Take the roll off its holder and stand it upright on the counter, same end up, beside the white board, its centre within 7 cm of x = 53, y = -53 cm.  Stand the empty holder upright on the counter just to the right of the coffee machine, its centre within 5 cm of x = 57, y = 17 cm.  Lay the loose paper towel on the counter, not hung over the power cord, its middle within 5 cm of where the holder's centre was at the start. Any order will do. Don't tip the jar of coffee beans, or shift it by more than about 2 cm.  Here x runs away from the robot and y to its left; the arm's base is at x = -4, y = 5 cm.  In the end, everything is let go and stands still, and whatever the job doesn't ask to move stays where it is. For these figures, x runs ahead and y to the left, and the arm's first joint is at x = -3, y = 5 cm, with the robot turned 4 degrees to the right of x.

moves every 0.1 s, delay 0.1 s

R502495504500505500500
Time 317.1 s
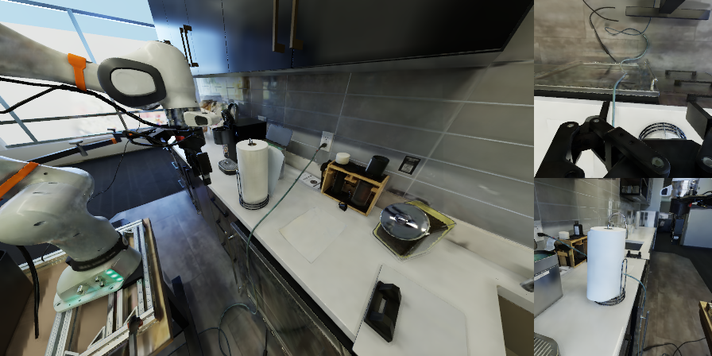C532 R448572352506599489433512573088e336491306

R505491508501509500500
R509483514501516500500
R511477520501521500500
R512473523501525500493
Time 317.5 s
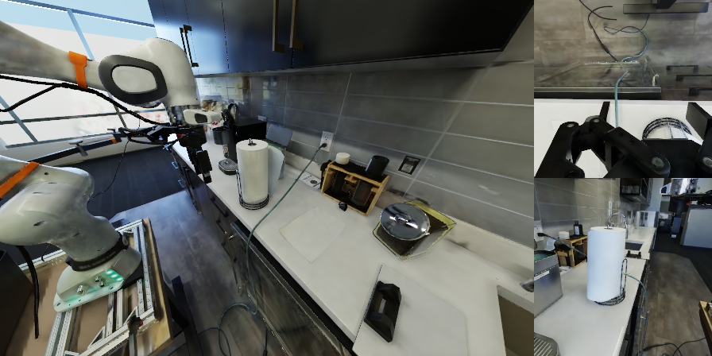C532 R449570354507599490440512579088e337491307

R514471524501527501493
R514471523501528501491
R515471523502528502500
R515472523502528502495
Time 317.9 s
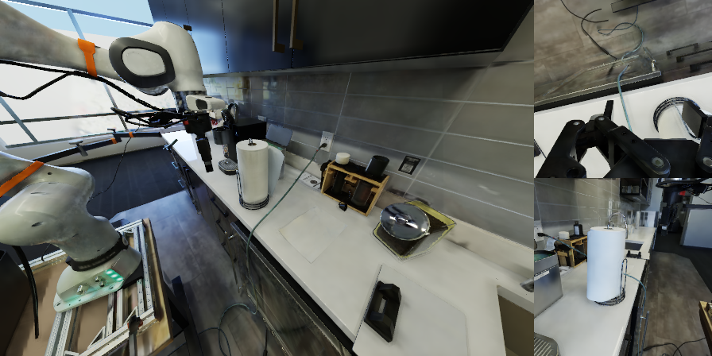C532 R452562361506599490462511592080e341489312

R515473524502528502500
R515474525501528502495
R515476525501528502500
R516477526501528502494
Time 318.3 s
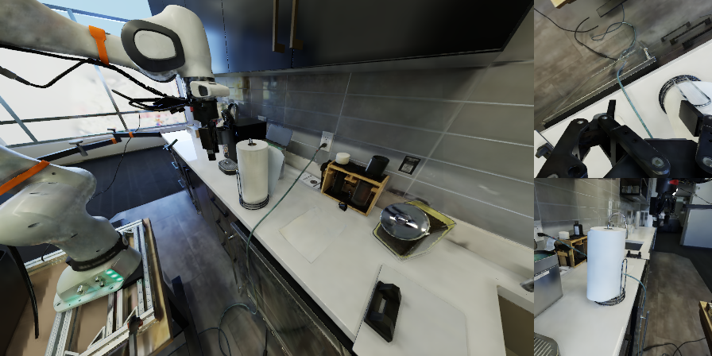C532 R457555367504600492487509599074e347487317

R516479527502528502500
R516480527502528502495
R516481528502528502500
R517482528502528502500
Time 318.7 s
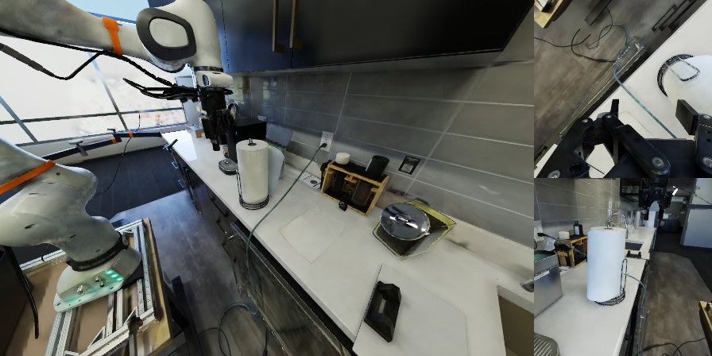C532 R461549375503600493514507599069e353486322

R517483530502528502500
R518485530502528502500
R518487531502528502500
R519488532502528503500
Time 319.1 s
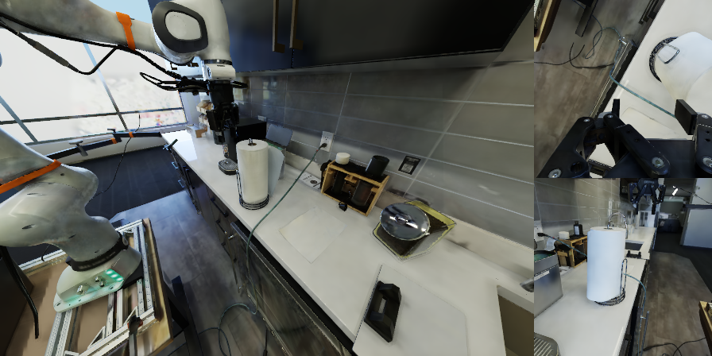C532 R466545382502600494540504592068e361485327

R519490533503528503500
R519491534503528503500
R520493534503528502500
R520494534502528502500
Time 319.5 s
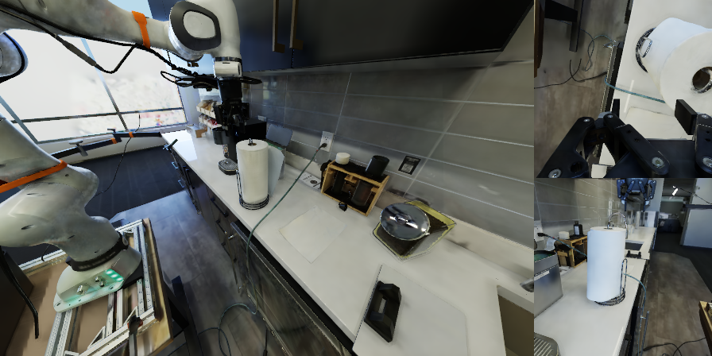C532 R472543391502600497563502578068e369486331

R518495533502526502500
R513496525502520503500
R512496522502517503500
R510496519502516503500
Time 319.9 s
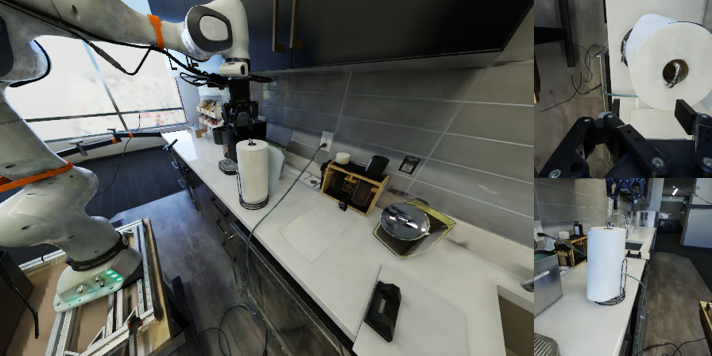C532 R477543400502600498579500561068e376488335

R508496519501515502500
R506497518501513502500
R504497514501509502500
R503497512501508502500
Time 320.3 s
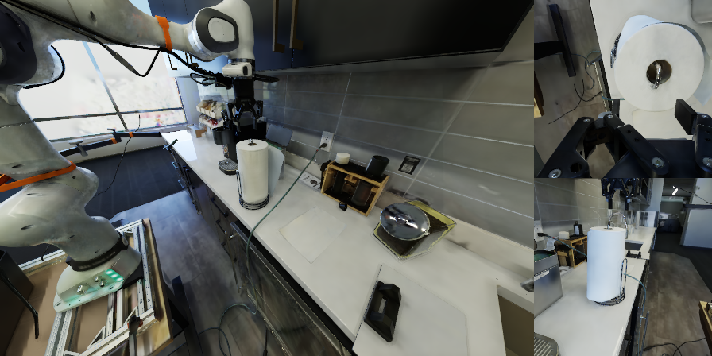C532 R480542404502600500586499550068e381489338

R502497511501508502500
R502497511500508502500
R502498512500508502500
R501498511500507502500
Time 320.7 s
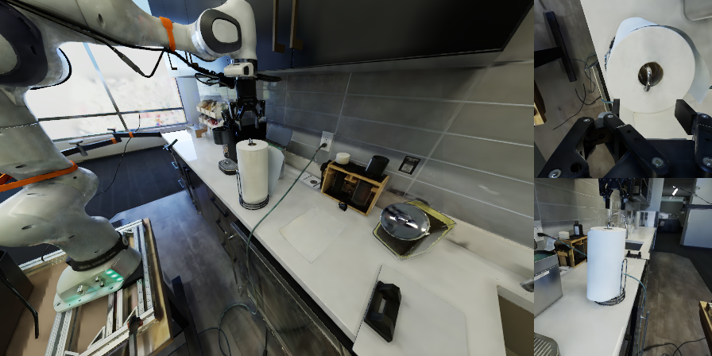C532 R482542406502600500590498544068e383490339

R500498508500505502500
R499498505500503502500
R498498503500502502500
R497498503
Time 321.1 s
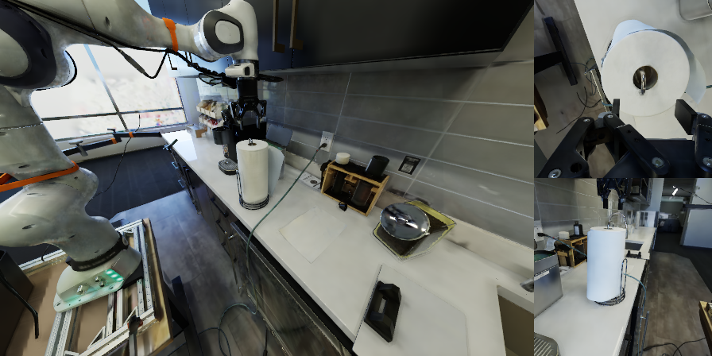C532 R483542408501600501591498541068e385490340

R497498502
R497498503
R498499502
R499500502
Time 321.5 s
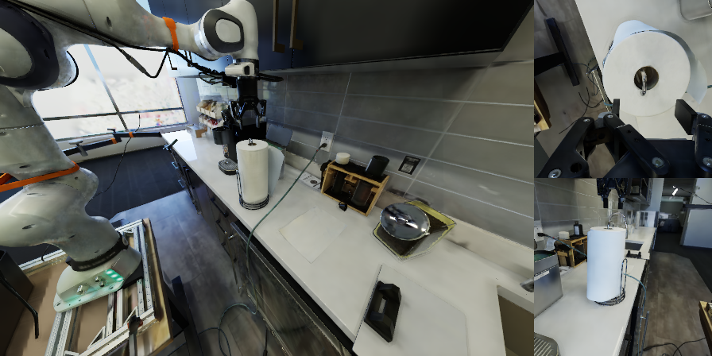C532 R482542408500600500592499540068e385491340

hold
hold
hold
hold
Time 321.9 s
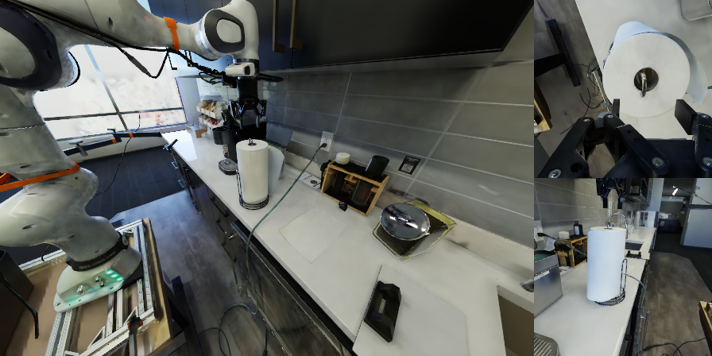C532 R482542409500600501592500540068e386491340

hold
hold
R500511502500501500486
R500521505500502500486
R500522505500502500488
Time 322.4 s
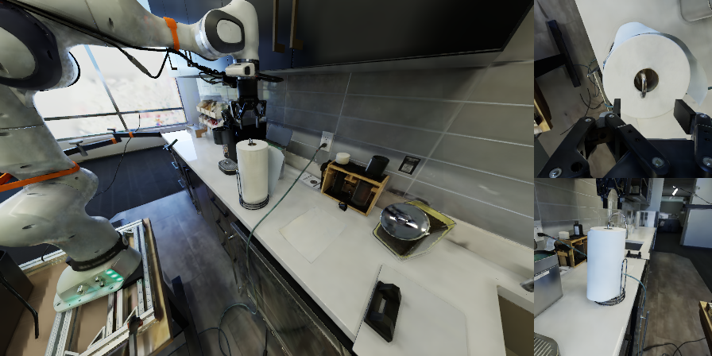C532 R482542409499600501592500539061e386491340

R500527505500501499488
R500526504500501498490
R500525503500501498492
R500519501
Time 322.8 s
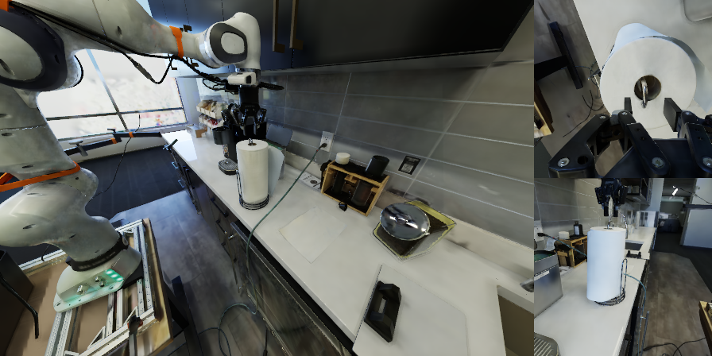C532 R482549411498600500592502538044e387491341

R500517500501500498492
R501514499501500498492
R500514499501500498493
R500514499
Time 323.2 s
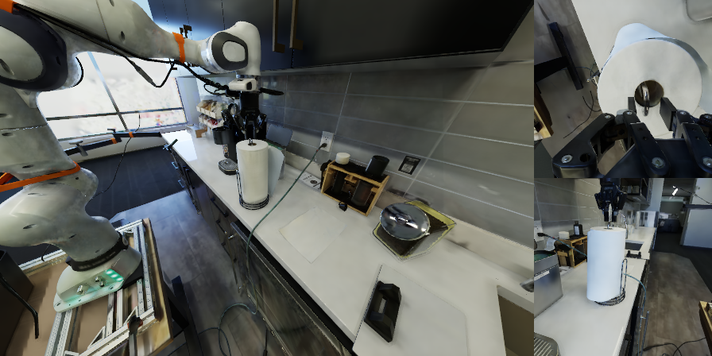C532 R482553411497600500593502538035e387491341

R500515499
R500515499
R500512498
R500508498501500497465
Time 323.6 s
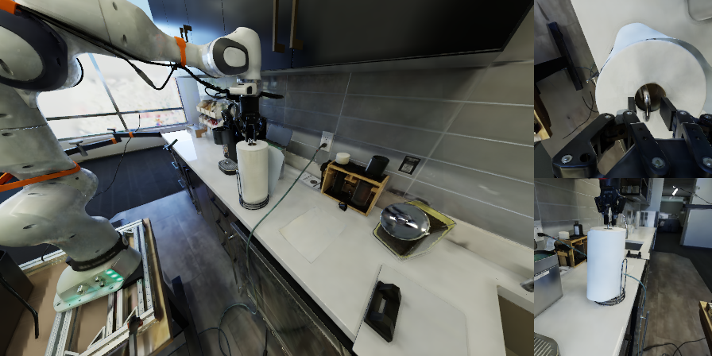C532 R482556411497600500593503538035e387491341

R500505498501500497465
R500504498501500497467
R499504497501500498477
R499504497501500498487
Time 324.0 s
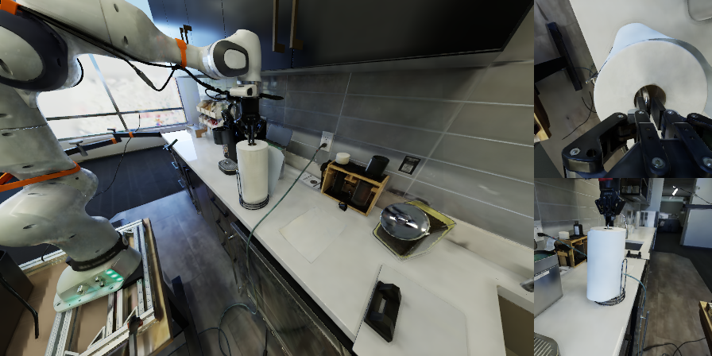C532 R483556412498600500593502538011e387491341

R498503496500500498493
R497503496500500499493
R498503496499500500493
R499503496
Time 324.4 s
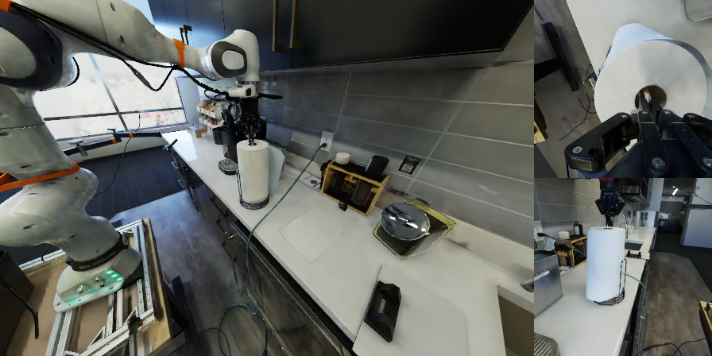C532 R482557412500600501593500538008e385491340

R499503496
R499503497
R499503497
R499503497
R499503497
R499503497
R499503497
R499503497
R499503497
R499503497
R499503497
R496495501
R493486504
R487479511499498501493
R481471519499497501493
R474470529500491500493
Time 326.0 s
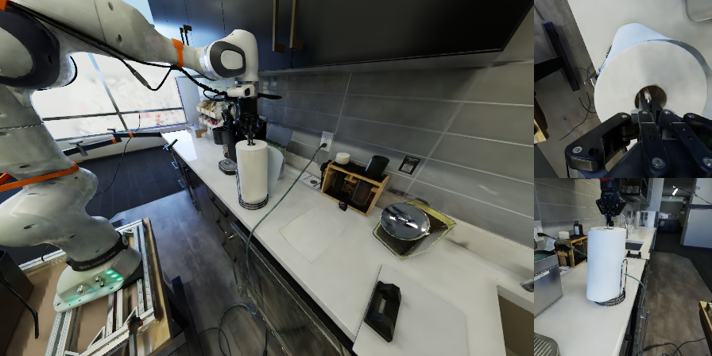C532 R481556412499600500592500538008e384490340

R471469538500485499493
R478471533501487499493
R479474534501484498493
R479476533501482498493
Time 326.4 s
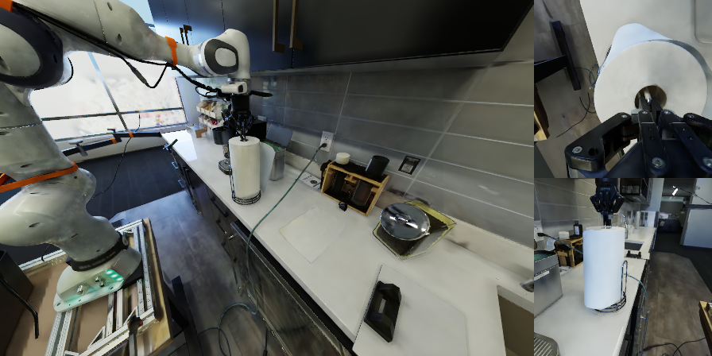C532 R472554421498600500588502547008e383490342

R481478531501482498493
R478478535501481498493
R477478537501480498493
R480478535501481498493
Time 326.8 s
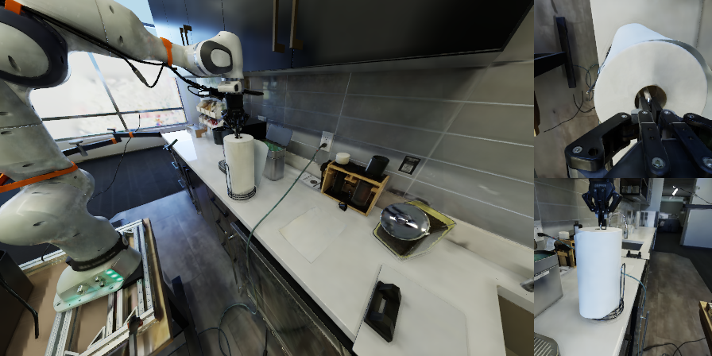C532 R464554429498600500580502560008e381490343

R479478537501480498493
R481479537501480498493
R486479533501482498493
R490482530500483498493
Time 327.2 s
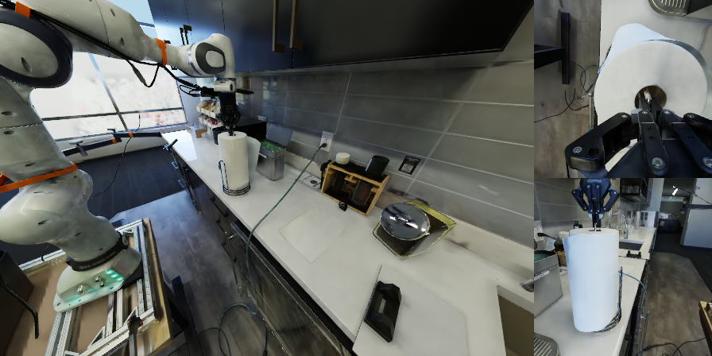C532 R454554438498600500568501573008e380490345

R493485527500484498493
R499485521500488498493
R502489518501491499493
R504491516501494499493
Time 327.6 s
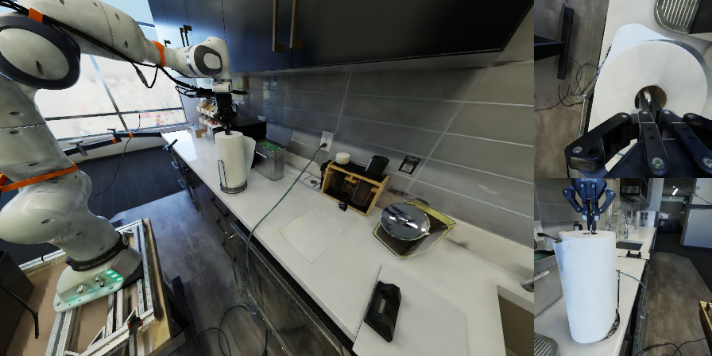C532 R449555443498600499559502580008e380491346

R505492515501495498493
R506490514502496498493
R506492514502496498493
R507495513502496498493
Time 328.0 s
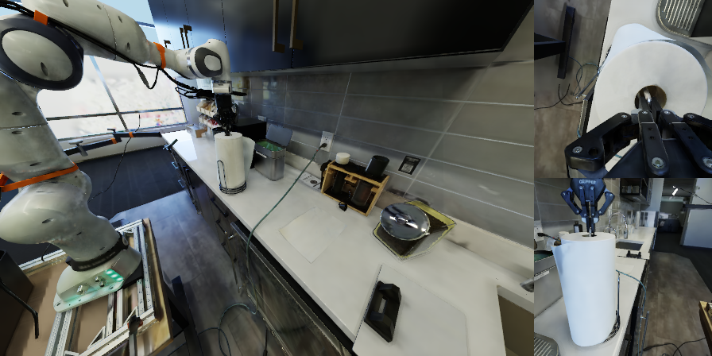C532 R449556444498600499558502581008e381491347

R507498513502496498493
R507501513502496498493
R506504513502497498493
R506504512502497498493
R506504512501497498493
R505503511501497499538
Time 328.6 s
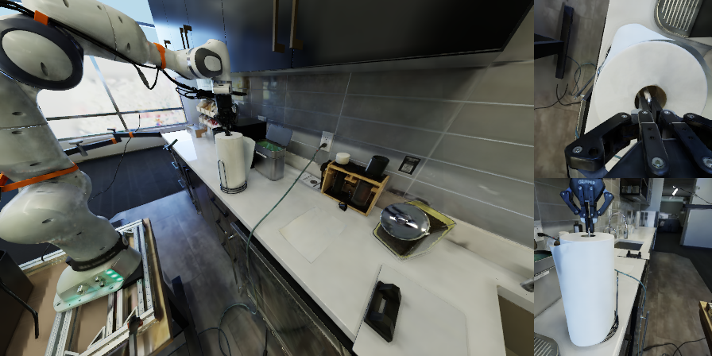C532 R449556444498600499558502582008e381491347

R505503511501497499538
R505503511501497499537
R506501511501497498527
R505498509501497498518
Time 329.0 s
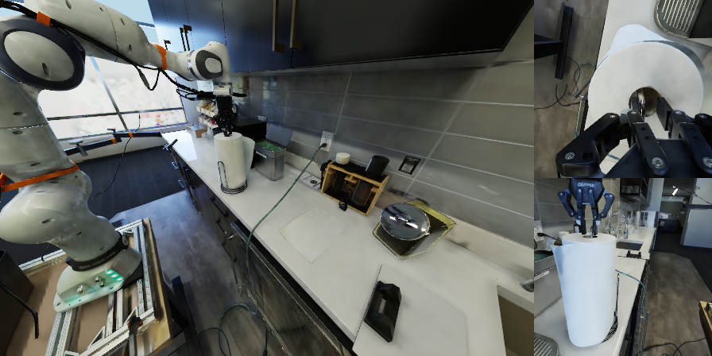C532 R449558445498600500557501582032e381491347

R504495506500498499509
R503493504
R502494502
R501496500
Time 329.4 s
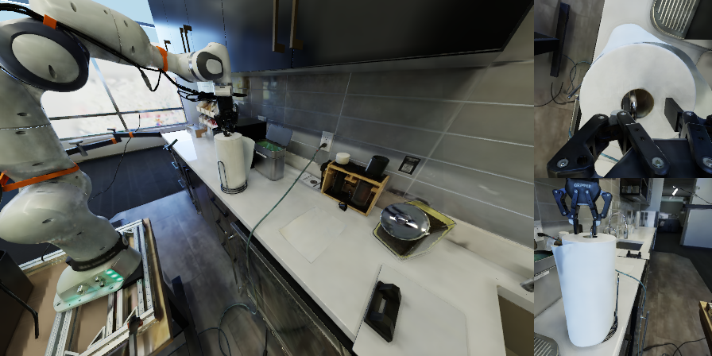C532 R450558447500600501556500583046e382492348

R500498498
R499499498
hold
hold
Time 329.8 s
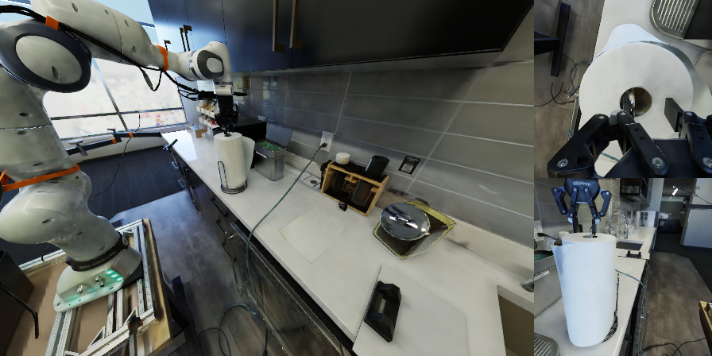C532 R451557447499600500556500583046e382492348

hold
hold
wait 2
R500488499
R501476498
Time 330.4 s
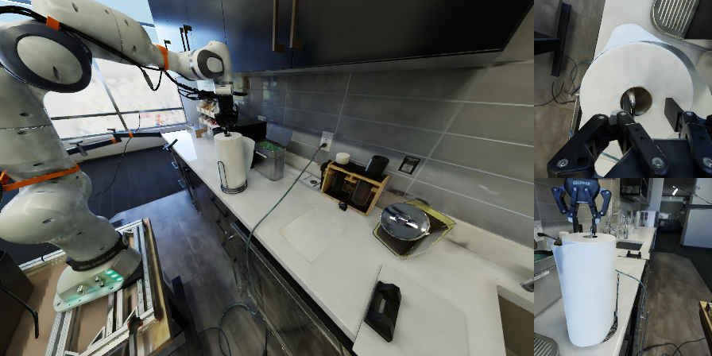C532 R450557447499600500555501583046e382492349

R510465488501500500507
R519459479501500500507
R528471469501500500509
R533483462
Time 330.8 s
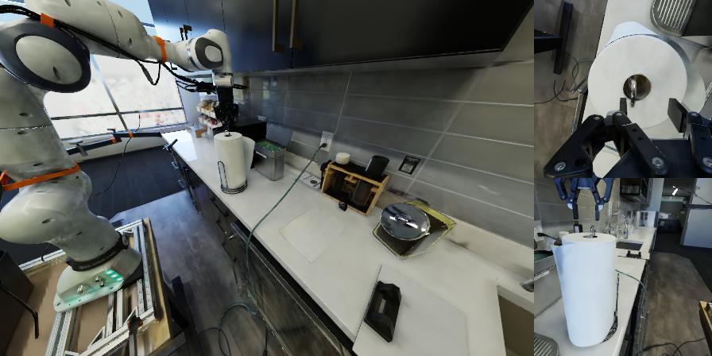C532 R453548444499600500555501583053e383492348

R533494459
R522499468
R519502469
R517504467
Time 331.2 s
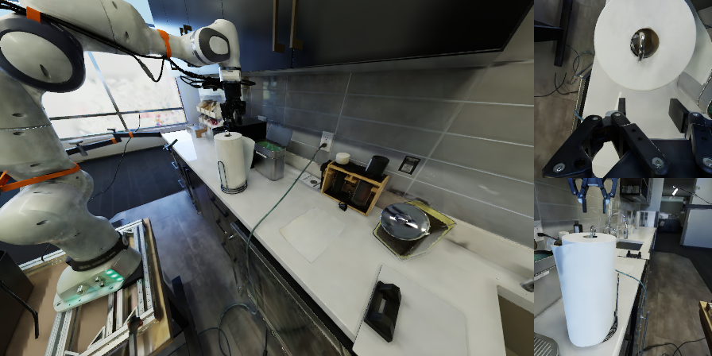C532 R464545434500600499556501583056e384492346

R520506462
R514505467
R515508466502501501506
R515511466503501501506
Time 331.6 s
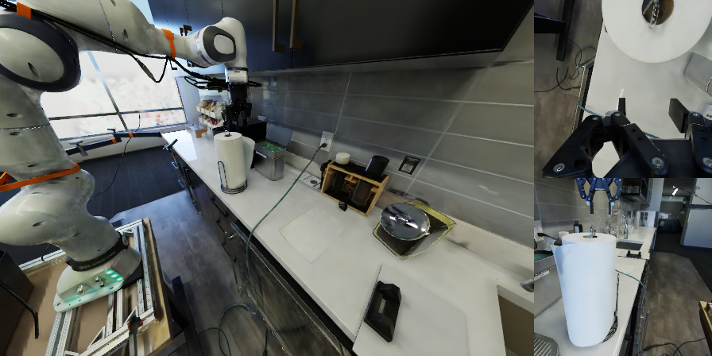C532 R471546425500600498555502583056e385492344

R518515463503501500500
R514513471503501500500
R515515471504503500500
R515518471504504499500
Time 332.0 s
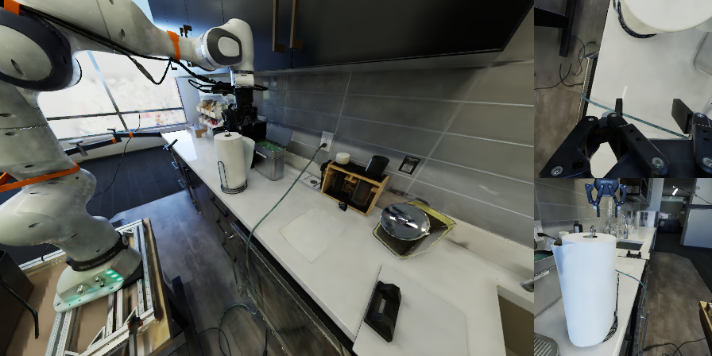C532 R477549416499600497556503583062e386491343

R518521467504504499500
R513517473504503499500
R513519472504504500500
R514520471504504499500
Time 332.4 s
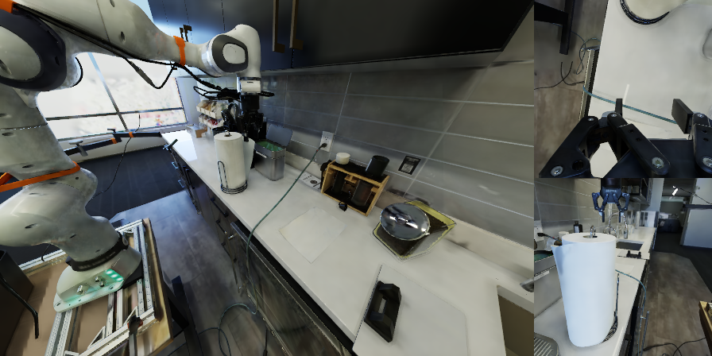C532 R484554408499600497559503581062e387491341

R517524468504505499500
R512520474504504499500
R513521473504504499500
R515522473504504499500
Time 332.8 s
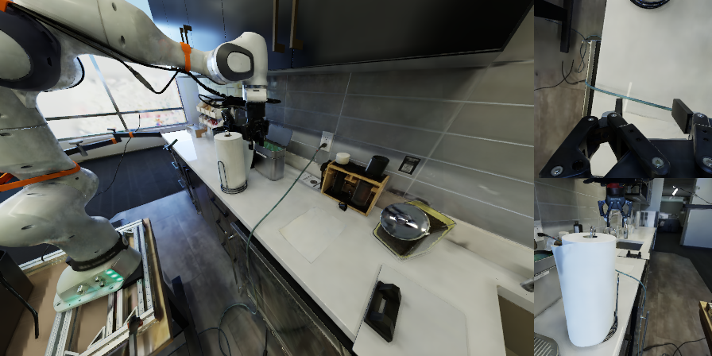C532 R490560400499600496562504579062e388491339

R518526470504504499500
R514521477504503499500
R516523476504503500500
R517525476504504500500
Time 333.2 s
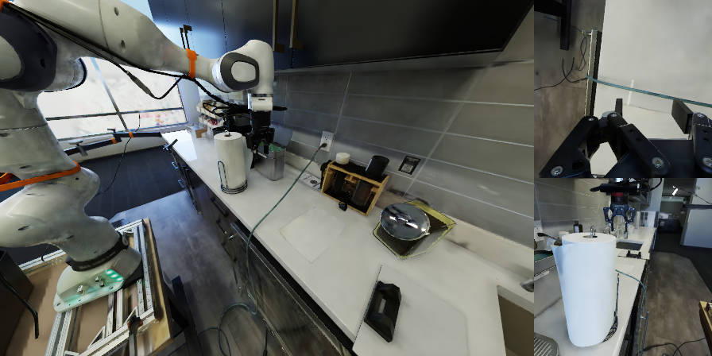C532 R495566391499600496564503577062e389492338

R521528472505505499500
R517523478505504499500
R518524476504504499505
R518524475504504499505
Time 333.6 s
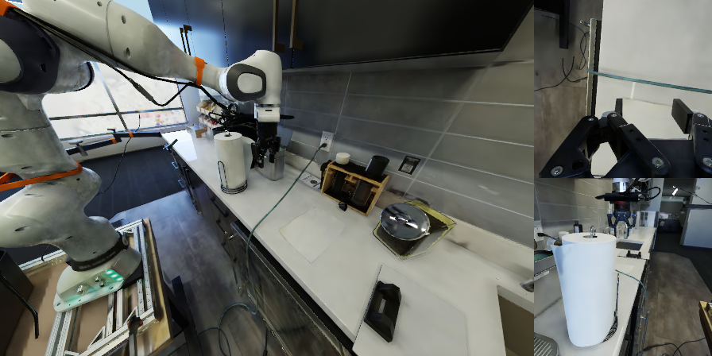C532 R501573384499600497567503574062e392493338

R521526472504504499500
R516522477504504499500
R518523476504504499500
R519524475504504499500
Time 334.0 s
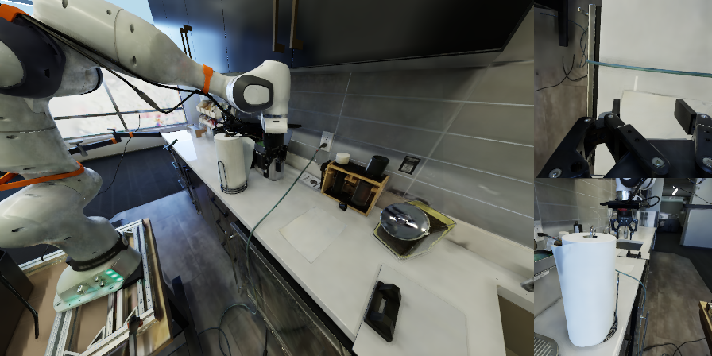C532 R506579376498600497569503572067e395494337

R522526472504505499500
R518521478504504499500
R519522477504504498500
R522523476504504498500
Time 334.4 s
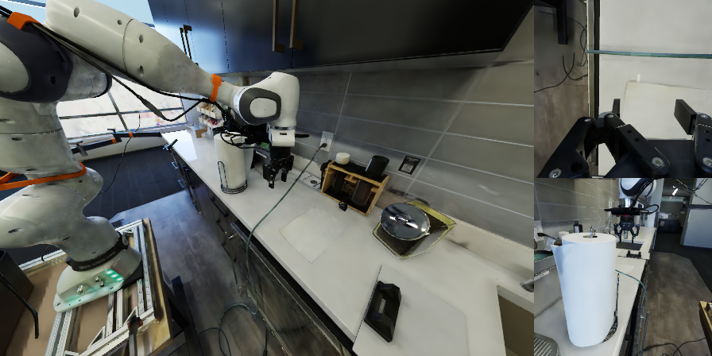C532 R511586368498600497572504570067e399496336

R525525473504505498500
R520520478504504499500
R522522478503504499500
R524523478503505498500
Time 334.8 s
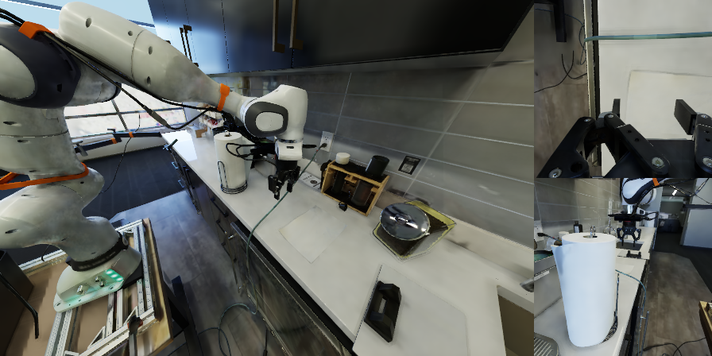C532 R516592360498600497574504567067e404498335

R528526475503505498500
R523521480504504498500
R523523480504503498500
R522523482504502498500
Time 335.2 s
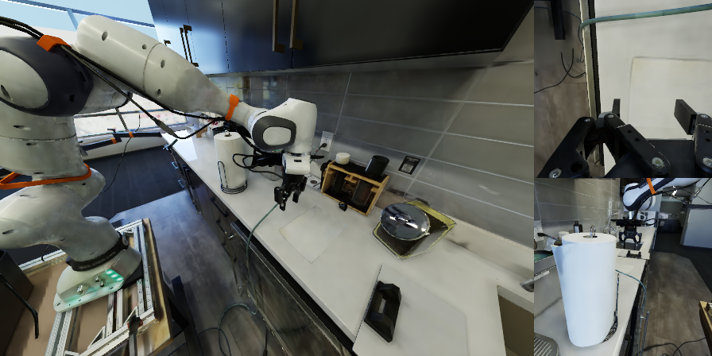C532 R522599353498600497576504565067e409502335

R522523482503502498500
R521521484503502498500
R518517487503502498500
R515514490503501498500
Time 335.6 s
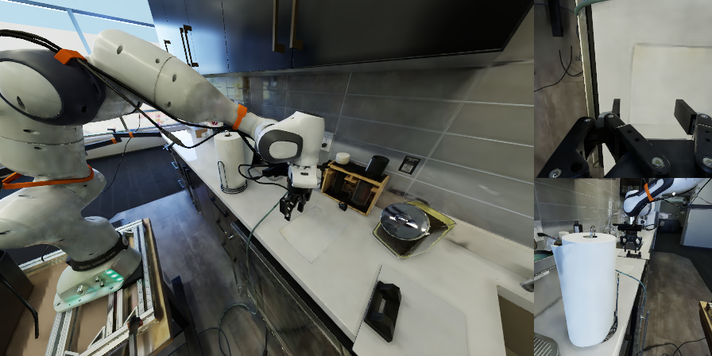C532 R526606348497600497577504564067e413505334

R513511492503501498500
R512509493503501497500
R511508494503501497500
R510508494503502498500
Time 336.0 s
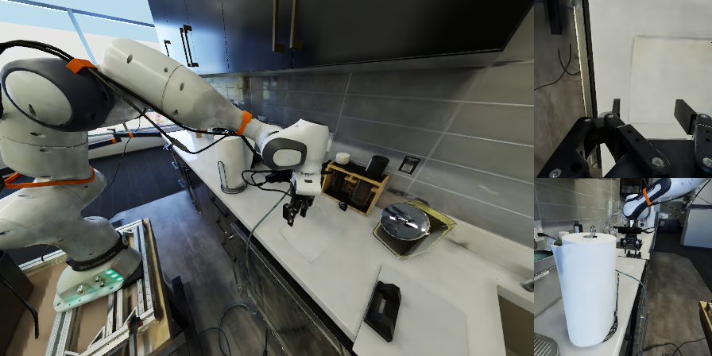C532 R528610346497600497576504564067e416507334

R510507494503502498500
R510507494503502498500
R509506494503501498500
R508504496503501498500
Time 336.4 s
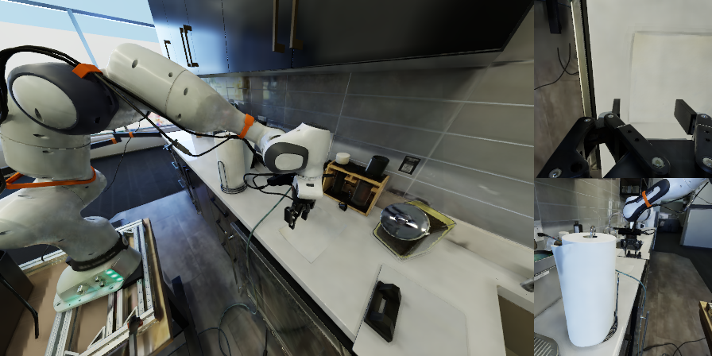C532 R530612345497600497577504564067e417509334

R507502497503501497500
R506500498503501497500
R505500498503501497500
R504500498503501498500
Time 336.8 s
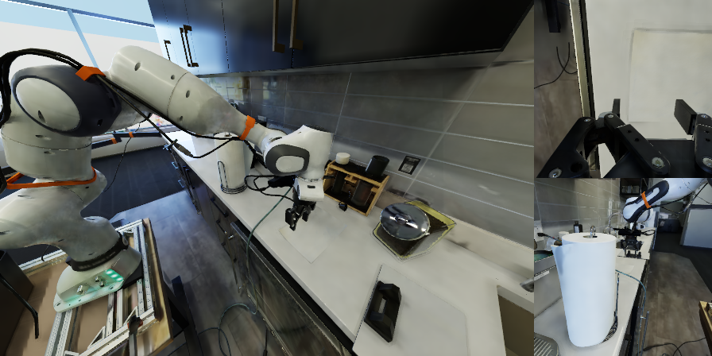C532 R531613345498600498576503564067e418509334

R503500497503501498500
R501500498
hold
R497501500
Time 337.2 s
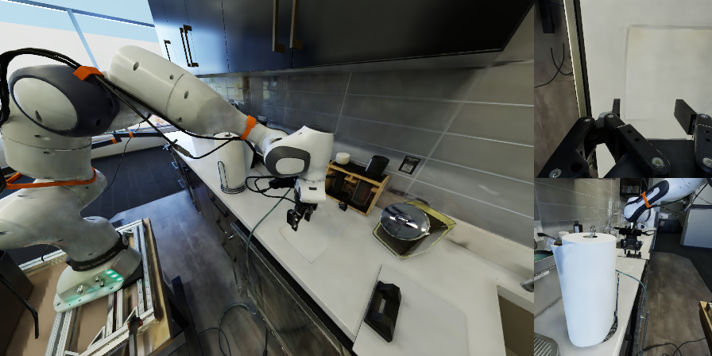C532 R532613344500600500577500564067e418509333

R497501501
R497501501
R497499501
R498499501
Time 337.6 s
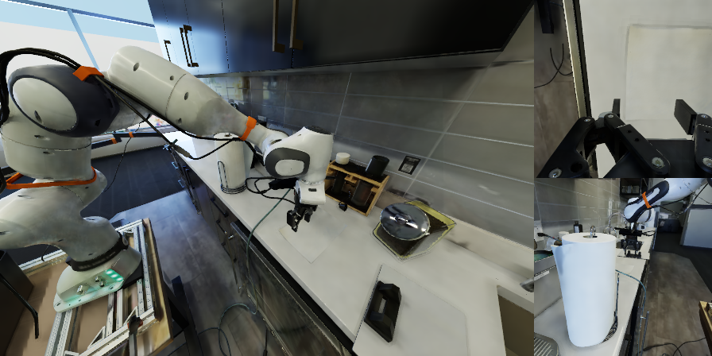C532 R532613344500600500577500564067e418509333

R498498501
R498498501
R498498501
R498498501
R498498501
R499498501
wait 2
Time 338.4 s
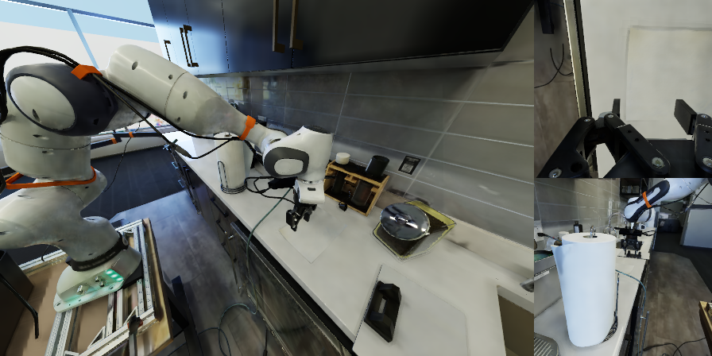C532 R532613344500600501577500564067e418509333

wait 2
R499512500
R499522500
R499536500
R500546501
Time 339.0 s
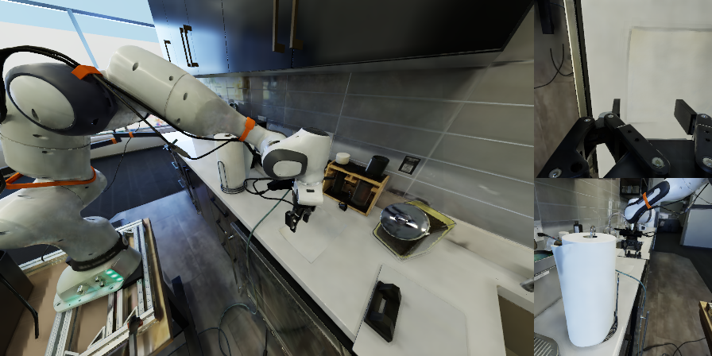C532 R531615344500600501577500564067e418509333

R502547501
R503545501
R505540501
R505534501
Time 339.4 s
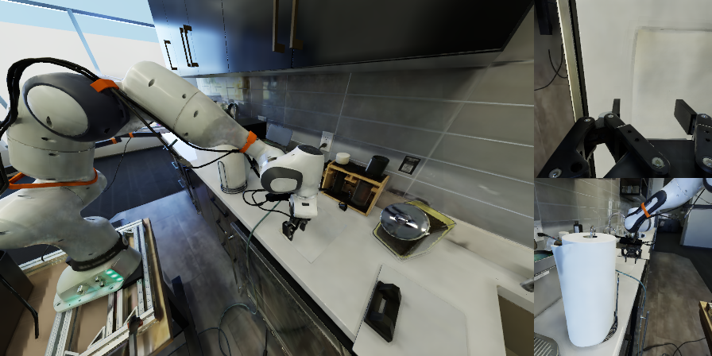C532 R529628344500600500577500563067e420512334

R506524501
R506520502
R506517502
R506517502
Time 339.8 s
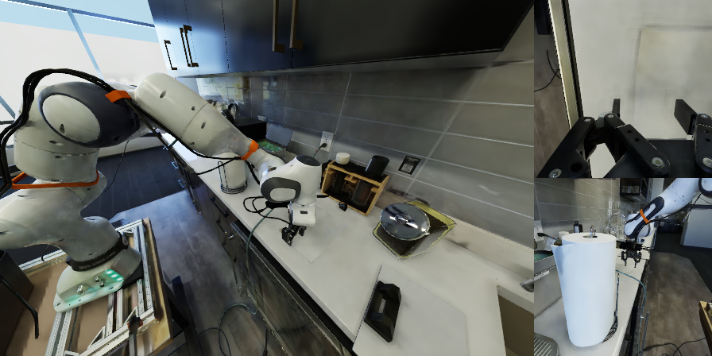C532 R529634344500600500577500563067e423515334

R505517502
R505514502
R505514502
R505514501
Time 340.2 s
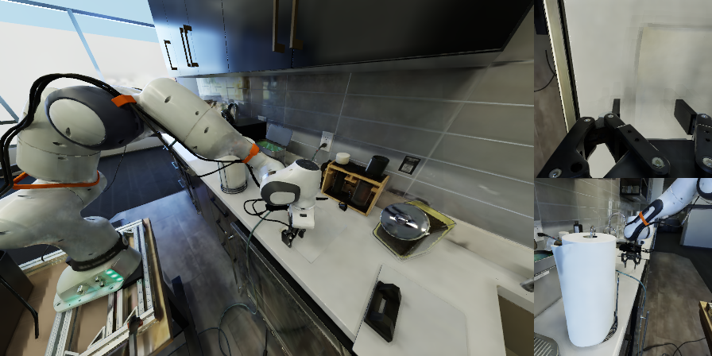C532 R529637344500600500577500563067e424516335

R505514501
R505514501
R505512501500500500460
R505509502500500500460
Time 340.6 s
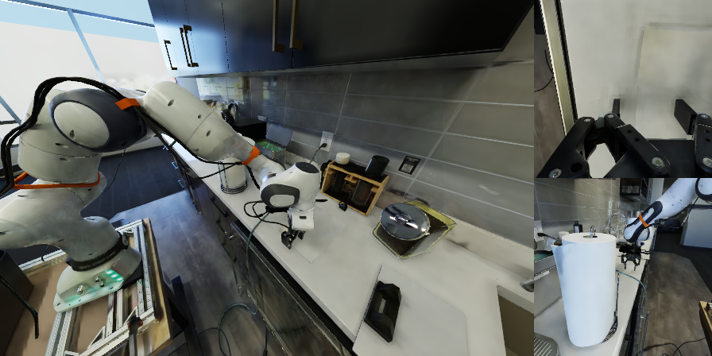C532 R529640344500600500577500563066e425517335

R505507502500500500460
R506506502500500500460
R503506500500500501460
R502508499500500502464
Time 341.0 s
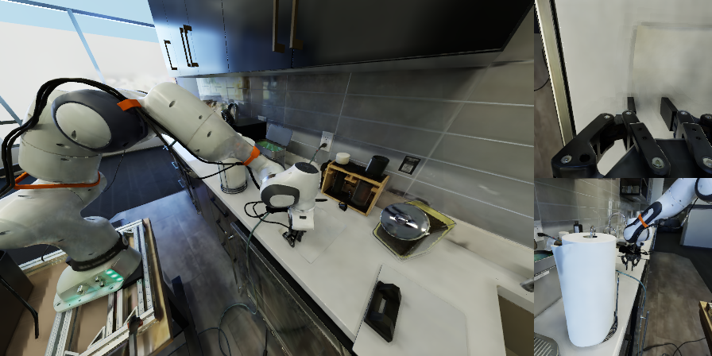C532 R530640344501600500577499563031e425517335

R501509500500500502474
R501509500500500502483
R502509501500500502492
R502509501500500502492
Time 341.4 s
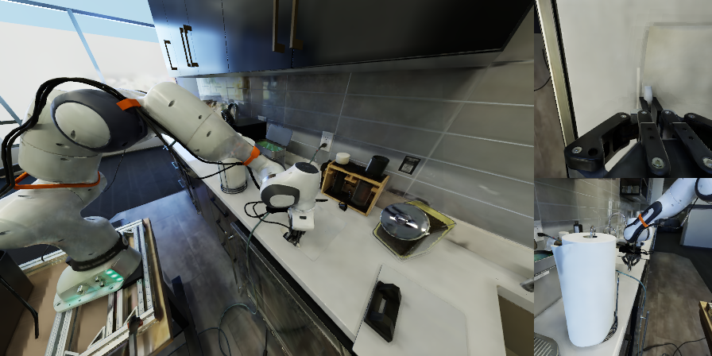C532 R530640344501600500577499563009e425517335

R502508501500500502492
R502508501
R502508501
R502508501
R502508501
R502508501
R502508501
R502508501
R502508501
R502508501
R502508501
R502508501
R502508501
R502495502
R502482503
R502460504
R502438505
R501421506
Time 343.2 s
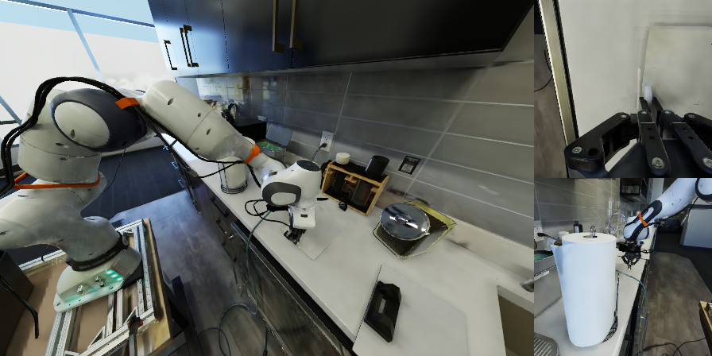C532 R530636345500600501577500563009e424516335

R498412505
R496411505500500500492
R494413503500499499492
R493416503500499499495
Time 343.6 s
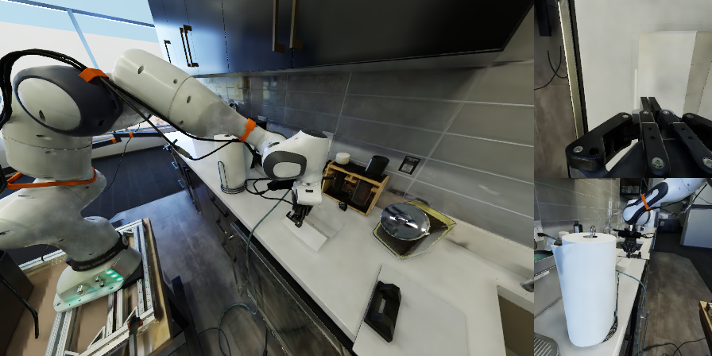C532 R531613347500600502577499564003e417509334

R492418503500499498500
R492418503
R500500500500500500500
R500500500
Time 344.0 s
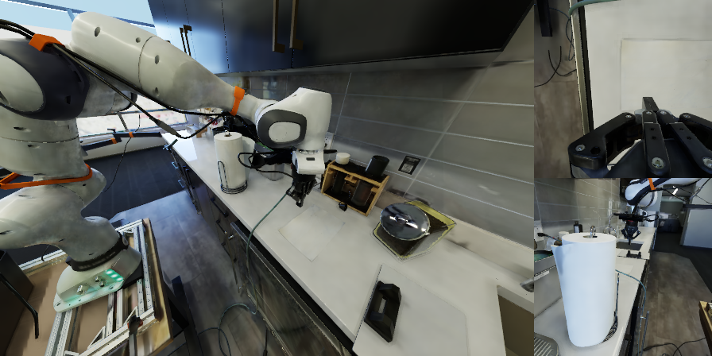C532 R529590349503600504576496565000e410503333

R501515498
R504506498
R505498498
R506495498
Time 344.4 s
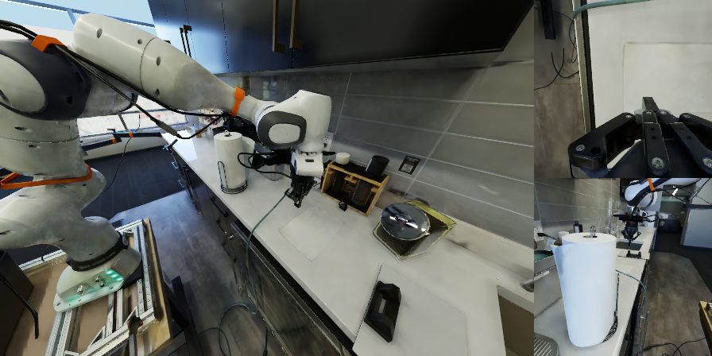C532 R528594350500600504576498565000e410503333

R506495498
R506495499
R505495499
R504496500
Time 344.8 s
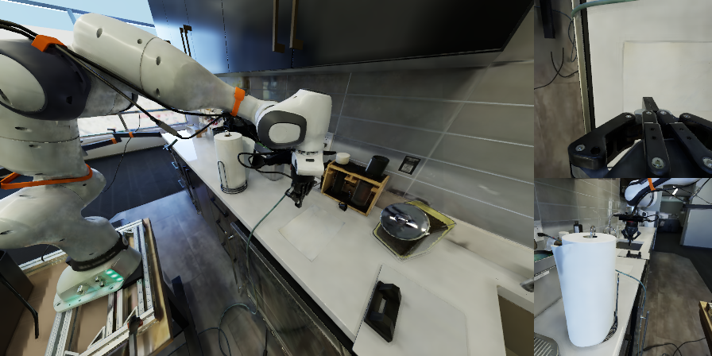C532 R529593349501600503576497565000e410503334

R502498500
hold
hold
hold
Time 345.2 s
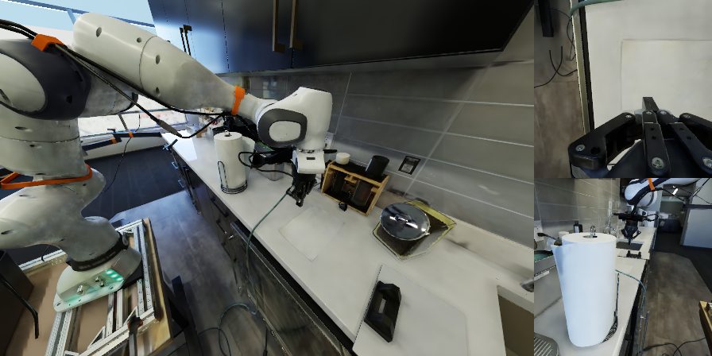C532 R529592349502600503576497565000e410503334

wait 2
R502512499500499500533
R503523498500499500533
R505535497499499501540
R505540496499499501540
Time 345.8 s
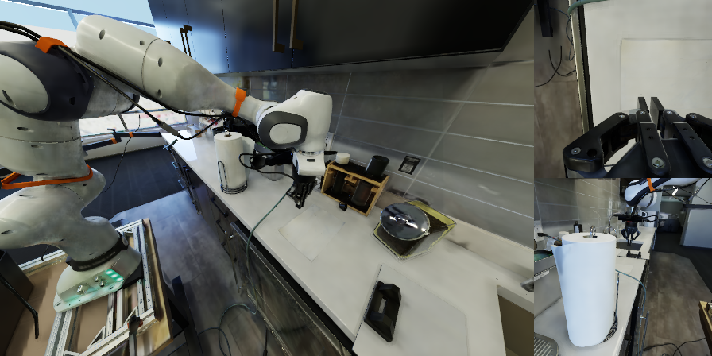C532 R530595349502600503576497565016e411504334

R504538496499499501536
R503532496499498501527
R501522497499498500519
R500517497499499500523
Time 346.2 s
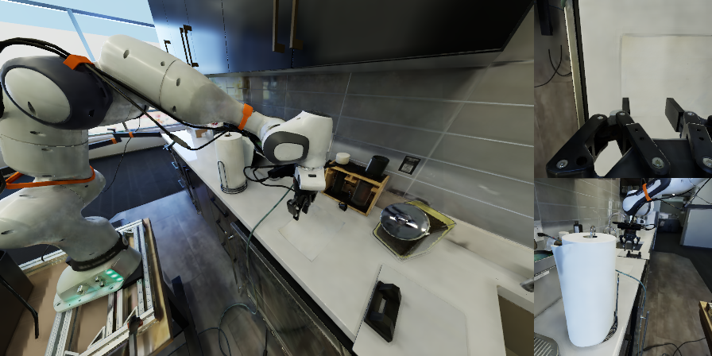C532 R532605348500600502576498565052e415507335

R500513497499499500514
R499512497499499500513
R499512497499499500505
R499512497
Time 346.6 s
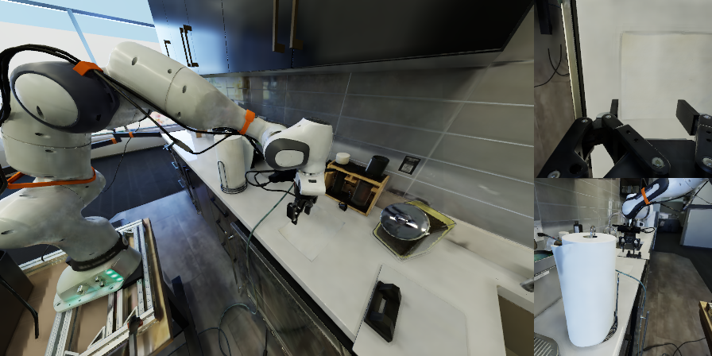C532 R532609348500600501576499565070e417509335

R499513497
R499512498
R499509498
R498506498
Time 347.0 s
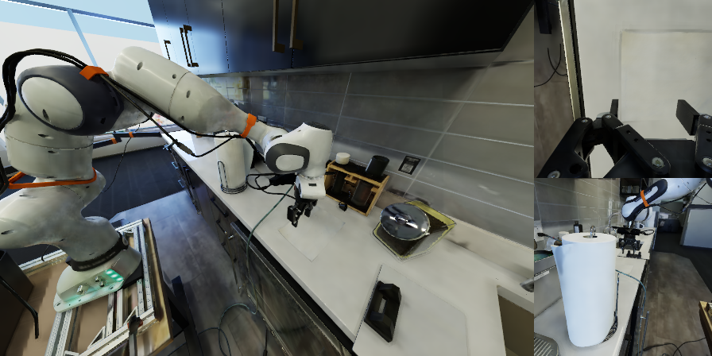C532 R533612348500600501576499565070e418510335

R498504498
R498502498
R498502498
R497502498
R497502499
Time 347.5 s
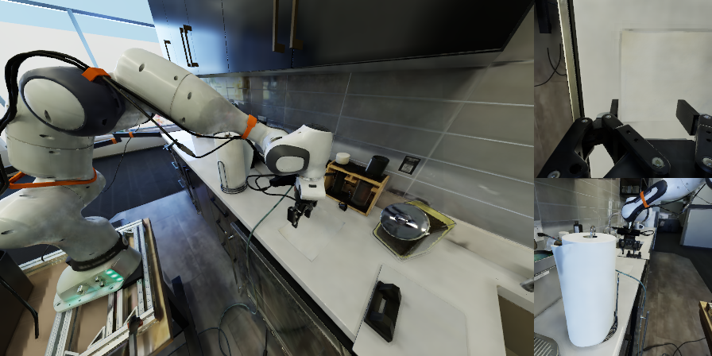C532 R533613348500600501576499565070e418510335

R497502499
R498501499
R498500499
R498499499
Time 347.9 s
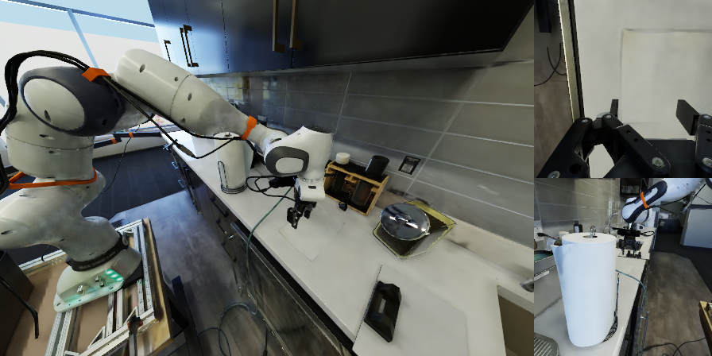C532 R533614347500600501575499566070e418510335

R499498499
R499498499
R499498499
R499498499
R499498499
R499498499
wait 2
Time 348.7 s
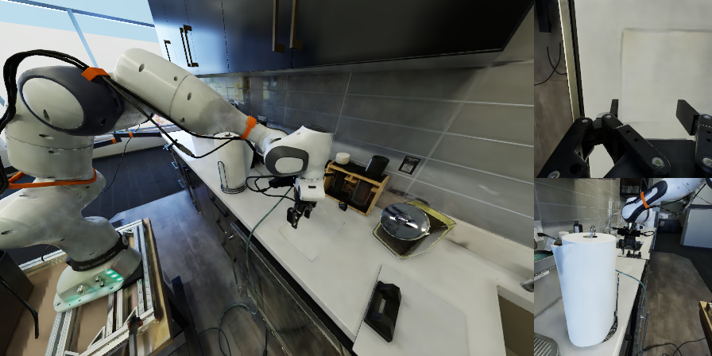C532 R533613347501600501575499566070e418510335

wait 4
R499511500
R498522499
R497536499
R498546498
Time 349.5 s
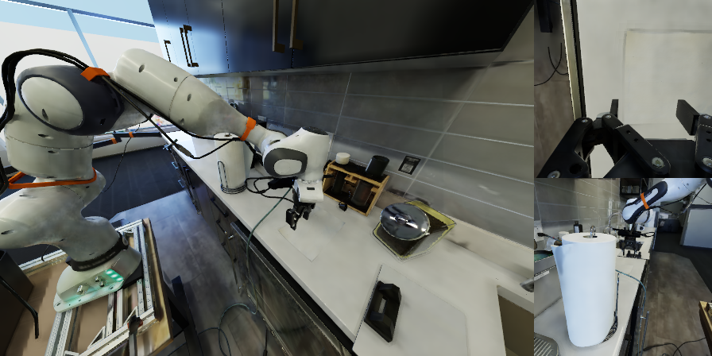C532 R531616347500600501575500566070e418510335

R500546499
R502545500
R504540501
R505534502
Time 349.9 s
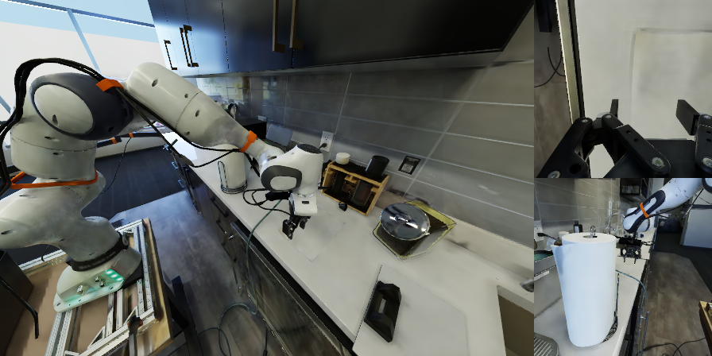C532 R529628346500600500575500566070e420512336

R506524503
R506520504
R507518504
R506518504
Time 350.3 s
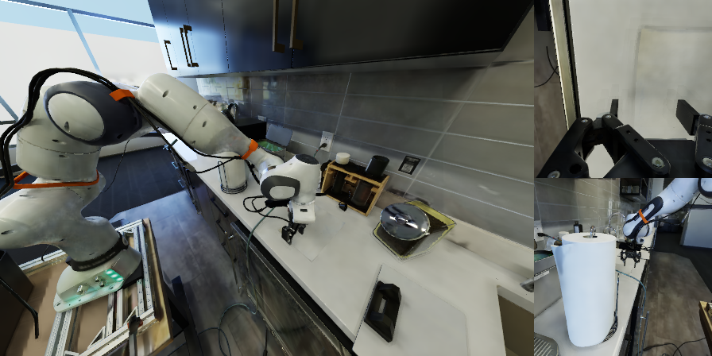C532 R529634345500600499575501566070e423515336

R506518504
R506515505
R506514505
R506514505
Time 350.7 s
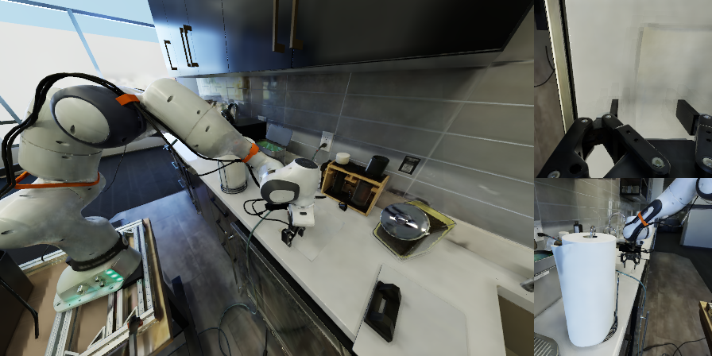C532 R529638345500600499575501566070e424516336

R506515505
R506515505
R506512505502500500460
R506510506502500500460
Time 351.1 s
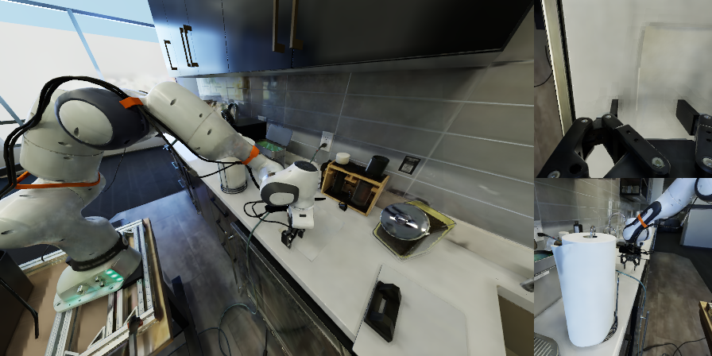C532 R529640345500600499575501566069e424517337

R506507506502500500460
R507506506502500500460
R504507505502500501460
R503508504502500501461
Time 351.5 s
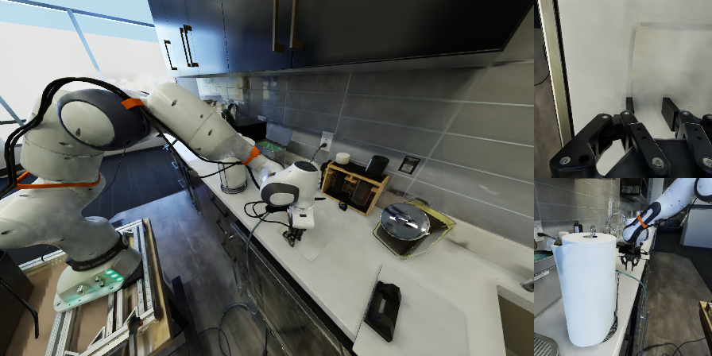C532 R530640345501600499575500566035e424517337

R502509504502500501470
R502510505502500501480
R502510506502500501489
R502510506502501501492
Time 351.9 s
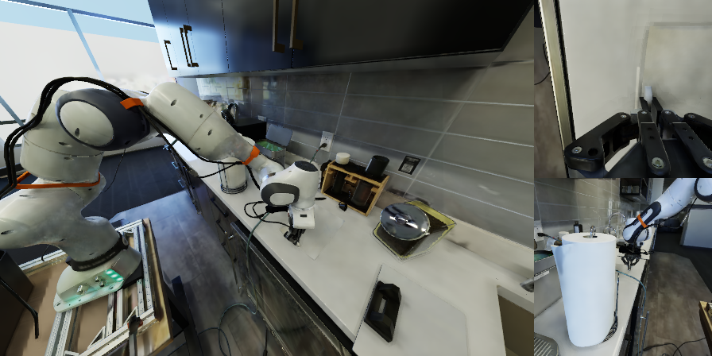C532 R530640345501600499575500567009e424517337

R502509506502501501492
R502509505502501501492
R502509505
R502509505
R502509505
R502509505
R502509505
R502509505
R502509505
R502509505
R502509505
R502509505
R502509505
R502509505
R502496506
R502483506
R502461508
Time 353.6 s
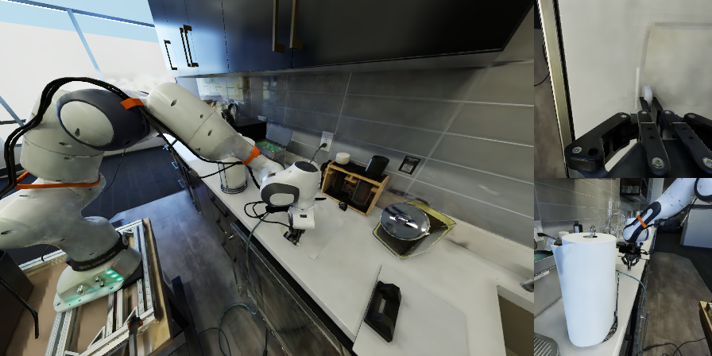C532 R530640345501600499575500566009e424517337

R502439509
R500421509
R498412508
R495411507501500500492
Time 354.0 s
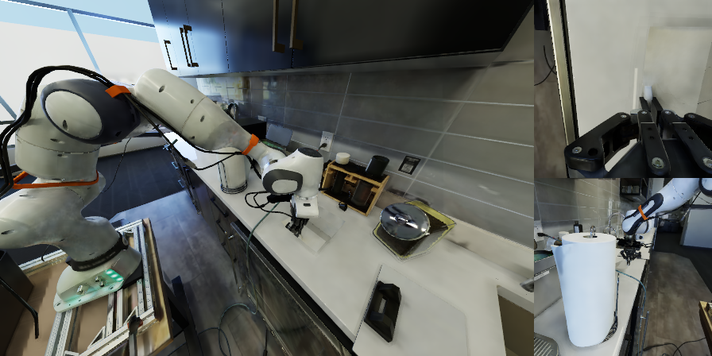C532 R531626347501600501574499567009e421513336

R494413505
R492416504501500499492
R492418503
R492419503501500499492
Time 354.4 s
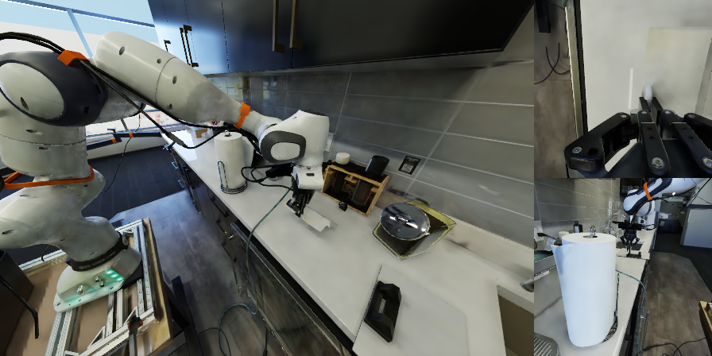C532 R530601349502600503574497567009e413505335

R492419503501499499492
R492419503
R492419503501499499492
R491420508501499498492
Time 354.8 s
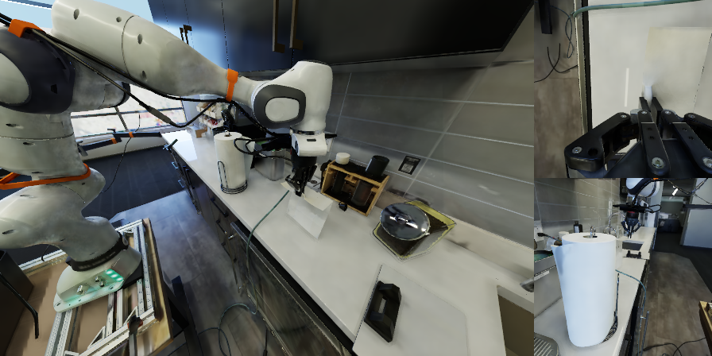C532 R528578351504600505573494568009e406500333

R489421513
R483429526502499498492
R478437537503499497492
R475455544503500497492
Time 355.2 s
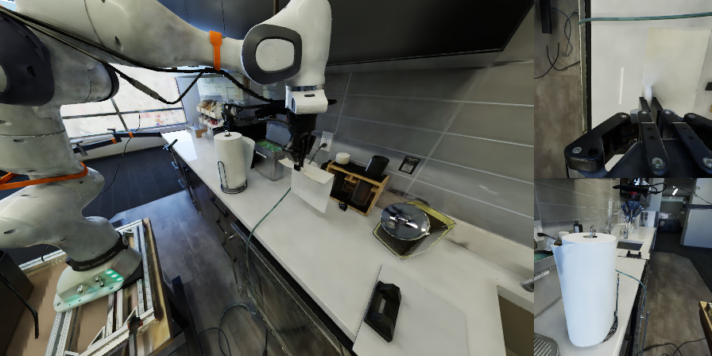C532 R525556355507600506570491570009e401497333

R473470546504501498492
R472481545504502499492
R477491530503503500492
R477495529503503499492
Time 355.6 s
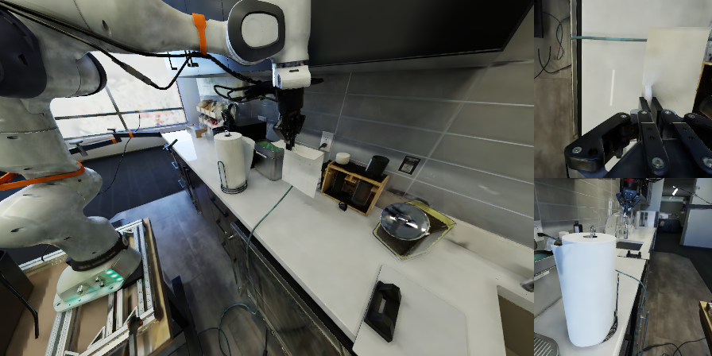C532 R519546369510599509568487572009e396494335

R477497532503503499492
R475498538503503498492
R479498531503503498492
R478497532503503497492
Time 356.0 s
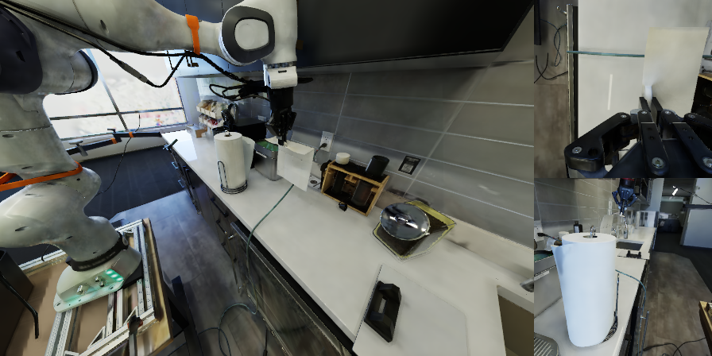C532 R513546379510599511568485572009e392492335

R478497533503503497492
R475497537504503497492
R479497529503503497492
R479497530503502497492
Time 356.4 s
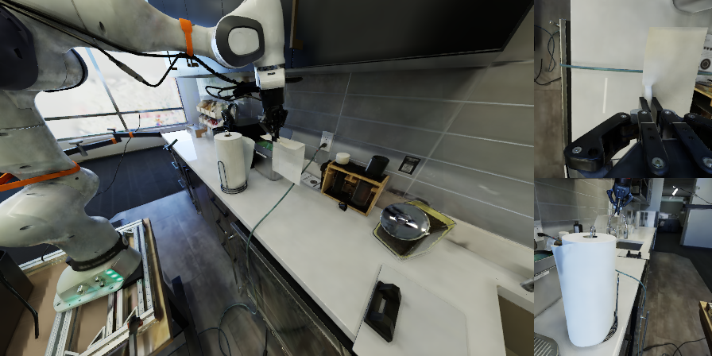C532 R508546390512598514567482572009e388491336

R478497532503503497492
R477497537503503497492
R481497529503503497492
R484500531503503497492
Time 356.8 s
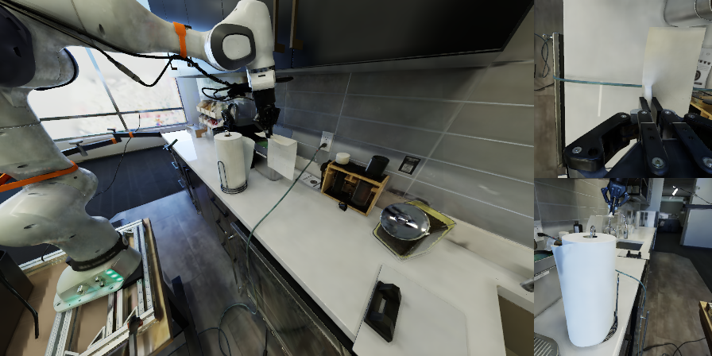C532 R502546400513598516566479572009e385490336

R487502533503503496492
R488505539503502496492
R491503530502502497492
R498507531503503496492
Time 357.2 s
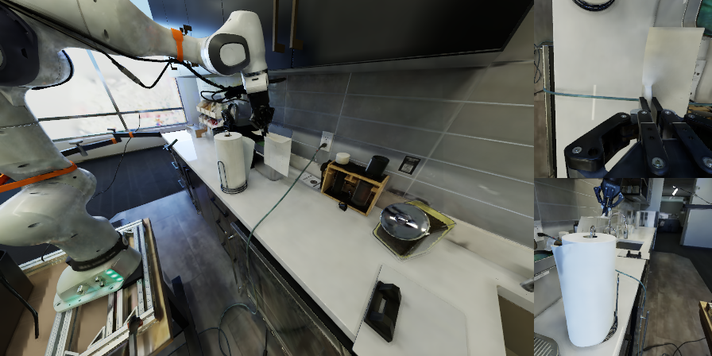C532 R498548411515597519565476572009e383490337

R507512532504504494492
R513517537506504493492
R511515529504503494492
R516518528504503495492
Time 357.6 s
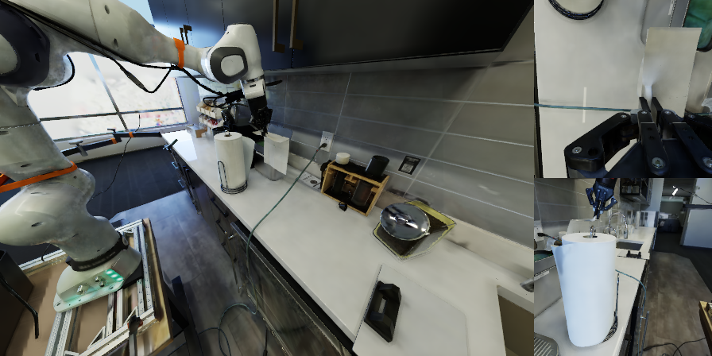C532 R498551421520595523564469570009e384490339

R521519528504503494492
R526521531505504494492
R521517525504504495492
R522519526504503495492
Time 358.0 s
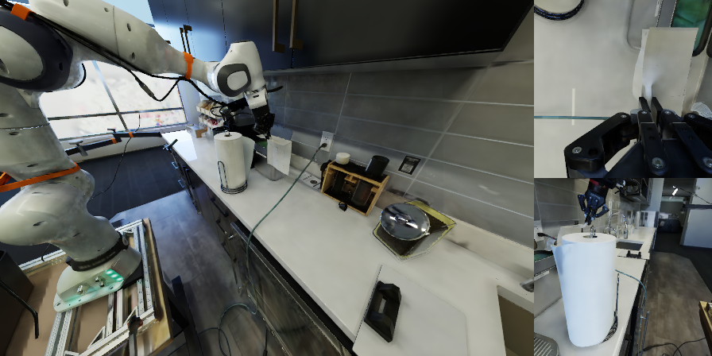C532 R503557429524593527563463569009e388492342

R524519528505503494492
R527522532505503493492
R522517526504503495492
R506518509501503498492
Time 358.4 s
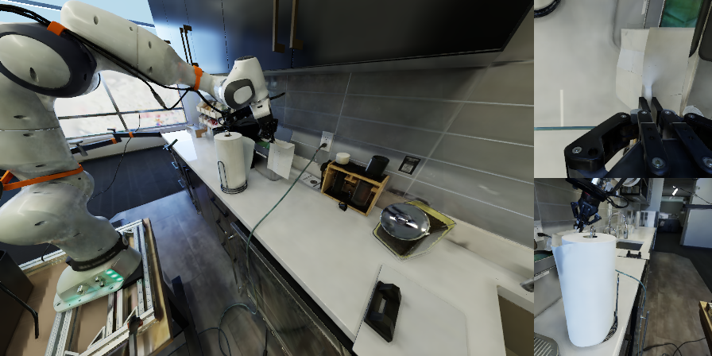C532 R508565436529590531561457567009e392494346

R492516492499503501492
R482516480498503503492
R474516471497503503492
R469514464497503504492
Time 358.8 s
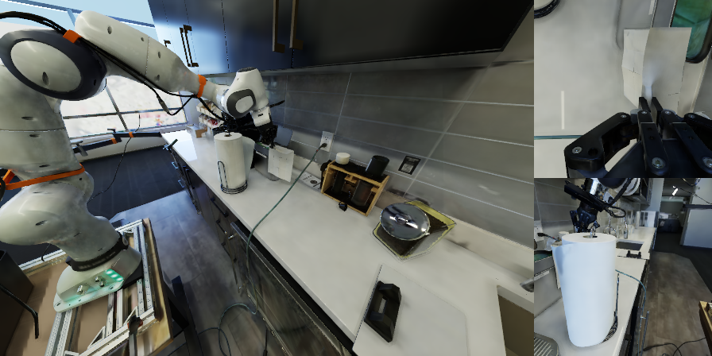C532 R507572436527591530562459567009e393495346

R466513461497502504492
R473506468498502503492
R472507468498501503492
R470509467498501503492
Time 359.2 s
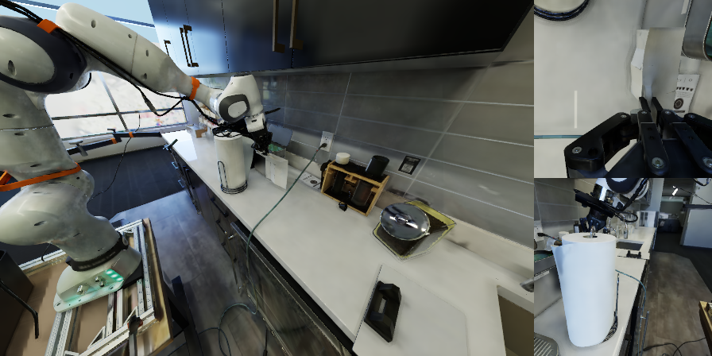C532 R499578427524594526564465568009e388492343

R466512463498501504492
R473508470499501503492
R472509470499500504492
R472511469499500504492
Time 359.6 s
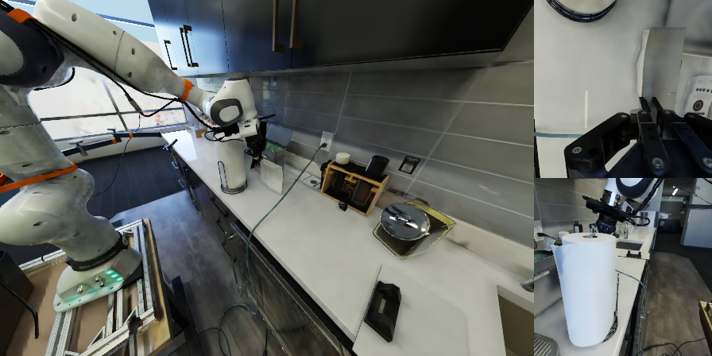C532 R491582419520595523566470569009e383490339

R469515466498500505492
R475510472498501503492
R475513473498501504492
R475516473498500504492
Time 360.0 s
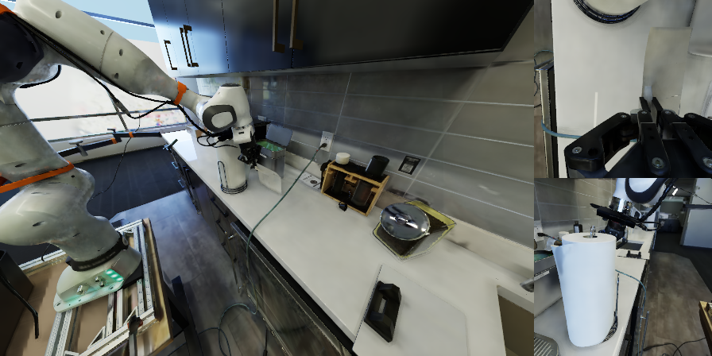C532 R484588412516597520567475570009e379488336

R473521470497500505492
R479515476498500504492
R480518478498501504492
R481521479498501503492
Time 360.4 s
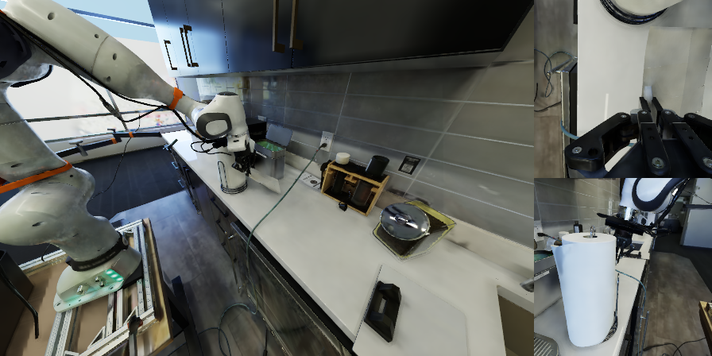C532 R477596405511598516568481571009e377488335

R482524479498500503492
R484529479498500503492
R486532480498500503492
R489530483498501502492
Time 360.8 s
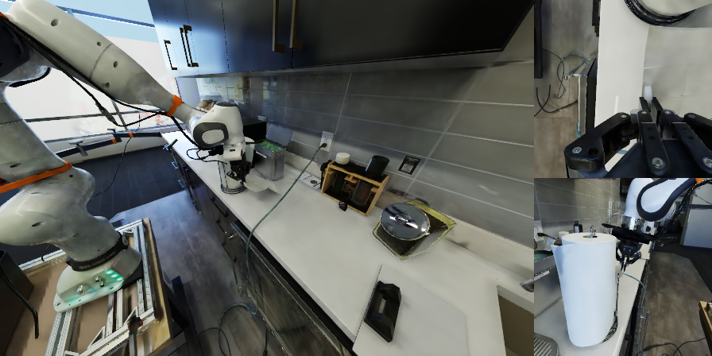C532 R471605399506599513568487572009e376488335

R493535487498501502492
R495539489497500502492
R498537491497500502492
R501538492497500502492
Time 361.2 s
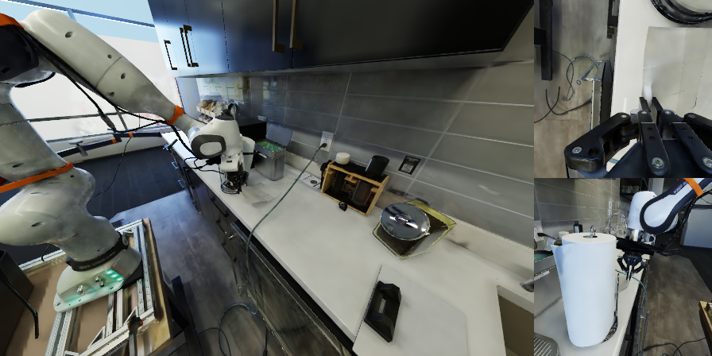C532 R466616395502600510569492572009e379488336

R503536494497500501492
R505532494497500501492
R506528495
R507517497
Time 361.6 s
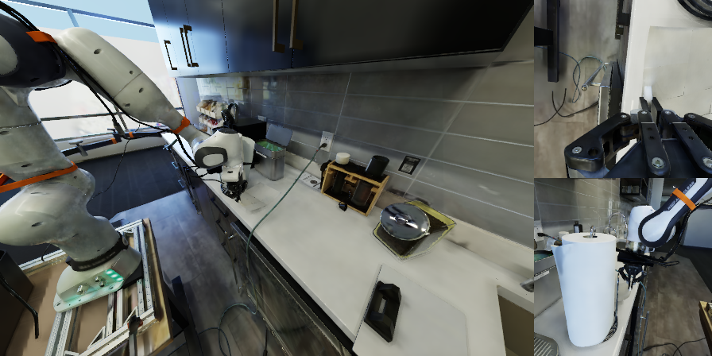C532 R464627393498600507569496572009e384490339

R507513497498500499492
R507511497
R507510498498500499492
R507510498
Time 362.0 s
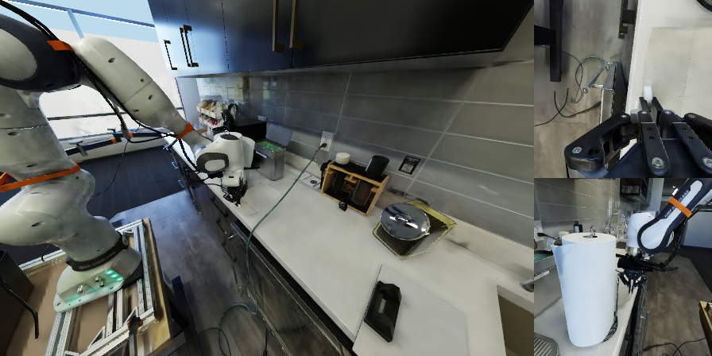C532 R463632392497600506569498573009e388492341

R507509498
R508509499499501499492
R508509499
R508507499
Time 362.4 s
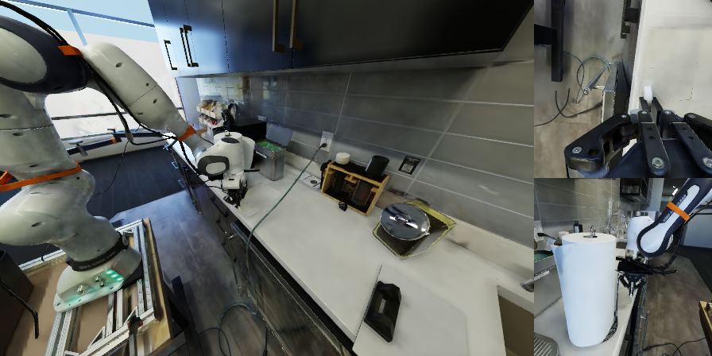C532 R463635392497600505568499573009e390493342

R508504499
R509502500
R509500500499501499532
R509499500499501499532
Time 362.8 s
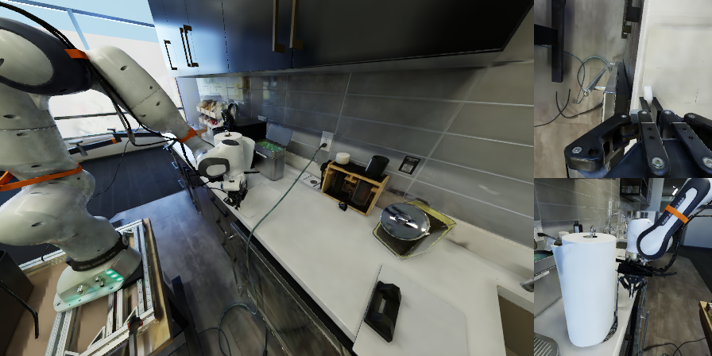C532 R463637392496600504568499573009e391493343

R509498500499501499531
R508498501499501499522
R507499502499501499513
R504500502
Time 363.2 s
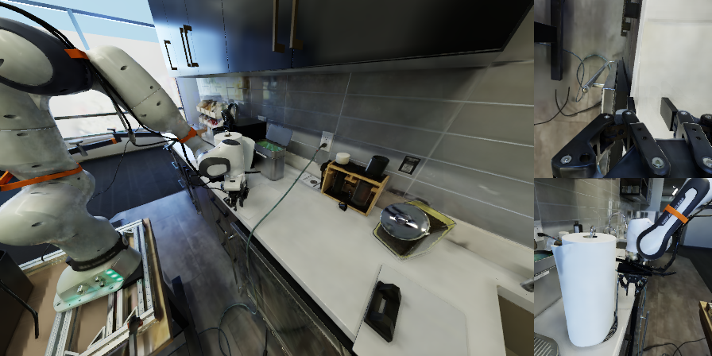C532 R464636391497600504568499573039e391493343

R501501502
hold
hold
hold
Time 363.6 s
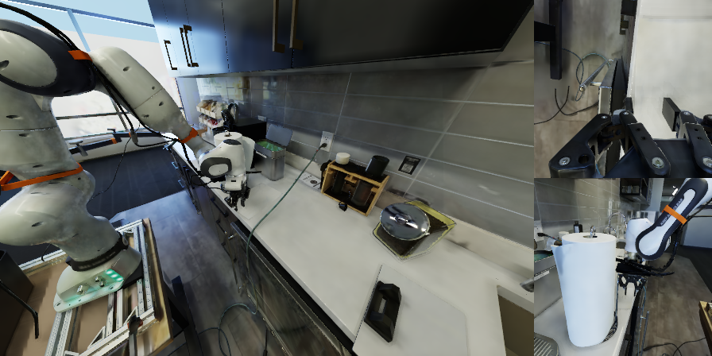C532 R465637391498600503569499572041e392494343

hold
hold
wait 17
R500486500500500500505
R501473500500500500505
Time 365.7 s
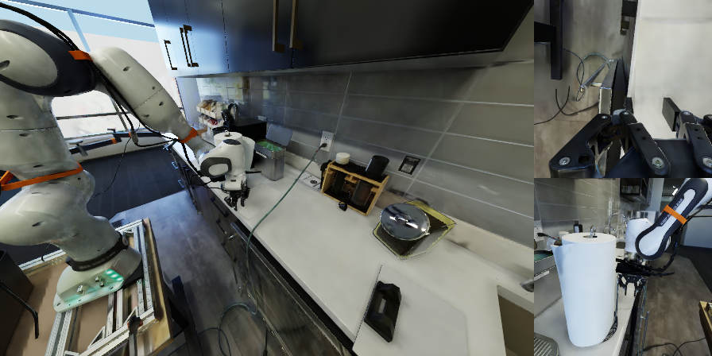C532 R465637392497600503569500572041e391493343

R502453501501500500512
R503437502501500500508
R503426503501500499516
R502422503501500499509
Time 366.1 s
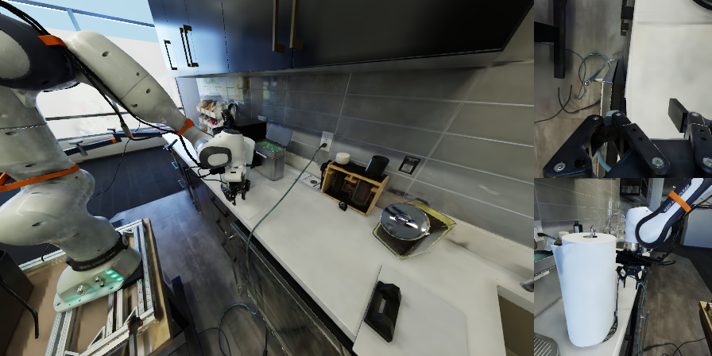C532 R466624392497600503569500573055e385491339

R502422504501500499516
R501424505500500500509
R502426508500499500510
R503428510499497499500
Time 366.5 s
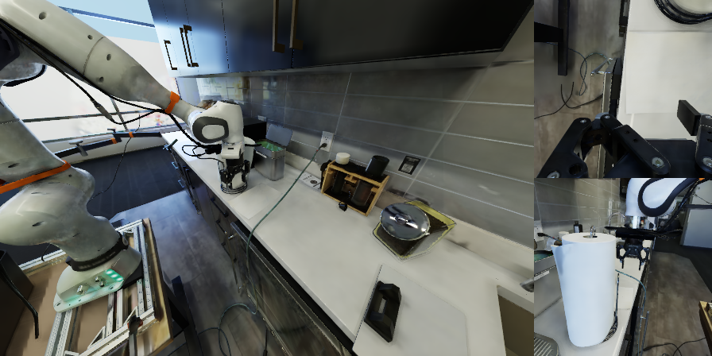C532 R466600393497600504568499573072e374487333

R503429514499496499500
R503430516499494499500
R503430520499493499500
R504431522499492499500
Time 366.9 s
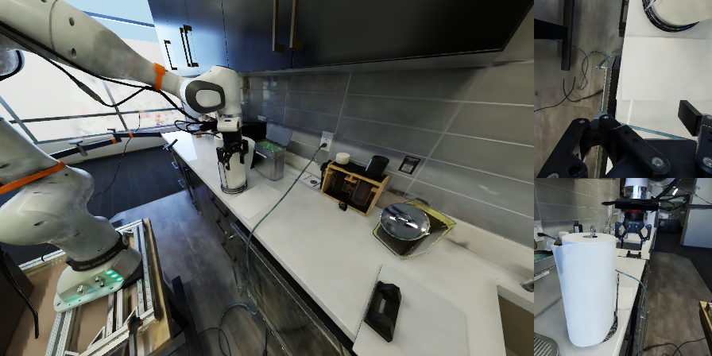C532 R466577395498600503565499576074e368486330

R503434529499491499500
R503436536499490499500
R501445548499490499500
R500454559499491500500
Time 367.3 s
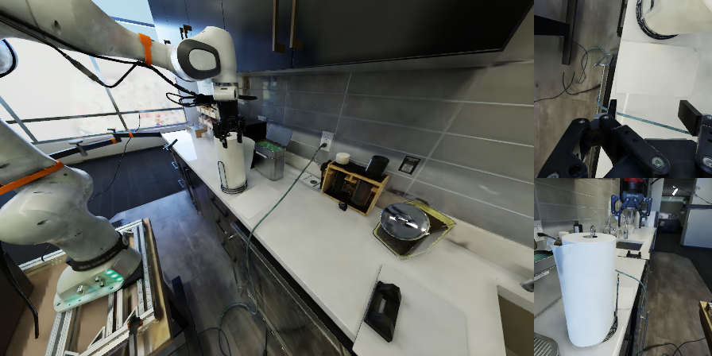C532 R464555401500600502561499580074e367486330

R501473564499494501500
R502488565499497501500
R504498563
R506504547
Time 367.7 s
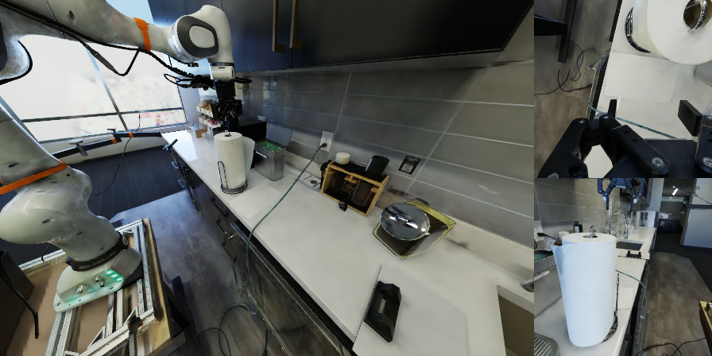C532 R461543416501600501556498583074e371487335

R505506546
R503507548
R500508554
R500508546
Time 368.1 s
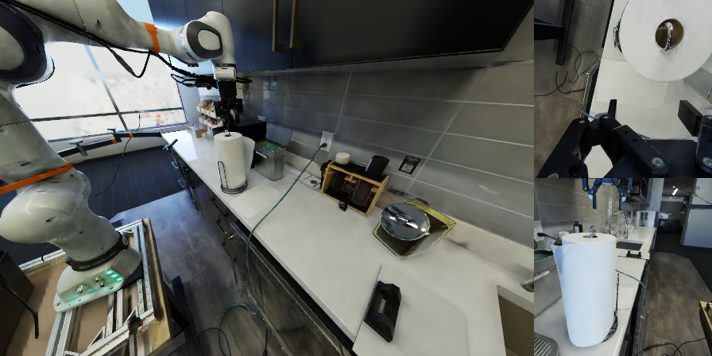C532 R460543427501600500556499583074e377489341

R500509547
R501509545
R501509545
R501509543
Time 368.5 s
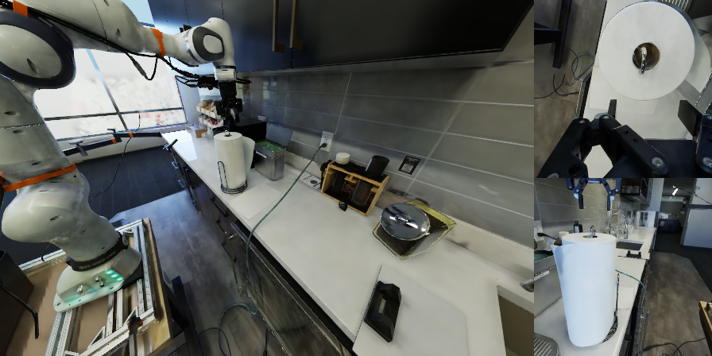C532 R458544438501600500556499583074e381491346

R502509536
R503508531
R503508527
R503508525
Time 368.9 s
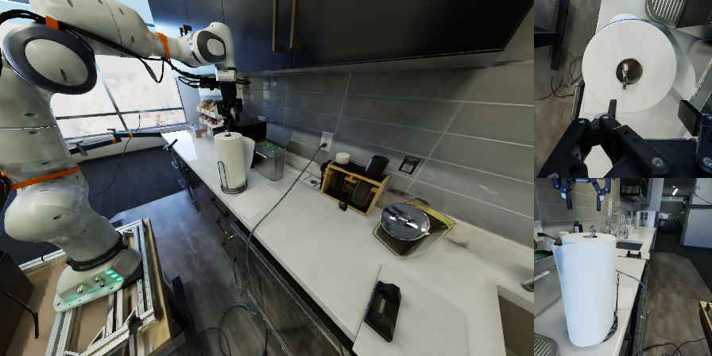C532 R457544445501600500556499583074e384493351

R502508524
R502508523
R502509522
R502509522
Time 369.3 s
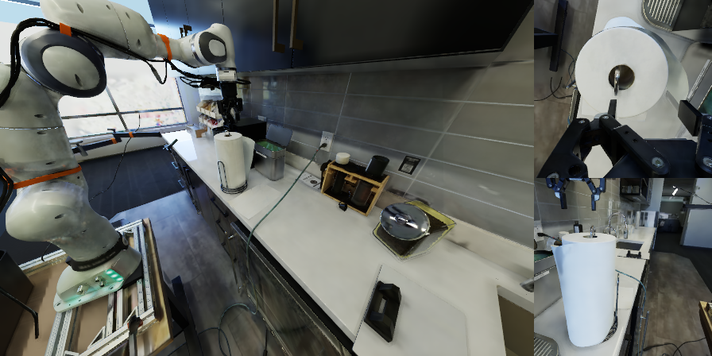C532 R456544449501600500556499583074e386495353

R502509520
R502509517
R503508515
R503508513
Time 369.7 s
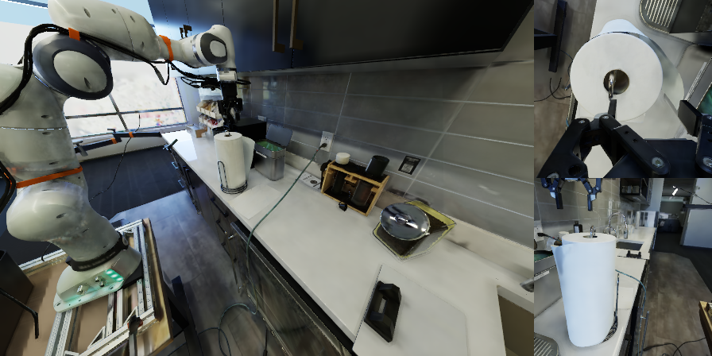C532 R456545451501600500556499583074e387496355

R503508512
R503508512
R502509511
R502508510
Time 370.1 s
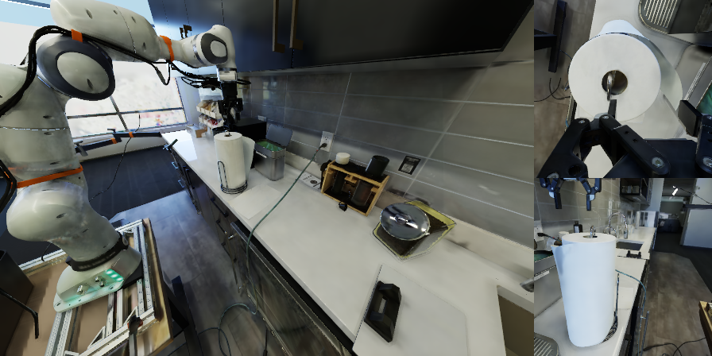C532 R456545452501600500556499583074e387496356

R503506507
R503502504
R502499501
R501498500
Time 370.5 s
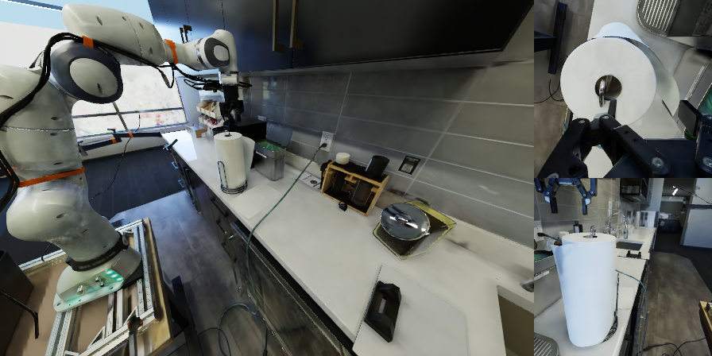C532 R457547455500600500555500583074e389498358

R500498499
hold
R498500499
R498500499
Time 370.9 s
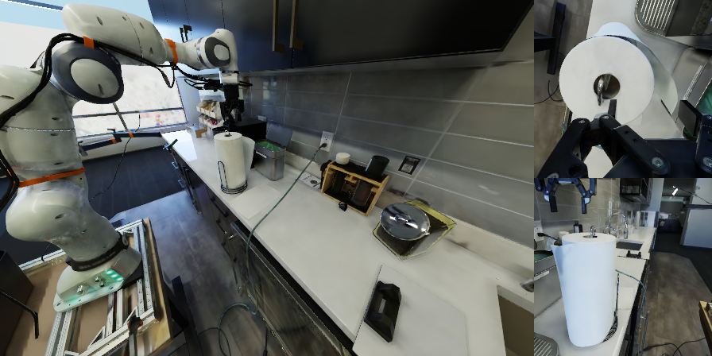C532 R457547455500600501556499583074e389498358

R499500499
R499500498
R499500498
R499500498
R499500498
R499501498
R499501498
R499500498
R499501498
R499501498
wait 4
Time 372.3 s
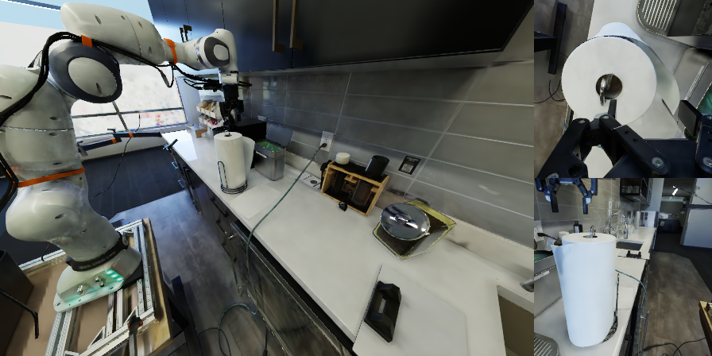C532 R457547454500600500555500583074e389498357

hold
R501500502
R501500502
hold
hold
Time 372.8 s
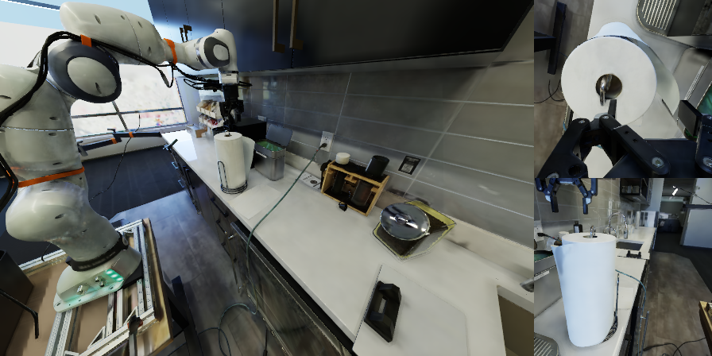C532 R457547454500600501555499583074e389498357

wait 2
R500509502500502501500
R499519503500504501500
R498525502500505501500
R497527501500506500500
R496523498500504500500
R494519496500503500500
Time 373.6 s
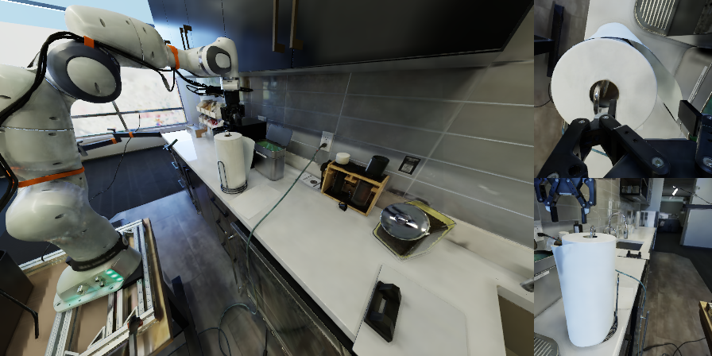C532 R457554455500600501558500581074e389497357

R494514494
R494512494
R495507495
R496506497
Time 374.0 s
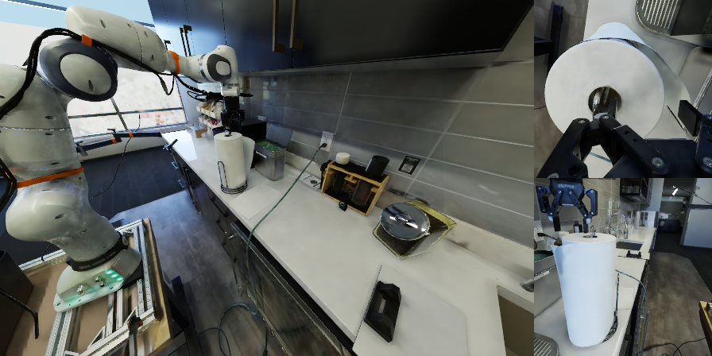C532 R457559454500600501559500581074e388497356

R496506498
R497505499
R497507499
R497507499
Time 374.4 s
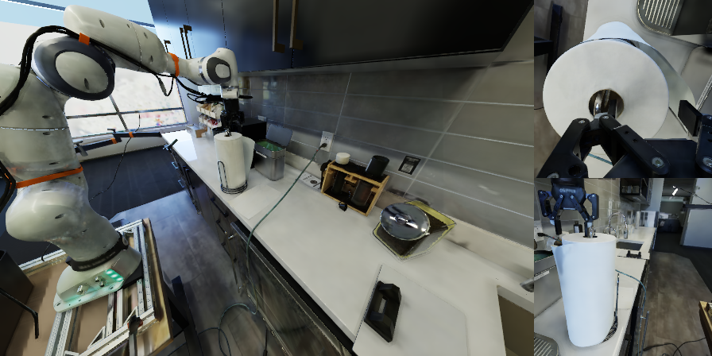C532 R456561454500600501559499581074e387496355

R497506499
R497504499
R497501499
R497500498
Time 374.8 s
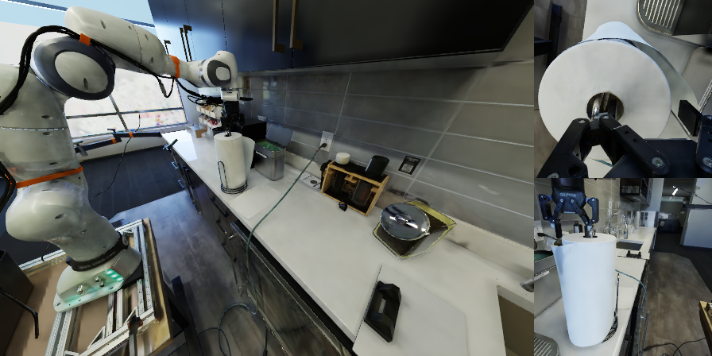C532 R456563454500600501559499581074e387496355

R497500498
R497500498
R497500499
R498500499
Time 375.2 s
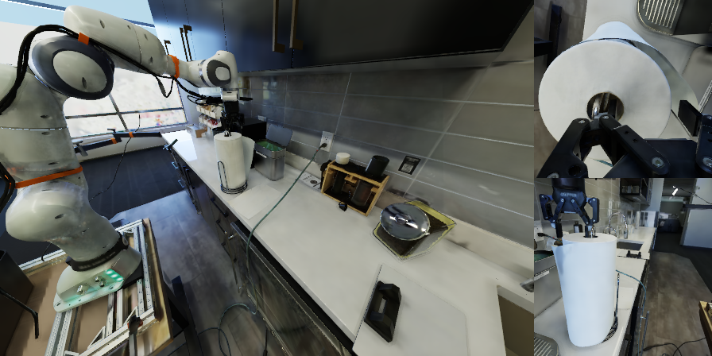C532 R456563454500600501559499580074e387496355

hold
hold
hold
hold
R500500501500500500460
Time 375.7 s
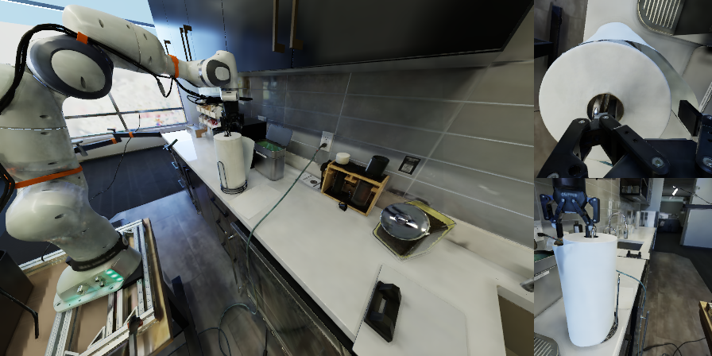C532 R456563454500600501560499580074e387496355

R500500501500500500460
R500501501500500500460
R500502501499500500460
R501500501500500500460
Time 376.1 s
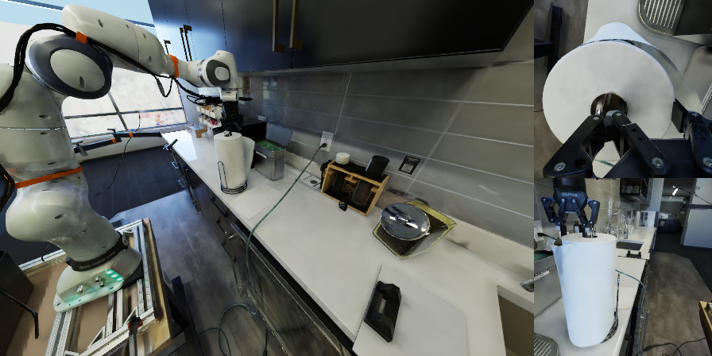C532 R455563453500600501560499580054e386495354

R501500501500500500460
R501500501500500500460
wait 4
R501491501
R501481500
R501465500
R501449499
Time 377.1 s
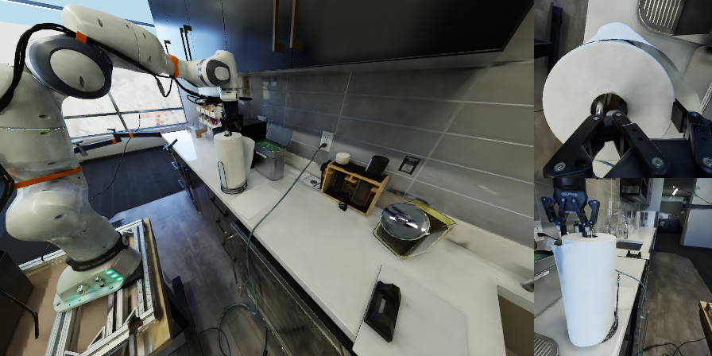C532 R455562453500600501560499580054e386495354

R500436498
R500429499
R499427499501499499490
R499428499502499498490
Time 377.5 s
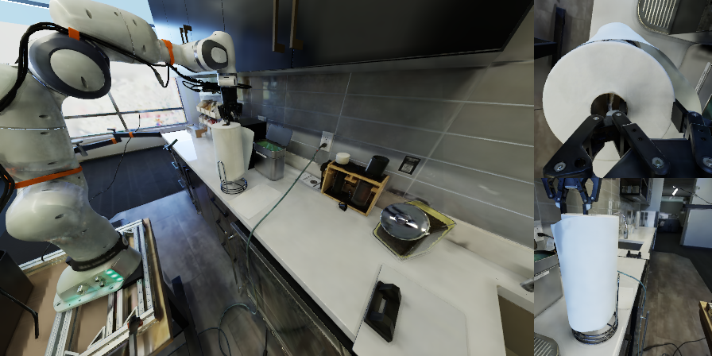C532 R455546452500600501561499580054e386495354

R498431498504499497490
R498433497504499496490
R496434493505499496490
R494434490506499495490
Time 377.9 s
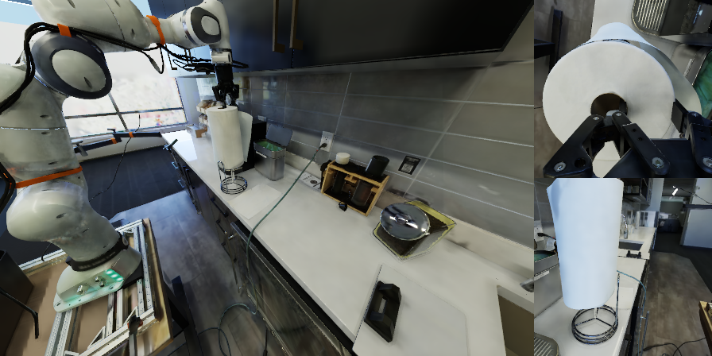C532 R453527450503600505560494580054e386495355

R491434485507499494490
R488434481507499494490
R484434477508499493490
R483435474509499493490
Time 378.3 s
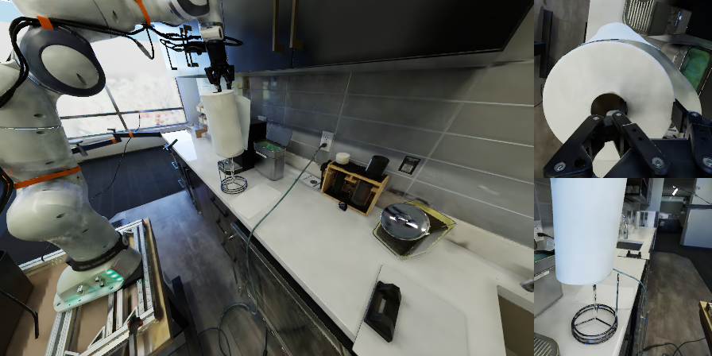C532 R451510447508599512560486579054e384494352

R481437472509499493490
R481439469509499493490
R481444469509498493490
R481448469509498494490
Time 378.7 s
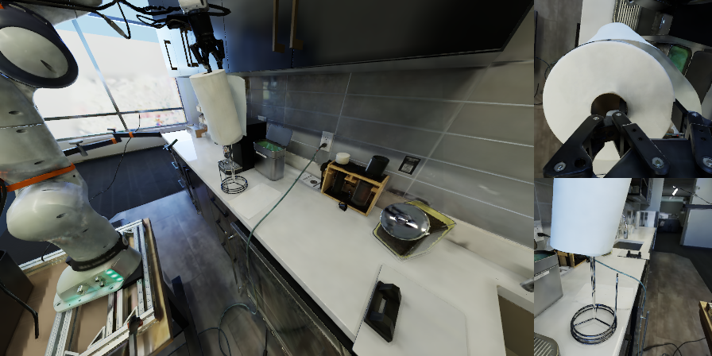C532 R446491441515597521559474576054e378490346

R484457472507498495490
R487465475506498495490
R493479482503498497490
R497490488502498498490
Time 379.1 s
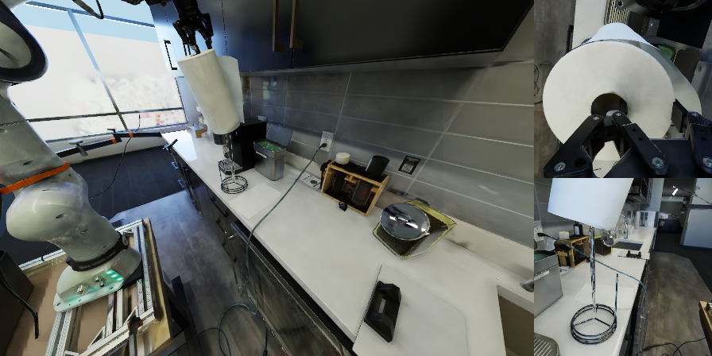C532 R441478434520594528558465574054e373488340

R501497493
R502500495
R503499495
R503497495
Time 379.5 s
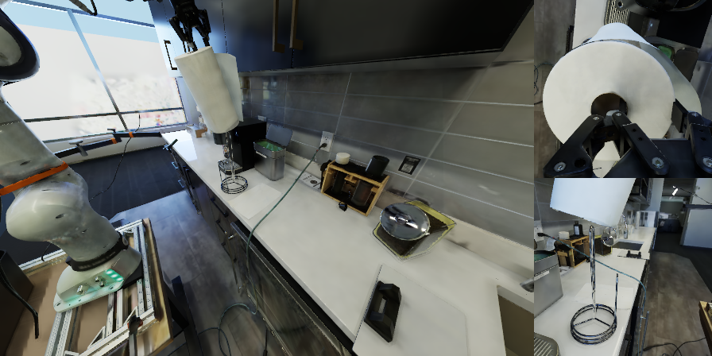C532 R440477433520594529558465574054e371487339

R502496496
R501496497
R500498499
hold
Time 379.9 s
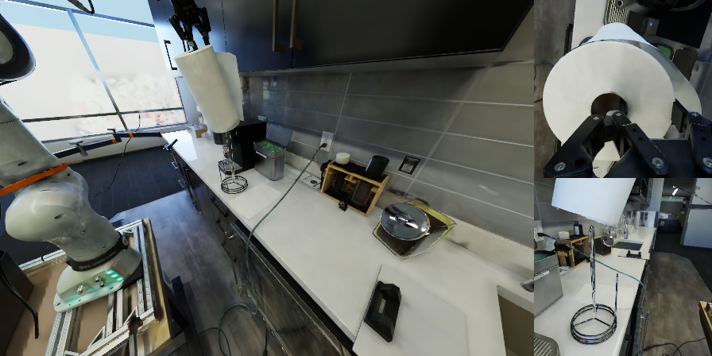C532 R440477432521593530556464574054e371487338

hold
hold
hold
hold
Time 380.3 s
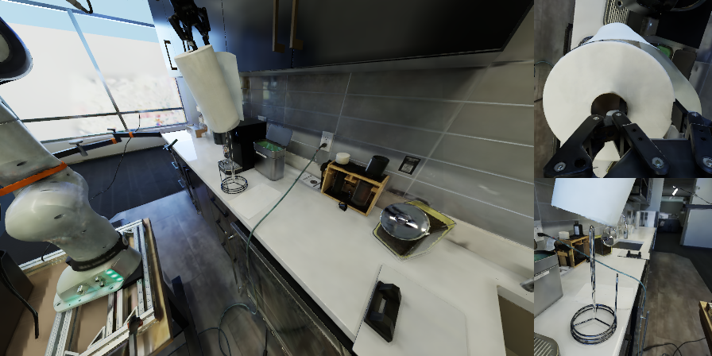C532 R440477432521593530556463574054e370487337

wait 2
R504499493498496499490
R508500485496493498490
R514501472493487496490
R518502461490483495490
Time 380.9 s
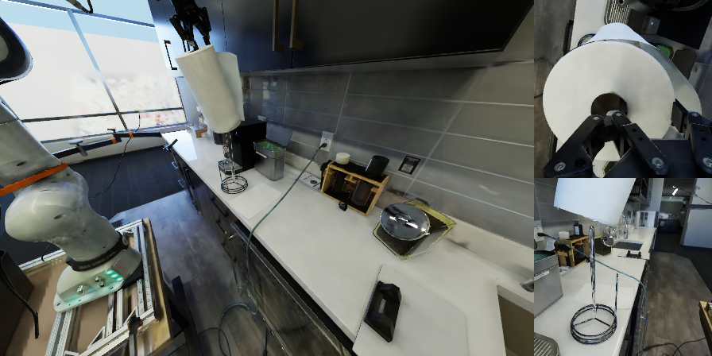C532 R442477430521593529552464577054e370487337

R512502467492487496490
R512506464491485496490
R512509463489483495490
R508509470491486497490
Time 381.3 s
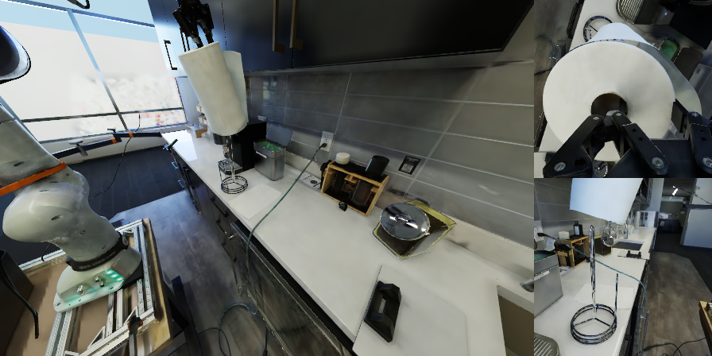C532 R448477421523594526537467587054e370487335

R511513467490485497490
R513516464490483497490
R510514470491486498490
R513518468491484498490
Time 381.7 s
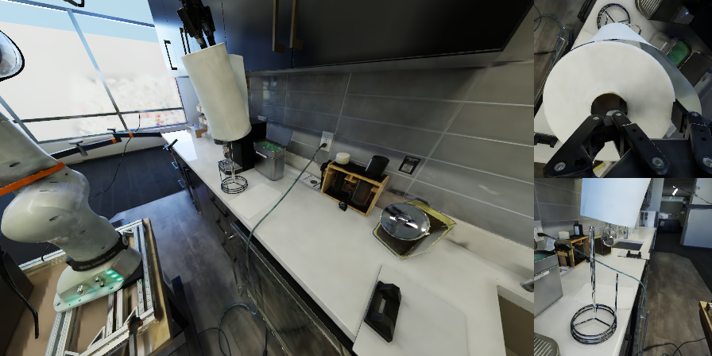C532 R453480413522595523522473594054e369486332

R515521468491482498490
R511518475493485499490
R515521474493484499490
R517523475493482498490
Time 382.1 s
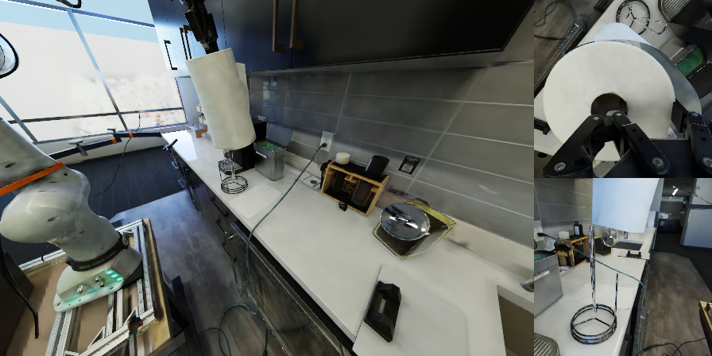C532 R458485404520596519506480598054e368486330

R514520480494484498490
R515522478494483498490
R516524476493481498490
R513520480494484498490
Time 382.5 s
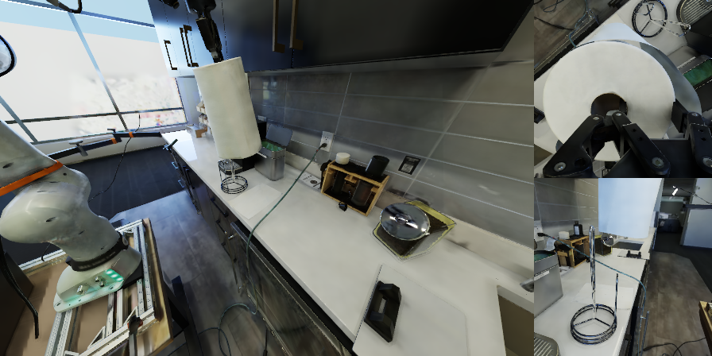C532 R464491397518597516490486598054e367486328

R516522477494483498490
R518523475493482497490
R515519479494484497490
R517521476493483497490
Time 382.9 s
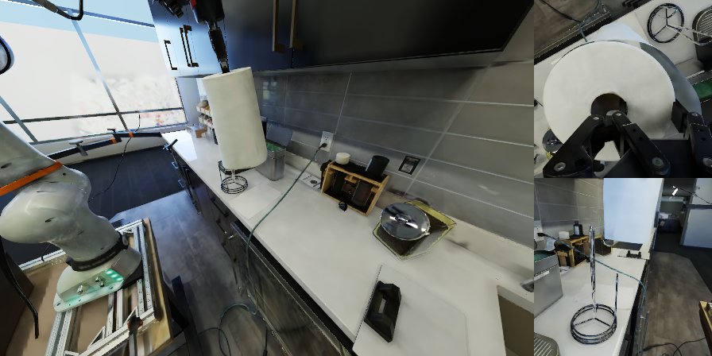C532 R470498390516598514473491596054e367486326

R519523474492482497490
R517519477492484497490
R519521475491484496490
R521522473491482496490
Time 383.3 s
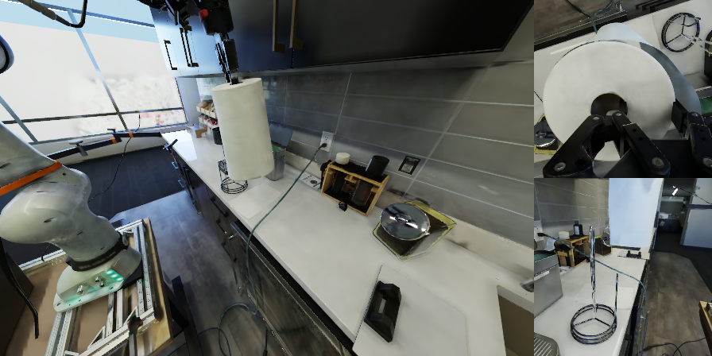C532 R475505383515598512457495590054e367486325

R520519476492484496490
R522520474492483497490
R523521473492482497490
R522519476492483497490
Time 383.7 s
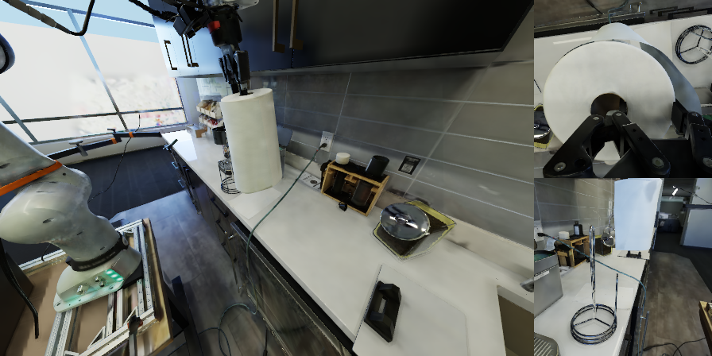C532 R481512376515598510443501582054e368486324

R525521475493482497490
R527522474493481498490
R526520477493483498490
R528520476493482499490
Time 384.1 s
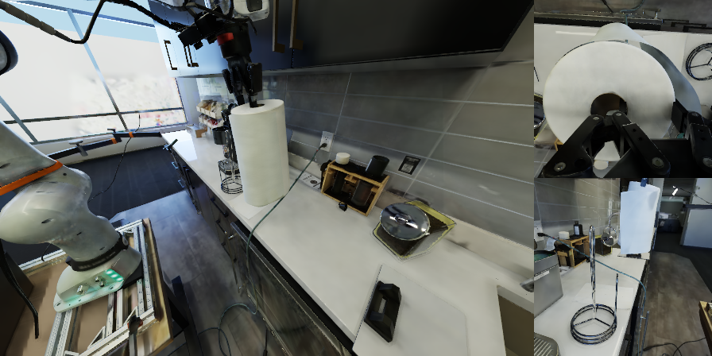C532 R487519367514599508429504571054e369486323

R529521476494481499490
R528519479494482499490
R529520478495482499490
R530520479495481500490
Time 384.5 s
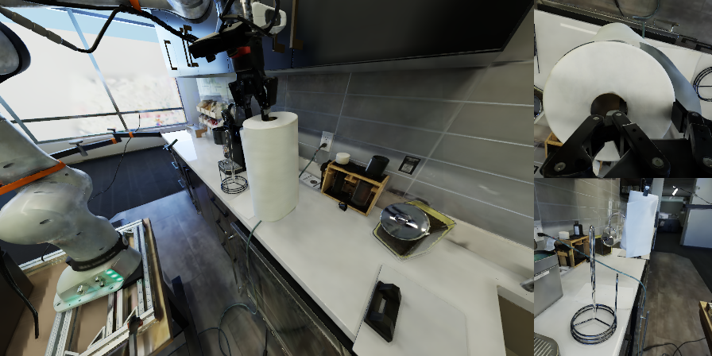C532 R495526358513599506418507557054e373486324

R529519481496482500490
R531520479496482500490
R533519479495481500490
R532517480495482499490
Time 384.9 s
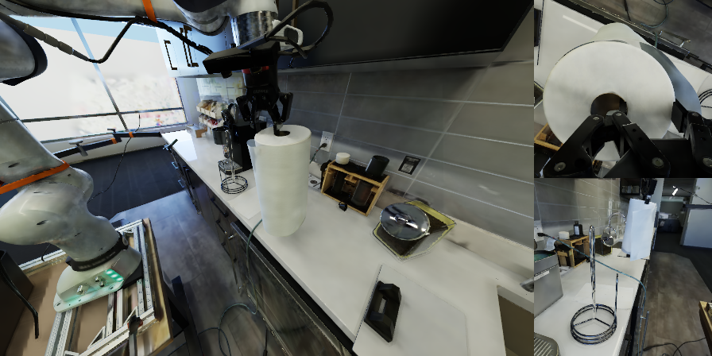C532 R502534350511599506410508542054e377487325

R534517480495482499490
R535516479495481499490
R535515481495482500490
R537516479495481500490
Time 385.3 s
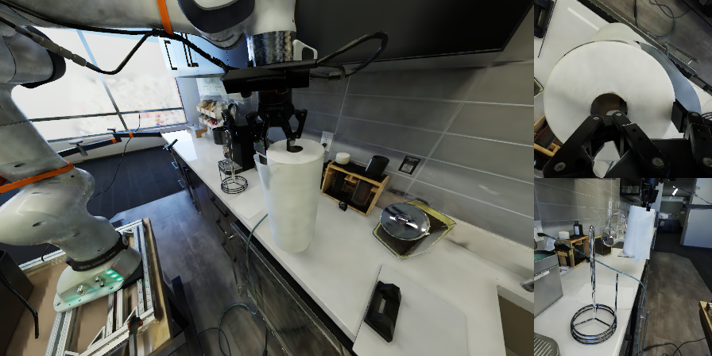C532 R509541341510599505404509525054e383489327

R538516479494481500490
R538516481494481500490
R538516480494481500490
R539517480494480500490
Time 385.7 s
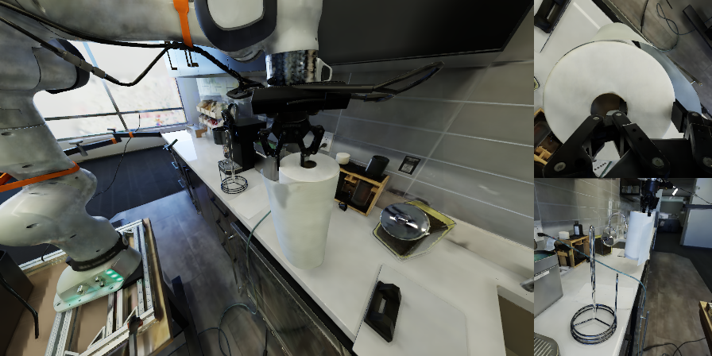C532 R516548332509600503401508508054e391491329

R538515482495482500490
R539516482495483500490
R541517483496483501490
R534511490496487500490
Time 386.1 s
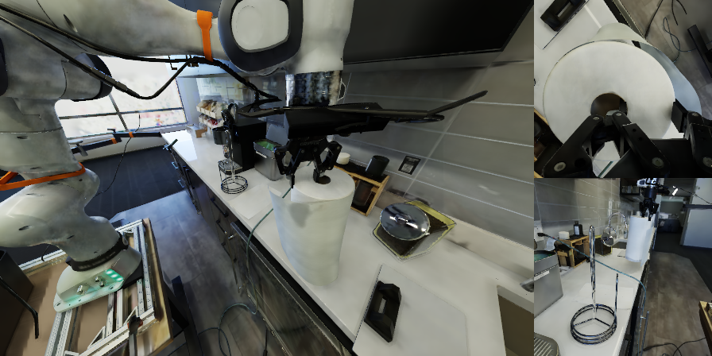C532 R524555324508600502401508491054e399495330

R536513490497489501490
R536514491497490502490
R531510496498491502490
R530511496498492504490
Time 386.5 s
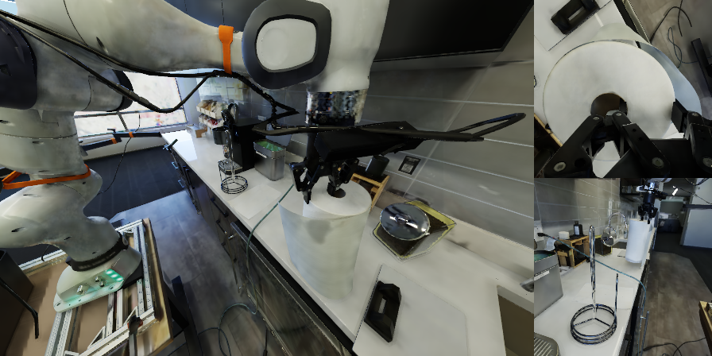C532 R532561317508600501402508481054e408501330

R527511498498492504490
R526510500498492504490
R522508502498493503490
R519507505498495503490
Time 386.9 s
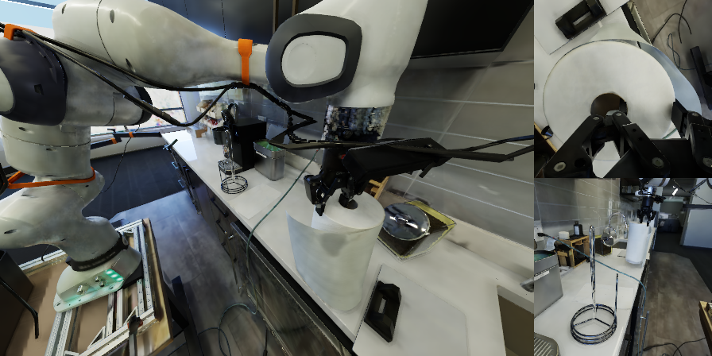C532 R538565313505600500403505476054e416507329

R515507508499496503490
R513506510499496503490
R510504511500497503490
R508504511500497503490
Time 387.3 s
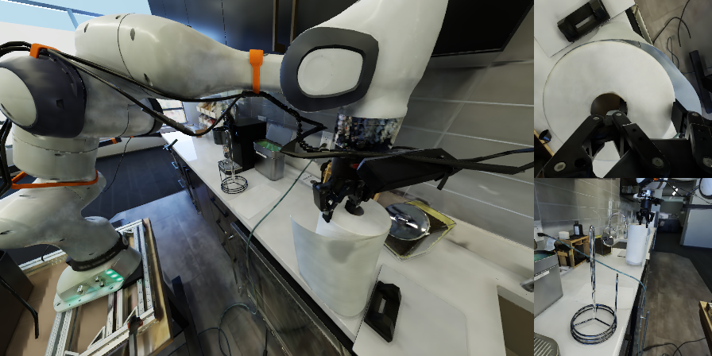C532 R542568311504600499404504474054e421512328

R507504511500497503490
R507505512500497503490
R507506512500498503490
R506504512500498503490
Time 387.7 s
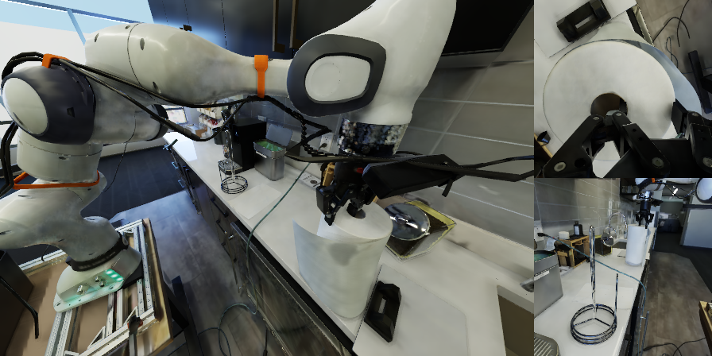C532 R543570311503600499404502473054e424515328

R504502512500498503490
R503500512500498502519
R502499512500498502519
R502499513500498502519
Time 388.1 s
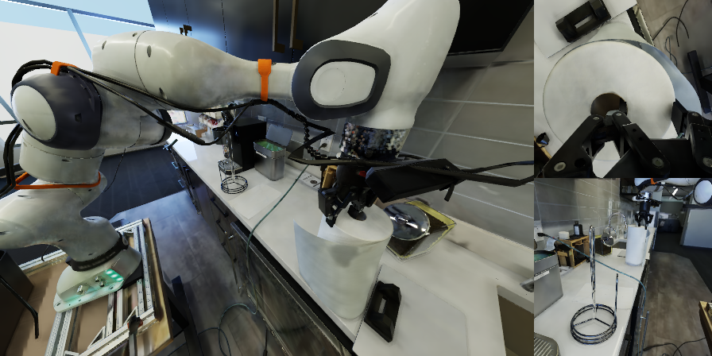C532 R544571311502600499404502473057e425517327

R501499513500498502513
R502501511
R502501507
R501501503
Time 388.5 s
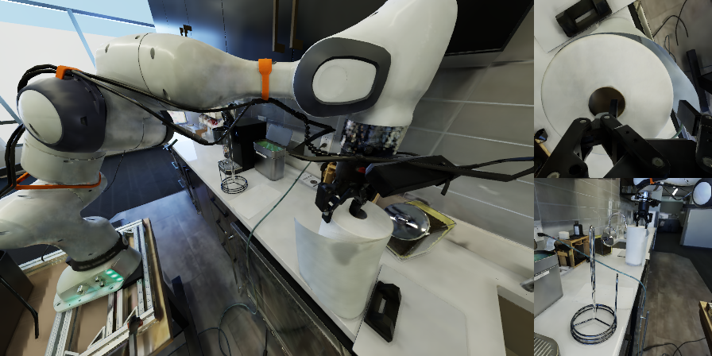C532 R544570314501600500404501472073e426518327

hold
hold
hold
hold
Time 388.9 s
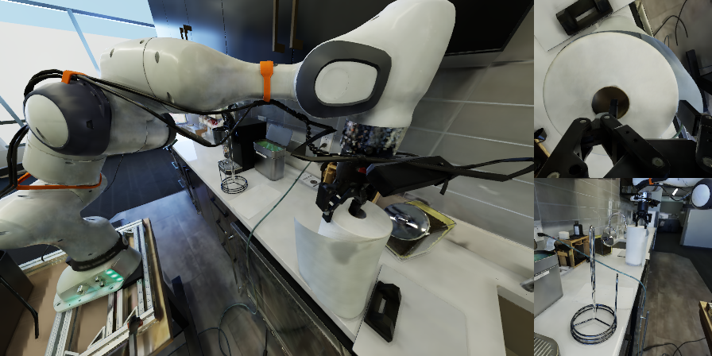C532 R545571314500600500404500471073e427520327

hold
hold
hold
hold
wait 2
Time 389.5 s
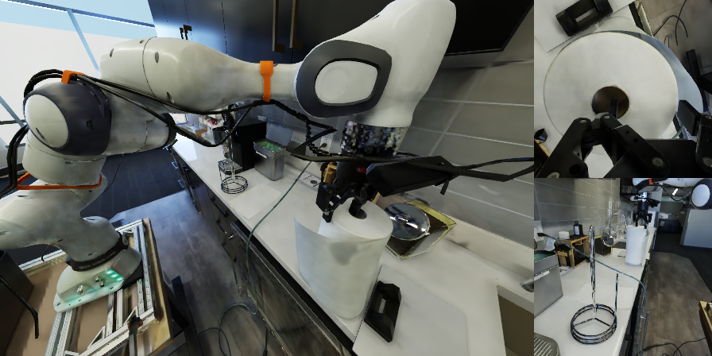C532 R545571314500600500404500472073e427520327

hold
hold
hold
hold
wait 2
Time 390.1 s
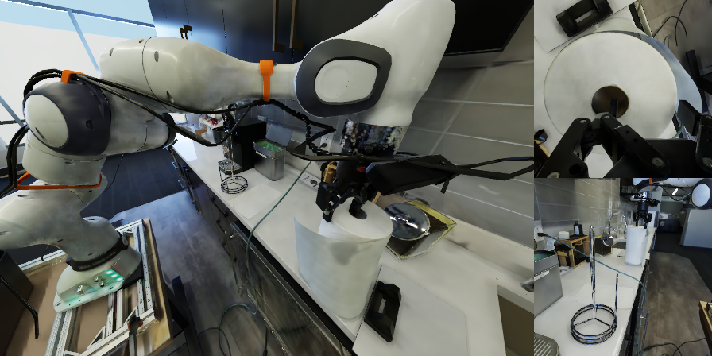C532 R545571314500600499404500472073e427519327

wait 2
R499491501
R498480501
R495468501
R495459500
R485456499
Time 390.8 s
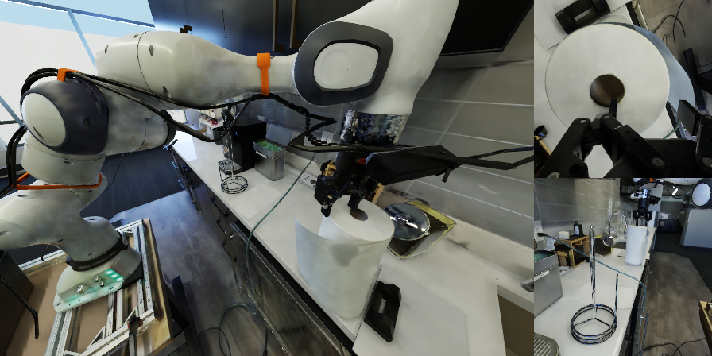C532 R543565315500600500404499472073e426518327

R475456498
R471463498
R467469501
R474483502
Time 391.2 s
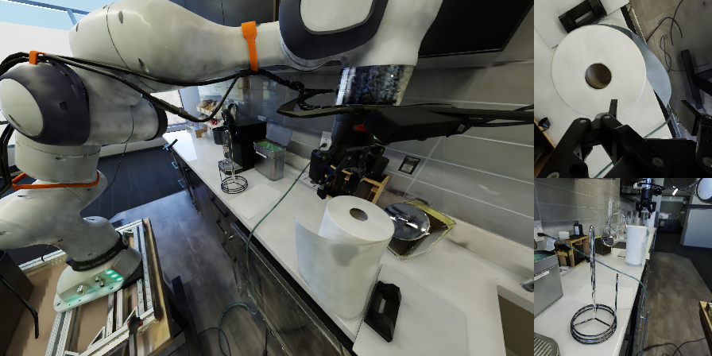C532 R537552315501600499404501472073e423514327

R483494502
R491502500
R497506498
R501506497
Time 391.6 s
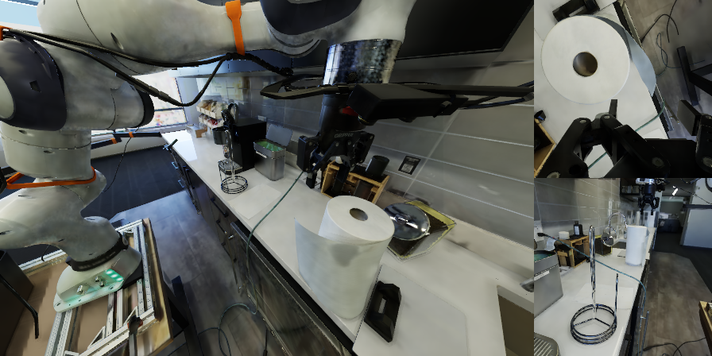C532 R532548316500600500404500471073e417508328

R503504497
R504501497
R503499497
R502499498
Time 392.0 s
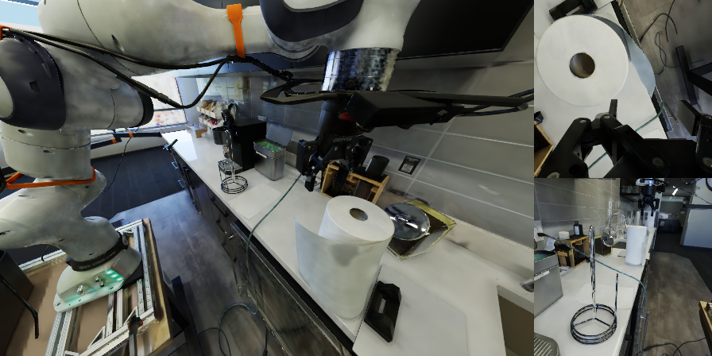C532 R532550315499600500404499472073e417508328

R501499499
hold
hold
hold
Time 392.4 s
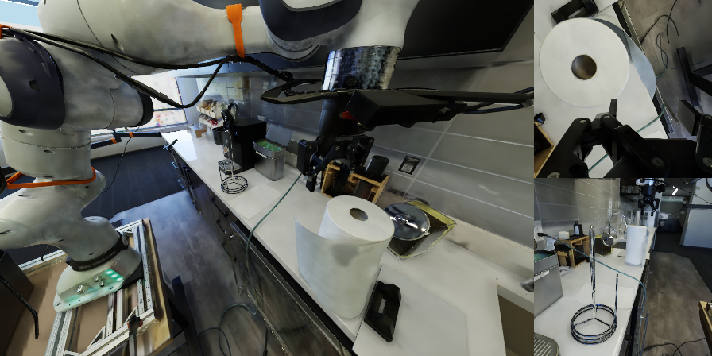C532 R532549315500600499404500472073e417508328

hold
hold
hold
hold
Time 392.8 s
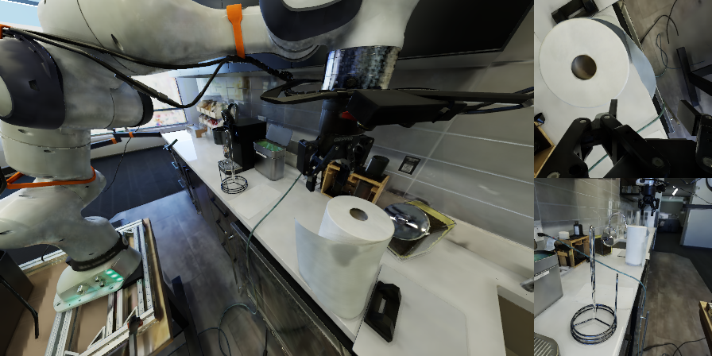C532 R532549315500600499404500472073e417508328

hold
hold
hold
hold
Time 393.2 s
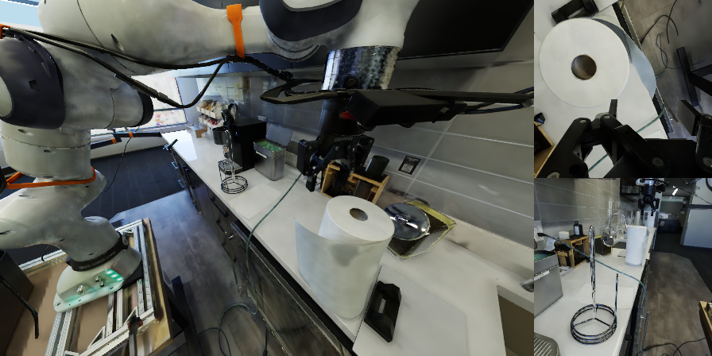C532 R532549315500600499404500472073e417508328

hold
hold
hold
hold
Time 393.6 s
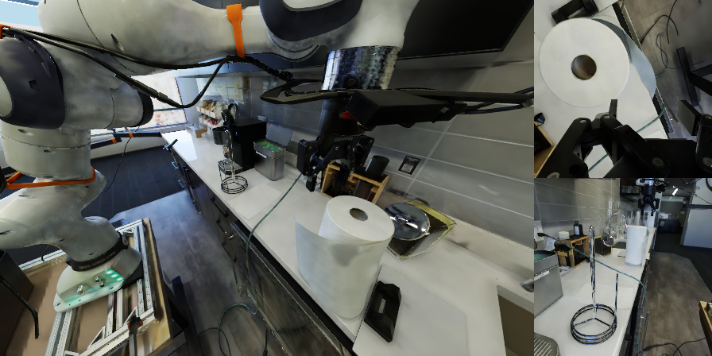C532 R532549315500600499404500472073e417508328

done
